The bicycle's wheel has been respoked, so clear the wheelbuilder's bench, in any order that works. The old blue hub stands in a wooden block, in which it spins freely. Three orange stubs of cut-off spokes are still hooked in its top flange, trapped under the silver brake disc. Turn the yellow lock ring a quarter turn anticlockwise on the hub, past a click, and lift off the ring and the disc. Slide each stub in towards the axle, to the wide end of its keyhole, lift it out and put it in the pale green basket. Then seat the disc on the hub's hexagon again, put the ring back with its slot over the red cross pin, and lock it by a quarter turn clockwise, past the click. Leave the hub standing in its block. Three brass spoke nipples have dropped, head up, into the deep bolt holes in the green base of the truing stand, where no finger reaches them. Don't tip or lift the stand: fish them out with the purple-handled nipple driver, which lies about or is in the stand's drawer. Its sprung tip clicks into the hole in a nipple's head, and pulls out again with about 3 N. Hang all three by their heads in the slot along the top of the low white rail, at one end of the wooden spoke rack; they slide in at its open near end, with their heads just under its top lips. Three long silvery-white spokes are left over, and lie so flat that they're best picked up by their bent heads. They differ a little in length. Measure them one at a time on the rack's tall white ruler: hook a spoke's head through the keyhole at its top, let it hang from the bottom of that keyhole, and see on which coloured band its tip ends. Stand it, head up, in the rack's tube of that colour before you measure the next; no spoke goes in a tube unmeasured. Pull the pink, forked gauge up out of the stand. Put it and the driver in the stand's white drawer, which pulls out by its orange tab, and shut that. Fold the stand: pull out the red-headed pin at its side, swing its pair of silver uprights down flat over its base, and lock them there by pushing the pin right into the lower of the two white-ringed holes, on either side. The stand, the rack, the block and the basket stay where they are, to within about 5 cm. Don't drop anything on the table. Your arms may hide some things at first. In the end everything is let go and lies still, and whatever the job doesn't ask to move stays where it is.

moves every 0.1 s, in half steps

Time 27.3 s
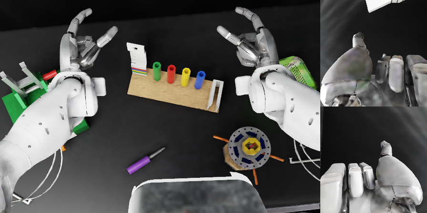C575 R544716361418506556448455428094e608671258 L469717360574512567436545562095e416673250

R506504474501488484500 L512504475500508504493
R512506447501478468500 L522508450500518506493
R526508420502466450491 L533512418499528512486
R532510398503456436491 L545516393499536516489
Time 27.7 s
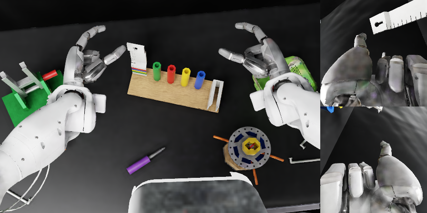C575 R545718349413526541452467419090e615663255 L474719348581516556443542570082e411671247

R537508393501454434491 L547518383499540516488
R535508392501454432494 L552518382499540516492
R533508392503454432492 L563516389499538516491
R533506390503452432495 L573516393499538516494e487492487
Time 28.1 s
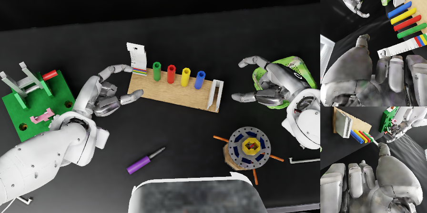C575 R551721321433574508478490403074e626646244 L489724318592529525465537586063e405666242

R533508390503452432492 L586514404501536514493e500500502
R531508390503452432494 L597518411499532512500
R528510400503458436493 L607514420499530512500
R526508406503460440495 L610512423499530512500
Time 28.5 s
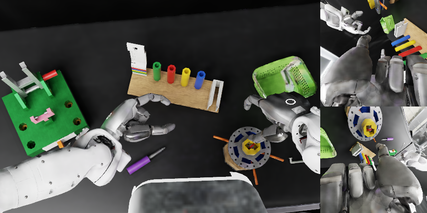C575 R555724299473596494507496400064e631640235 L507727300593538505481535592056e407666245

R520506425502468454500 L610510425499530512500
R516506447501476466500 L610512425499530512500
R508504471499488482500 L602510430499528510500
R500500494 L591508437499526508500
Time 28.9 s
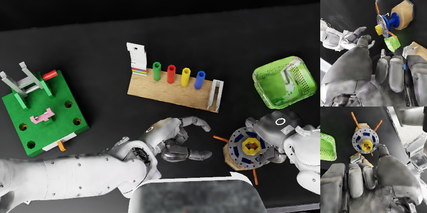C575 R558726287500600492523492403061e632639232 L532731282587546482501535594056e419667256

L568506455500518506500
L549504468500514506500
L523502484502506504500
L506500496
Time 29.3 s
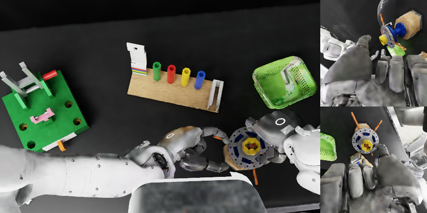C575 R558726287500600492523492403061e632639232 L540731276584549475507535594056e426668260

hold
hold
hold
R500510502502482496500 L507518493
R500520502504466494500 L511536485
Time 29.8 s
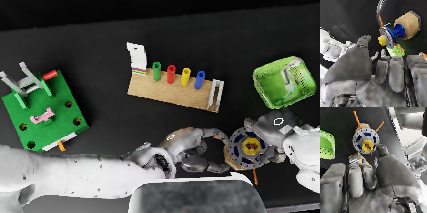C575 R557727287502600493529493405061e632639233 L540733276584549476507534594056e427669260

R500528500505456492495 L516540481
R498534502505448490495 L515538483
R498534502503456490500 L515528489
R498530502503470492500 L516520497
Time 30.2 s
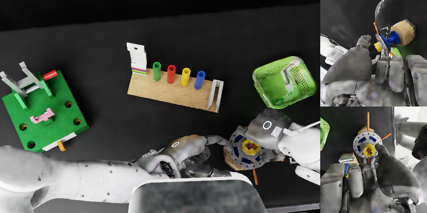C575 R557734287511599499560492421056e629639239 L544741273584549476507535594056e431675260

R498526500502484498500 L510508499
R498526498 Le495512492
R498516498500498500485 Le493512489
R498504500500500500485
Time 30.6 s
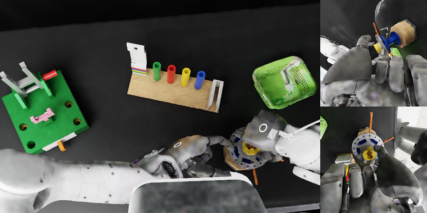C575 R557738287512599500564492424044e627640242 L545742273584549476507534594056e431677259

R500500500500500500484
R500500500500500500489
R500500500500500500491
R500500500500500500491
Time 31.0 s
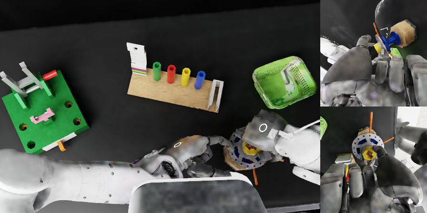C575 R557738287512599500564492423040e627640242 L545742273584549476507535594056e431677259

R500500500500500500491
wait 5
L500504500
L500504500
hold
hold
L500504500
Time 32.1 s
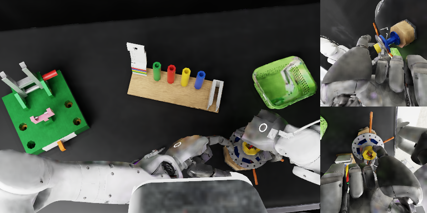C575 R557738287511599500564492423040e627640242 L545742273584549476507534594056e431677259

L500504500
L500504504
L499502510
L499502510
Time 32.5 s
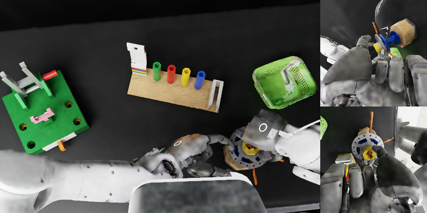C575 R557738287511599500564492423040e627640242 L545742274584549475508534594056e432677259

L499502510
L499502510
L501502510
L501502510
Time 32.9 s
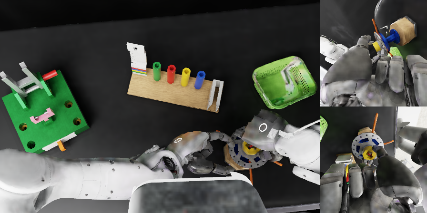C575 R557738287512599500564492423040e627640242 L545742276584549475508534594056e432677259

L499500508
L499500508
L501502508
L502502506
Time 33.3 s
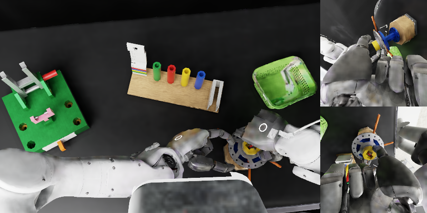C575 R557738287511599500564492423040e627640242 L545742277584549476507534594055e433677259

L502502506
L502502506
L502502506
L502502506
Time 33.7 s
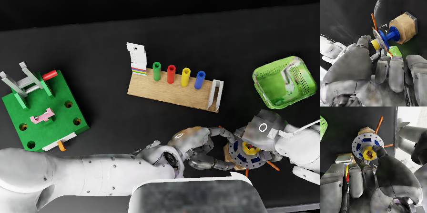C575 R557738287511599500564492423040e627640242 L546742278584549476507534594055e433677259

L502502506
L502502506
L502502504
hold
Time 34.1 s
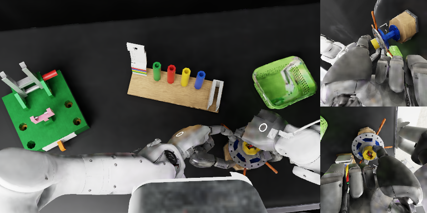C575 R557738287511599500564492423040e627640242 L546742279584549476507534594055e434677260

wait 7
L498504500
hold
hold
L500502500
R500500500500482500490
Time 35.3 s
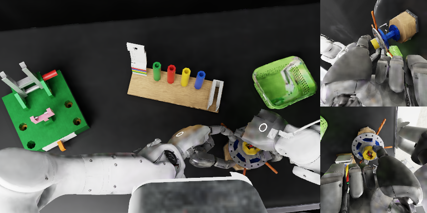C575 R557738287511599500566493425040e627640243 L546742279584549476507534594055e434677260

R500500500500464500490
R500498502500454500490
R498498502498450500490
R498500502500450500490
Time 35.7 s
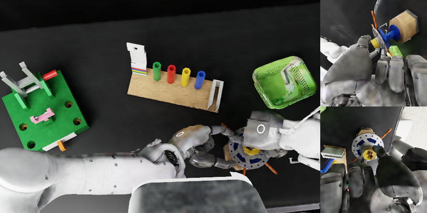C575 R557738286511599503585492448040e626638245 L546742279584549476507534594055e434677260

R498500502500450500490
R498500500500450500490
R498500500500448500490
R498500500500448500490e460470545
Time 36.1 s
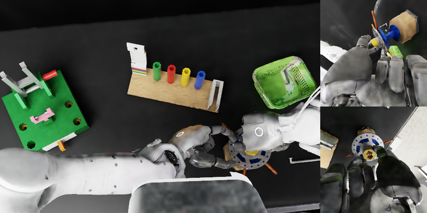C575 R558738286509599507599492485040e622636251 L546742279584549476508534594055e434677260

R496500500500448500490e454464551 L498502502
R498498502500448498490
R498498500500450498490
R498500500500460500490e457478535
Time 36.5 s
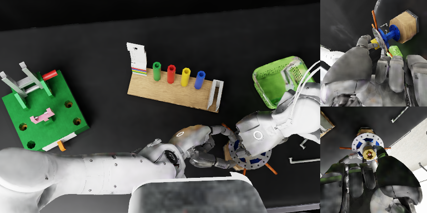C575 R558738285505599510596492526040e613631260 L546742279584549475508534594055e434677260

R498500498500470500490e455472533
R498500500500484500490
hold
hold
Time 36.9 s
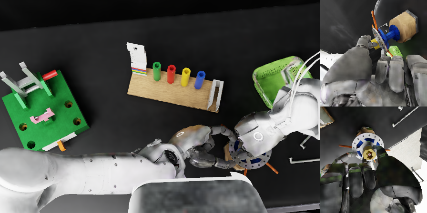C575 R558738285504599511593492535040e608628263 L546742279584549475508534594055e434677260

hold
R500480498
R500460498
R510444505500512502490e499446482 L484486501502504502500
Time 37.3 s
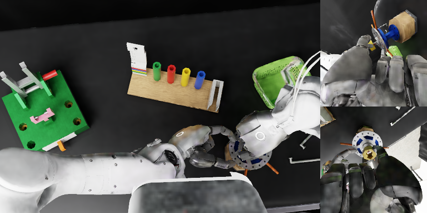C575 R559733285504599509594493533040e610625260 L546742279583549475508534594055e434676260

R519438510500524504490e504438472 L472472502506508504500
R542458521501554508490 L509474513525530516500
R566486525499582510490 L551480518540550529500
R572510526497588508490e546502448 L567482517546556532500
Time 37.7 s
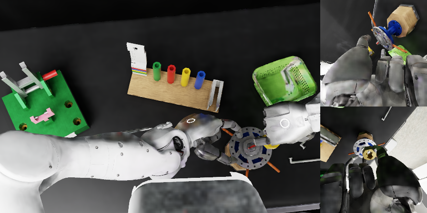C575 R569727289503600506599498488040e617620251 L549739282566567467528518594055e440666267

R574524524498588506490e533508459 L565490515546556532500
R562564523500576500490 L546502508540548529496
R553604518498564494490 L528512500534542525500
R545616510496552494490 L516512497525530516500
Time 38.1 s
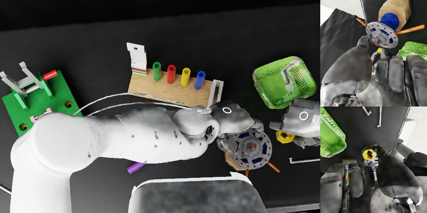C575 R580740294506600503581497441040e621626249 L555741284541586471555502584052e455656273

R540614507496546494490 L510508495515520509500
R528592504496536494490 L504504498508510505500e500512498
R520572504498526496490 Le488520495
R512556503500514498490
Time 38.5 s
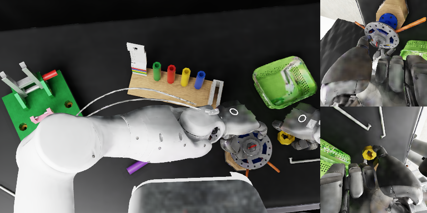C575 R588762297511599499560492420040e618640256 L556742284535590474562499579052e457657272

R502544500498506500490
R498536502
R498532500
R498518500502500500514 Le488518495
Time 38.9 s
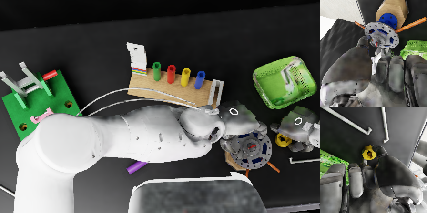C575 R588769296511599498559492419041e615646259 L556742284535590474562499578052e457657272

R498504502 Le486522495
R498498504502500500507
hold
hold
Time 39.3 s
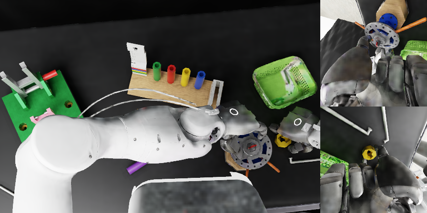C575 R588770296512599498559492419049e615647259 L556742284535590474562499579052e455659272

hold
hold
hold
hold
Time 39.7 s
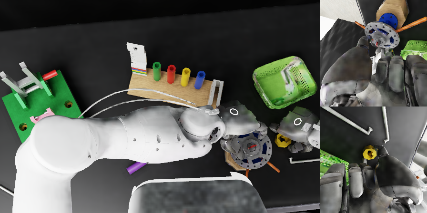C575 R588770297511599499558492419049e615647259 L556742284535590474562499579052e455660272

hold
L502504500
L502506500
L502506498
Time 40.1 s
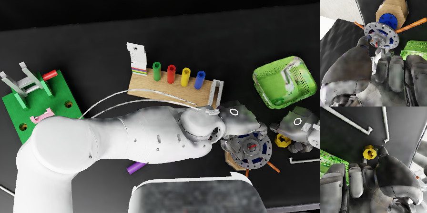C575 R588770297511599499558492419049e615647259 L556743284535590474562499579052e455660272

L502506500
L502506500
L502506498e494520494
L502504498e491522493
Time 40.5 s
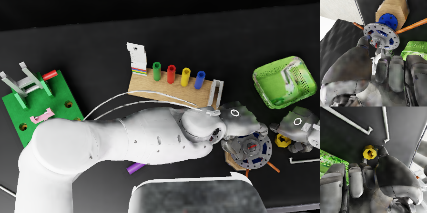C575 R588770297511599499559492419049e615647259 L557744284535590474562499578052e455662271

L498506500
L500506502
L500506502
L502506498
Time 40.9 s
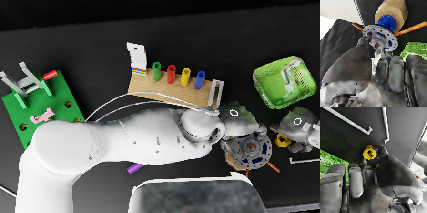C575 R588770297511599499559492419049e615647259 L556745284535590474562499579052e455664271

L502504498
L500502500e493516493
L500502500e493518493
L498506500
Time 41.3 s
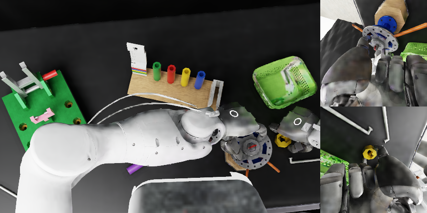C575 R588770297511599499559492419049e615647259 L557746284535590474562499578052e454667270

hold
L500500500
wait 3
L500502500500500500484
L500502500500500500484
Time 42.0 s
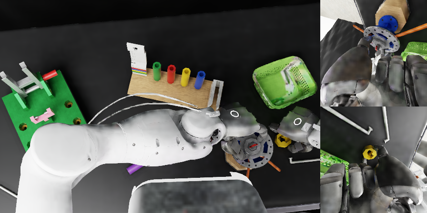C575 R588770297511599499559492419049e615647259 L557745283536590474562498578041e454667270

L498502502500500502485
L498502502500500500491
L498488500500500500491
L498476500500500500491
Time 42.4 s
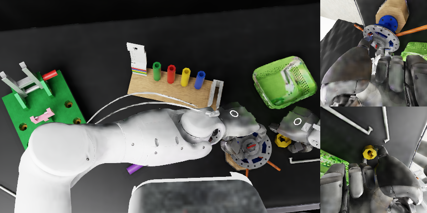C575 R588770297511599499559492419049e615647259 L556744283535590474562499578038e453666270

L500452502e480486502
L500434502e474478504
L498460502
L500490502
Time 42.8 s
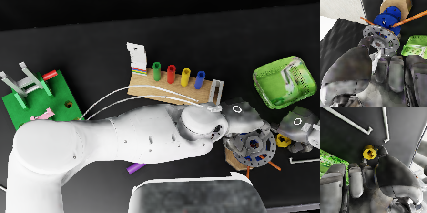C575 R588770297511599499559492419049e615646259 L556735284535590474562498578038e449662270

hold
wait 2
R498472498500498502500 L477492490500504500490
R496444498 L451486480500508500490
R478418480513476519488 L414480473500512500490
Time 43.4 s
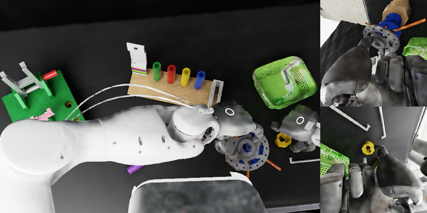C575 R586761295507600501563496423047e618641255 L549733280534590472566499575038e443660269

R453400460525452536488 L389476463500516500490
R442396453527448540486 L378494464500518500490
R436398449525446540491 L377514462500520500490
R423436434512450521489 L392524465500516500490
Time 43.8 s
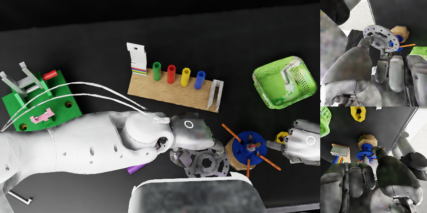C575 R572740282477596515585528455027e627633243 L523733271529590467576499565038e424654263

R412476423500458498493e505494488 L414528473502512500490
R421504430493470485500e488496521 L439522479502508500490
R435524439488480479500 L459514487500506500490
R451522454489484481500 L478506494
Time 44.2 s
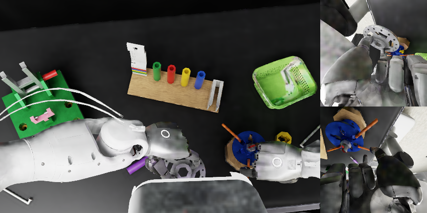C575 R557741268484599505595517474021e624632247 L511737267527590465580499560038e417653258

R468516467493490487500 L494500500
R485510485496496494500
R496504496
hold
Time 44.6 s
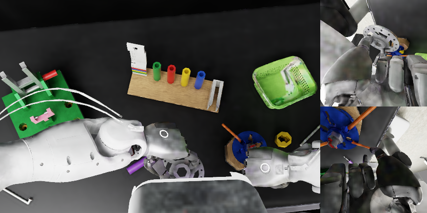C575 R553743265488599502596512477021e621632252 L510737267527590466580499560038e416653258

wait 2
R506514500500496500500
R510526501500492500500
R504526498500494500500
R500522498e480508524
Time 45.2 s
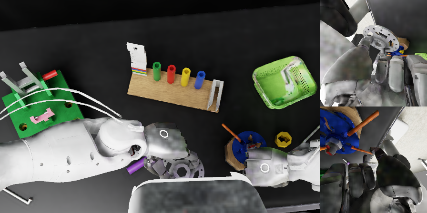C575 R555747265488599502597512480021e619635254 L510737267527590466580499560038e416653258

R500512498498498500489e484502519
R500504500498498500489
hold
hold
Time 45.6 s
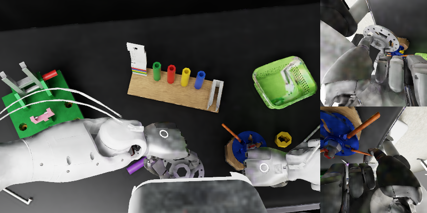C575 R555748265488599501597512480009e617635256 L510737267527590466580499560038e416653258

hold
hold
R500500498500500500491
R500500498500500500491
hold
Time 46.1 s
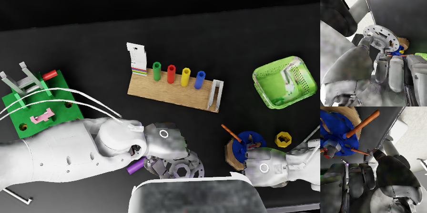C575 R555748265488599501597512481004e617635256 L510737267527590466580499560038e416653258

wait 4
R488500503500518500499
R475500508500536500499
R471500512500546500499e498506504
R469500512500550500499e495510508
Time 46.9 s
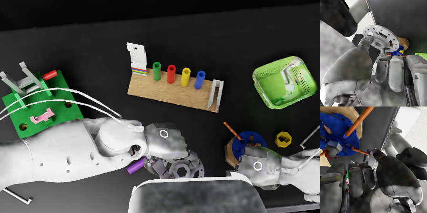C575 R549748267489599505588512454004e618637256 L510737267527590466580499560038e416653258

R469500516500548500499
R471500518500548500499
R474500518500548500499
R476502520498546500499
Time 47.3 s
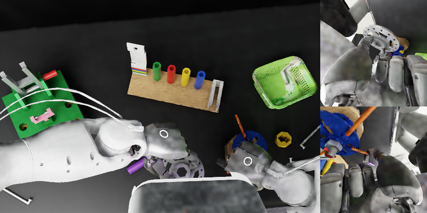C575 R543748273491599509565512425004e618641256 L510737267527590466580499560038e416653258

R487500517496532504499e513530483
R499498512493518507499e524522470
R511498511491510509499
R511496511491502511499
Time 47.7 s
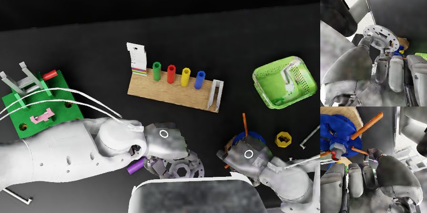C575 R543748276487599505554511417004e621645252 L510737267527590466580499560038e416653258

R507496507496500506499
Re507502491
R500496500
R500492498
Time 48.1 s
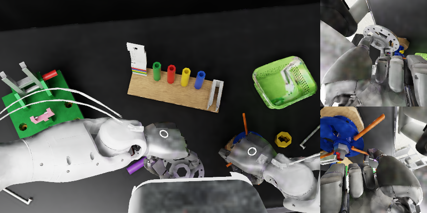C575 R543747276485599504554511417004e622644250 L510737267527590466580499560038e416653258

R500488500
R500488500
R500494500
Re505506492
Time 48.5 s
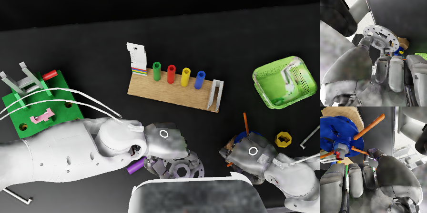C575 R543745276485599504554511417004e623644249 L510737267527590466580499560038e416653258

Re505506492
hold
hold
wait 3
R498504500
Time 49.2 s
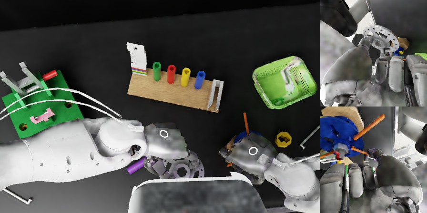C575 R543745276485599504554511417004e624644249 L510737267527590466580499560038e416653258

R500508500
R500510502
R500510502
R500506500
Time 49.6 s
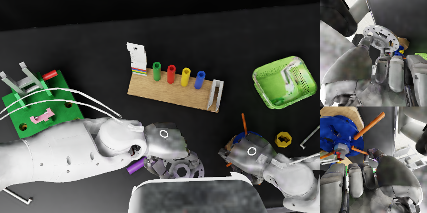C575 R543747276485599503554511417004e623645250 L510737267527590466580499560038e416653258

hold
hold
hold
R498502500
hold
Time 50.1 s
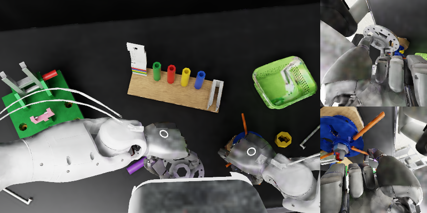C575 R543747276485599504554511417004e623645250 L510737267527590466580499560038e416653258

hold
hold
R500496500
R500490498
R502490498
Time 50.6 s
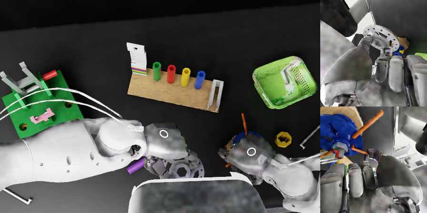C575 R543746276485599504554511417004e623645249 L510737267527590466580499560038e416653258

R502490500e511502483
R500494500e509506485
hold
hold
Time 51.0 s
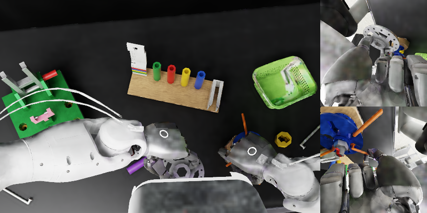C575 R543745276485599504554511417004e625645246 L510737267527590466580499560038e416653258

hold
R502474500
R504448502
R518422526498506500499
R531404543494508502499
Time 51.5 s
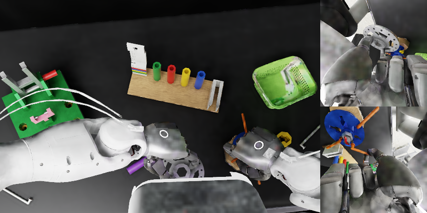C575 R544735278486599502553510416004e629641240 L510737267527590466580499560038e416653258

R554438577494508502499
R576480604492510501499
R580500607492514499499
R580510609492518497499
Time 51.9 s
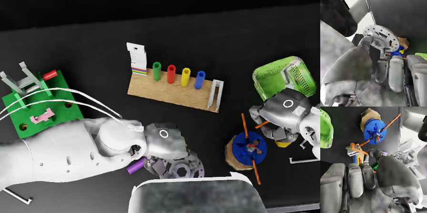C575 R561728301485599497544504410004e629638238 L510737267527590466580499560038e416653258

R574532602494534496499
R569550596497548492499
R561572585497560488499
R556588581499572486499
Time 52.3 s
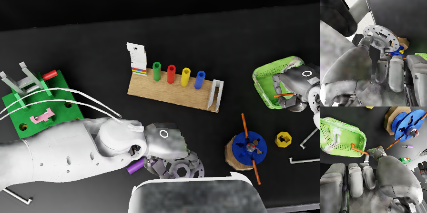C575 R577740323492600500504500400004e623641249 L510737267527590466580499560038e416653258

R549588566499568486499
R540582555501560486499
R519576534501536492499
R505574512498514496499
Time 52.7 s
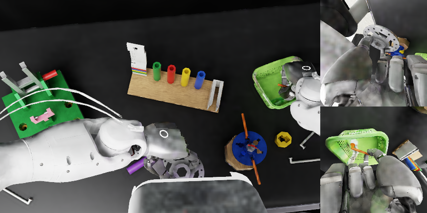C575 R586757334500600502468502405004e613652260 L510737267527590466580499560038e416653258

R502560504
R496546500
R496522498500500502515
R498506498500500502515
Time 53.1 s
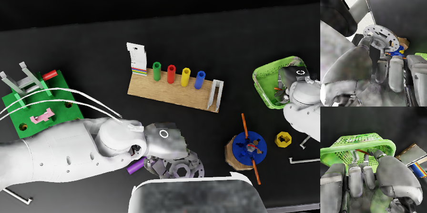C575 R585765334501600501467501406005e609658262 L510737267527590466580499560038e416653258

R500500500500500500509
hold
hold
hold
R500474500
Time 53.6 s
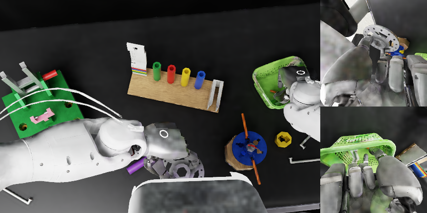C575 R585765334501600501467501406013e609658262 L510737267527590466580499560038e416653258

R500450500
R497422484502482502500
R489402463502464506500
R484402443501444510500
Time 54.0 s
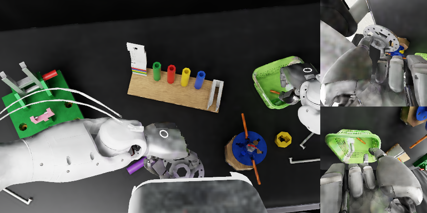C575 R583750329498600501481501402013e618646256 L510737267527590466580499560038e416653258

R476410424499424512500
R474414418499420514500
R472414420501420514500
R471436415503420510505
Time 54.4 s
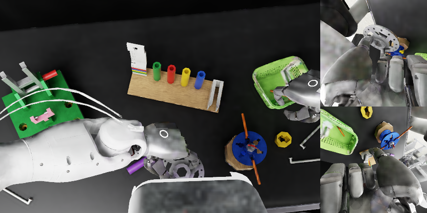C575 R575729308488599496548502413014e629637239 L510737267527590466580499560038e416653258

R469458413505418508505
R467492413507420507500
R467518413510422505500
R465542409510422503500e483492537
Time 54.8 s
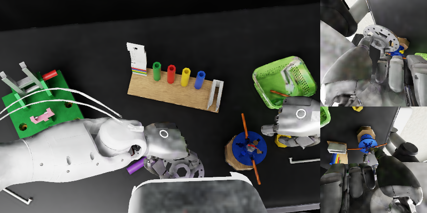C575 R569728290487599494586509450017e631637235 L510737267527590466580499560038e416653258

R463558409514422501500e471490556
R468552423514432501500
R473548432510442503500
R478536448506458502500
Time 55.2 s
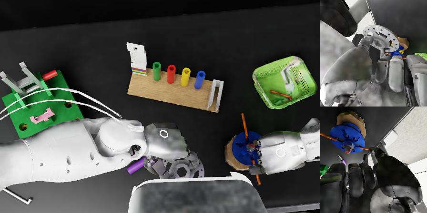C575 R563740270488599497599512505017e625636246 L510737267527590466580499560038e416653258

R483524463504470500500e466488545
R491512481502484500500e473484534
hold
hold
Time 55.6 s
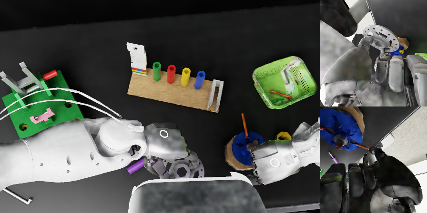C575 R561743266488599498598512515017e621635252 L510737267527590466580499560038e416653258

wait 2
R502514500
R504526502
R500526500e476502528
R500522500e474498530
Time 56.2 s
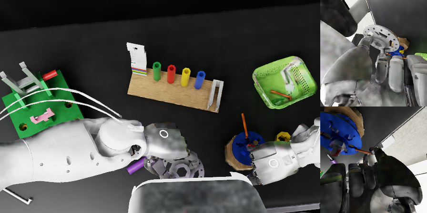C575 R562747267488599497598512515017e618636255 L510737267527590466580499560038e416653258

R500510502502498500491
R500502498500500500491
hold
hold
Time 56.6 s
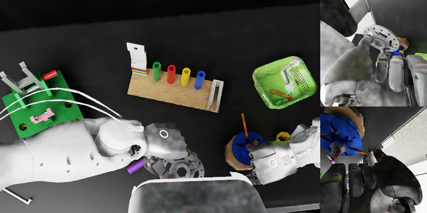C575 R562748267488599498598512515010e617636257 L510737267527590466580499560038e416653258

hold
hold
R500500500500500500491
R500502500500500500491
hold
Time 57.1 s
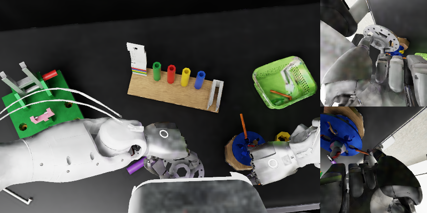C575 R562748267488599497598512515004e617636256 L510737267527590466580499560038e416653258

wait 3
R500500500
R490500499500514500499
R482500499500528500499e504494494
R482498501500532500499e502494496
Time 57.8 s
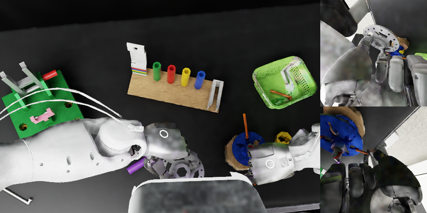C575 R559748267488599499599512501004e618636256 L510737267527590466580499560038e416653258

R482498503498530498499
R489498507494518500499
R497496512490508501499
R499496512488502501499
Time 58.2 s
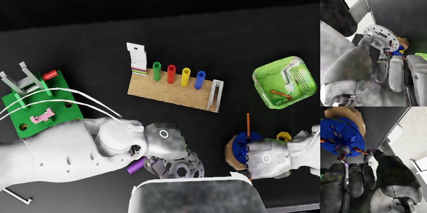C575 R557748268488599496599512489004e617636256 L510737267527590466580499560038e416653258

R499496512488500501499
R500498506494500500499
Re489494509
R500496498e491490507
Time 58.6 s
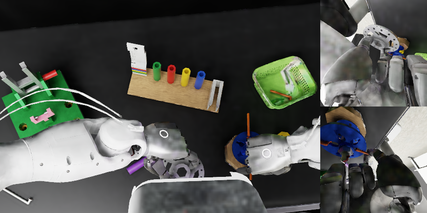C575 R557747270488599491599511488004e615635259 L510737267527590466580499560038e416653258

R496490500
R498488500
R500488500
R500494500
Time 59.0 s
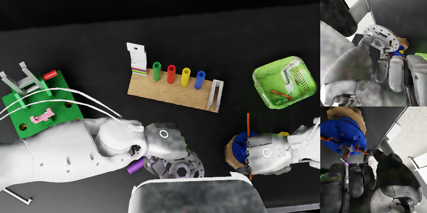C575 R557745270488599492599511488004e615633258 L510737267527590466580499560038e416653258

hold
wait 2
R502478500
R504458500
R527444508507510493499
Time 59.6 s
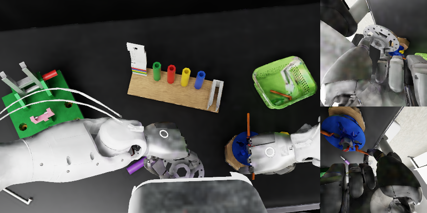C575 R558739270489599492599510487004e617629255 L510737267527590466580499560038e416653258

R551434512513518487499
R560448555519524487499e522446448
R565466593521528486499e500460478
R558484609519526487499
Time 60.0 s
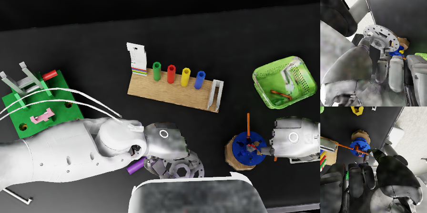C575 R571730284500600506595502469004e621620246 L510737267527590466580499560038e416653258

R551500614517526489499
R543520612513524491499
R537534611513520491499
R530554605511516493499
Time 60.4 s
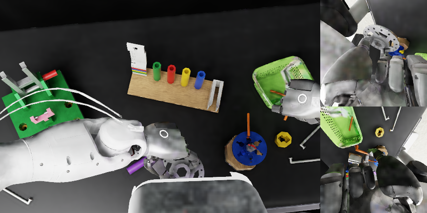C575 R579734306508598516589500455004e617624253 L510737267527590466580499560038e416653258

R522566600508514497499
R515574591506512496499
R511578587504510496499
R505576563502506498499
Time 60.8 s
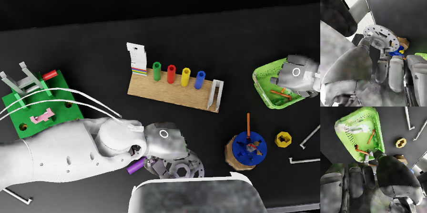C575 R584750331513597521584501445004e606642266 L510737267527590466580499560038e416653258

R501572540502504500499
R498570520
R496570504
R496556498
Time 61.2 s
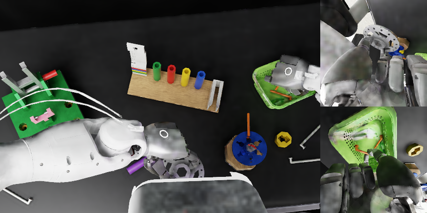C575 R585765335514597522583501444004e599657269 L510737267527590466580499560038e416653258

R496544496
R496522498500500500515
R496506498500500500515
R500498502500500500508
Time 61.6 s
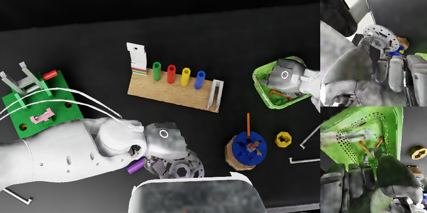C575 R584769335514597522583501444012e597662269 L510737267527590466580499560038e416653258

hold
hold
hold
R500474500
R500450500
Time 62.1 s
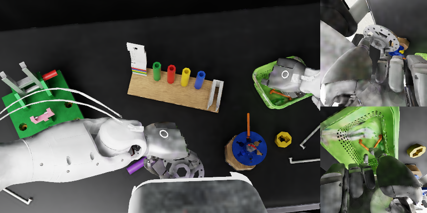C575 R584765334513597521583501444014e598657269 L510737267527590466580499560038e416653258

R489420489500494502500
R474402470496486506500
R459400457491478511500
R445408439487470513500
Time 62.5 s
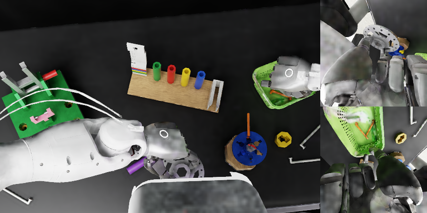C575 R576746325505599516590503456014e605640267 L510737267527590466580499560038e416653258

R433440429487466515500
R428468420487462517500
R436498427487466513505
R445516439487472511505
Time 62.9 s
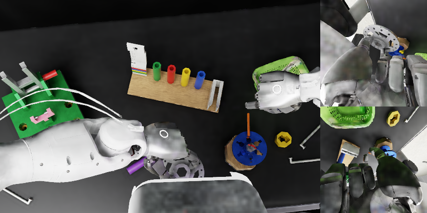C575 R564740311493599507597509477016e607634266 L510737267527590466580499560038e416653258

R459518455489480507500
R472514470494488506500
R487506485498494504500
R496502494e492496505
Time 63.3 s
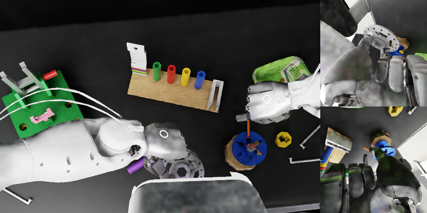C575 R558743304488599501598512486017e604637267 L510737267527590466580499560038e416653258

Re492494505
hold
hold
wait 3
R498512500
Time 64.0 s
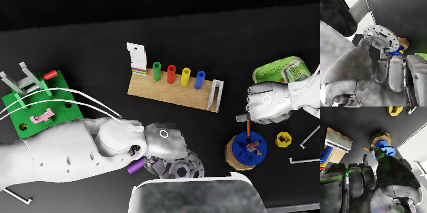C575 R558743304488599501598512486018e603636268 L510737267527590466580499560038e416653258

R496524500
R498526498
R500522498
R500512500500500500490
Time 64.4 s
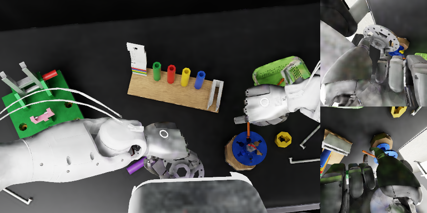C575 R558748303488599501598512486016e602640269 L510737267527590466580499560038e416653258

R500504500500500500490
hold
hold
hold
hold
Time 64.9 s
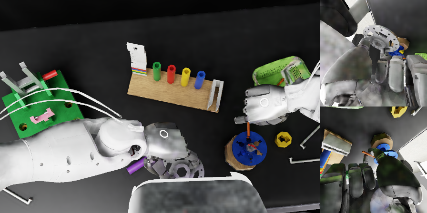C575 R558748303488599501598512486009e602640269 L510737267527590466580499560038e416653258

R500500500500500500492
R500500500500500500492
hold
hold
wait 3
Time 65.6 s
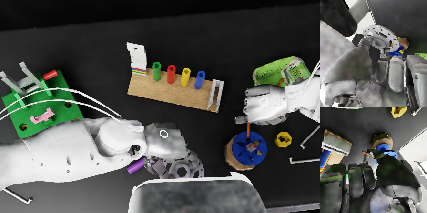C575 R558748303488599501598512486004e602640269 L510737267527590466580499560038e416653258

R498498494506500498499
R499496488512500499499
R503494488512500499499
R503496488512500499499
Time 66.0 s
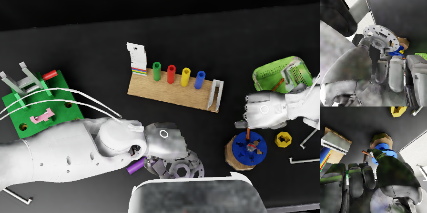C575 R558748301488599509598513488004e604637268 L510737267527590466580499560038e416653258

R502498496506502498499
Re513504491
R500494500e515504489
R502492498
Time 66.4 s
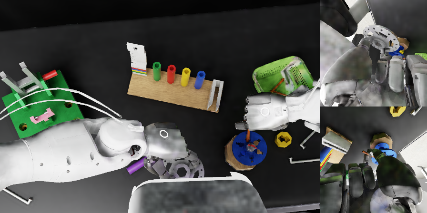C575 R558747300489599510598512487004e606637266 L510737267527590466580499560038e416653258

R502490500
R502490500
R500494500
hold
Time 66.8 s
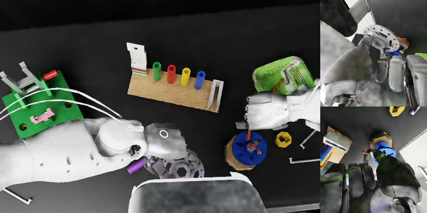C575 R558745300489599510598512487004e607635265 L510737267527590466580499560038e416653258

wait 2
R504480502
R507458507502504500499
R535470539504522494499
R561490565507538489499
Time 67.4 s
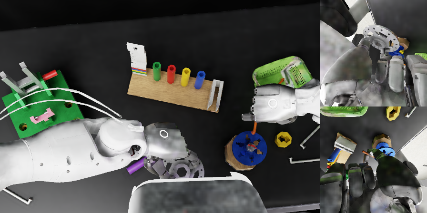C575 R561740304491599512597511480004e610632263 L510737267527590466580499560038e416653258

R576498580507550487499
R585500593507558487499
R585518591507556487499
R581536587507554487499
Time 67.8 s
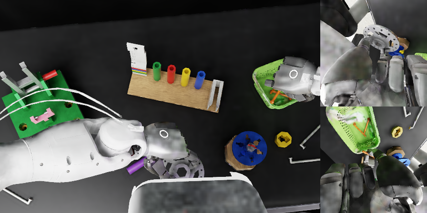C575 R580742327510598519579503439004e610635263 L510737267527590466580499560038e416653258

R563560565505542490499
R543576546503530492499
R522578522500516496499
R507572507500506498499
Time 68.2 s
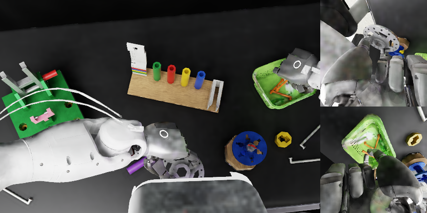C575 R588755336518597518566502425004e605647267 L510737267527590466580499560038e416653258

R502556500
R498544498
R498522498500500500515
R496506498498500500515
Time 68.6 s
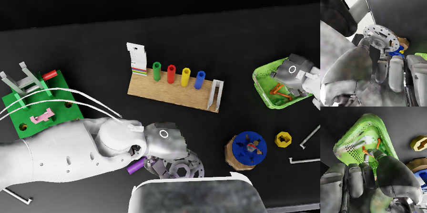C575 R589764336519597518565501424009e601655268 L510737267527590466580499560038e416653258

R498500502500500500508
hold
hold
hold
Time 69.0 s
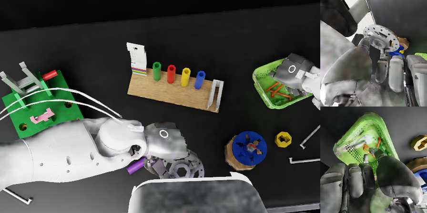C575 R588764337519596518565501424014e601655268 L510737267527590466580499560038e416653258

hold
R500476500 L518488505500494500490
R500452500 L535478513500488500490
R506438502500500500511 L563468521498480502490
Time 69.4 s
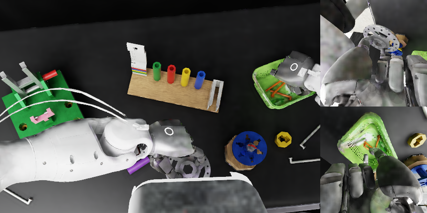C575 R588758336519597518565501424016e604649268 L516734270529590467576499565038e419653260

R504436500500498500511 L584462527498472502490
R503442492500494502524 L598478530498468500490
R501448482498492502520 L606494532498464502490
R501468464496482502519 L606504530498466502490
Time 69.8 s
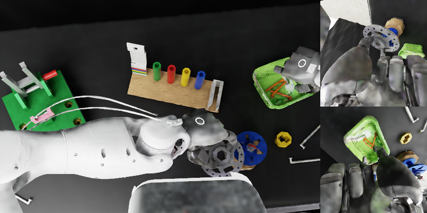C575 R588747332517597517570501429044e609639264 L538730277536590475556501583038e431657266

R502486450496474504512 L602512530498468500490
R500500420493460507505 L582522523498474500490
R498508398489448509500 L565528515498480502490
R500534398489448507500 L547522510498486500490
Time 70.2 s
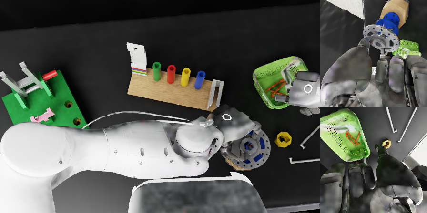C575 R588748314506599515590501456052e614637260 L555735282539590481540502592038e445663269

R500556404489452507500 L534514505498492500490
R499564418490462505500 L516508503e520498504
R497562440494470504500 L504502498e508492505
R497546458496478502500
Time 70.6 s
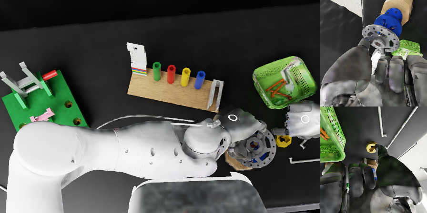C575 R589760297499599510598502481052e613645261 L558736283539590481537503593038e449664270

R498532470496486502500
R499516488498494500500e504516494
R498504496e509506493
hold
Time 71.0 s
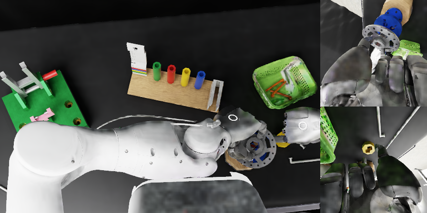C575 R588763295499600509599502486052e613648261 L558736283540590481537503593038e449664270

hold
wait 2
L500502502
L500504502
L500506500502498500490
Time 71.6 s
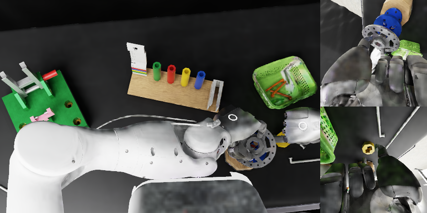C575 R588763295499600509599502486052e613648261 L558737283540590482537503593038e450665270

L500508500
L500508500
L500506502
L500506502
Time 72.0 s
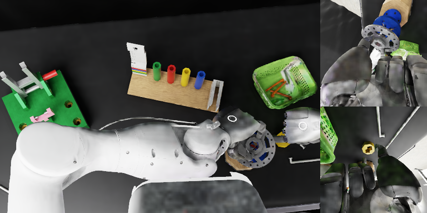C575 R588763295499600509599502486052e613648261 L558738283540590482536502593038e450665270

L500506500
L500506500
L500506502
L500506500
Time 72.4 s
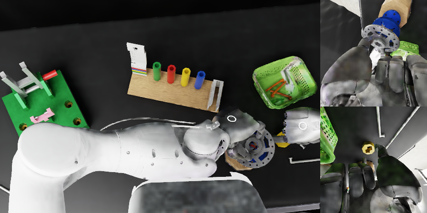C575 R588763295499600509599502486052e613648261 L558739283540590482536502593038e450666270

L500508500
L500508500
L500506500
L500506500
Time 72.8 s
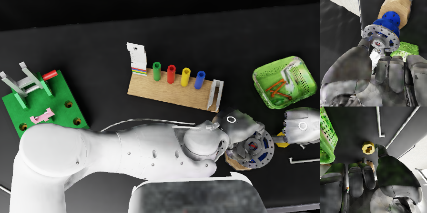C575 R588763295499600509599502486052e613648261 L558741283540590482536502593038e451667269

L500506500
L500506500
L500508502
L500508502
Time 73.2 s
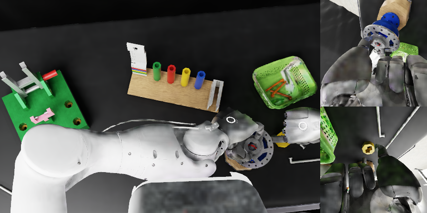C575 R588763295499600509599502486052e613648261 L558742283540590482536502593038e451667269

L500506500
hold
L500504500
L500506500
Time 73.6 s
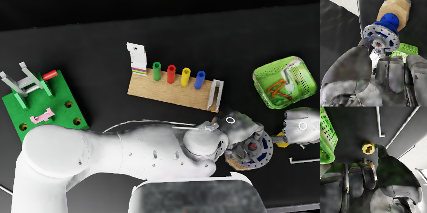C575 R588763295499600509599502486052e613648261 L558743283540590482536502593038e451668269

L502508500
L502506500
L500506500
L500506500
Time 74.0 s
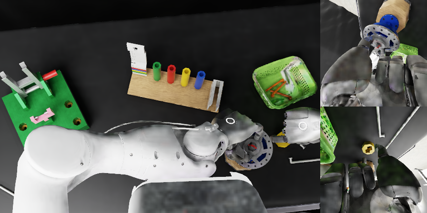C575 R588763295499600509599502486052e613648261 L558744283540590482536502593038e452669269

L500506500
L500506500
hold
hold
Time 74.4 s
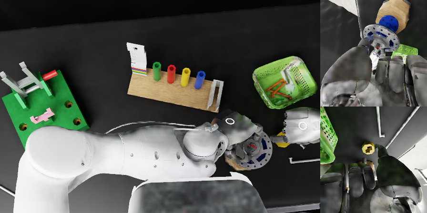C575 R588763295499600509599502486052e613648261 L558745283540590482536502593038e452669269

hold
hold
R500516502 L500500500500500498514
R500530504 L500500500500500498506
R498530500 L498500502500500500511
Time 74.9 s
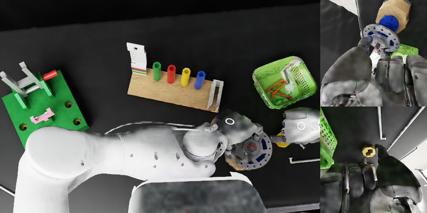C575 R589767295499600509599502486052e611651262 L558745283540590482537502593043e452669269

R498526498 L500500502500500500511
R498514498500500502486 L500480500500500500507
R496504500500500502486e507508491 L500460498
R498500500500500500484e509506491 L486464505495492490500
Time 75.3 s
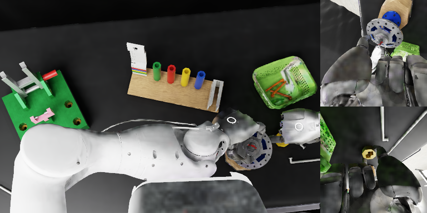C575 R588769295499600509599503486041e611654262 L558740283542589482536502593051e449668268

R504502496500500500489 L476472504488486479500
R500502500500500500491 L457498505479474462500
R500502500500500500491 L443518506474466450500
R500500500500500500491 L441526505474468454500
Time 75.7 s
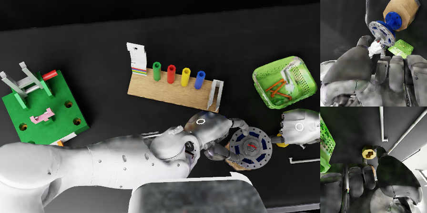C575 R588770295498600509599503486040e611654261 L551738283566572480521507597051e437675262

L450522504477472460500
L464516503482480471500
L474512502488486479500
L486506501495492490500
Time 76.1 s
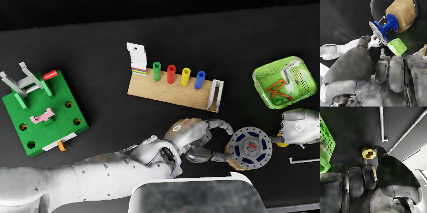C575 R588770295498600509599503485040e611654261 L544741284584551484508517598051e429685252

L496504500
hold
hold
R500474498
R500446498
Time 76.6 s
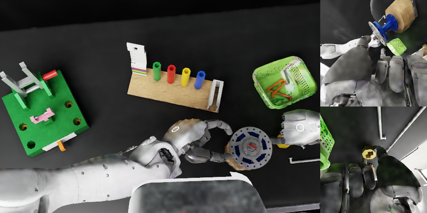C575 R588768294498600508599503486040e612652261 L544741284585551484508518598051e429685251

R502408506
R500380506
R499366508502500500490
R500366506
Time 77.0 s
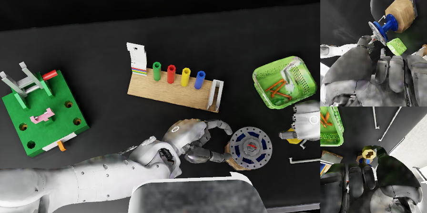C575 R588741294499600508599502487040e620633252 L544741284585551484508518598051e429685251

R464388497504482500490e500418478
R431410486504464502490e465416515
R401450480502448500490
R384486471502438500490
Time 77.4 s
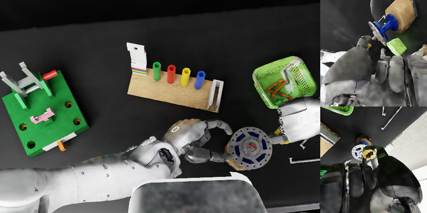C575 R572726289496600509598502517040e615620254 L544741284585551484508518598051e429685251

R398510470500446500490
R420520476500458500490e419488564
R455528484500476500490e434494549
R484532495500492500490
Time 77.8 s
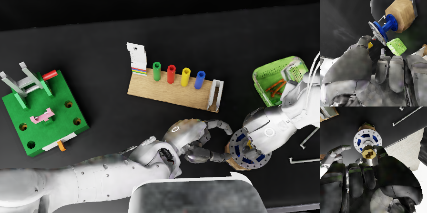C575 R559731285495600508591502541040e602619264 L544741284585551484508518598051e429685251

R496520498
R498504500
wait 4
R498500500 L502500498
R498502500 L502502498
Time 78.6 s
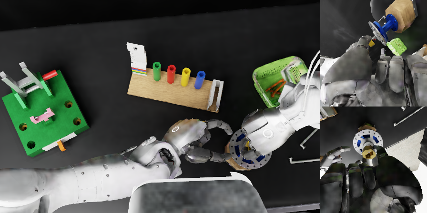C575 R559733285494600508591502542040e602621265 L544741284585550484508518598051e429685251

R498504500 L504504496
R498504500e483494509 L504504496
R500504500500502502490e481494509 L504502496
R500502502 L506502496
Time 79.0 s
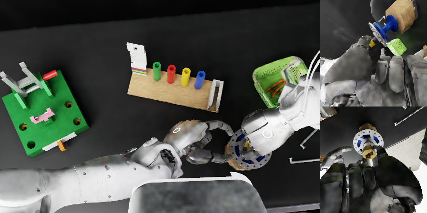C575 R559734285493600507591503541040e600620267 L545742283585550484507518598051e430686251

R498504502 L506504494
R498504500 L504504494
L504504496
R500502500 L502502498
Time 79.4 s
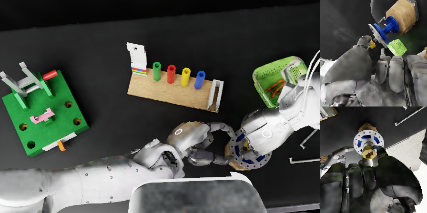C575 R558734285493599507591503541040e599621267 L546742283585550484508518598051e431687251

R500504500 L502502498
R500506500 L504502496
R500508500 L504504496
R500508500 L504504496
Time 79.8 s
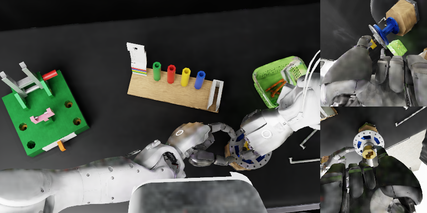C575 R558735285493599507591503541040e599621267 L546743282585550484507518598051e431687251

R500508500 L504502496
R500506500 L502502498
R500506500 L502504498
R500506500 L504504496
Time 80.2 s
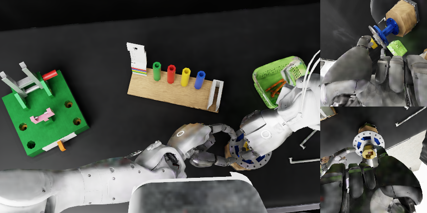C575 R558737285493599507591503541040e599622268 L547743282585550484507518598051e432687251

R500506500 L504504496
R500508500 L502504498
R500508500 L502502498
R500506500 L502502498
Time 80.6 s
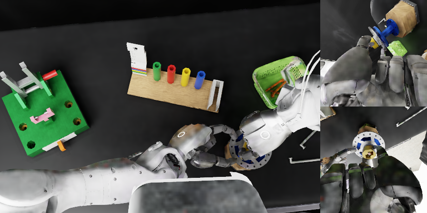C575 R558738285493599507591503541040e599623268 L548744281585550484507518598051e432688251

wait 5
L500502498
hold
hold
hold
L500508500
L500508500
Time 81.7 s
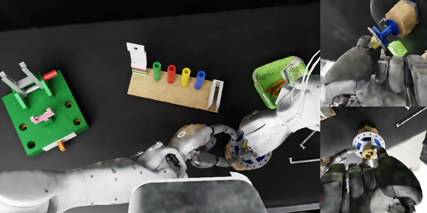C575 R558738285493599507591503541040e599624268 L548744282585550485508517598051e432688251

L498504496
L495502492
L495502492
L494504494
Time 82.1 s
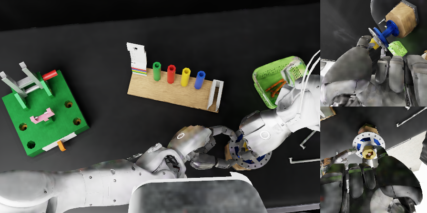C575 R558738285493599507591503541040e599624268 L547744280585550485508517598051e432688251

L494504494
L497504492
L497504492
L497504492
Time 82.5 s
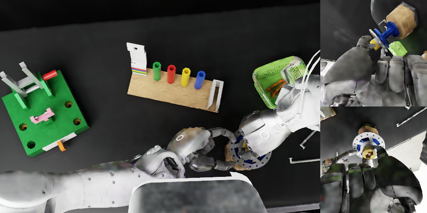C575 R558738285493599508591503541040e599624268 L547744279585550485508517598051e431688250

L497504492
L496502494
L496502494
L496504494
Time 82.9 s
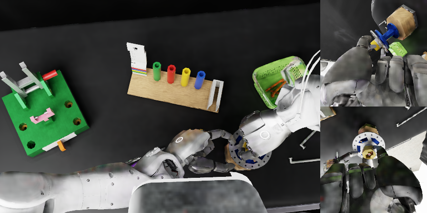C575 R558738285493599508591503541040e599624268 L546744278585550485508517598051e431688250

L496504494
L496504494
L496504496
L498504498
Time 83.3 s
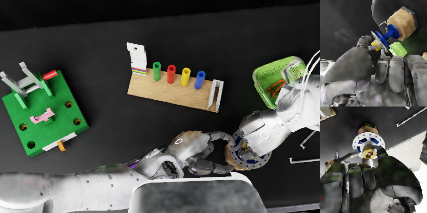C575 R558738285493599508591503541040e599624268 L546744277585550485508517598051e430688250

L498504498
L498504498
hold
L498502500
hold
L498504500
L498504500
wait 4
R500500500500518500490
R502500500498536500490
R502500500500546500490
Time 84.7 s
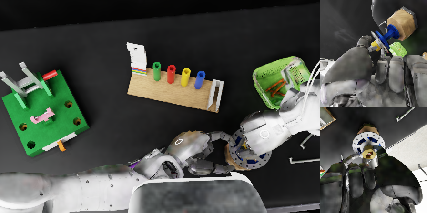C575 R558738285495600508597503524040e602623266 L546744277585550485508517598051e430688250

R502500500500550500490 L498502500
R504498500500550500490
R504498500500550500490
R502500500500550500490
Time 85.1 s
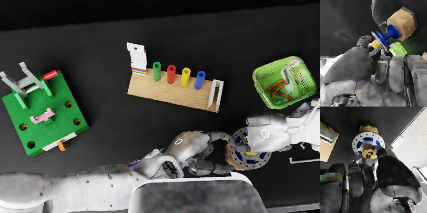C575 R558738285498600509599503485040e608622261 L546744277585550485508517598051e430688250

R500500500500550500490 L498502500
R502500500500550500490
R502498500502550500490
R502498498500552500490
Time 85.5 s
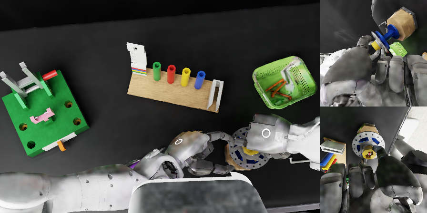C575 R557738286502600510589503454040e612622257 L546744277585550485508517598052e430688250

R502500500500552500490
R502500500500550500490
R502500500500548502490e524518480
R500500500500538500490e521518484
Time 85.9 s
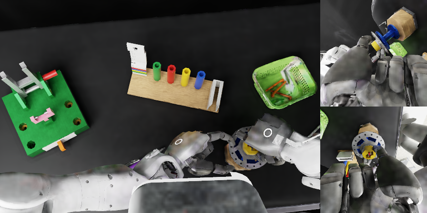C575 R557738286505600508563503422040e617625254 L546744277585550485508517598052e430688250

R500500500500530500490
R502500500502516500490
L500500498
hold
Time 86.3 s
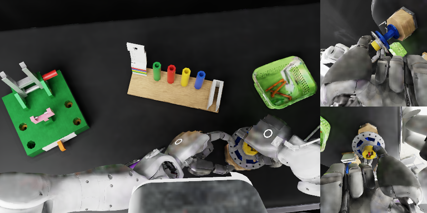C575 R557738286506600508555503416040e619627253 L546744277585550485507517598052e430688250

hold
hold
R500500502500502500514 L481490511500502502500
R500498502500502500506 L462478523
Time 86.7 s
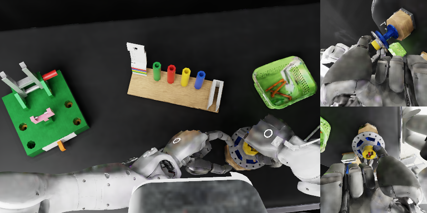C575 R557738286506600508554503416043e619627252 L543743278584551483509518598052e427685250

R500498502500500500512 L422490524509514515500
R500498502500500500512 L392508516516528529500
R502480500498498502506 L378514518517530535496
R506462500496496504500e527484458 L376516516519532536500
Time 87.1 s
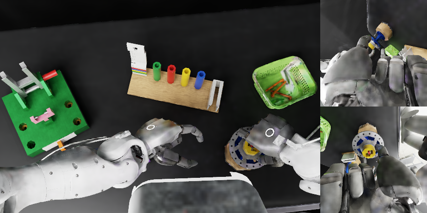C575 R558735286505600506555502417053e620625250 L519746280566570474526511596051e416673250

R519450508491492513500e537482437 L374516516519532536500
R529446508486486521500 L376516514519532538500
R523454512491488517500 L378516516519532538494
R515468509493492511500 L378516516517532535494
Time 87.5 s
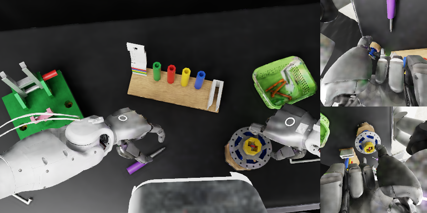C575 R563726287494600497562502422053e626622239 L491751283536589472547509588045e408660248

R508484505496496506500 L378516514517532535500
R502494502 L378516514519532536500
L381516513519532536495
L379516512517532535495
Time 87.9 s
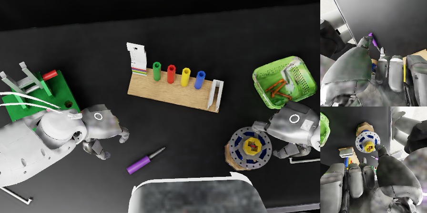C575 R564725288492600496563502422053e627622238 L463756286503598480564514575039e404653245

L381516513517532535500
L381516513517532535500
L397512512516528529495
L409512509514526527495
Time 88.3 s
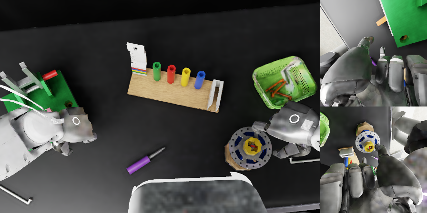C575 R564724288492600496563502422053e627622238 L437759288475597494576524561034e402648244

L423510508512522523500e504476506
L439508507511518517500e507476513
L471502508505510508500
L496498504
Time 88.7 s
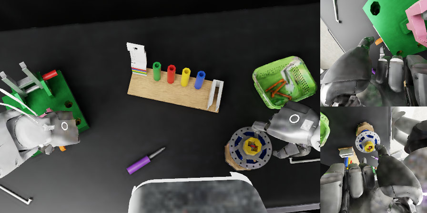C575 R564724288492600496563502422053e627622238 L426761290464593502579529555033e403645245

hold
hold
hold
L502520498
L502542496502498500500
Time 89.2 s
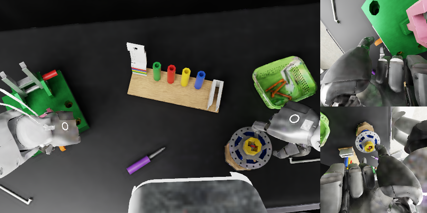C575 R564724288492600496563502422053e627622238 L427763290464593503578529555033e404646246

L502542496
L502532498e520512524
L502516500500500500483e517500519
L504502502500502500483
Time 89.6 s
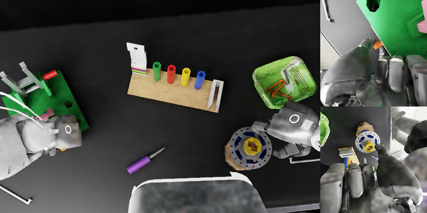C575 R564724288492600496563502422053e627622238 L427769289464593503578529555018e407649249

L502500500500500500487
L500500500500500500493
hold
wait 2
L512500481
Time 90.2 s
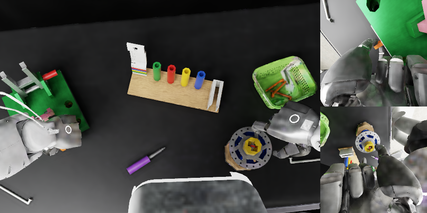C575 R564724288492600496563502422053e627622238 L427769289464593502578529555012e407649250

L523500460
L531500442
L536500431e496482496
L538500427e500482502
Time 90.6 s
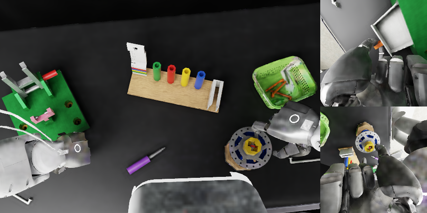C575 R564724288492600496563502422053e627622238 L433769277464593503578528555011e405646247

L538500429
L536500429
L536500431
L528500446e513492517
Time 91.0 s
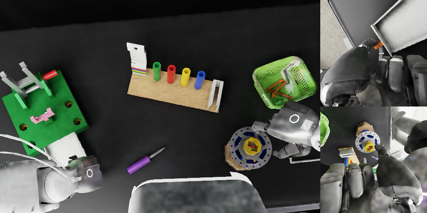C575 R564724288492600496563502422053e627622238 L441769262464593503578529555011e404646246

L521500458e520490526
L510500479500500500508
L502500494500500500508
L500500500500500500517
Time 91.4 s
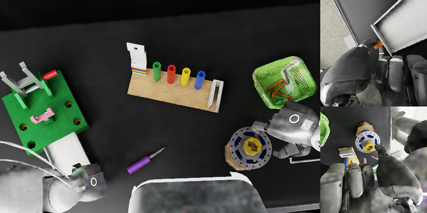C575 R564724288492600496563502422053e627622238 L444769257464593503578528555016e406644249

L498500500500500500513e519490520
L498500498500500500506e519490520
hold
hold
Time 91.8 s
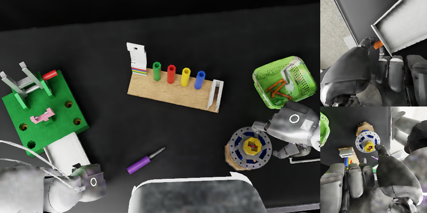C575 R564724288492600496563502422053e627622238 L444769257464593503578528556025e408643251

hold
hold
hold
hold
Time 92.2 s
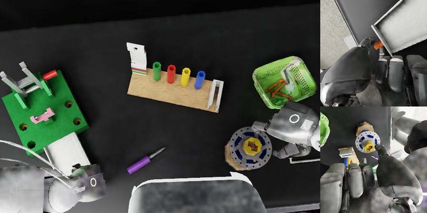C575 R564724288492600496563502422053e627622238 L444769256464593503578528555025e408643251

hold
hold
L500478500500500500508
L500454500500500500508
L486448499508500499525
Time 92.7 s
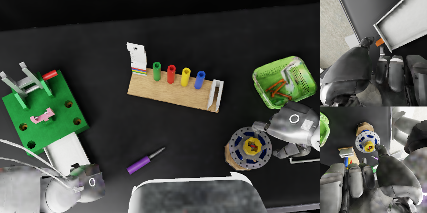C575 R564724288492600496563502422053e627622238 L444763256465593504579527555038e407638249

L474448494516500495522e484444471
L469456510521502494528e495446482
L466464529520504496520
L459464559520504496510
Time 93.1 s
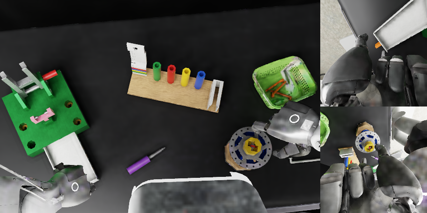C575 R564724288492600496563502422054e627622238 L436754260468593518580516557071e404627244

L455462585523506494500
L448458604525508494500e519460508
L445458614524508496500e526466520
L448462620520508498500
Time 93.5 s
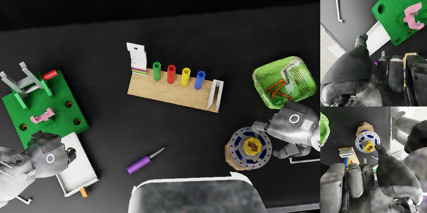C575 R564724288492600496563502422054e627622238 L427747280473590534583504555072e406621243

L452468621516508497500
L460474605512508497500
L469482588510506499500e523510534
L479490563506504498500e524508530
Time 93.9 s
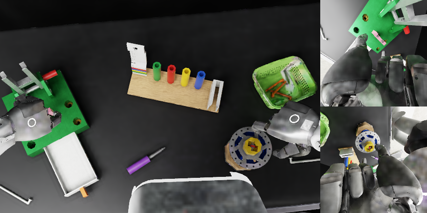C575 R564724288492600496563502422054e627622238 L417741305477586545586496551072e409623248

L486492545504504498500
L492496519
hold
hold
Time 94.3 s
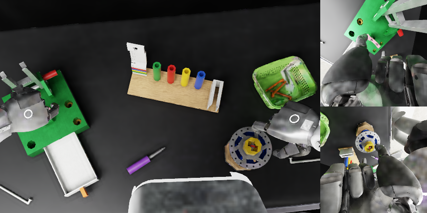C575 R564724288492600496563502422054e627622238 L416740310478586546587495550072e410624250

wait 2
L500520500
L500540500
L502540498
L502532498
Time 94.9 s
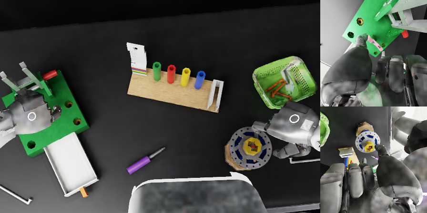C575 R564724288492600496563502422054e627622238 L416746310478586546587495549072e411629252

L500516500500500502485
L500504498500500502485
L500500500500500500482
L500500502500500500488
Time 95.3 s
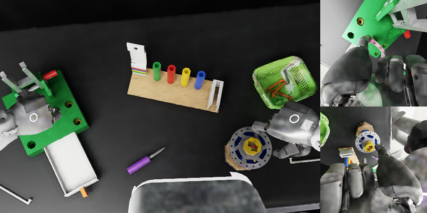C575 R564724288492600496563502422054e627622238 L416748309478586546587496549055e411630252

L500478500500498500494
L500458500500498500494
L512466477487488491494e505462490
L526482448470476480504e501468490
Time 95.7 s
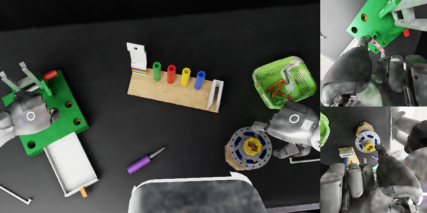C575 R564724288492600496563502422054e627622238 L418742305479591537583496556055e411625250

L540514427458470469500
L545544415453466462500
L536560427461474467500
L527566444472480474500e465572483
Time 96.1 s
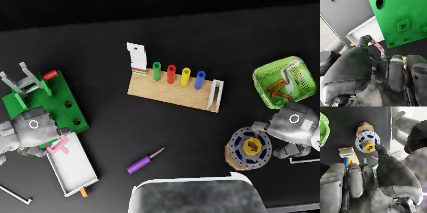C575 R564724288492600496563502422054e627622238 L427752288499600506568497573055e409630250

L517552459479486482500e468562477
L508536471485490487500
L505518486493496493500
L500506496
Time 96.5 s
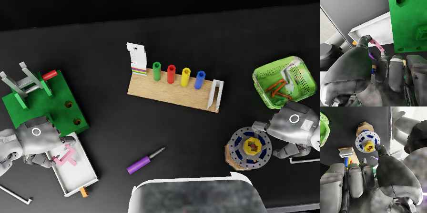C575 R564724288492600496563502422054e627622238 L430758283507600497563498577055e405639247

hold
hold
hold
L506508502
L512516505
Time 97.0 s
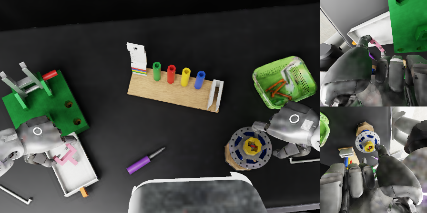C575 R564724288492600496563502422054e627622238 L430759283506600496563499577055e405639248

L503522510
L493524515e496530496
L487526513e494536494
L481530509
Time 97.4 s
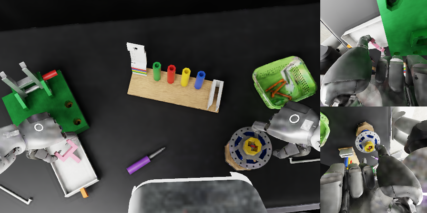C575 R564724288492600496563502422054e627622238 L429764287507600497563498578055e406646249

L485528507
L492526503
L498512500500500500514
L500500498e489504487
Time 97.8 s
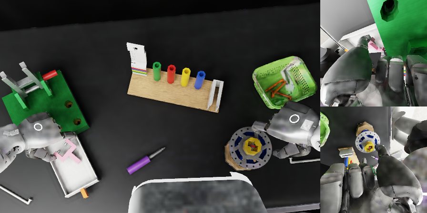C575 R564724288492600496563502422054e627622238 L427768288507600497563498578059e407650249

L498496500500500500506e487504485
hold
hold
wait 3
L502472500500498500500
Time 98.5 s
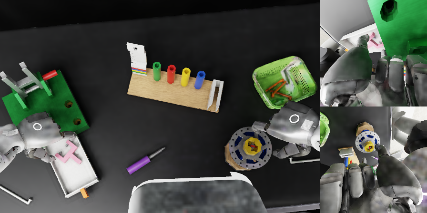C575 R564724288492600496563502422054e627622238 L427766288507600496563499578062e405649247

L502446500500496500500
L506438506488460495500
L513438507477428492500
L516444505475420490492
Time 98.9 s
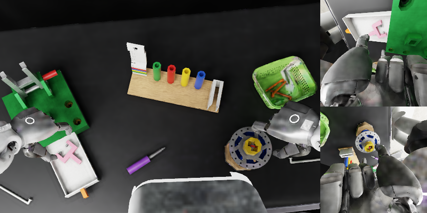C575 R564724288492600496563502422054e627622238 L431754287514598488531507595061e399640239

L518448505475418490492
L516450505473416490491
L516450505473416490495
L518450505473418490493
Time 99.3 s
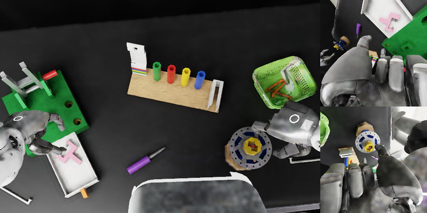C575 R564724288492600496563502422054e627622238 L437742288532593482470528591048e394635228

L518450505473418490494
L520456502473418492495
L522464500471418492500
L526476498469420491500
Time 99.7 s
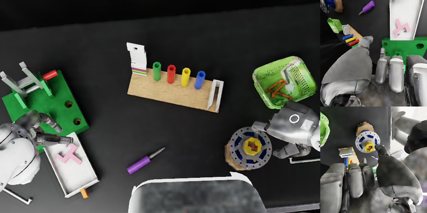C575 R564724288492600496563502422054e627622238 L444733290549586487426548548041e394633226

L529486494467422491500e555416585
L531496494466424493494
L535508493466424493494
L539524485462426493495
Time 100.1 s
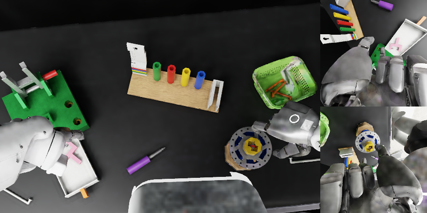C575 R564724288492600496563502422054e627622238 L452733290559580498420558485034e405622242

L543534483461430491500e553502566
L546542480461430489500
L546548480461430491500
L546554476459430489500e527550540
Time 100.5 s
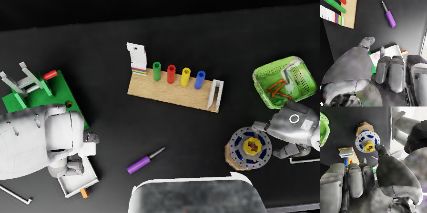C575 R564724288492600496563502422054e627622238 L461742288564576509449551430031e413628253

L548554476459430489500
L548552476459430489500
L548554476459430489500
L546554476459430489500e515562515
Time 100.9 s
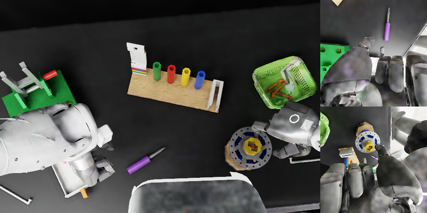C575 R564724288492600496563502422054e627622238 L469753285564575519493530405031e414642257

L546554474459428489500e523554516
L546550480463434489500
L542548479463440489500
L533536483471452492500
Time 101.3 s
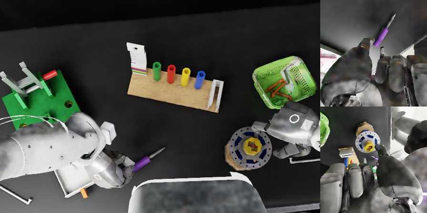C575 R564724288492600496563502422054e627622238 L477766280557577529548497412031e418654259

L525528484478464494500
L513514493490482497500
L502504498
hold
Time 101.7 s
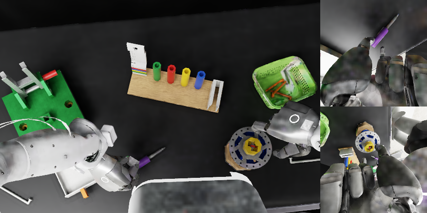C575 R564724288492600496563502422054e627622238 L479768279555578530557491419031e418658259

Le507496507
L502514500
L502526500
L500528496
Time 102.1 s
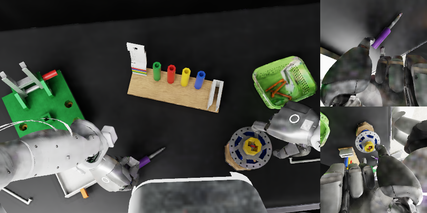C575 R564724288492600496563502422054e627622238 L479772279555578530558491419031e420660259

L500524498
L502514500500500500479
L502502498498500500479
L500500500498498500495
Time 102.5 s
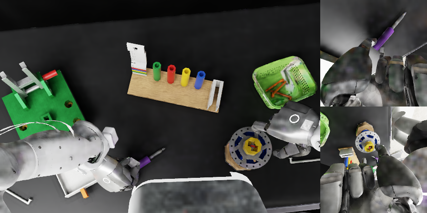C575 R564724288492600496563502422054e627622238 L480774278555578530558490419018e421662260

L500500500500498500495e494504496
L500500500500500500495
L498500498500500500504
hold
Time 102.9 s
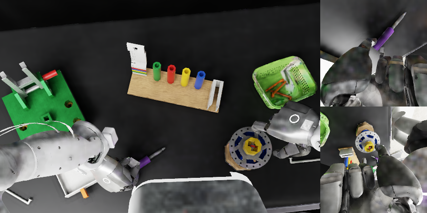C575 R564724288492600496563502422054e627622238 L480774278555578530558491419018e421662259

hold
hold
hold
hold
L500474502500502502500
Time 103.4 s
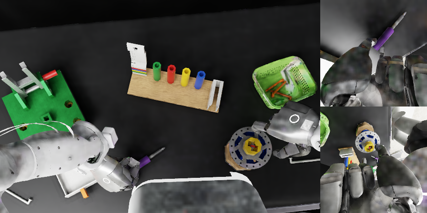C575 R564724288492600496563502422054e627622238 L480773278555578530558491419018e420660259

L498446504502504502500
L477428534523526516500
L459420561540546529500
L454416577547558534500
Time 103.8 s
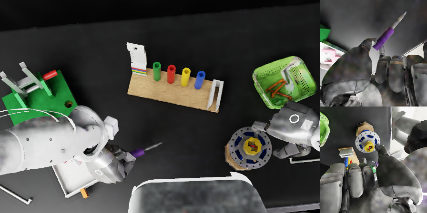C575 R564724288492600496563502422054e627622238 L475760285551580532542510410018e418648260

L450416578551562536500e531388514
L449414580551562536500e539386509
L451412584551564536500
L450422576553564538500
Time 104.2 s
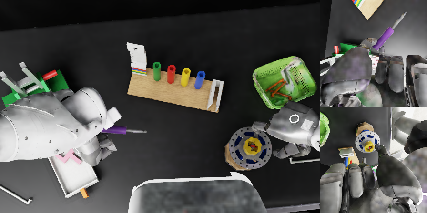C575 R564724288492600496563502422054e627622238 L466740302546579539488550414018e424625261

L450430570553562538500e535420489
L453448560551562536500e543434495
L456462551551564536500
L459482537549562536500
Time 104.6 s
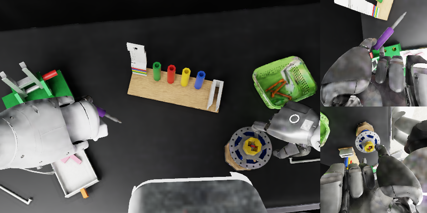C575 R564724288492600496563502422054e627622238 L455728315545574549433565464018e429613259

L459494531547560536500
L462506523547560534500e505524514
L463514517547560534500e493544515
L467516511540550529500
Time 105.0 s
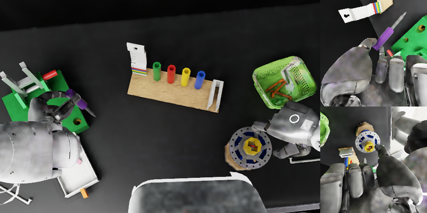C575 R564724288492600496563502422054e627622238 L448729318550568554414547521018e427620260

L471516508532542525500
L471516506530538522500
L465514505528532520500e414570447
L471514506526532520500
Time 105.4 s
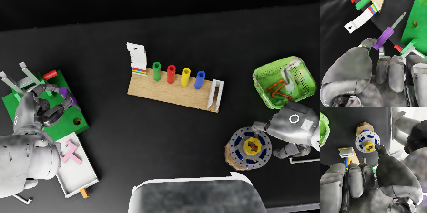C575 R564724288492600496563502422054e627622238 L442733319555564554419523555018e410634252

L473514506526530520500
L480512504523528516500
L478512502519524514500
L490506501509514509500
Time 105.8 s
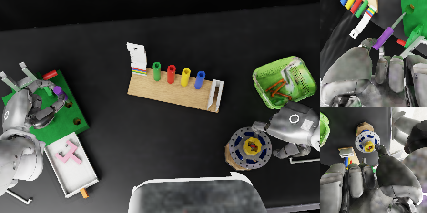C575 R564724288492600496563502422054e627622238 L437735320557563553430504571018e404643246

L496504498
hold
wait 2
L502514500500512500500
L502526500498522502500
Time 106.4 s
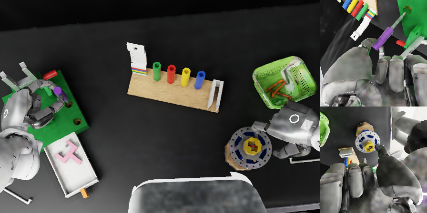C575 R564724288492600496563502422054e627622238 L437737320559563550434503575018e404644246

L500526498498516502500
L502520500498508500500
L500520498
L502518500e489528481
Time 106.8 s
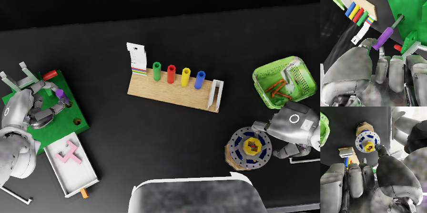C575 R564724288492600496563502422054e627622238 L438742320563564544440504580018e404649246

L500518500e488530479
L494520496
L500510498
hold
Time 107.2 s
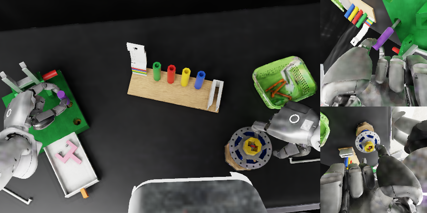C575 R564724288492600496563502422054e627622238 L437745320563564544440504580018e402652243

L500472500
L500446500
L514430497502502500500e469462457
L529426490502504500500e468464449
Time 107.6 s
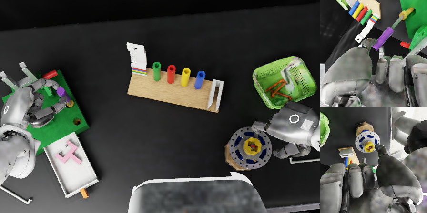C575 R564724288492600496563502422054e627622238 L440735319563564543441504580018e399646239

L566448475500512500500
L609468465502522500500
L626474460502524500500
L626474460500524500500
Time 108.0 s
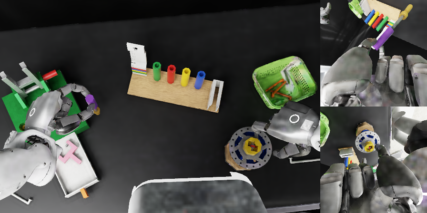C575 R564724288492600496563502422054e627622238 L463726310569564533454504589018e400640241

L627476462500526500500e520496530
L629480462500526500500e525502534
L628496474500526500500
L633506487500528500500
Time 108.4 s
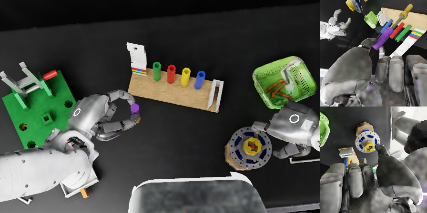C575 R564724288492600496563502422054e627622238 L487723304574564521470504595018e406640249

L634522501500528500500
L633534515500528500500
L631542520498528500500e580562553
L630544524500528500500e583568543
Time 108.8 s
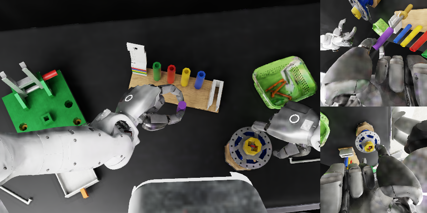C575 R564724288492600496563502422054e627622238 L518730307577564504492504600018e425650264

L613542519500524500500
L601532514500522500500
L575524510498516500500
L556518506498512500500
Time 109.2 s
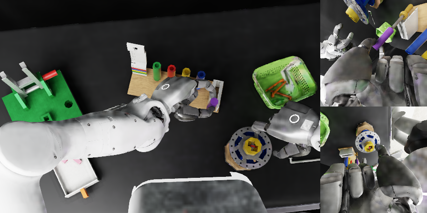C575 R564724288492600496563502422054e627622238 L537737311576564493507504600018e440659269

L528510504
L508502499
hold
hold
L500498506500498498500
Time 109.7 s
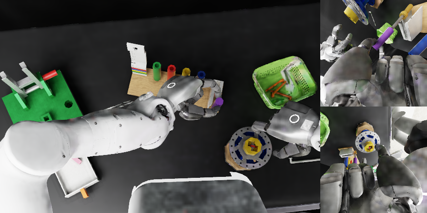C575 R564724288492600496563502422054e627622238 L539738311576564491508504600018e443661270

L501496510
L501498510
L503500508
L504502506
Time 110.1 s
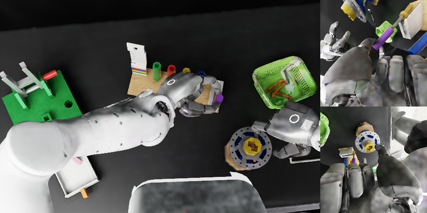C575 R564724288492600496563502422054e627622238 L539737313577564492507504600018e444661270

L502502506
L503500512
L505500516
L507500519
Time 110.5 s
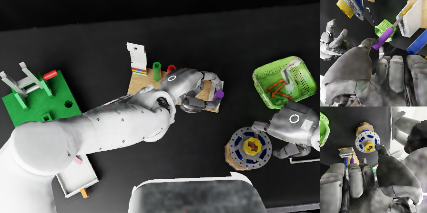C575 R564724288492600496563502422054e627622238 L540738316577564492507504600018e445662270

L507500519
L505500518
L505500516
L503500510
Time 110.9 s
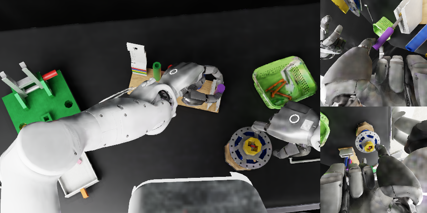C575 R564724288492600496563502422054e627622238 L540738320577564492507504600018e447663270

hold
hold
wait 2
L500490498
L500482498
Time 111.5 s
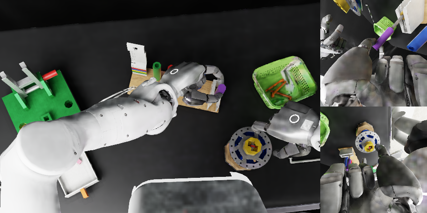C575 R564724288492600496563502422054e627622238 L541737320577563491508504600018e447663270

L494466502502498498500
L490454501
L442470495500490500500
L395490488500482502500
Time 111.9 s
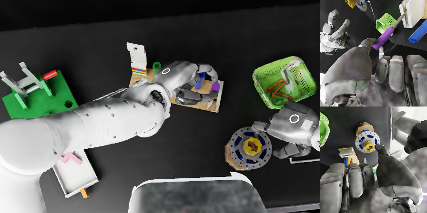C575 R564724288492600496563502422054e627622238 L533730318578563495503504600018e438656269

L373500488500480502500
L367498485500480500500
L365500483500478500500
L367502483500478500500
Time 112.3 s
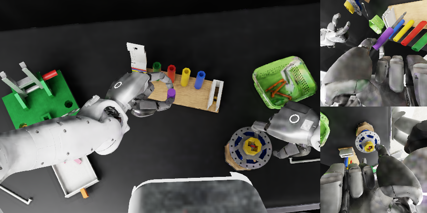C575 R564724288492600496563502422054e627622238 L505730315577563507488505599018e419651260

L369504482502480500500
L367506481502480500500
L367510481500480500500
L369512482500480500500e438506421
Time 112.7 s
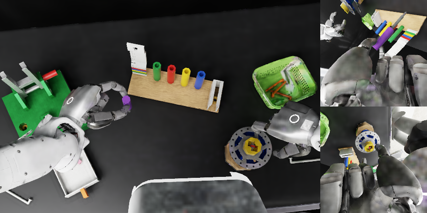C575 R564724288492600496563502422054e627622238 L481731311576563517475504597018e405649248

L371514480500480500500e444508419
L369518478500478500500
L387516483500482500500
L403514484498486500500
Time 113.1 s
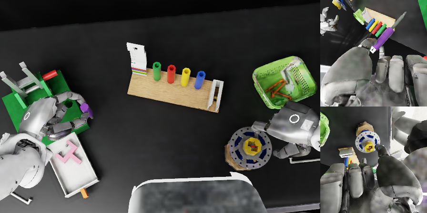C575 R564724288492600496563502422054e627622238 L452735307572563529460504592018e395651232

L429510488500490500500
L448506492500492500500
L474502496e492508477
L494502498e495508486
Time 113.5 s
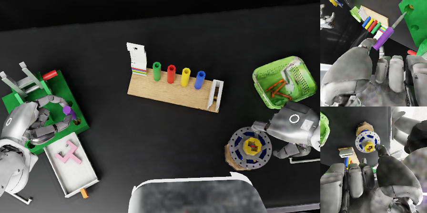C575 R564724288492600496563502422054e627622238 L444736306571563532456504590018e393652226

L498504496
hold
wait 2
L500514500
L500528502502498502500
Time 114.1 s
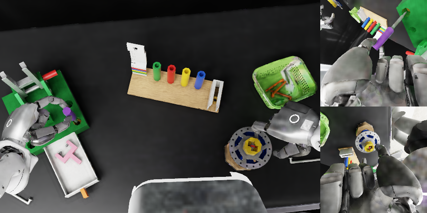C575 R564724288492600496563502422054e627622238 L443738306571563532456504590018e394653227

L502526500
L502518498
L500516500
L500518500e502520494
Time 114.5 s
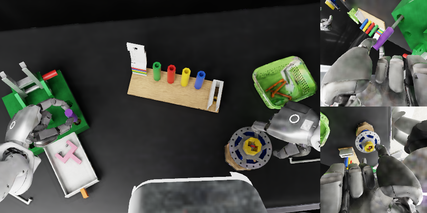C575 R564724288492600496563502422054e627622238 L444742306570563533455503589018e395655229

L502518500e501522492
L498520496
L500510498
hold
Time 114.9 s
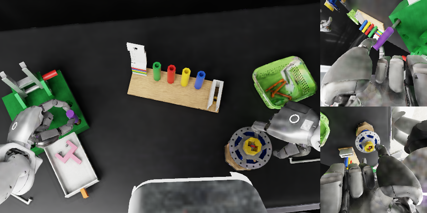C575 R564724288492600496563502422054e627622238 L444745306570563533455503589018e395658228

L500476500
L500452500
L508434501500502500500
L516426501
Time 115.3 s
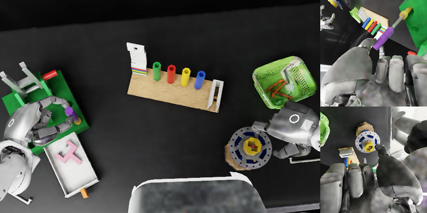C575 R564724288492600496563502422054e627622238 L446734306571563532456504590018e393653225

L560448507500512502500
L604474508500520504500
L626482508500524504500
L624484510500524504500e524508554
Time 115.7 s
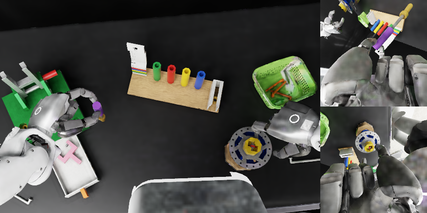C575 R564724288492600496563502422054e627622238 L467728307573565521469503595018e395651231

L626486508500524504500e529510561
L628492504500522504500
L628498508500522502500
L630506508500522500500
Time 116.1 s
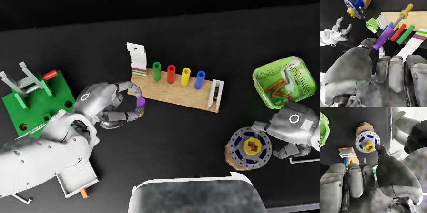C575 R564724288492600496563502422054e627622238 L493727309574567509485503599018e405654245

L628520506498518498500
L628528506498516496500
L624530504500516496500
L624532504500516496500
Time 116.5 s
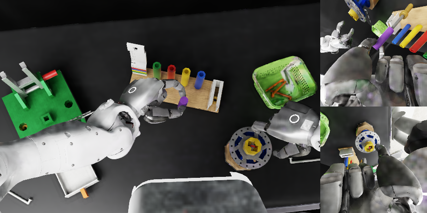C575 R564724288492600496563502422054e627622238 L519733311576565500497503600018e421661259

L608528503500514496500
L592524499498512496500
L568518501498510496500
L552512500500508498500
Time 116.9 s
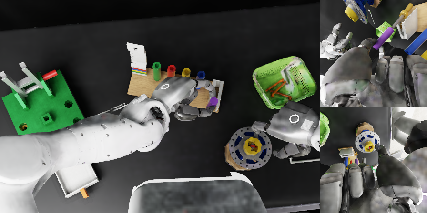C575 R564724288492600496563502422054e627622238 L535737311577564494505504600018e434668264

L524506498
L508500497
hold
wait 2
L502498506500500498500
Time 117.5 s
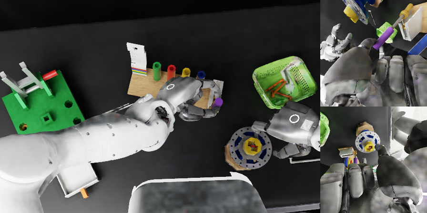C575 R564724288492600496563502422054e627622238 L539738311577563493506503600018e437669265

L501496510502498496500
L503498510
L503500510
L504502506
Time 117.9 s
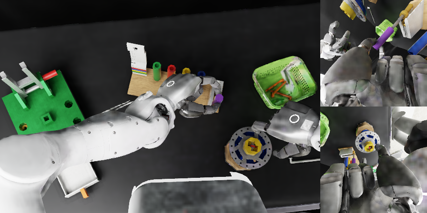C575 R564724288492600496563502422054e627622238 L539737313578562494505502600018e438670265

L502502506
L503500512
L505500516
L505500518
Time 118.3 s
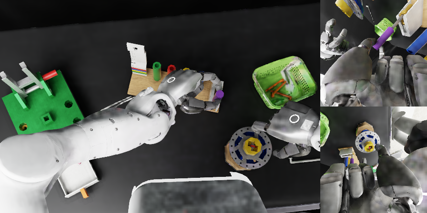C575 R564724288492600496563502422054e627622238 L540738316578562494505502600018e439670265

L505500518
L507500519
L507500519
L503498508
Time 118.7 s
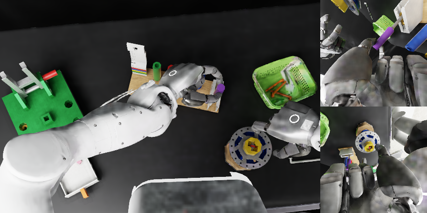C575 R564724288492600496563502422054e627622238 L541738320578562494505502600018e442671266

hold
hold
hold
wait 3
L500492500
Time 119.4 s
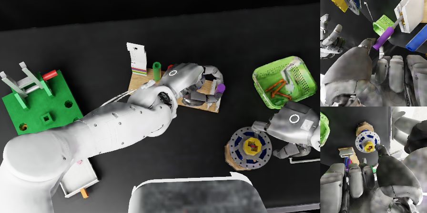C575 R564724288492600496563502422054e627622238 L541737320578562494506502600018e442671266

L500484500
L496468500
L494454500
L446460496503502512500
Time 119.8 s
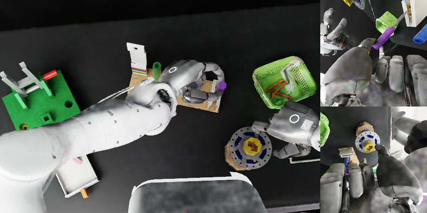C575 R564724288492600496563502422054e627622238 L538730319577564494506502600018e437665266

L401470488506502523500
L376474492510500525500
L371478488510502525500
L369482488506498521500
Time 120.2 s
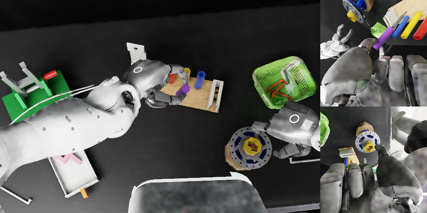C575 R564724288492600496563502422054e627622238 L512726316564577497508498600018e420652260

L369484486507494517500
L371490486505492510500
L371494486504488504500
L369498484502488502500
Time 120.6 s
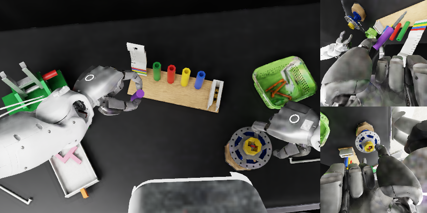C575 R564724288492600496563502422054e627622238 L484724312559581503502495600018e404645246

L369498484502488500500
L371498484502486500500
L371500482502486500500
L371502482502484498500
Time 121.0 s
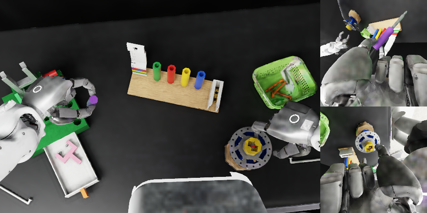C575 R564724288492600496563502422054e627622238 L457724309559580510491494599018e394644229

L371506482502480496500
L371514482503470490500
L373522482501460486500
L377534480502452480500
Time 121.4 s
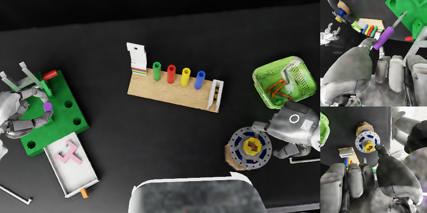C575 R564724288492600496563502422054e627622238 L430727306561575527466494594018e390647216

L379540480502446476500
L397540482500450478500
L415534485502458480500
L441524489501470486500
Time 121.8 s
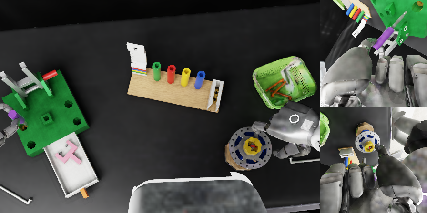C575 R564724288492600496563502422054e627622238 L411734304559565548437501577018e390650213

L461518491501478492500
L480508496500490496500
L496504498
L502500500
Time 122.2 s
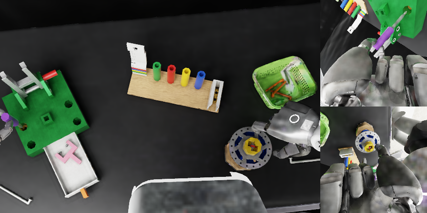C575 R564724288492600496563502422054e627622238 L406736303557563553430504571018e390651213

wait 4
L500514500502488500500
L500526500502478500500
L502526500500486500500
L502520500500494500500
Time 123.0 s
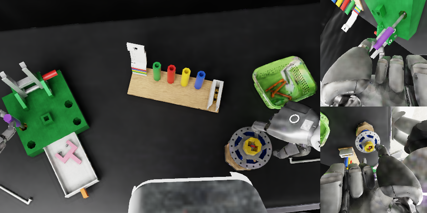C575 R564724288492600496563502422054e627622238 L406740304551562559423503564018e390652215

L502518500
L500518500
L500518500e502518498
L502516500e502520494
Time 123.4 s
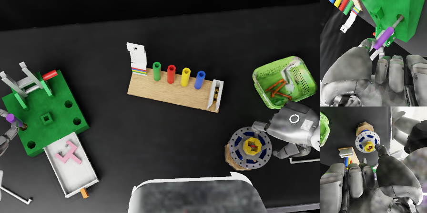C575 R564724288492600496563502422054e627622238 L406743304551562560423502563018e391655217

L498514494
L500506496
L500474498
L500446498
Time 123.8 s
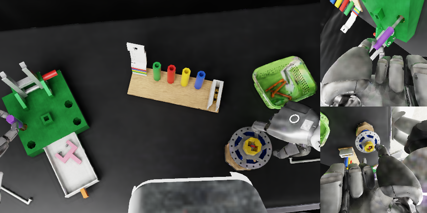C575 R564724288492600496563502422054e627622238 L407741303551562559423503563018e390654214

L508426501500506500500
L522418500500510500500
L562424501502526500500
L602434502500544500500
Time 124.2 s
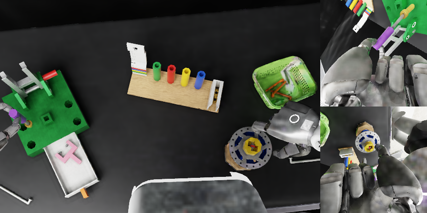C575 R564724288492600496563502422054e627622238 L417725303560562550434503575018e389648205

L622460506500542500500
L628480508500536500500
L636492509500534500500
L636498511500530500500
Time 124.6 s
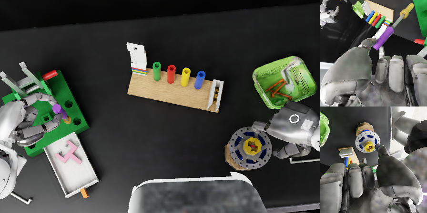C575 R564724288492600496563502422054e627622238 L445721304571563532457503590018e390649212

L638500511500530500500
L638498511500532500500
L638500509500532498500
L640504509500530498500
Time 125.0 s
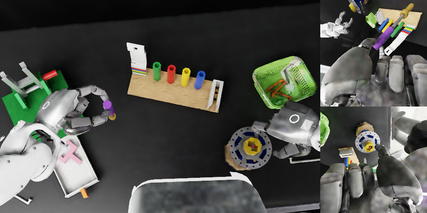C575 R564724288492600496563502422054e627622238 L471720305577562516477503597018e393651227

L638512511500528500500e545530586
L638518511502526500500e555536587
L636532507500524500500
L636536509500522500500
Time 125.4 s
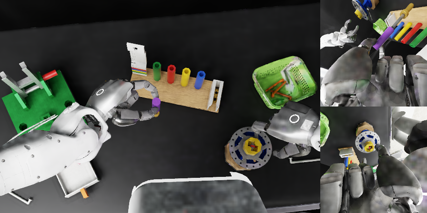C575 R564724288492600496563502422054e627622238 L499725308578562502496502600018e405658246

L638540511500520500500
L634542511498520500500
L620538506498518500500
L606532504500516498500
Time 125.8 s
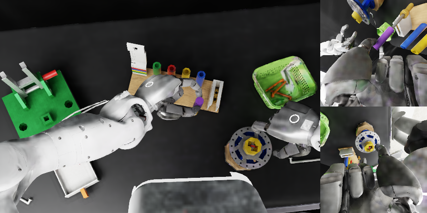C575 R564724288492600496563502422054e627622238 L528734311577563490511503599018e427668260

L578524504500512498500
L558516501500508500500
L530508500
L508500497
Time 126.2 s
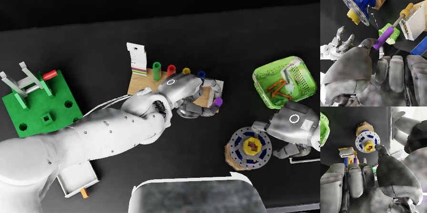C575 R564724288492600496563502422054e627622238 L538737311577563486516502599018e436672264

hold
hold
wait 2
L502500506500500496500
L503498510500500494500
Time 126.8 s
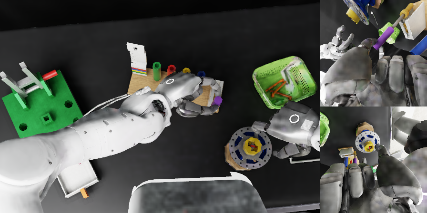C575 R564724288492600496563502422054e627622238 L538737312577562487515502599018e436672264

L505500508
L503500508
L504500506
L502502504
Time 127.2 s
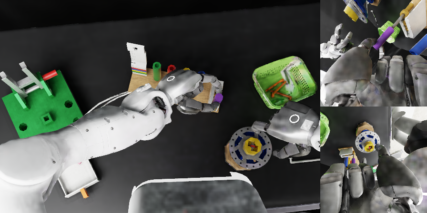C575 R564724288492600496563502422054e627622238 L539737314578561487516502599018e438673264

L503502510
L505500518
L507498519
L507498517
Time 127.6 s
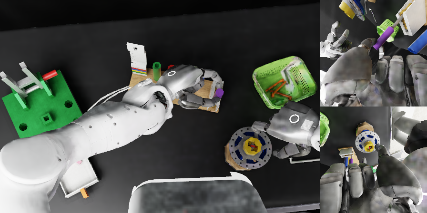C575 R564724288492600496563502422054e627622238 L539737317578561487516502599018e440673264

L507500519
L507500517
L503500508
hold
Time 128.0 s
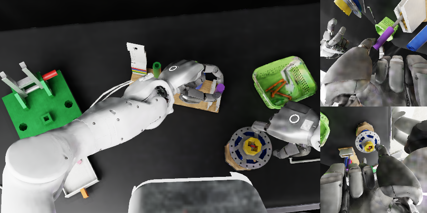C575 R564724288492600496563502422054e627622238 L540737320578561487516502599018e443674265

hold
hold
L502490498
L502482498
L494466500502502502500
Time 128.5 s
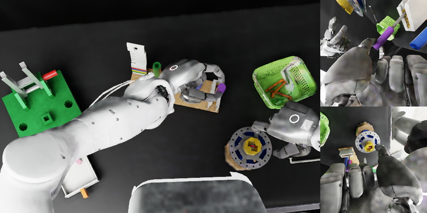C575 R564724288492600496563502422054e627622238 L540734320578561486516502599018e441671265

L488452497504502504500
L442470475514510521500
L401492452525520536500
L382496448529520540500
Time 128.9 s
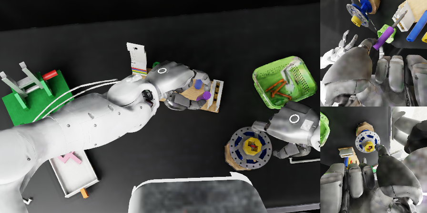C575 R564724288492600496563502422054e627622238 L526730311564576487528493596018e428659264

L380496444527522540500
L380496444525522540500
L380498444527522540500
L380500444527524538500
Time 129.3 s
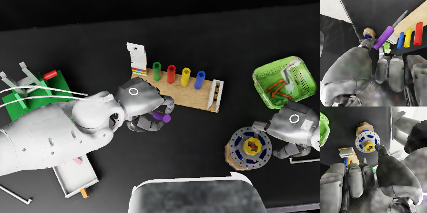C575 R564724288492600496563502422054e627622238 L502731300539592493546487588018e414644257

L380502444525524538500
L384512445520522532500
L386524445516520527500
L388542443512520521500
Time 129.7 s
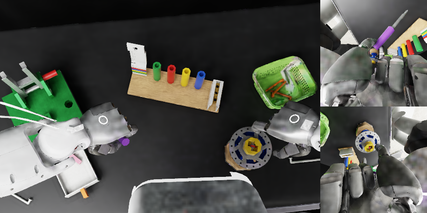C575 R564724288492600496563502422054e627622238 L472736286512599504566489574018e402636242

L394552445507520517500
L398558446503518514500e475506460
L400562448503518510500
L411556453503516510500
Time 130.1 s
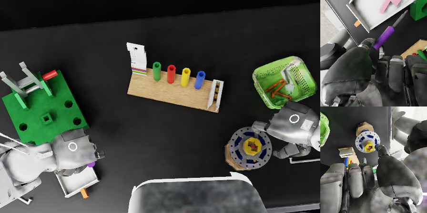C575 R564724288492600496563502422054e627622238 L450749275503600507577494564018e396638233

L423550458501514510500
L444536469500510506500
L460526477500506504500
L479512488
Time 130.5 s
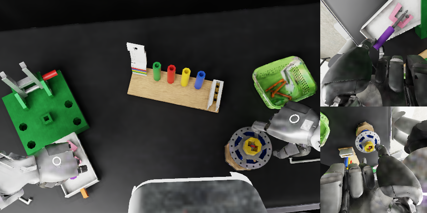C575 R564724288492600496563502422054e627622238 L438756269499600507581497559018e395640230

L496502498
hold
hold
L500514498
L498526496502500500500
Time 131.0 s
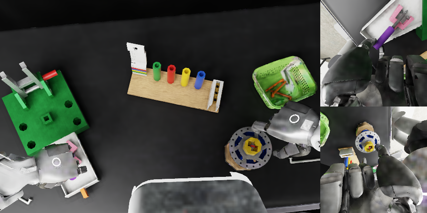C575 R564724288492600496563502422054e627622238 L438758268499600507581497559018e395641231

L503530492
L507532489
L507532487e516512531
L507530489e517510533
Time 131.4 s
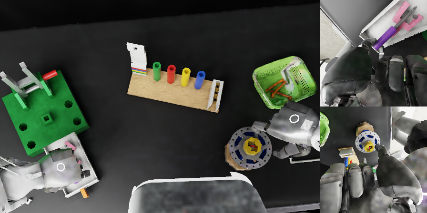C575 R564724288492600496563502422054e627622238 L439764267499600508581496559018e397644236

L505528492
L502528494
L502526494
L502524494
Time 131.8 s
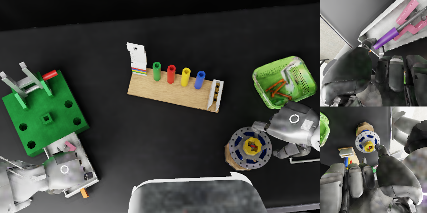C575 R564724288492600496563502422054e627622238 L440770266499600508581496559018e400647240

L500514496500502500514e514504521
L500504498500502500505e513496519
L502500502500500500506
L500500500500498500508
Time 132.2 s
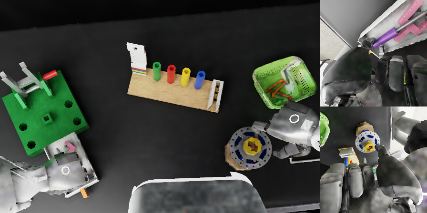C575 R564724288492600496563502422054e627622238 L440771265499600508581497558024e401647243

hold
hold
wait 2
L500474500
L500448500
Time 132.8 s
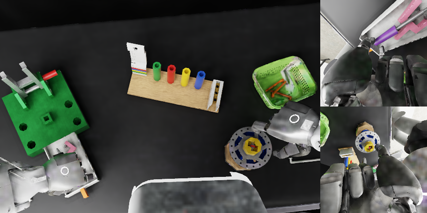C575 R564724288492600496563502422054e627622238 L440767265499600508581497558025e401645241

L512442479501506516500
L526446454502514530500
L523498464504512524500e525478536
L516548477505508516500e545522570
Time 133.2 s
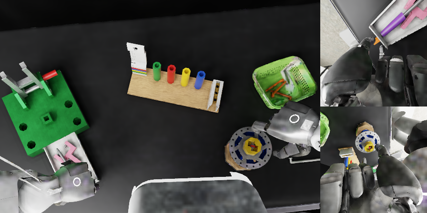C575 R564724288492600496563502422054e627622238 L444762258482598510584510553025e401637242

L507550491501506510500
L495536508
L486518527
L479504540e528490530
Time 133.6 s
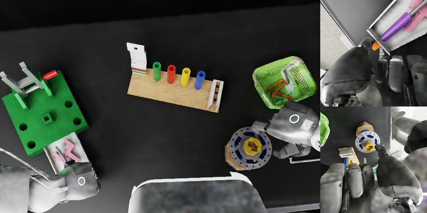C575 R564724288492600496563502422054e627622238 L442769261480597510585512551025e406642249

L471500558e533486535
L466498572
L464498571
L464500569
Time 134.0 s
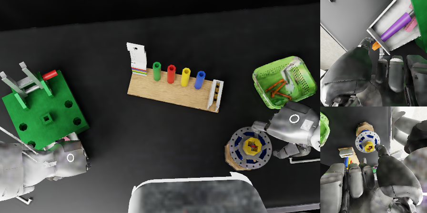C575 R564724288492600496563502422054e627622238 L434769276480597511585512551025e411641254

L465500567
L465500565e519512518
L474500552e515512513
L483500537
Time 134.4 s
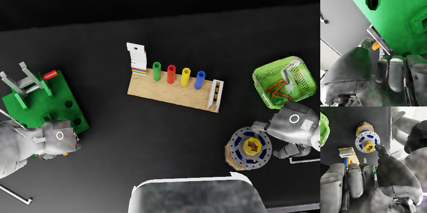C575 R564724288492600496563502422054e627622238 L427769289480597511585512551025e413643256

L488500525
L491500517
L495500510
L500500504
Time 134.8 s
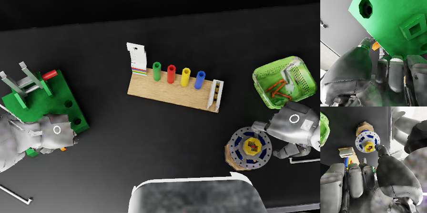C575 R564724288492600496563502422054e627622238 L426769292480597510585512551025e414645257

hold
hold
L505478492
L509458483
L500432520506484504500
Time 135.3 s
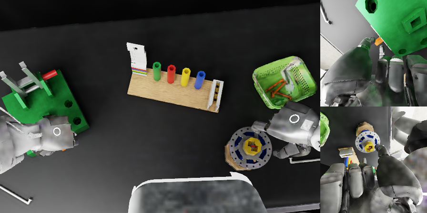C575 R564724288492600496563502422054e627622238 L427764290480597510585512551025e412640255

L491414559509472509500
L489412585513464513500
L486418595513458517500
L486430603515446519500
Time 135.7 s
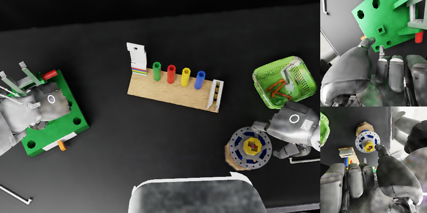C575 R564724288492600496563502422054e627622238 L425744308465593510562515577025e414628254

L487440609516436521500
L488464603516428521505
L488482599516422521505
L491500586514422521500
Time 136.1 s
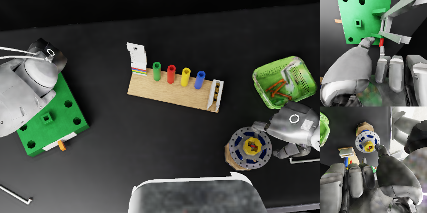C575 R564724288492600496563502422054e627622238 L422737330448585496507509599029e423630261

L494510580514420521500
L501534542507430513500
L507556507500440504500
L502548494498456502500
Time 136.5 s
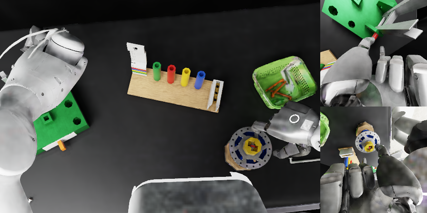C575 R564724288492600496563502422054e627622238 L423744338449581473457503590029e435646269

L507538491498472500500
L502518494500486500500
L502506496
Le508496503
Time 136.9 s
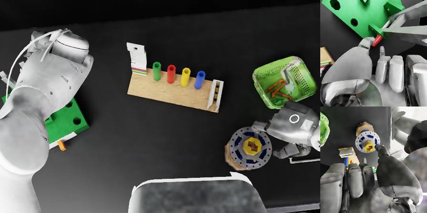C575 R564724288492600496563502422054e627622238 L424748337451581468448503586029e438651270

Le508496503
hold
hold
hold
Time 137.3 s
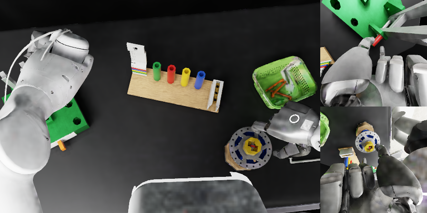C575 R564724288492600496563502422054e627622238 L424747337451581468448503586029e439650270

hold
hold
hold
L500514500
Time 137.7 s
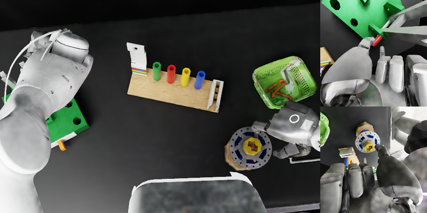C575 R564724288492600496563502422054e627622238 L424748337451581468448503586029e439651270

L500530500
L502532498
L500526498
L500512498498500500486
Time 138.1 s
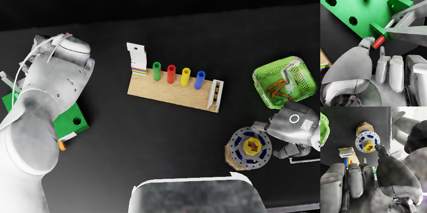C575 R564724288492600496563502422054e627622238 L424753337452581467448503585027e441656270

L500502498498500500486
L500500500500500500485e514494505
L500500500500500500491e514492505
L511498507
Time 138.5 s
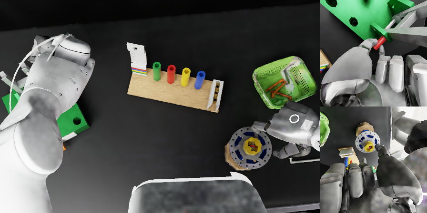C575 R564724288492600496563502422054e627622238 L425754337452581467448504585013e443656271

L521500512
L523500514
L523500514
L523500512
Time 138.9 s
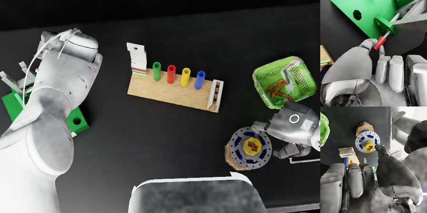C575 R564724288492600496563502422054e627622238 L429753340452581467448504585013e447658271

L523500510
L514502505
L506502500
hold
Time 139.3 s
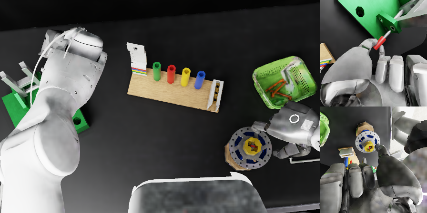C575 R564724288492600496563502422054e627622238 L431754341452581467448504585013e449660271

hold
hold
L488482519500514498500
L477466536498528496500
L449438542490544495500
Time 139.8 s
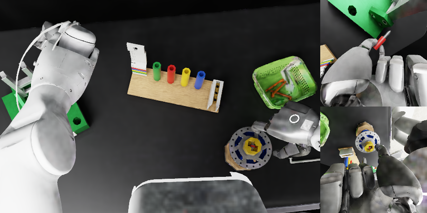C575 R564724288492600496563502422054e627622238 L427748346449582473463507593013e447657271

L429420540482558495500
L428426518480546498500
L440442497478534502500
L455462482486520503500
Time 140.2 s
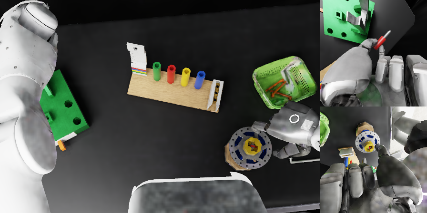C575 R564724288492600496563502422054e627622238 L412734348442578478493522597013e441648271

L468480469496510502500
L487486465504510500500
L503488464508508499500
L513490463508508499500
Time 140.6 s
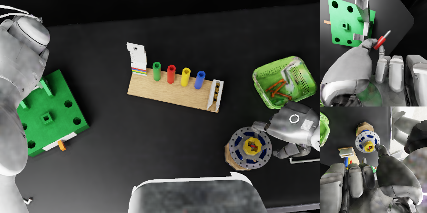C575 R564724288492600496563502422054e627622238 L412732340441579485501519598013e434634268

L517492461510510501500
L519496457512512501500
L522500454512514499500
L522508450512514497500
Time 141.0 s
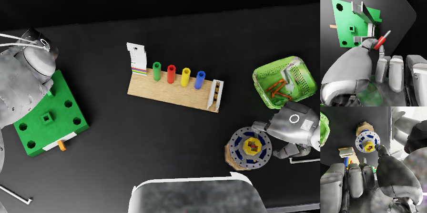C575 R564724288492600496563502422054e627622238 L417732331440580498511510599013e430624264

L524512450514514497500
L527522444516516497500
L529532442518520495500
L524542446519520493500
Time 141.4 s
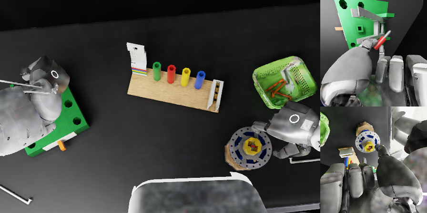C575 R564724288492600496563502422054e627622238 L423738320444581518526496597013e425622260

L522550448521520492500
L517552457519518493500
L513554465515516493500
L502546472510512495500
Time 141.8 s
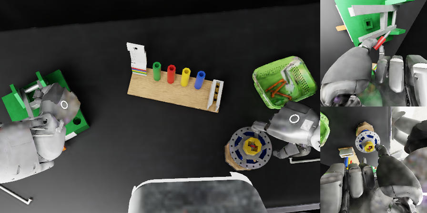C575 R564724288492600496563502422054e627622238 L428749313453580537540481590013e413634255

L492540475506508496500
L499536482506510494500
L499534484504510494500e472546470
L497520488
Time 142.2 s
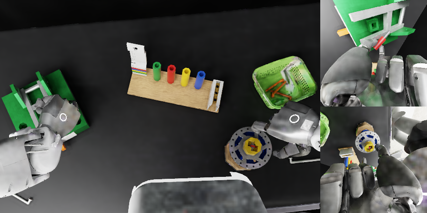C575 R564724288492600496563502422054e627622238 L428755311459579545545475586013e405645248

L497510492
L498504496
L498504496
L498504496
L498502496
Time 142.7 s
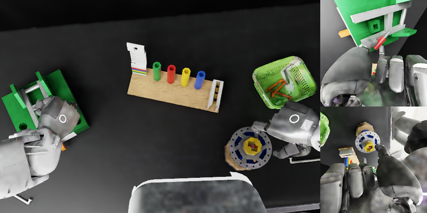C575 R564724288492600496563502422054e627622238 L428756311459580545545475586013e405645247

hold
hold
hold
L500504500
L500506500
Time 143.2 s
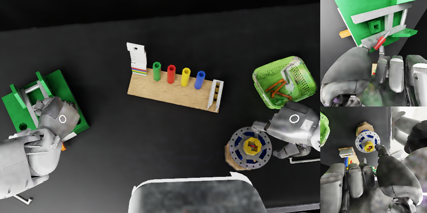C575 R564724288492600496563502422054e627622238 L428756310459580544545476586013e405646247

L500506500
Le487516483
L500502500e486518479
L496504496
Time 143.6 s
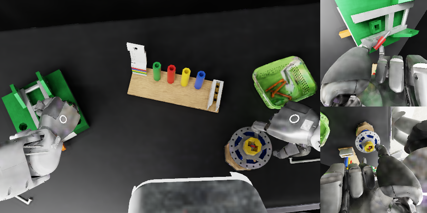C575 R564724288492600496563502422054e627622238 L428757310459580544545476586013e403648245

hold
L500502500
hold
L500502500e491512487
L500500500
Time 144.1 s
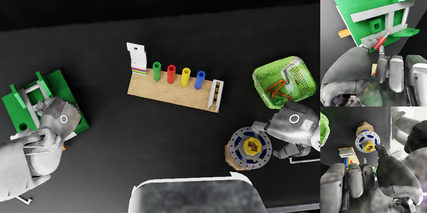C575 R564724288492600496563502422054e627622238 L428758310459580544545476586013e402649244

L500500500
L504498502
hold
hold
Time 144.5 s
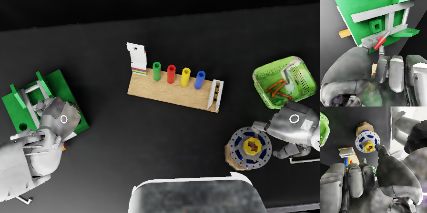C575 R564724288492600496563502422054e627622238 L429758310459580544545476586013e402649244

hold
L509482509498494500500
L517466515496486500500
L537462535490468501500
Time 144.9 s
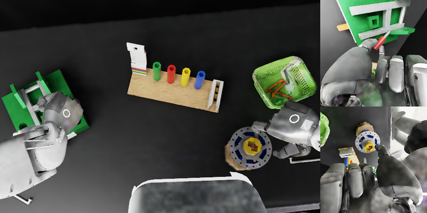C575 R564724288492600496563502422054e627622238 L431753313455581537536479591013e403648245

L554462548484454501500
L554474552482450501500e544524548
L542486553480448500500e540564531
L519508538482454499500
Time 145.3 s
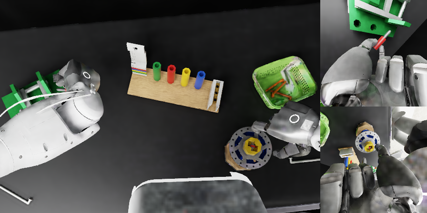C575 R564724288492600496563502422054e627622238 L442747324446584507500492600013e412656254

L500524528484458501500
L490532523484462501500
L486538519484464499500
L476542526484460499500
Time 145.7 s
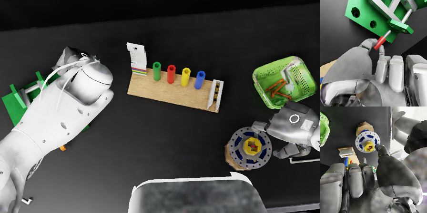C575 R564724288492600496563502422055e627622238 L440752329447583484474501596013e421673254

L468554528484458501500
L478542522488468499500
L489528513490478499500
L494514506496490500500
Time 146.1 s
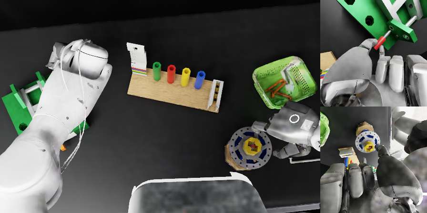C575 R564724288492600496563502422055e627622238 L435761334453580464450510586013e439677262

L504504500
L494502498
L496502498
hold
hold
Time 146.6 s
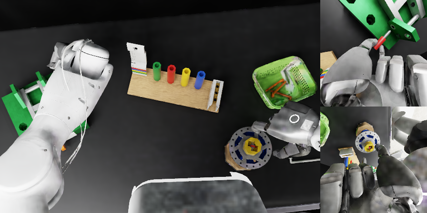C575 R564724288492600496563502422055e627622238 L436761334453581464450510586013e440677262

hold
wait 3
L494502496
L489502493498500500500
L487500493
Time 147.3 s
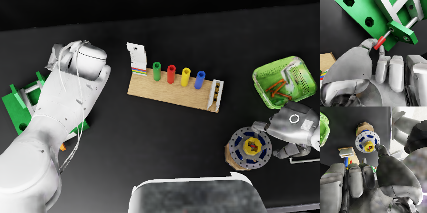C575 R564724288492600496563502422055e627622238 L434761333453580463450511586013e438677262

L491500493
L491500493
L491500493
L492500497
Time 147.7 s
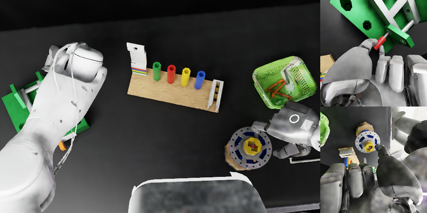C575 R564724288492600496563502422055e627622238 L432761332453580463450511586013e436677260

hold
hold
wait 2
L496500498
L491500493
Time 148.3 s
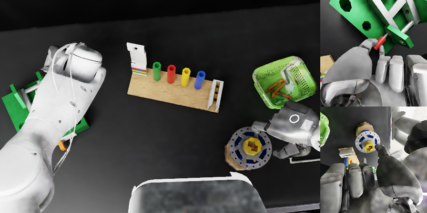C575 R564724288492600496563502422055e627622238 L431761332453580463450511586013e435677260

L485500493
L485500493
L487500493
L487500493
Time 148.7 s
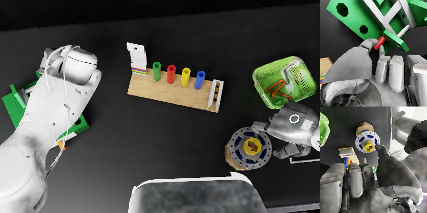C575 R564724288492600496563502422055e627622238 L429761330453580463450511586013e432677259

L490500495
L496500498
hold
hold
L498500500500498500507
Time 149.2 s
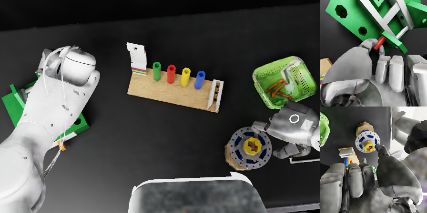C575 R564724288492600496563502422055e627622238 L428761330454580463450511586013e431677259

L498500500500498500507
hold
hold
hold
hold
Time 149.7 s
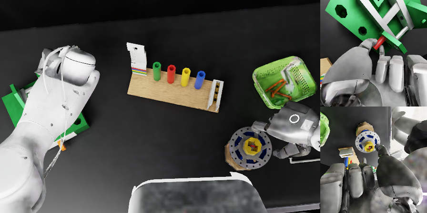C575 R564724288492600496563502422055e627622238 L428761330454580463450511586015e431677259

L500500500500500500512
L500500500500500500512
L500476500500500500505
L500450502
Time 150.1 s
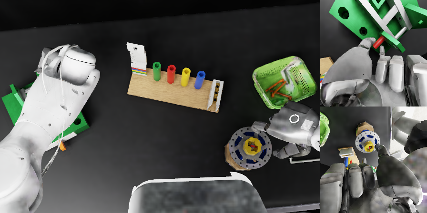C575 R564724288492600496563502422055e627622238 L428758330454580463450511586025e429675258

L485428533504496498496
L477416560508494495500
L484446523511492493500
L488480477511490493500
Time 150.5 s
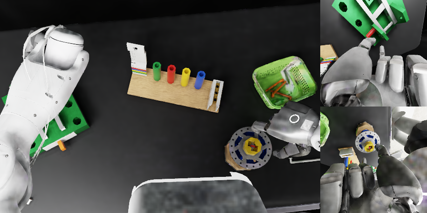C575 R564724288492600496563502422055e627622238 L426745336458584465447508584024e426670260

L481494460511490493500
L481500456511490493500
L482504450511488491500
L482502448511488491500
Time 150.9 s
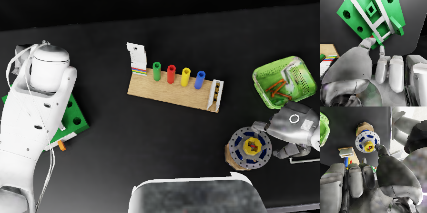C575 R564724288492600496563502422055e627622238 L422743327467590471439504579024e423690241

L480504422517484487500
L476506398523478484500
L475518380524478482500
L478522378524478482500
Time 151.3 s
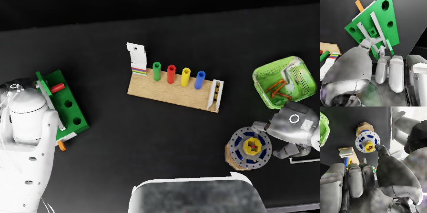C575 R564724288492600496563502422055e627622238 L418744306483597484428498569024e425704213

L480532376521478484500
L482542378521480484500
L485552382519482485500
L489558385517484487500
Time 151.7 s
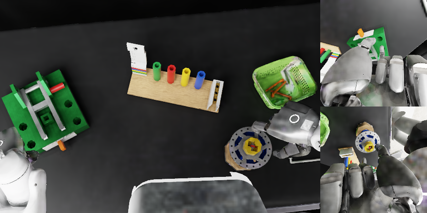C575 R564724288492600496563502422055e627622238 L414753282495600499418497557024e429705182

L491560389517486487500
L491560391515486487500
L492552403513486489500
L495544417511488491500
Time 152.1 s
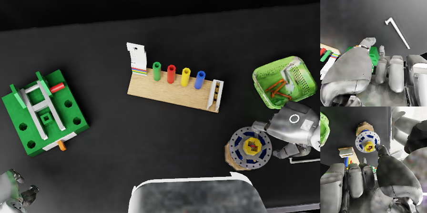C575 R564724288492600496563502422055e627622238 L412764261503599511412498548024e436697161

L495532439509492493500e508466454
L498522456506496494500e498472470
L498510478
L500502496
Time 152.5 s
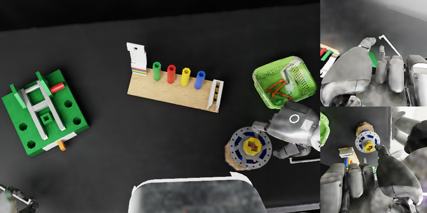C575 R564724288492600496563502422055e627622238 L412768253506599515411499545024e437693155

hold
hold
L500516502
L500532502
L500530502
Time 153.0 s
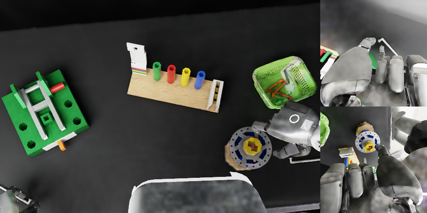C575 R564724288492600496563502422055e627622238 L412772253506599515411499545024e437694156

L500522502
L500512502502500500491e482496505
L500504502502500500491e478492502
L498502500500500500494
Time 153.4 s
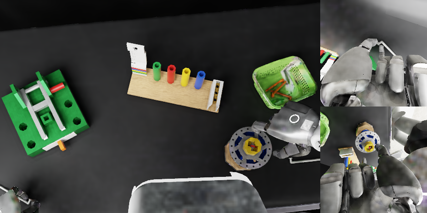C575 R564724288492600496563502422055e627622238 L412775254507599515411499545012e435694157

hold
L500500502500500500491
L500500502500500500493
L500488500
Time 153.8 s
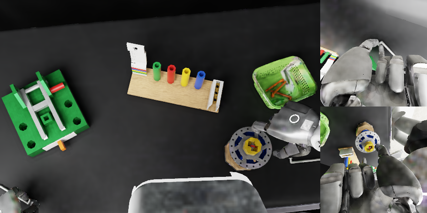C575 R564724288492600496563502422055e627622238 L412775254507599515411499545008e435693157

L500478500
L500470500
L500466500
L500472500
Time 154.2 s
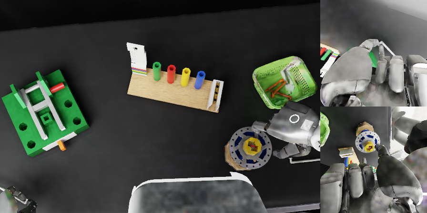C575 R564724288492600496563502422055e627622238 L412769254507599515411499545008e434692155

L500476500
L500486500
hold
hold
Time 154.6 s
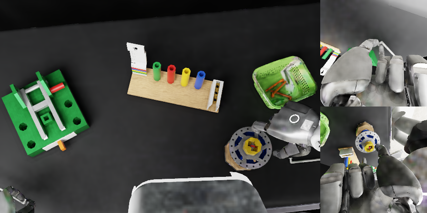C575 R564724288492600496563502422055e627622238 L412766254507599515411499545008e434691154

hold
R493492489487514507492 L515484507499500486496
R484484479473526516492 L533466515498500470496
R474474468456538525484 L554444526500502452496
R467466459443550532487 L571426536501502438496e518530522
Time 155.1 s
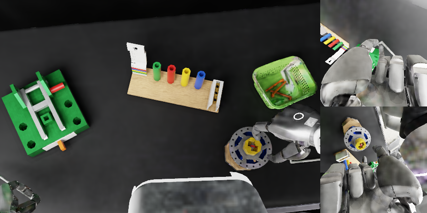C575 R560720283474593474543487411037e629623234 L421756258535593514414526545007e433692156

R463468463437554533488 L579416540499500432496e525544534
R464472469437552533494 L581416541500500430496
R466482477433548533490 L581412543500500428496
R465488487431546535493 L581414543500500428496
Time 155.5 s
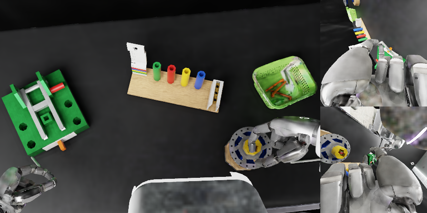C575 R552714279438562452516449415021e630628233 L439735267578561515440566545007e430695163

R464498493431542535500 L585414539496502425497
R464502501429540534500 L589414541496502425497e410452541
R462504501427540534500 L591430541501500438497e454488543
R462504501429540534500 L597442544504498448497
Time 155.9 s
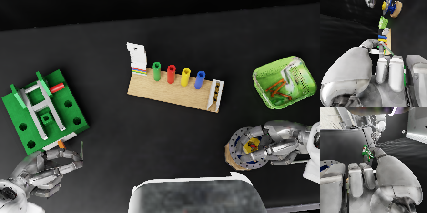C575 R545715280411514456512415449020e627632242 L459717275598514514481587545007e414688170

R464504501429540534500 L607462545507498458497
R464504501429540534500 L613476547509498469497e504532550
R462506503429540536500 L617486547510496477497e499528558
R461506505429540536500 L613494545511494483497
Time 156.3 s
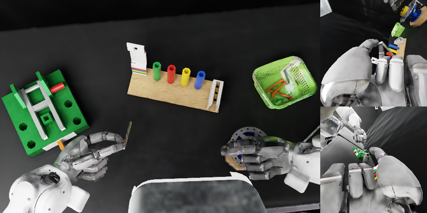C575 R539717281404476485526404488020e623639249 L480713284598493516499587549007e416695179

R461512511429540536500 L617494545513494483497
R461514517433540539500 L617492545514494481497e545548562
R460520521435540539500 L603492540509496483497e535536561
R462524525437538539500 L584494535509496489498
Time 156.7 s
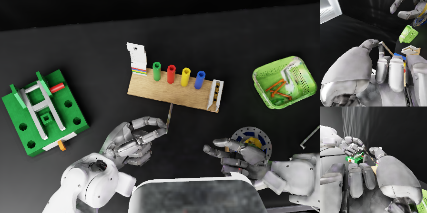C575 R529721285421453540559423525020e617651256 L506712293596478518508582557006e427706191

R461526531437540539500 L566496525507496491498
R461528537437540539500 L549496520505498492498
R463528535443536538500 L525498512e511506519
R465526531449534534500e483562491 L506496502e493498509
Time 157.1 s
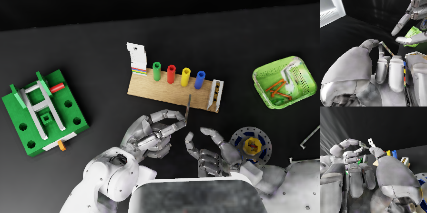C575 R521727293453462580586458531020e611663258 L514711296594473519511580559006e434710196

R474520522462526525500e491548487
R483518513473518516500
R489508507487508507500
R496502500
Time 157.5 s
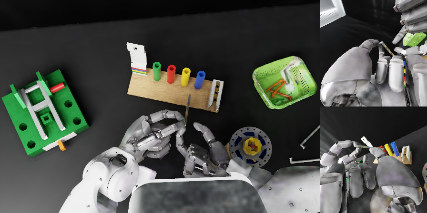C575 R517729295466472590592472526020e609669257 L514711296594473519511580559006e433710196

hold
hold
R497496512496500494500
R492490525495500486500
R492488527499502488500
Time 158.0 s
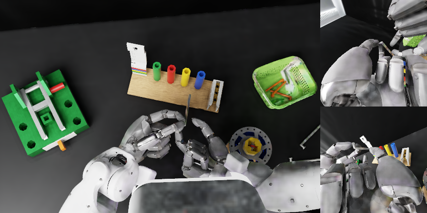C575 R517728298464475590590467527020e609666259 L514711296594473519511580559006e433710196

R492490525498502494500
R492492521
R492494519
R495498510500500500481
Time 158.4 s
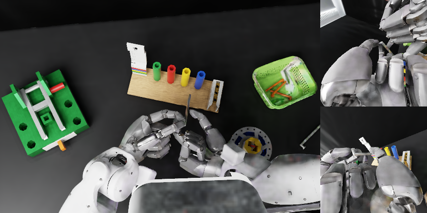C575 R515727303465477591590465526012e608665260 L514711296594473519511580559006e433710196

R498500502500500500481
hold
R500500500
L500500500500500500514
L500500500500500500508
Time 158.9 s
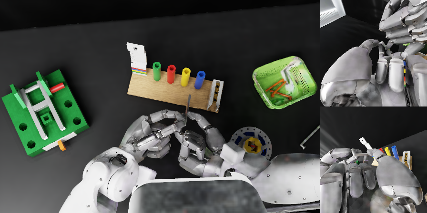C575 R515727303465477591590465526004e608665260 L514711296594473519511580559009e433710196

L500500500500500500511
L500500500500500500509
L478508496
L456514493
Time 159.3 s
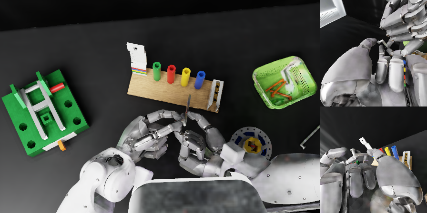C575 R515727303465477591590465526004e608665260 L511712296594473519511580559017e431709195

L457516491e465482491
L463514491e466482493
L478508496
L496504498
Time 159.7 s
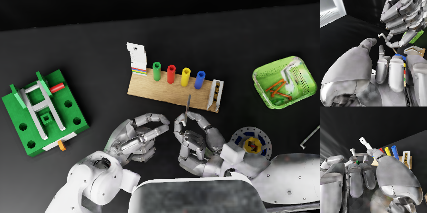C575 R515727303465477591590465526004e608665260 L505714295594473519511580559017e426706194

L500502498
L500500500
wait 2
L488508499483496489500
L478514498466492477500
L470518496453488466500
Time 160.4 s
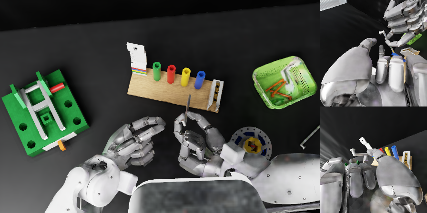C575 R515727303465477591590465526004e608665260 L502715295591468526516586549017e427706192

L462522495441484459500
L460526493437484457500e486486473
L460526493435484455500e473480482
R482504521490506505499 L456526495435484457500
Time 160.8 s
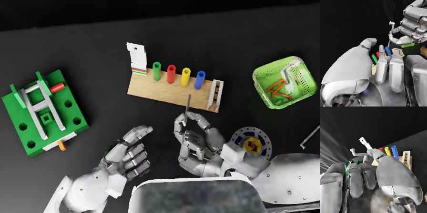C575 R514727304466478591591466526004e607666261 L491721296571459558547588505017e425704185

R467510541479514510499 L456524495435482457500
R443518564465522517499 L460524493435482455500e483484487
R425524582454530522499 L460526493435484455500e472482496
R414524592450534526499 L456528495435484457500
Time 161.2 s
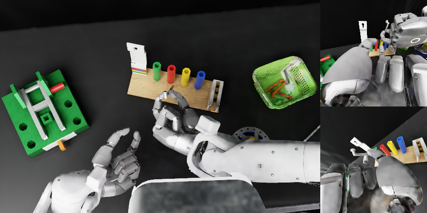C575 R504730317483498599597482516004e598671264 L481727296551472581572565477017e423701182

R414526592448534528499e412574499 L458524495435484455500
R421524580454528524499e413574489 L460522495435484455500e500498496
R433530565458526521499 L460524495435484455500e500502502
R446516554469520516499 L458524495439484459500
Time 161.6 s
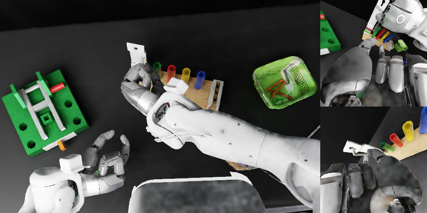C575 R486734337505533594600504493004e578685264 L470735296533506594593515466017e423701181

R457514533475512512499 L464520495445484462500
R479508516487506507499 L468518497454488468500e429458532
R492504499 L470516498458490473500e435458533
Re493518485 L480510498479496488500
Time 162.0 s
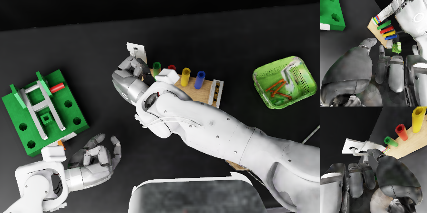C575 R482735340507541591599508489004e571689262 L464739295529528592595484474017e413696185

Re493518485 L494502500
R498506496
hold
hold
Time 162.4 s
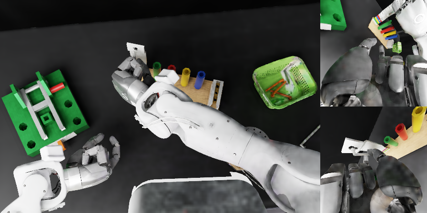C575 R482735340507541591599508489004e570690261 L464740294529529591595484474017e413695186

hold
hold
hold
hold
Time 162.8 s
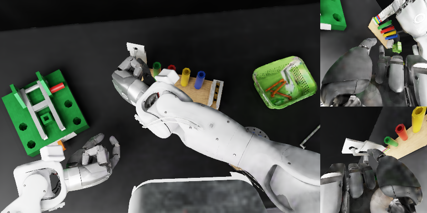C575 R482735340507541591599508489004e570691261 L464740294530529591595484474017e413695186

hold
R500500502500502498499
R500498504502502498499
R500500506
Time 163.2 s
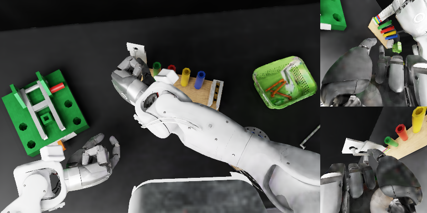C575 R482735341508541591599507488004e569691260 L464740294530529591595484474017e413695186

R500502506e488522479
R498498504e486526475
R498504500
R502498502
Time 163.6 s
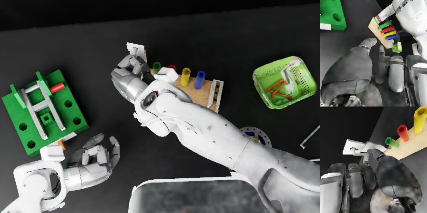C575 R482735342508540591599507488004e567694257 L464740294530529591595484474017e413695186

R504498502
R504502504e489518481
R502504504e486520479
R496506500
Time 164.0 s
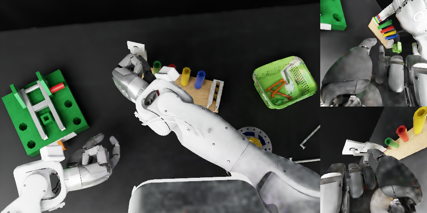C575 R482735343508540591599507488004e566696255 L464740294530529591595484474017e413695186

R496500504
R500496504
R504496504
R504500502
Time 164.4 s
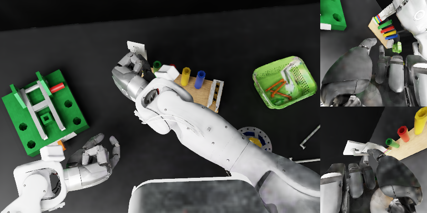C575 R482735343508540591599507488004e566696255 L464740294530529591595484474017e413695186

R504504502e495508490
R502502506e491508491
R499500508
R500498504
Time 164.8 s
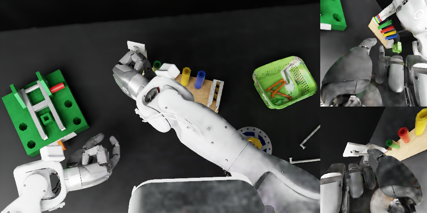C575 R482735344508540591599507488004e565697254 L464740294530529591595484474017e413695186

hold
hold
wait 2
R500504502
R500506504
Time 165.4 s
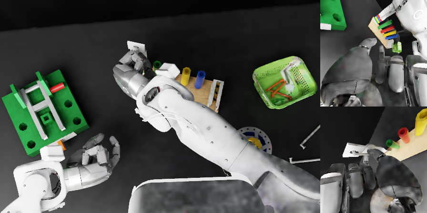C575 R482736345508540591599507488004e564697255 L464740294530529591595484474017e413695186

R500500504
R500496504
R500496504
R502498502
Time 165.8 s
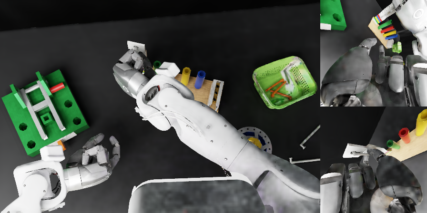C575 R483735345508541591599507488004e564697255 L464740294530529591595484474017e413695186

R502500502
R500500504
hold
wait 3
R500504500
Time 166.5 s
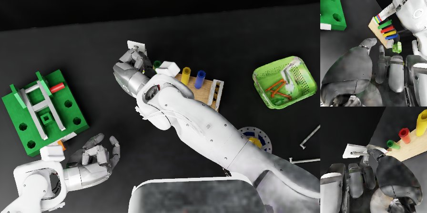C575 R483736346508540591599507488004e564697255 L464740294530529591595484474017e413695186

R500512500
R500516500
R500514500
R500508500500498498516
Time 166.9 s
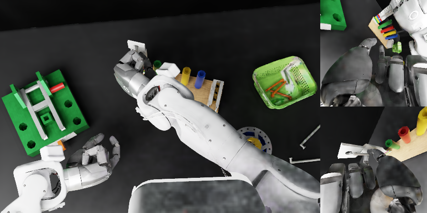C575 R483738346508540591599507488004e563697255 L464740294530529591595484474017e413695186

R500502498500500498516
R500500500500500500509
R500502500
hold
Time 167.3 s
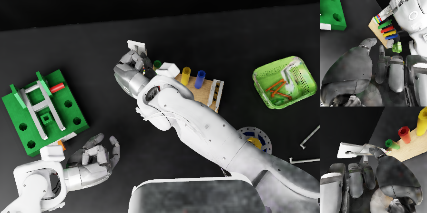C575 R483738346508540591599507488015e563697255 L464740294530529591595484474017e413695186

hold
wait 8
R500500500500500500484
R500500500500500500484
hold
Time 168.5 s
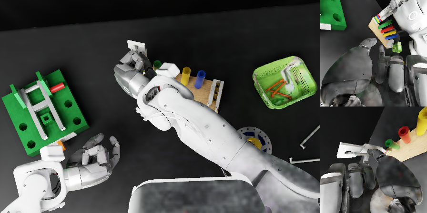C575 R483738346508540591599507488004e563697255 L464740294530529591595484474017e413695186

hold
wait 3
R500494500
R500486500
R502484502
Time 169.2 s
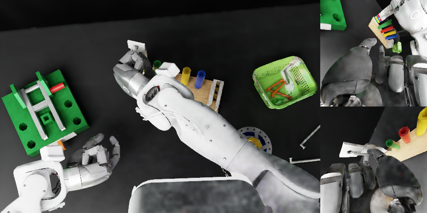C575 R482737346508540591599507489004e564697255 L464740294530529591595484474017e413695186

R502484502
R502492500
R502500498
R500500498
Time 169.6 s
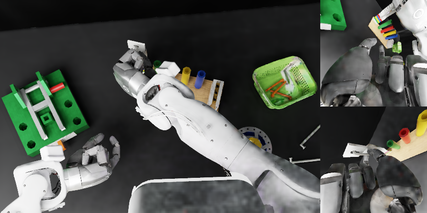C575 R482735345508540591599507489004e564697255 L464740294530529591595484474017e413695186

R498496498
R500496498
R502498496
R504502496
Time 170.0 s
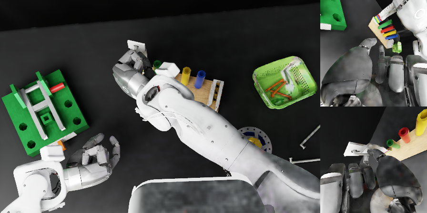C575 R482735345508540591599507489004e565697255 L464740294530529591595484474017e413695186

R502506498
R498502498
R496498498
R498496498
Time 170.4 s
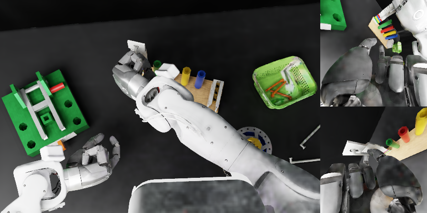C575 R482735344508540591599507489004e565697254 L464740294530529591595484474017e413695186

R500496496
R502500496
R504504496
R500502494
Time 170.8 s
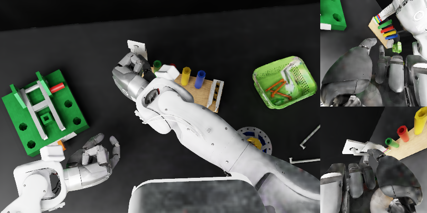C575 R482735343508540591599507489004e565697254 L464740294530529591595484474017e413695186

R497498490
R498498494
hold
hold
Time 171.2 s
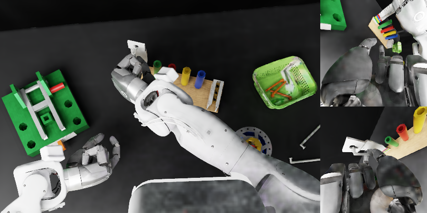C575 R482735342508540591599507489004e566698253 L464740294530529591595484474017e413695186

hold
R509488483
R519476465500498500499
R550454456500494498499
R576430450500492500499
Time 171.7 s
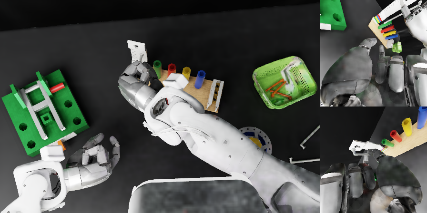C575 R488726334504540592599507492004e577698250 L464740294530529591595484474017e413695186

R594426453500492500499
R596428453500490498499
R610460485500488498499
R619494519500486498499
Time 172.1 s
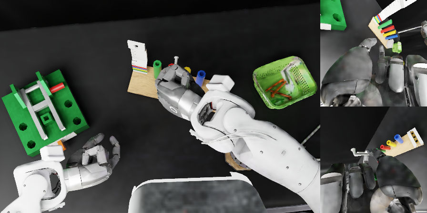C575 R510714328496540592600507501004e599694244 L464740294530529591595484474017e413695186

R599516536500488498499
R579530542500490500499e528492480
R554524532500492500499e509504485
R535520519
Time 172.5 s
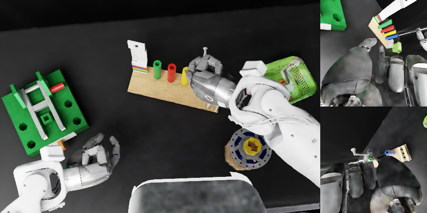C575 R525719335490540591599506508004e606691240 L464740294530529591595484474017e413695186

R517508511
R504500502
hold
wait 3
R498504502502498500499
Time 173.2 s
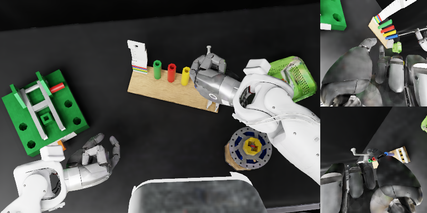C575 R527720336490540591599506508004e607691240 L464740294530529591595484474017e413695186

R498510502
R498516502
R498522500
R498520498e485520487
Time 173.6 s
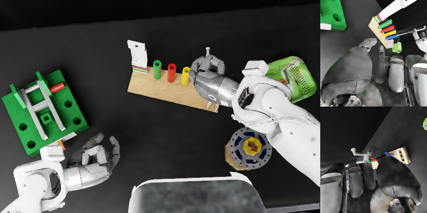C575 R527723337490539591599506509004e606692240 L464740294530529591595484474017e413695186

R500518500e483522487
R498514498
hold
hold
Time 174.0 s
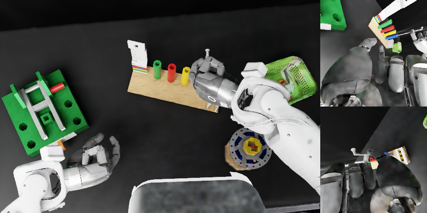C575 R527725337489539591599506509004e604694238 L464740294530529591595484474017e413695186

hold
R500528500
R500554500
R498568498
R498572500
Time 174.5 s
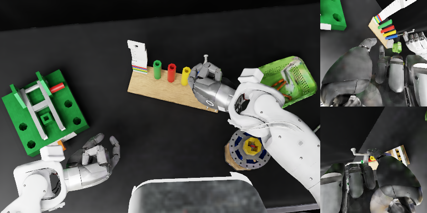C575 R527735337490539591599506509004e602696238 L464740294530529591595484474017e413695186

R496558498e473522492
R496542498e477518492
R496524498498500502514
R500506500498500502513
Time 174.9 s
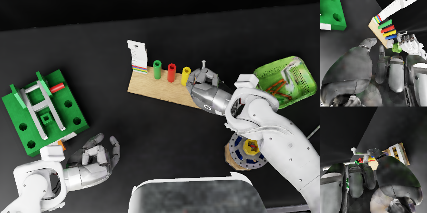C575 R527745336489540591599507509008e598699237 L464740294530529591595484474017e413695186

R500500500500500500505
hold
hold
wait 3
R506488476502500496500
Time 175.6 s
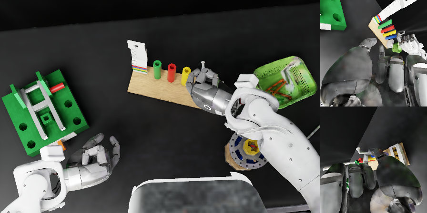C575 R527744335489539591599506509011e599699236 L464740294530529591595484474017e413695186

R510474453505498492500
R533462464527496464500
R551450486551494440500
R554446496556492432500
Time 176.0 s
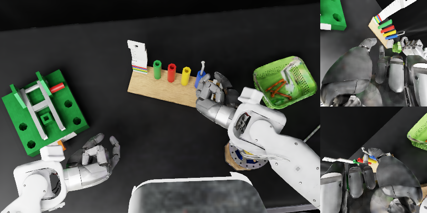C575 R534735330495516599595472510011e608694231 L464740294530529591595484474018e413695186

R554446498556492430500
R554444500558492430500
R554444500558492430500
R554448498556492430505
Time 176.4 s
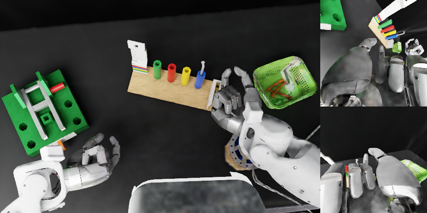C575 R547723331486477596566426492012e617686230 L464740294530529591595484474018e413695186

R554452496556490428505
R559466489550486426500
R564478483542484423500
R566504473530480422500
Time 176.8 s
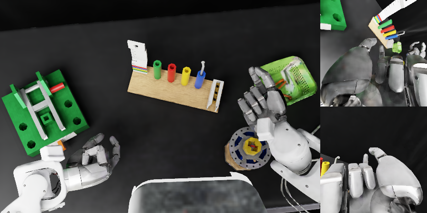C575 R560717329455461580520408467014e625675228 L464740294530529591595484474018e413695186

R567528465520480419500
R572554456506480418500
R574574448495480417500
R573582444491480417500
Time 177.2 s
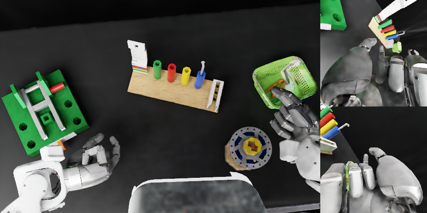C575 R576728318428497569468413463014e631664223 L464740294530529591595484474018e413695186

R571582441491480417500
R571582441491480417500
R571582443491480417500
R571584441491480417500
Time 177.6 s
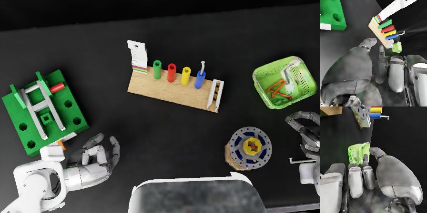C575 R588743307430543557431440460015e633658221 L464740294530529591595484474018e413695186

R569582441493480417500
R562574449492482423500
R556568454493484431500
R543552465496488448500
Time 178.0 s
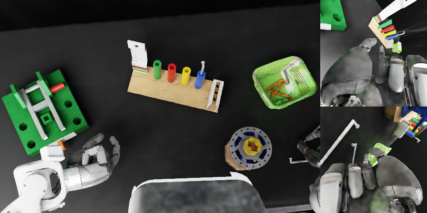C575 R601759295460580544415485450015e633660222 L464740294530529591595484474018e413695186

R530538474495492461500
R515520489498496480500
hold
hold
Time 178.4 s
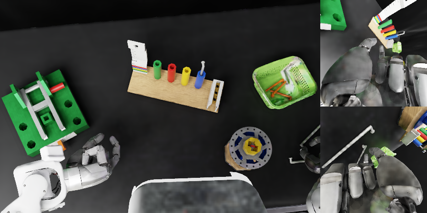C575 R605764292472587541415498448015e631663224 L464740294530529591595484474018e413695186

hold
R500514502
R500532502
R498532498
R498524498
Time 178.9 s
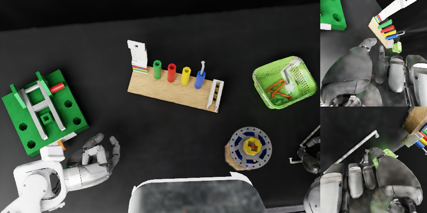C575 R605770292473587542415498447015e630666225 L464740294530529591595484474018e413695186

R498514500
R498504500
R500500500500498500492e501506488
R500500500500498500492e501506488
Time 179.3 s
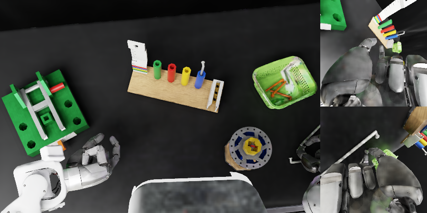C575 R604770293472586542415498447009e629667225 L464740294530529591595484474018e413695186

R503506492
hold
hold
hold
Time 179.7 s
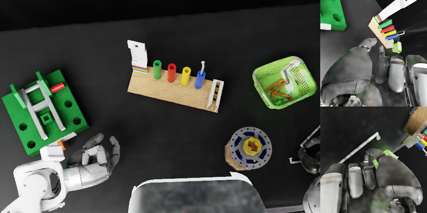C575 R605771292472587542415498447007e630668224 L464740294530529591595484474018e413695186

R500500500500500500494
R500500500500500500494
R500490500
R500478500
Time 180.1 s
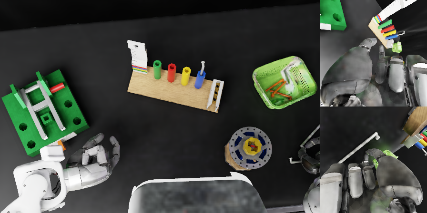C575 R604769292472587541415498447005e630667224 L464740294530529591595484474018e413695186

R502468502
R502464502
R502470502
R502474502
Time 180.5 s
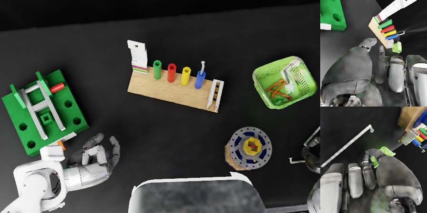C575 R605763292472587541415498447005e632662222 L464740294530529591595484474018e413695186

R502486502e505494486
R502496502e501502490
R500504494
hold
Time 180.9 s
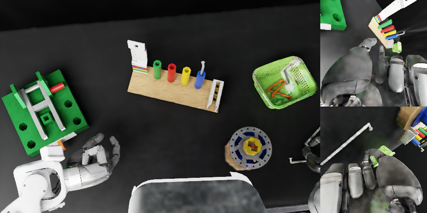C575 R605762292472587541415498447005e632661221 L464740294530529591595484474018e412695187

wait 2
R481484509504492500498 L524488502506508504500
R465470515506486500498 L548476502511516509500
R442450525508476499498 L578460502519526516500e479490542
R421434534510466497498 L602448504526534520500e475490562
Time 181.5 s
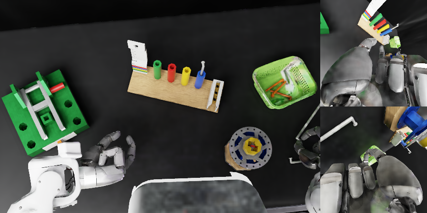C575 R594754296466585541424502435005e633659221 L478733295542522588591496458018e411695193

R415426539512464497498 L606442508530536522500
R413424539514462497498 L612440507530536522500
R411422535506460496498 L616438507530538522500e509506593
R409420531498460496498 L616436507530538522500e501486618
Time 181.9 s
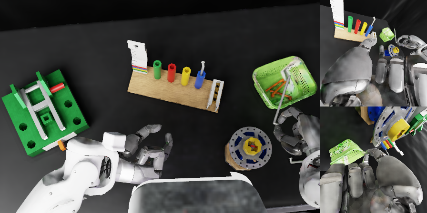C575 R574737304457583534447507415005e633656223 L504719296563513577574522436018e413696210

R410416517480460496498 L600442510528532520500
R411414503464460495498 L590448509525530516500
R416412491450462492498 L570460506519524512500e511470589
R417414481437462491498 L550468506515516509500
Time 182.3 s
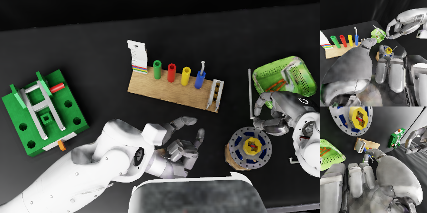C575 R555720304456589492473478406005e632652229 L522709297576509564556541428018e415692230

R441436485454472494498 L524484504508508505500
R462460493474482496498 L508494501e490474525
R476464500480486494498 Le482466523
R474462500480486496498 L498498504
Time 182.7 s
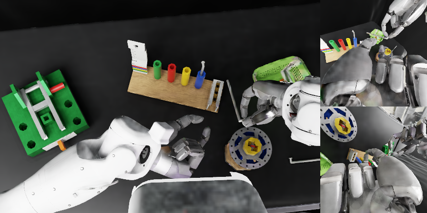C575 R546712301462585464485456411005e627643243 L524708298577508563554543428018e414687236

R472466496478488496498
R472468494478488496498 Le489476515
R459452491466480495498 Le484464523
R445444482450472492498 L496496504
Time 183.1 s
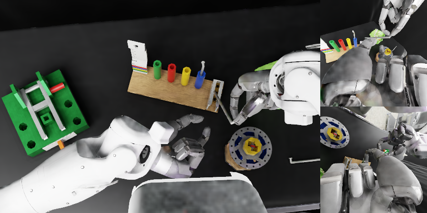C575 R538705299471574439494435424005e618632254 L524707298577508563554543428018e413684238

R451448486462476493498
R465466487472482494498e432450543 Le488466521
R482484495486490497499e460472523 Le488466521
R494494500 L498498504
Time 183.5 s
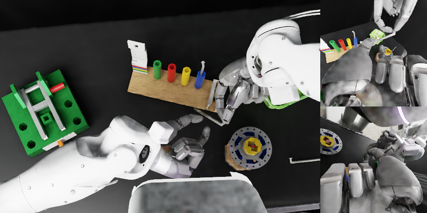C575 R532699297480563425499423436003e606623264 L524707298577508563554543428018e412681239

hold
hold
hold
hold
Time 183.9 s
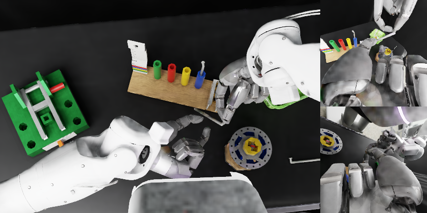C575 R532699297480563425499424436003e606623263 L524708298577508563554543428018e412681240

hold
hold
hold
hold
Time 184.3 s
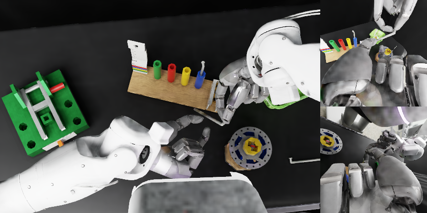C575 R532699297480563425499424436003e606623263 L524708298577508563554543428018e412680241

R498502498508496495500 L513502509497502510500
R496504498519490489500 L529506518494506520500
R496502500519490491500 L531502518499506512500e528472552
R496502500515492493500e476456498 L527502518e519468542
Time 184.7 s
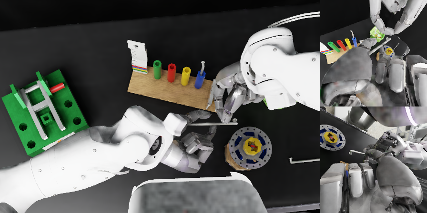C575 R532700296489572431499431428000e605621263 L529709301578516560548546425018e417678248

R498502502508496495500e476460500 L513498513500500500481
R498496504 L504498502500500500481
hold
hold
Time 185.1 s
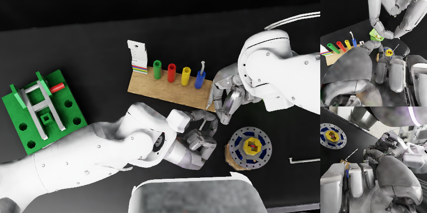C575 R531699296491574433499433426000e603616263 L530709302578516560548546425000e418676250

hold
hold
hold
R498528502502484506514 L476506500493492493514
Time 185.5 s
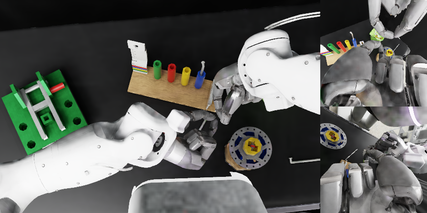C575 R531701296492574434502434425001e602618264 L529709302577516561549545425001e416676248

R494556504505470512509 L450514500485482485506
R490592503513454517512e484548529 L414526501476470476500
R487620507522442520509e477562532 L385534503468462469505e428478422
R485630507531442516500 L372538500466460469510e430468416
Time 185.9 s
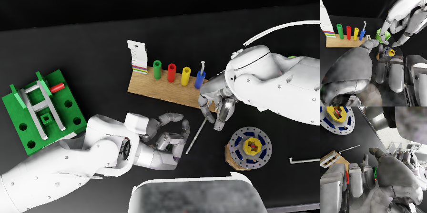C575 R529721298505583445537447424014e599629269 L509715302565515575572519434006e404674235

R485634507539444515500 L370534500468460469506
R486634505541444517500 L370530490472462476506
R486632505541444517500 L369526484476464480505
R488618503535452515500 L370522476479470486500
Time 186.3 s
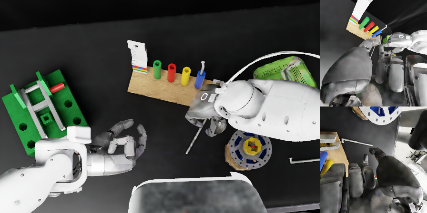C575 R526749299510597478573478435015e594643273 L480722299546522586589492455013e394665217

R488604501531458513500 L370518470483472491500
R490578501523468510500 L390512473487476493500
R492556497515476507500 L406510476490482497500
R496530498508488503500 L431508482492486497500
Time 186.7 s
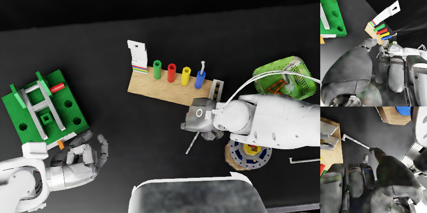C575 R525764299507600496586492450015e589652275 L459725294533528590594485470013e390655207

R498508498 L451506486494490498500
L476502494
L494500498
hold
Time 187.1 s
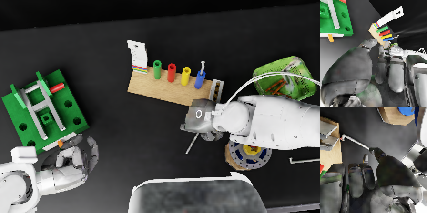C575 R525765299507600497586493450015e589653275 L453726292530530591595484474013e389652204

hold
R500504500500500500494
R500506500500500500494
R498506498
R498508500
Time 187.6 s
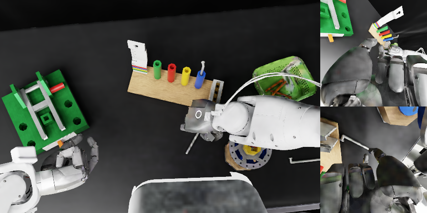C575 R525766299507600497586492450011e588654275 L453726292530529591595483474013e389652204

R500508500
R500506498
R500506500
R498508500
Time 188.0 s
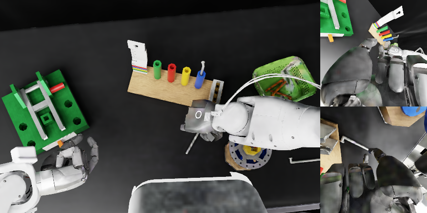C575 R525767299507600497586492450011e588655275 L453726292530530591595483474013e389652204

R498508500
R500506500
R500506498
R498504498
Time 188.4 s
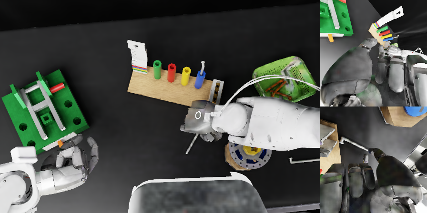C575 R525769299507600497586492450011e587656275 L453726292530530591595483474013e389652204

R498504500
R500506500
R500508500
R500508500
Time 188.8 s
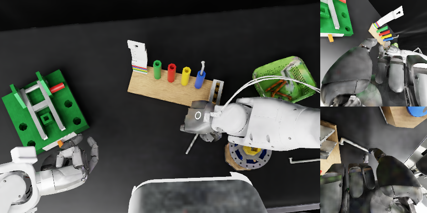C575 R525770299507600497586492450011e587657275 L453726292530530591595483474014e389652204

R498508498
R498506498
R500506500
R500504500
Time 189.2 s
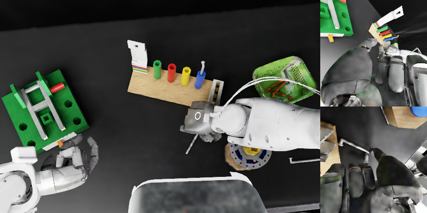C575 R525771299507600497586492450011e586658275 L453726292530530591595483474014e389652204

hold
R500502500
hold
R498502498
R498502498
R500504500
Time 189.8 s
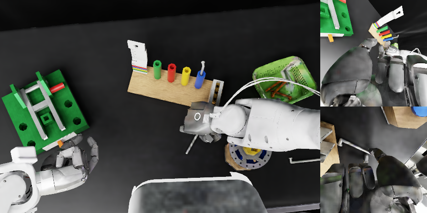C575 R524772299507600497586492450011e586659275 L453726292530530591595483474014e389652204

hold
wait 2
R500502500
R500504500
hold
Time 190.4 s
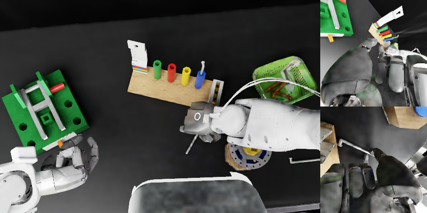C575 R524772299507600497586493450011e586659275 L453726292530530591595483474014e389652204

R500500500
hold
R500498500
hold
hold
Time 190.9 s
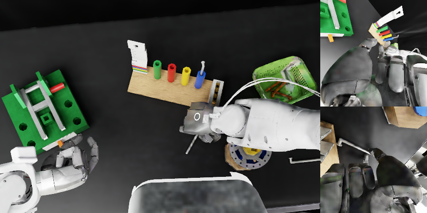C575 R524772299507600497587493450011e586659275 L453726292530530591595483474014e389652204

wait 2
R502500500
R502502500
R500504500500500500490
R500504500500500500490
hold
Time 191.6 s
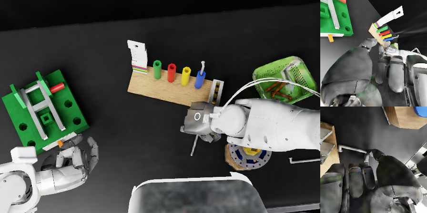C575 R525772299507600497586492450001e585659275 L453726292530530591595483474014e389652204

hold
R485502493
R471502486
R466500479500502500500
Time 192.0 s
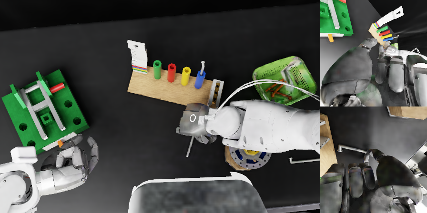C575 R521772298507600497586493450001e584660275 L453726292530530591595483474014e389652204

R468500479
R462502477498512500500
R454502474498522500500
R452502472500528500500
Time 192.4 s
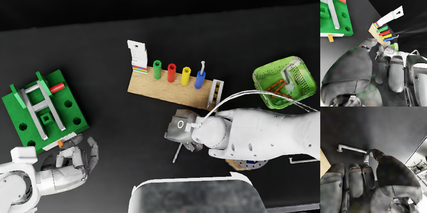C575 R511772293506600496579493439001e581662275 L453726292530530591595483474014e389652204

R454502472500534500500
R460500475500542500500
R462502475500546500500
R472502480498538502500
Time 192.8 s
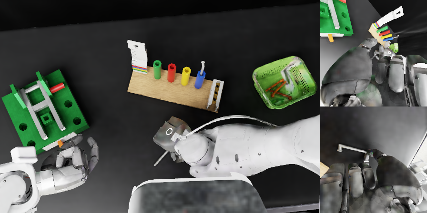C575 R503772290505600495559493420001e578667274 L453726292530530591595483474014e389652204

R479502482498528502500
R489502491500514500500
R496502496
hold
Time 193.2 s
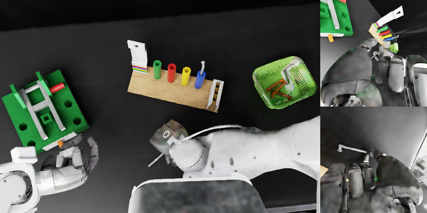C575 R501772288503600494549493413001e577669273 L453726292530530591595483474014e389652204

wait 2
R500498498500500500514
R500494498500500500509
R504476500500494500512
R506460504502488500509
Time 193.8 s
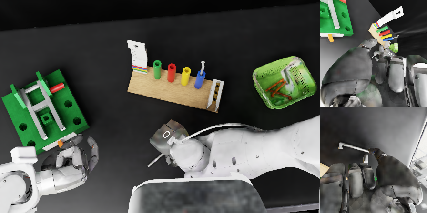C575 R501769288504600494552493415013e578666274 L453726292530530591595483474014e389652204

R513470515508460501506
R518488522510434503500
R522494528512424503500
R524494528514420503500
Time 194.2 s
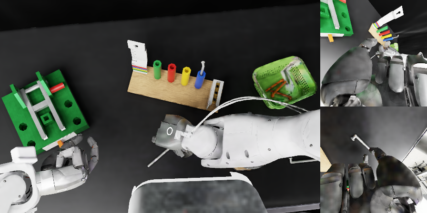C575 R505766291502600504586500450016e579658276 L453726292530530591595483474014e389652204

R522494526514420503500
R520496526514420503500
R518498524512420503500
R518498522512422503500
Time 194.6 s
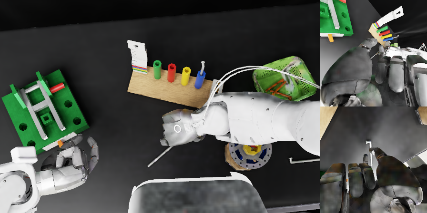C575 R511765295494599513599504509016e575655278 L453726292530530591595483474014e389652204

R517500519512430503500
R515500517510438503500
R511500511506456502500
R507500507504470502500
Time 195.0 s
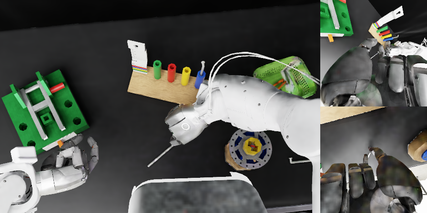C575 R515765299487598516589504546016e571656278 L453726292530530591595483474014e389652204

R504502502502484500500e480496502
Re484494503
hold
hold
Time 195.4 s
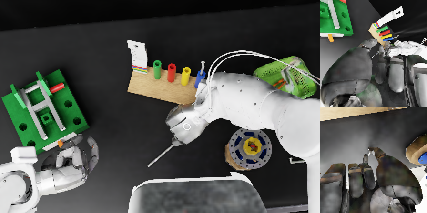C575 R516766299486598516586504552016e568656279 L453726292530530591595483474014e389652204

hold
hold
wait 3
R500516500
R498532500
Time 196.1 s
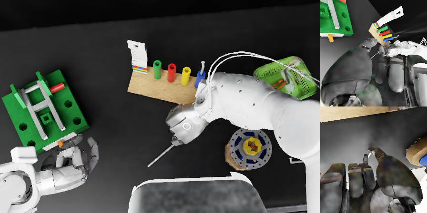C575 R516768299486598516586504552016e567658278 L453726292530530591595483474014e389652204

R498532496
R500526496
R500516498500500500495
R500506498500500500495
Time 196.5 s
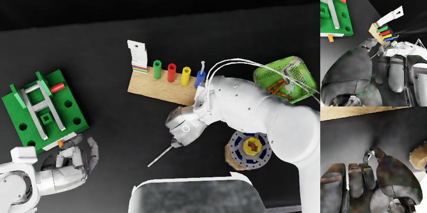C575 R515772299486598516586504552015e566662277 L453726292530530591595483474014e389652204

R500502498500500500494
R500502498
R500502500500500500492
R500502500500500500493
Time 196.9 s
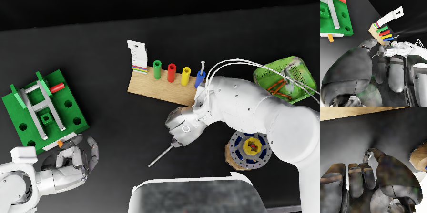C575 R515772299486598516586504552007e566662277 L453726292530530591595483474014e389652204

R500490500
R500478500
R502468504
R502466502
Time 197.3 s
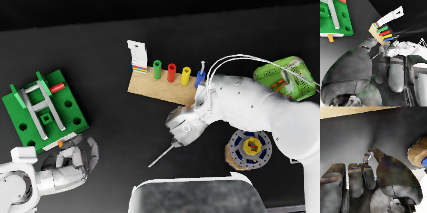C575 R515768298486598516585504552007e567658278 L453726292530530591595483474014e389652204

R500470504
R500474504
R502484502
R502496502
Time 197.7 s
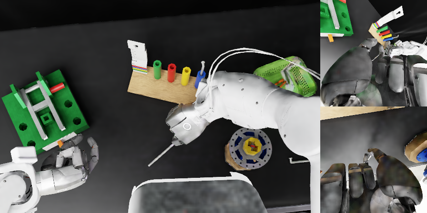C575 R516763298486598516585504552007e569653279 L453726292530530591595483474014e389652204

hold
hold
R505488510494518496496 L508504523505506512500
R511478517489536493496 L518508546512514525500
R520462528481554488496 L534512579519524540500
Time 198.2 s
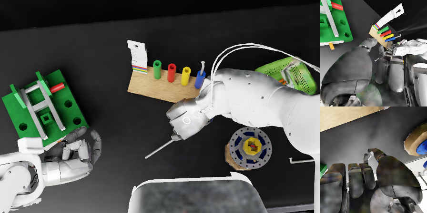C575 R517760301492599511594503533007e571651279 L455727299532529590594499466014e391657209

R527452534473570486496 L542516602524530552500
R519446538473576486496 L552514602529534559500
R511446535471578484496 L558516601531536565500
R489448531471576484496e502464500 L565518565531536565500
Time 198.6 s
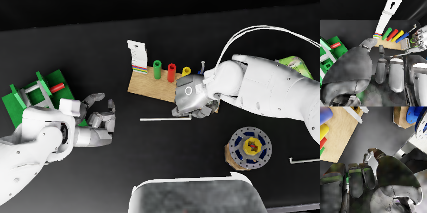C575 R518748309505599489597493476007e577644279 L466730320542527586571549450014e398667227

R470448528473574484496e492468501 L572516532531536565500
R444448524475572484496 L565516515527532558500
R426450520473572486496 L558514507526530552500e533498559
R427456514475566488496 L542510501519522540500e526486550
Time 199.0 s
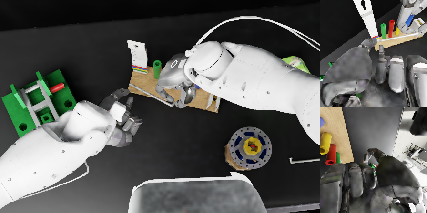C575 R505737316503594466568473431007e572640279 L480733322550531581531581450014e405670239

R433460513479558486496 L530500506514514525500
R451470510485542491496 L516500503507508513500
R465480505489528493496 L504500500
R484492505494516496496 Le501482510
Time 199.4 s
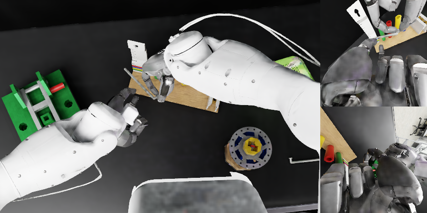C575 R495731319498590456543461419007e567640280 L483733323551532580522585452014e407669243

R494498500 Le501484510
L502494504
hold
hold
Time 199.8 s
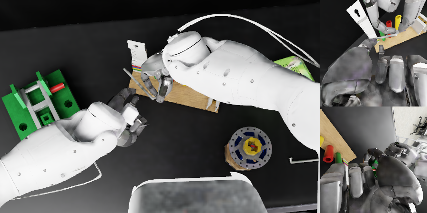C575 R495731318498590456543461418007e567640280 L484733323551531580522585453014e407668244

hold
hold
hold
hold
L507504513
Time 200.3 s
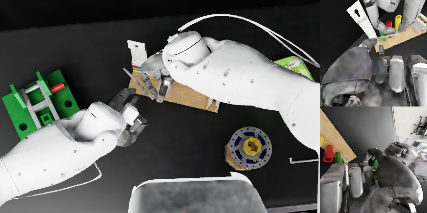C575 R495731319498590456543461418007e567640280 L484733323551531580522585453014e408667245

L514508523500498502500
L516508523
L514508521e520482530
L513506517e518476529
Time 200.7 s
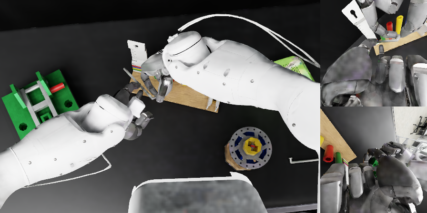C575 R495731319498590456543461418007e567640280 L487735328550532580521585453014e412667249

L511500519
L505502508500500500485
Re510512501 L502500502500500500485
Re510512501 Le503480510
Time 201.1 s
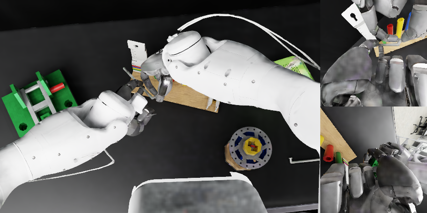C575 R495731319498590456543461418007e568641280 L488735330550532581521586453004e413666252

Le503476514
R500500500500500500514
R502500500500500500507
R500500500500500500512
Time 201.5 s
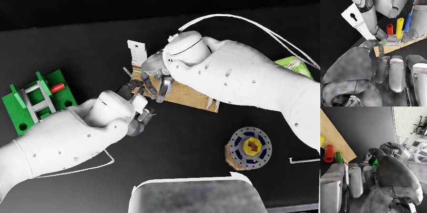C575 R495731319497590456542462418013e568641280 L488735330550532581521586453004e414664253

R500500498500500500509
R501480510500500500505 Le505476512
R502458522 Le505476512
R500456522 L500496504
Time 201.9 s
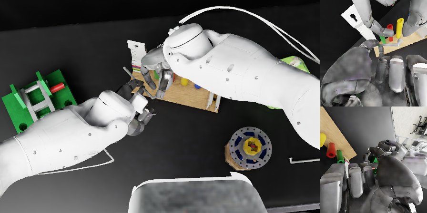C575 R495727321497590456542461418019e568639280 L488735330550532581521586453004e414661254

R501464518
R499480508
R498494502e506508500
Re506510500
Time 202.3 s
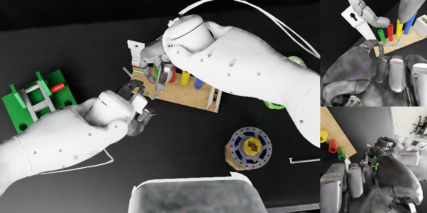C575 R495722323497590456543462418019e568638280 L488735330550532580521586453004e414661254

hold
hold
hold
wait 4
R516502495511500513500 L500500506493488485500
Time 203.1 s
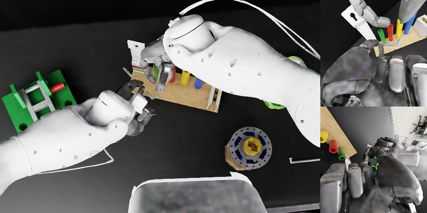C575 R495723323495591458544464418019e572638279 L488735330549531581524584452004e414661254

R533502493522502526500 L497500514486478469500
R557502494533506541500 L492500523482466454500
R567502489542508553500 L492500529476456444500
R577504488546508558500 L492502529475454440500
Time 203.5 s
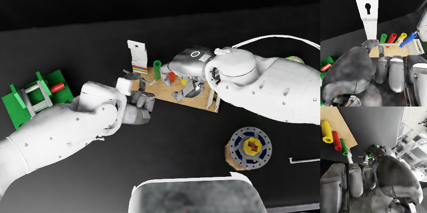C575 R505722320469593480547497412019e593639274 L485735335539529588560565452004e414664252

R577504488546508558500 L492502529473454440500
R569504487540508551500 L492502529473454440500
R561506487537506545500 L494502530475454440500
R547506488529504536500 L494502526477456442500
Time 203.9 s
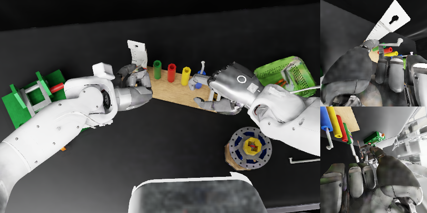C575 R522722316432572512534545417019e612651261 L482737342518534592596513476004e415673249

R537506491522504526500 L494502524476458446500e512554475
R516504495511502513500 L496502520481468458500e517572463
R504502498e509520485 L497510508486478471500
Re509514487 L500508502493490485500
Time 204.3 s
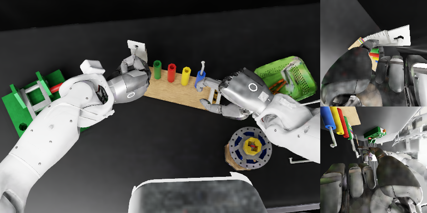C575 R525723316426565518528554421019e614656258 L481738345509541591599484498004e418684243

R504504498 L502506498e507516491
Le504510494
L500504496
L500500498
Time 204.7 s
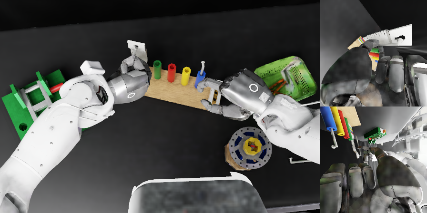C575 R525723315426565518528554421019e615657257 L481738345509541591598483498004e418686242

hold
hold
hold
L502500504
L503500508
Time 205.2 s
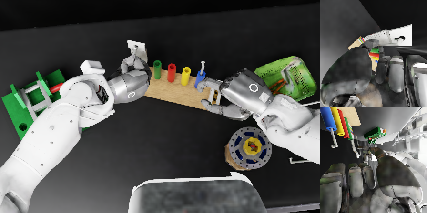C575 R525723315426565518528554421019e615657257 L481738346509541591599483498004e419686242

L503502508
L502502506e519526489
L502498504e519532483
L502504498
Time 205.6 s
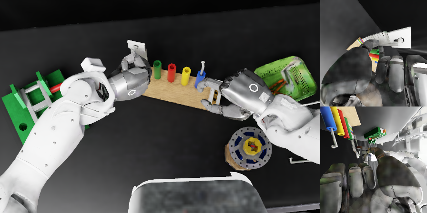C575 R525723315426565518528554421019e615657257 L481738347509541591599483498004e422690241

L502500502
L504498502
L504500502e521526490
L502504504e525532486
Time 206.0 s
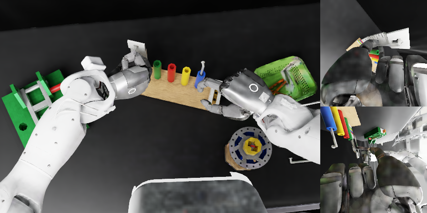C575 R525723315426565518528554421019e615657257 L481738348509541591599483498004e424692240

L504504502
L500500502
L500498502
L504496504e519518493
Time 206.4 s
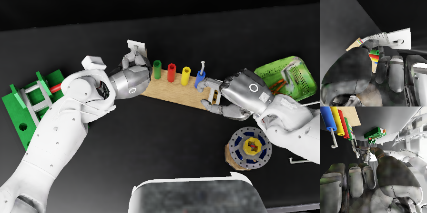C575 R525723315426565518528554421019e615657257 L482739348509541591599483498004e425694240

L504498504e523522492
L506506500
L502502504
L502498506
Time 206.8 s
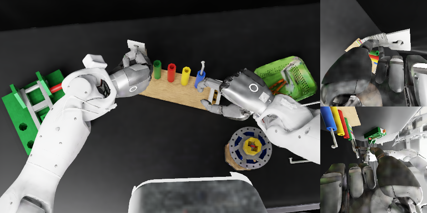C575 R525723315426565518528554421019e615657257 L482739349509541591599483498004e429696239

L502498504
Le510508497
Le508508497
hold
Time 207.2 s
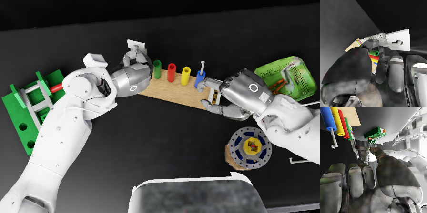C575 R525723315426565518528554421019e615657257 L482739350509541591599483498004e430697239

hold
hold
hold
hold
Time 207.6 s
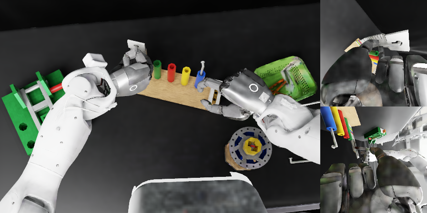C575 R525723315426565518528554421019e615657257 L482738350509541591598483498004e430697239

hold
hold
L500508500
L500514500
L500514500
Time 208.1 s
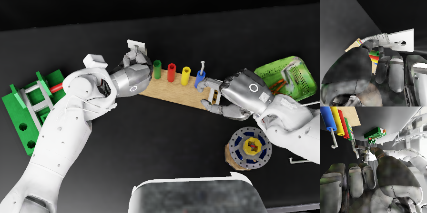C575 R525723315426565518528554421019e615657257 L482740350509541591599483498004e430697239

L500514500
L500508500498498500514
L500502500498498500512
L500492500500500500505e508508495
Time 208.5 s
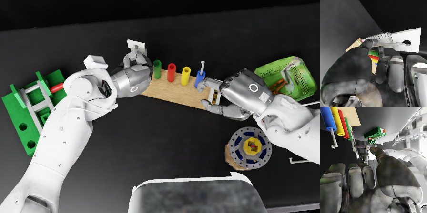C575 R525723315426565518528554421019e615657257 L482741350508542590599483499010e431698239

L500488500e506508494
L502488498
L500486500
L498492500
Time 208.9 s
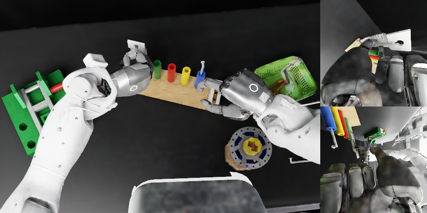C575 R525723315426565518528554421019e615657257 L482739350509542590599483498010e431698239

L500498500
hold
hold
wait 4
L500500500500500500488
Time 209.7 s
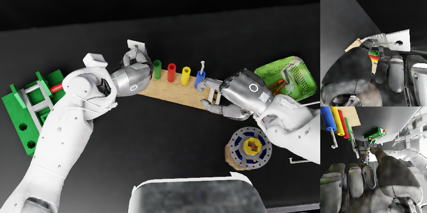C575 R525723315426565518528554421019e615657257 L482739350508542590599483499008e431698238

L500500500500500500488
hold
hold
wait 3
L500494500
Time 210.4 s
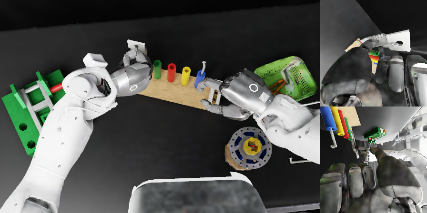C575 R525723315426565518528554421019e615657257 L482738350508542590599483499005e431698238

L500486500
L500484500
L500484502
L498492500
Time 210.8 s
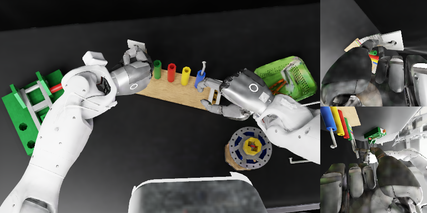C575 R525723315426565518528554421019e615657257 L482736350509542590599483498005e430698238

L496500498
L496502498
L494498500
L498496498
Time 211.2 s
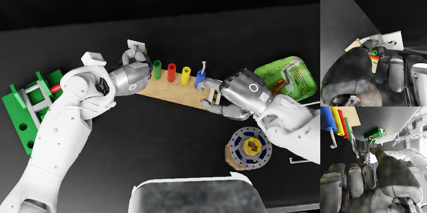C575 R525723315426565518528554421019e615657257 L482735349509542590599483498005e430698238

L502498496
L500502496
L498504496
L496502498
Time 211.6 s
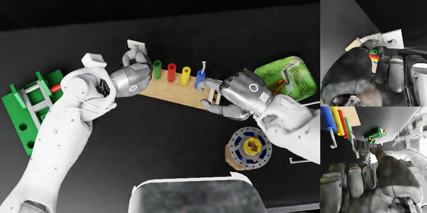C575 R525723315426565518528554421019e615657257 L482735348509542590599483499005e430698237

L494500498
L496498498
L500498498
L500500496
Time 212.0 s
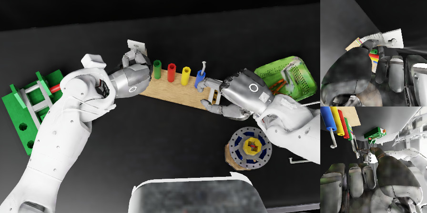C575 R525723315426565518528554421019e615657257 L482735348509542590599483498004e429698237

L498504496
L497502492
L495500490
L494500494
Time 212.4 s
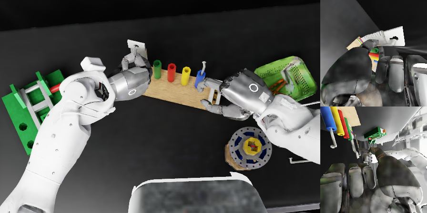C575 R525723315426565518528554421019e615657257 L482735346509542590599483498004e428699235

L496500498
hold
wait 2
R525500488493498485500 L505488482
R550500474486498473500 L511474465
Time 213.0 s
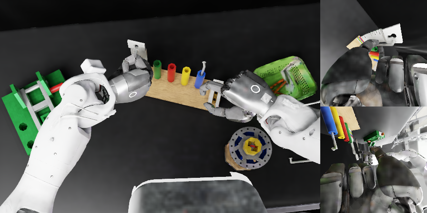C575 R528723313431571514533548419019e618654254 L482733343509542591599483498004e427699234

R585496465487498467500 L532446452
R608498452485496463500 L552418446
R618500449485498463500 L571428470
R621500445485500463500 L581448494500498500499
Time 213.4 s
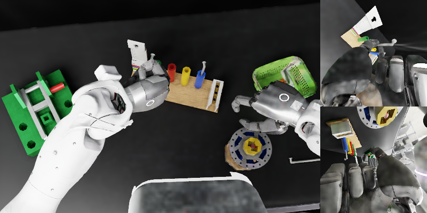C575 R550724302454589502547526415019e628644240 L495719335508542590599483499004e427699233

R617522447485508467500 L570486530e540494551
R612542451486514469500 L552526558500500500500e544486558
R600570454490524475500 L532524551
R586588459493534483500 L526514532
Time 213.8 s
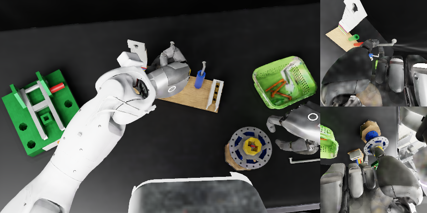C575 R573736292473596498538509408019e634643226 L505722344507542590599483500004e435698241

R575600460495536486500 L513508515
R571604462497536488500 L506500502
R559592467497532490500
R551582470497528490500
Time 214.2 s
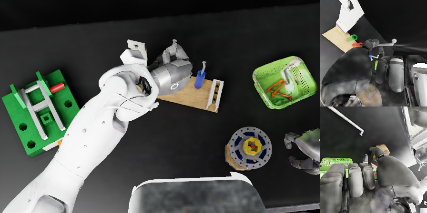C575 R588757285482598502513504401019e633647228 L506723345508542590599483500004e437698243

R538560479499520492500
R526544482498514496500
R513522493498508498500
R502506498
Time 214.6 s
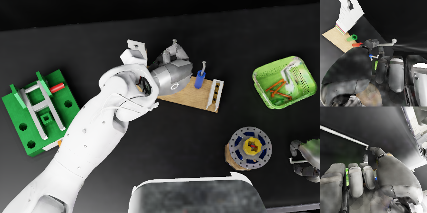C575 R592765282486599502504503400019e632650232 L506723345508542590599483499004e437698243

hold
hold
L500504500
L500510500
L500516500
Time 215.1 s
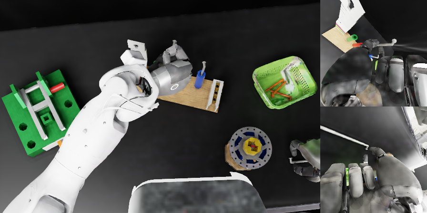C575 R592765282486599502504503400019e632650232 L506724345508542590599483499004e437698242

L500520500
L500520500
L500518500
L500510500
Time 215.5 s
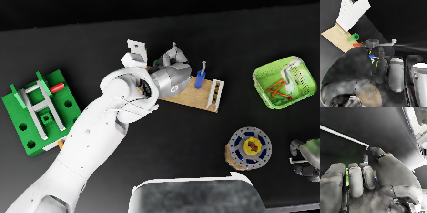C575 R592765282486599502504503400019e632650232 L506728345508542590599483499004e438699242

hold
hold
hold
L500524500
L500548498
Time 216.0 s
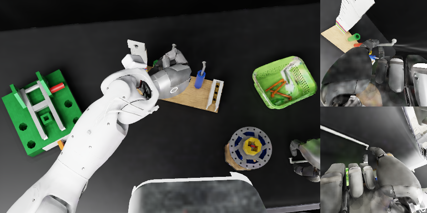C575 R592765282486599502504503400019e632650232 L506732345508542590599483499004e438699242

L500560498
L500566500
L502552498
L502536498
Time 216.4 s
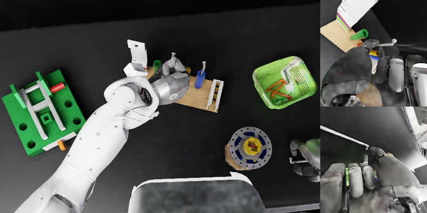C575 R592765282486599502504503400019e632650232 L506743345508542590599484499004e441701241

L500518500498500502514e517510493
L500502500498500502513e513508493
L502500498500500500507
hold
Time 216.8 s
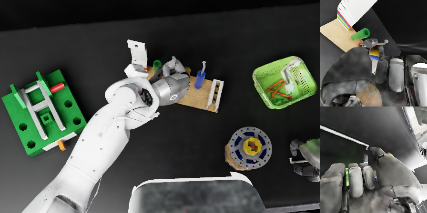C575 R592765282486599502504503400019e632650232 L506745345507543590599484500011e443702240

hold
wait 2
R500516500 L499492484
R498532500 L499484468
R496530500502498502500 L496488470
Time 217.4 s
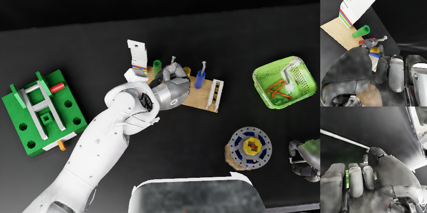C575 R593769283486599503504503400019e630652236 L506743341507542590599484499011e440703237

R498524500 L496490474
R498514498500498500496 L497494486
R496504498
R498502498500500500493
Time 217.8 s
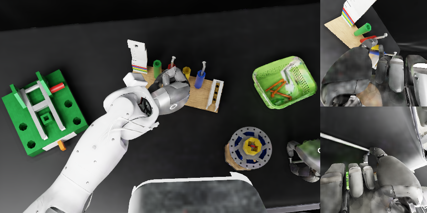C575 R592772282486599503505503400016e629654238 L505742338507542590599484499011e439704235

R500502498500500500494
R500502500500500500489
R500500500500500500490
R500490498500500500490
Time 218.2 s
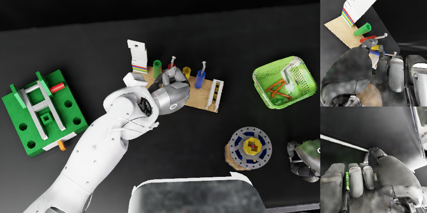C575 R592771282486599503505503400013e629654237 L505742338507543590599484499011e439704235

R500478498500500500490
R502470502
R502466500
R500470500
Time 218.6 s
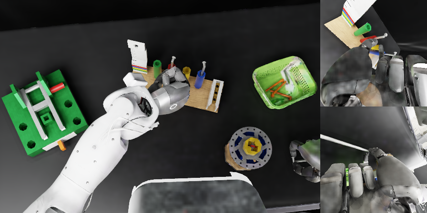C575 R592766282486599503505503400013e631650233 L505742338507543590599484500011e439704235

R502474502
R502486500
hold
hold
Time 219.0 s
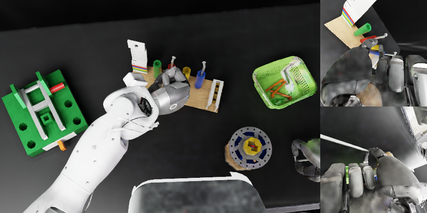C575 R592763282486599503504504400013e632648230 L505742338507543590599484500011e437704234

hold
R485480511500500504490 L481492480505500490500
R472462522499500508490 L461482463510502481500
R459438539499500512490 L447470432515502463500
R444420548499498516490 L443456405520502447500
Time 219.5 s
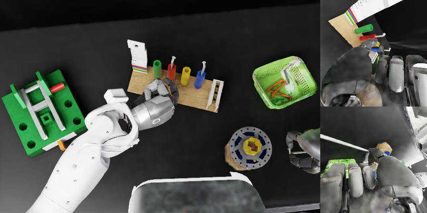C575 R585752288479598501505503400013e633646227 L498735328516530594593462496011e429705222

R440412553499498518490 L494456399519502443500
R438410553499500518490 L548452403519502439500e515524415
R435408555499498518490 L579468446511500461500e547530460
R435406555499498518490 L592488483503500484500
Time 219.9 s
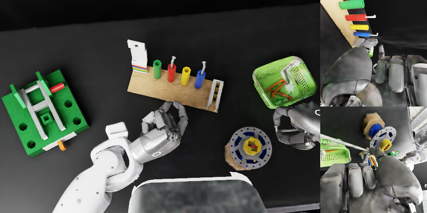C575 R573735298467594500505502400013e634643226 L506729313524514596576435490011e429708208

R433406555499498518490 L572490500503500492500
R434408553499498518490 L548494504
R426414552498498522490 L524496502
R420420552498498524490 L506498498
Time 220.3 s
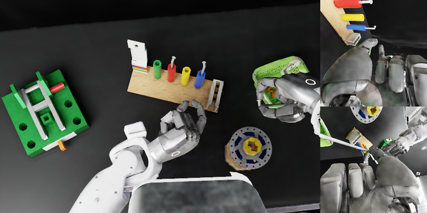C575 R558715310453588498506501400013e632640232 L517727313524512596573433490011e436711210

R400448544497496536490
R387474535496496546490
R382504523494498550490
R380524515494498554490
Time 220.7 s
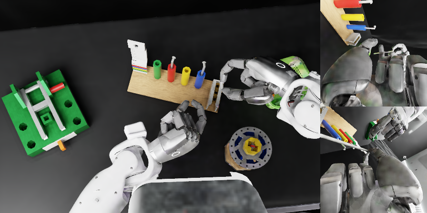C575 R536707319427568496507501400013e624643247 L517727313525512596573433490011e436711210

R395530506492496546490
R411528505493496538490
R436520503496498528490
R454514500498498520490
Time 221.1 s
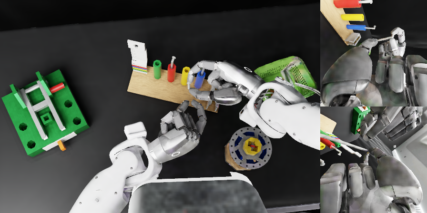C575 R518713320410544491509499400013e614655259 L517727313525512596573433490011e436711210

R478506502499500510490
R492502497
hold
hold
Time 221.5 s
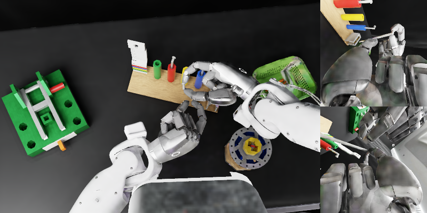C575 R515714320409540491509499400013e612658260 L517727313525512596573433490011e437711210

hold
R498500498500506498490 L499502514504492500500
R494500494498514496490 L498502528508484501500
R494500494498512496490 L502500530504490500500
R496500494500510496490 L506502527
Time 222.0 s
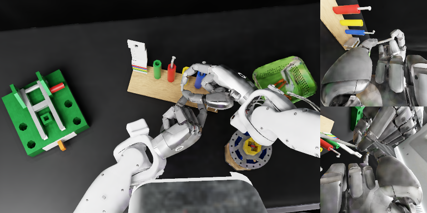C575 R514714319409542498501498400013e613657259 L517728318518509598574434493011e440712212

R498500496500506498490 L503500514500500500487
L502498504500500500487
hold
hold
R502500500500500500514
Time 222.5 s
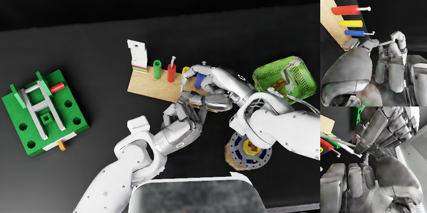C575 R514713319409542499500498400013e613657259 L517728320517509598575434493004e441712213

hold
R500500500500500500506
hold
R522490500
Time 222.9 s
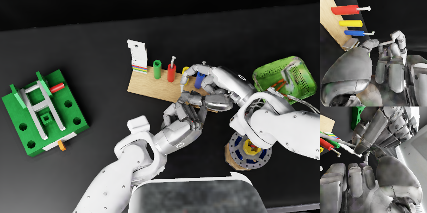C575 R515713319409542499500498400020e614656258 L517728320517509598575434493004e441712213

R542480501 Le509504493
R544480503 Le509504493
R536482501
R520490500
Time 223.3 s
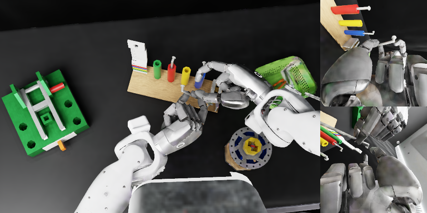C575 R523710319409542499499498400020e618653254 L518728320518509598574434493004e442712212

R506498500
hold
hold
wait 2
L481504515501502508500
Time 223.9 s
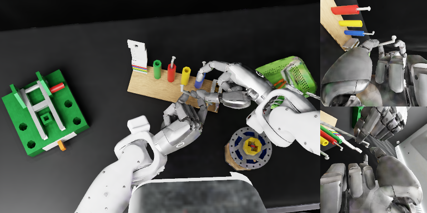C575 R523709319409542500499498400020e619653254 L517728320517509598574434493004e442712212

L462510527501504516500
L436514547500506528500
L419518562501506538500
L408518569503506542500
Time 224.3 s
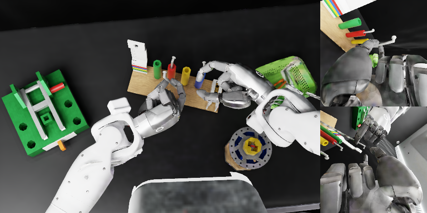C575 R523709319409542499500498400020e619653254 L505731329519512597586450489004e435709219

L406520571503508542500
L417516564501508536500
L430512553501506532500
L449510540502504524500
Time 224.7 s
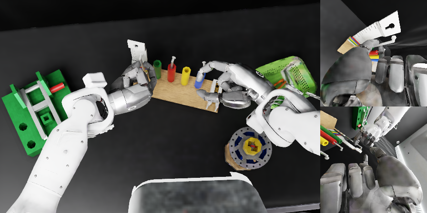C575 R523709319409542499500498400020e619653254 L485735344521518596596479483004e428701230

L462506529501504518500e479468534
L481502515499502508500e482476521
L491496507
hold
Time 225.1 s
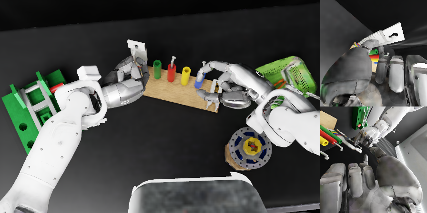C575 R523709319409542499500498400020e619653254 L481735346521519596597484482004e425697234

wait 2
L502498506
L503498510
L503500508
L502502504
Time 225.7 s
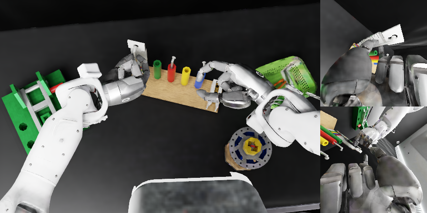C575 R523709319409542499500498400020e619653254 L482735348521519596597484482004e426697235

L502500504e489484513
L500496504e487482513
L496494506
L504498502
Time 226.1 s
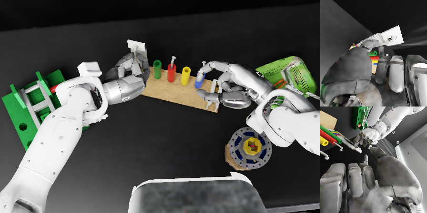C575 R523709319409542499500498400020e619653254 L482735349521519596597484482004e425695237

L504502504
L502504504
L500500502e493488509
L498498504e489484511
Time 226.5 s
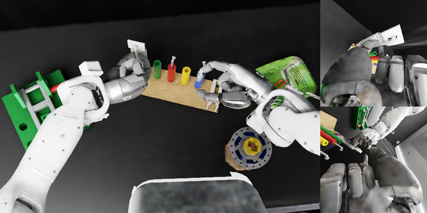C575 R523709319409542499500498400020e619653254 L482735349521519596597484482004e425694239

L498496506
L502496504
L502500502
L502504502
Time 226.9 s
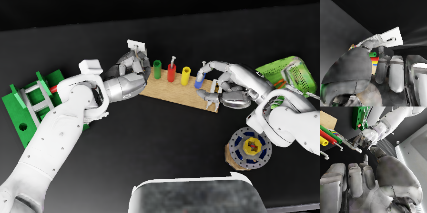C575 R523709319409542499500498400020e619653254 L482735350521519596597484482004e424693240

L502502506
L501500508
L502500504e497490510
Le493490507
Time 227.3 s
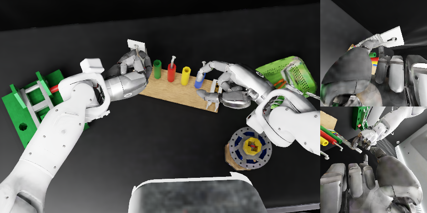C575 R523709319409542499500498400020e619653254 L483735351521519596597484482004e425692241

L498498502
hold
hold
hold
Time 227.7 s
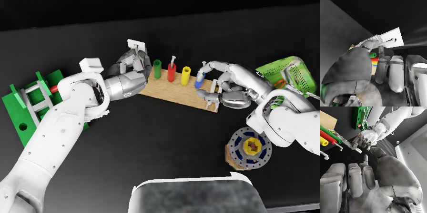C575 R523709319409542499500498400020e619653254 L483735351521519596597484482004e425692241

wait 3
L498506500
L498512500
L500514500
L500516498
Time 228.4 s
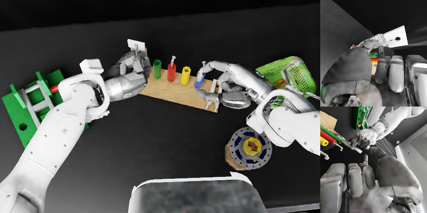C575 R523709319409542499500498400020e619653254 L483737351521519596597484482004e425692242

L500508498502502500514
L500502500502500500513
L500500500500500502507
Le493490507
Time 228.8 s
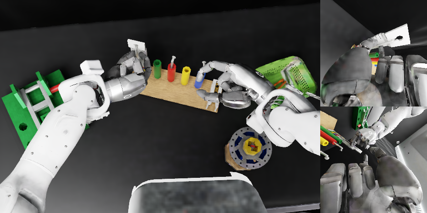C575 R523709319409542499500498400020e619653254 L483738351521519596597485482011e425692242

Le493490507
hold
hold
hold
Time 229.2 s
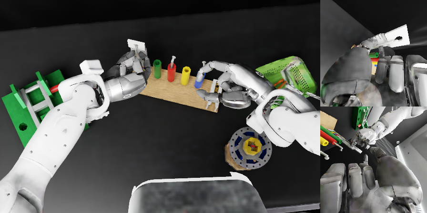C575 R523709319409542499500498400020e619653254 L482738351521518596597485482011e425691242

hold
hold
hold
hold
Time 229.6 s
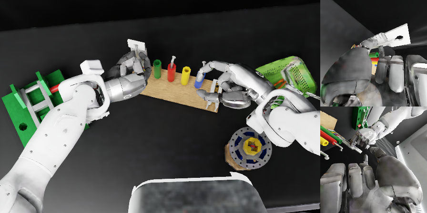C575 R523709319409542499500498400020e619653254 L482738351521519596597485482011e425691242

hold
hold
L500500500500500498488
L500500500500500498488
hold
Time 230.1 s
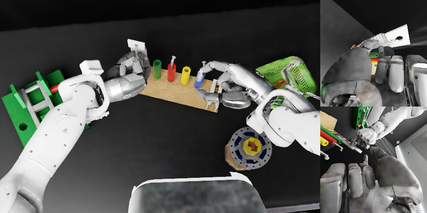C575 R523709319409542499500498400020e619653254 L482738351521518596597484482004e425691242

hold
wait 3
L500494500
L500486500
L500484500
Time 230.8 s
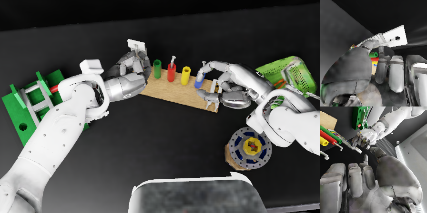C575 R523709319409542499500498400020e619653254 L483736351521518596597484481004e424691242

L498484502
L498492500
L498500498
L496500498
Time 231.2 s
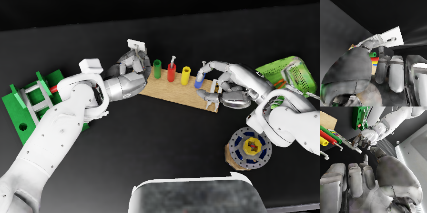C575 R523709319409542499500498400020e619653254 L483735351521518596597484481004e423690242

L494498500
L496498498e490490503
L500498496e492490503
L498498498
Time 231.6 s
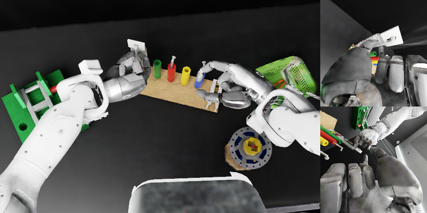C575 R523709319409542499500498400020e619653254 L482734350521518596597484481004e422689242

L498502498
L496502500
L494500500
L496498498
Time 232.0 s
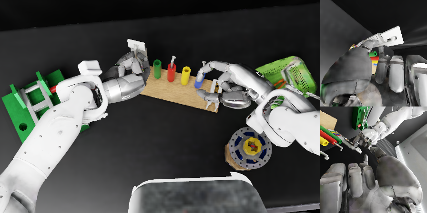C575 R523709319409542499500498400020e619653254 L482735349521518596597484481004e421689242

L500496496
L500500496
L498504498
L494502494
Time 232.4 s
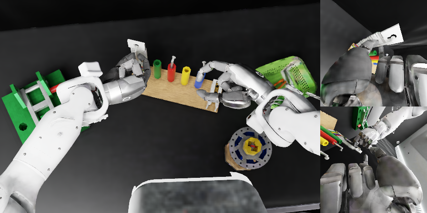C575 R523709319409542499500498400020e619653254 L482735349521518596597484481004e421689241

L493498489
L494498494
L496500500
hold
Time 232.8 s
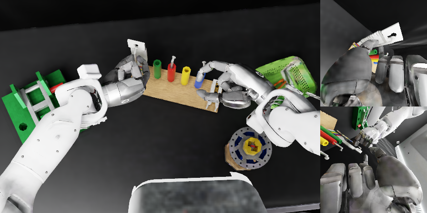C575 R523709319409542499500498400020e619653253 L482735347522518596597484481004e419689239

hold
R522496496 L504492480500496502500
R543494489 L507484456500492502500
R561490489 L529466438500482500500
R569488485 L550446428500474500500
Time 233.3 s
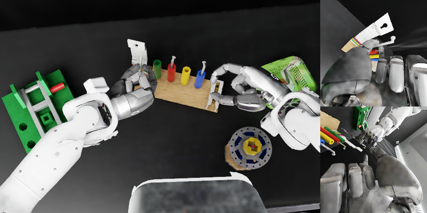C575 R531708317409542499500498400020e623651249 L485730339514518597598485489004e415690234

R557492488 L557430470500468500500
R543494493 L559418517500464500500
R520496498 L536444553500478498500
R504498500 L508476573500492498500e551514536
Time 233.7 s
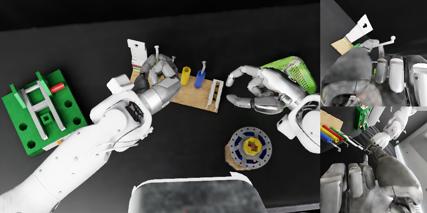C575 R540707316409542500499498400020e627649243 L495716339493518598598485510004e422693236

L499488560e540512523
L503496538
L498498520
L500498504
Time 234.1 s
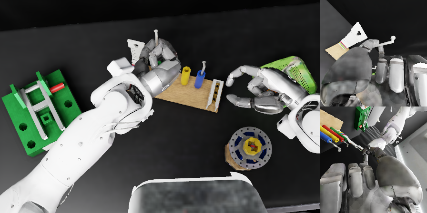C575 R540707316409542500499498400020e627649243 L495714349492518598598485511004e428695240

hold
hold
L500504500
L500508500
L500516500
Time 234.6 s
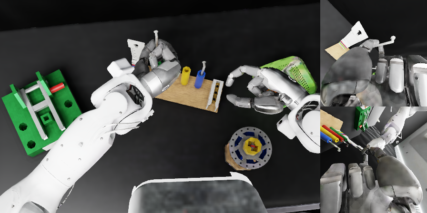C575 R540707316409542499500498400020e627649243 L495715348492518598598485511004e428695240

L500520500
L500520500e513514491
L500518500e513514491
L500512500
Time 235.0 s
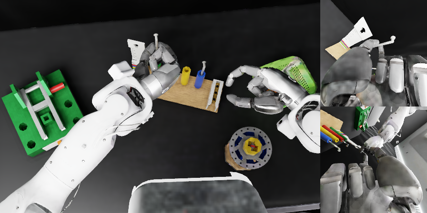C575 R540707316409542499500498400020e627649243 L495720348491518598598485511004e429697239

hold
hold
hold
L502522500500502500500
L502546500498504500500
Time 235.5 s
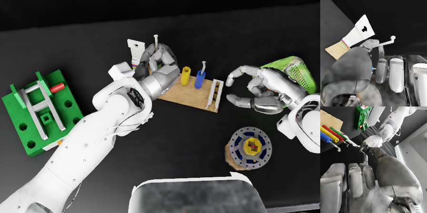C575 R540707316409542499500498400020e627649243 L495722349492518598598484511004e430697239

L502558498498514500500
L502560498500522500500
L500554500500526500500
L500550500500530500500
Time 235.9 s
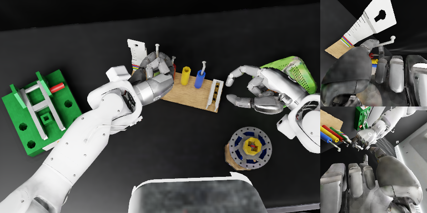C575 R540707316409542499500498400020e627649243 L496736349510519598599484493004e431697240

L500538500500528500500
L500532502500522500500
L502514502500512500514
L502500500500502500512
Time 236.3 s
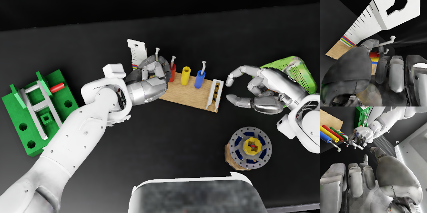C575 R540707316409542499500498400020e627649243 L496741349523519596597485480007e432695244

hold
hold
hold
hold
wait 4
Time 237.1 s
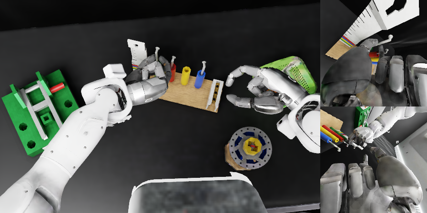C575 R540707316409542499500498400020e627649243 L496741349522519596597485481010e432695244

L494496475
L490490453
L469482435
L456472424
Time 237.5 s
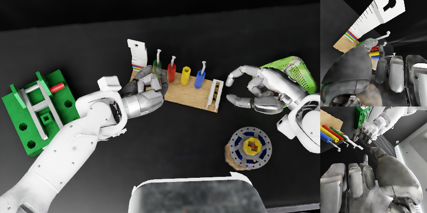C575 R540707316409542499500498400020e627649243 L494738340523518596597484480010e424695236

L449472430
L453472436
L464480453
L472488468
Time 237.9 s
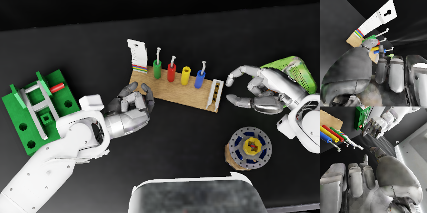C575 R540707316409542499500498400020e627649243 L484731326522519596597484481010e411690225

L487494483
L496500496
hold
hold
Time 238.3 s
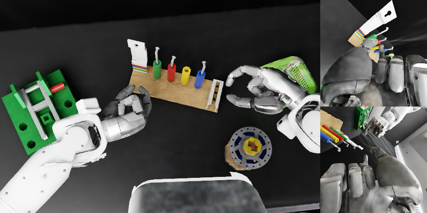C575 R540707316409542499500498400020e627649243 L483731325522519596597485481010e409689223

hold
hold
hold
hold
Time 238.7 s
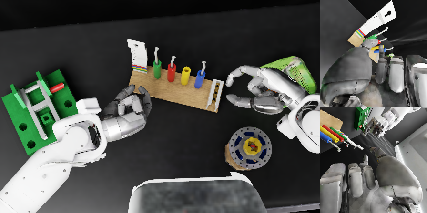C575 R540707316409542499500498400020e627649243 L483731325522519596597485481010e409689223

hold
hold
hold
hold
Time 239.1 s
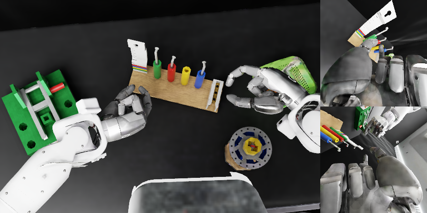C575 R540707316409542499500498400020e627649243 L483731325522519596597484481010e409689223

hold
hold
hold
hold
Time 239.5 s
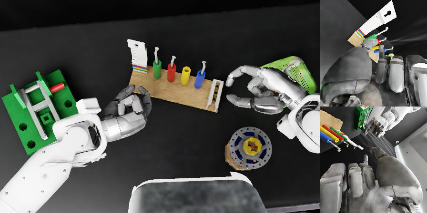C575 R540707316409542499500498400020e627649243 L483731325522519596597484481010e409689223

done
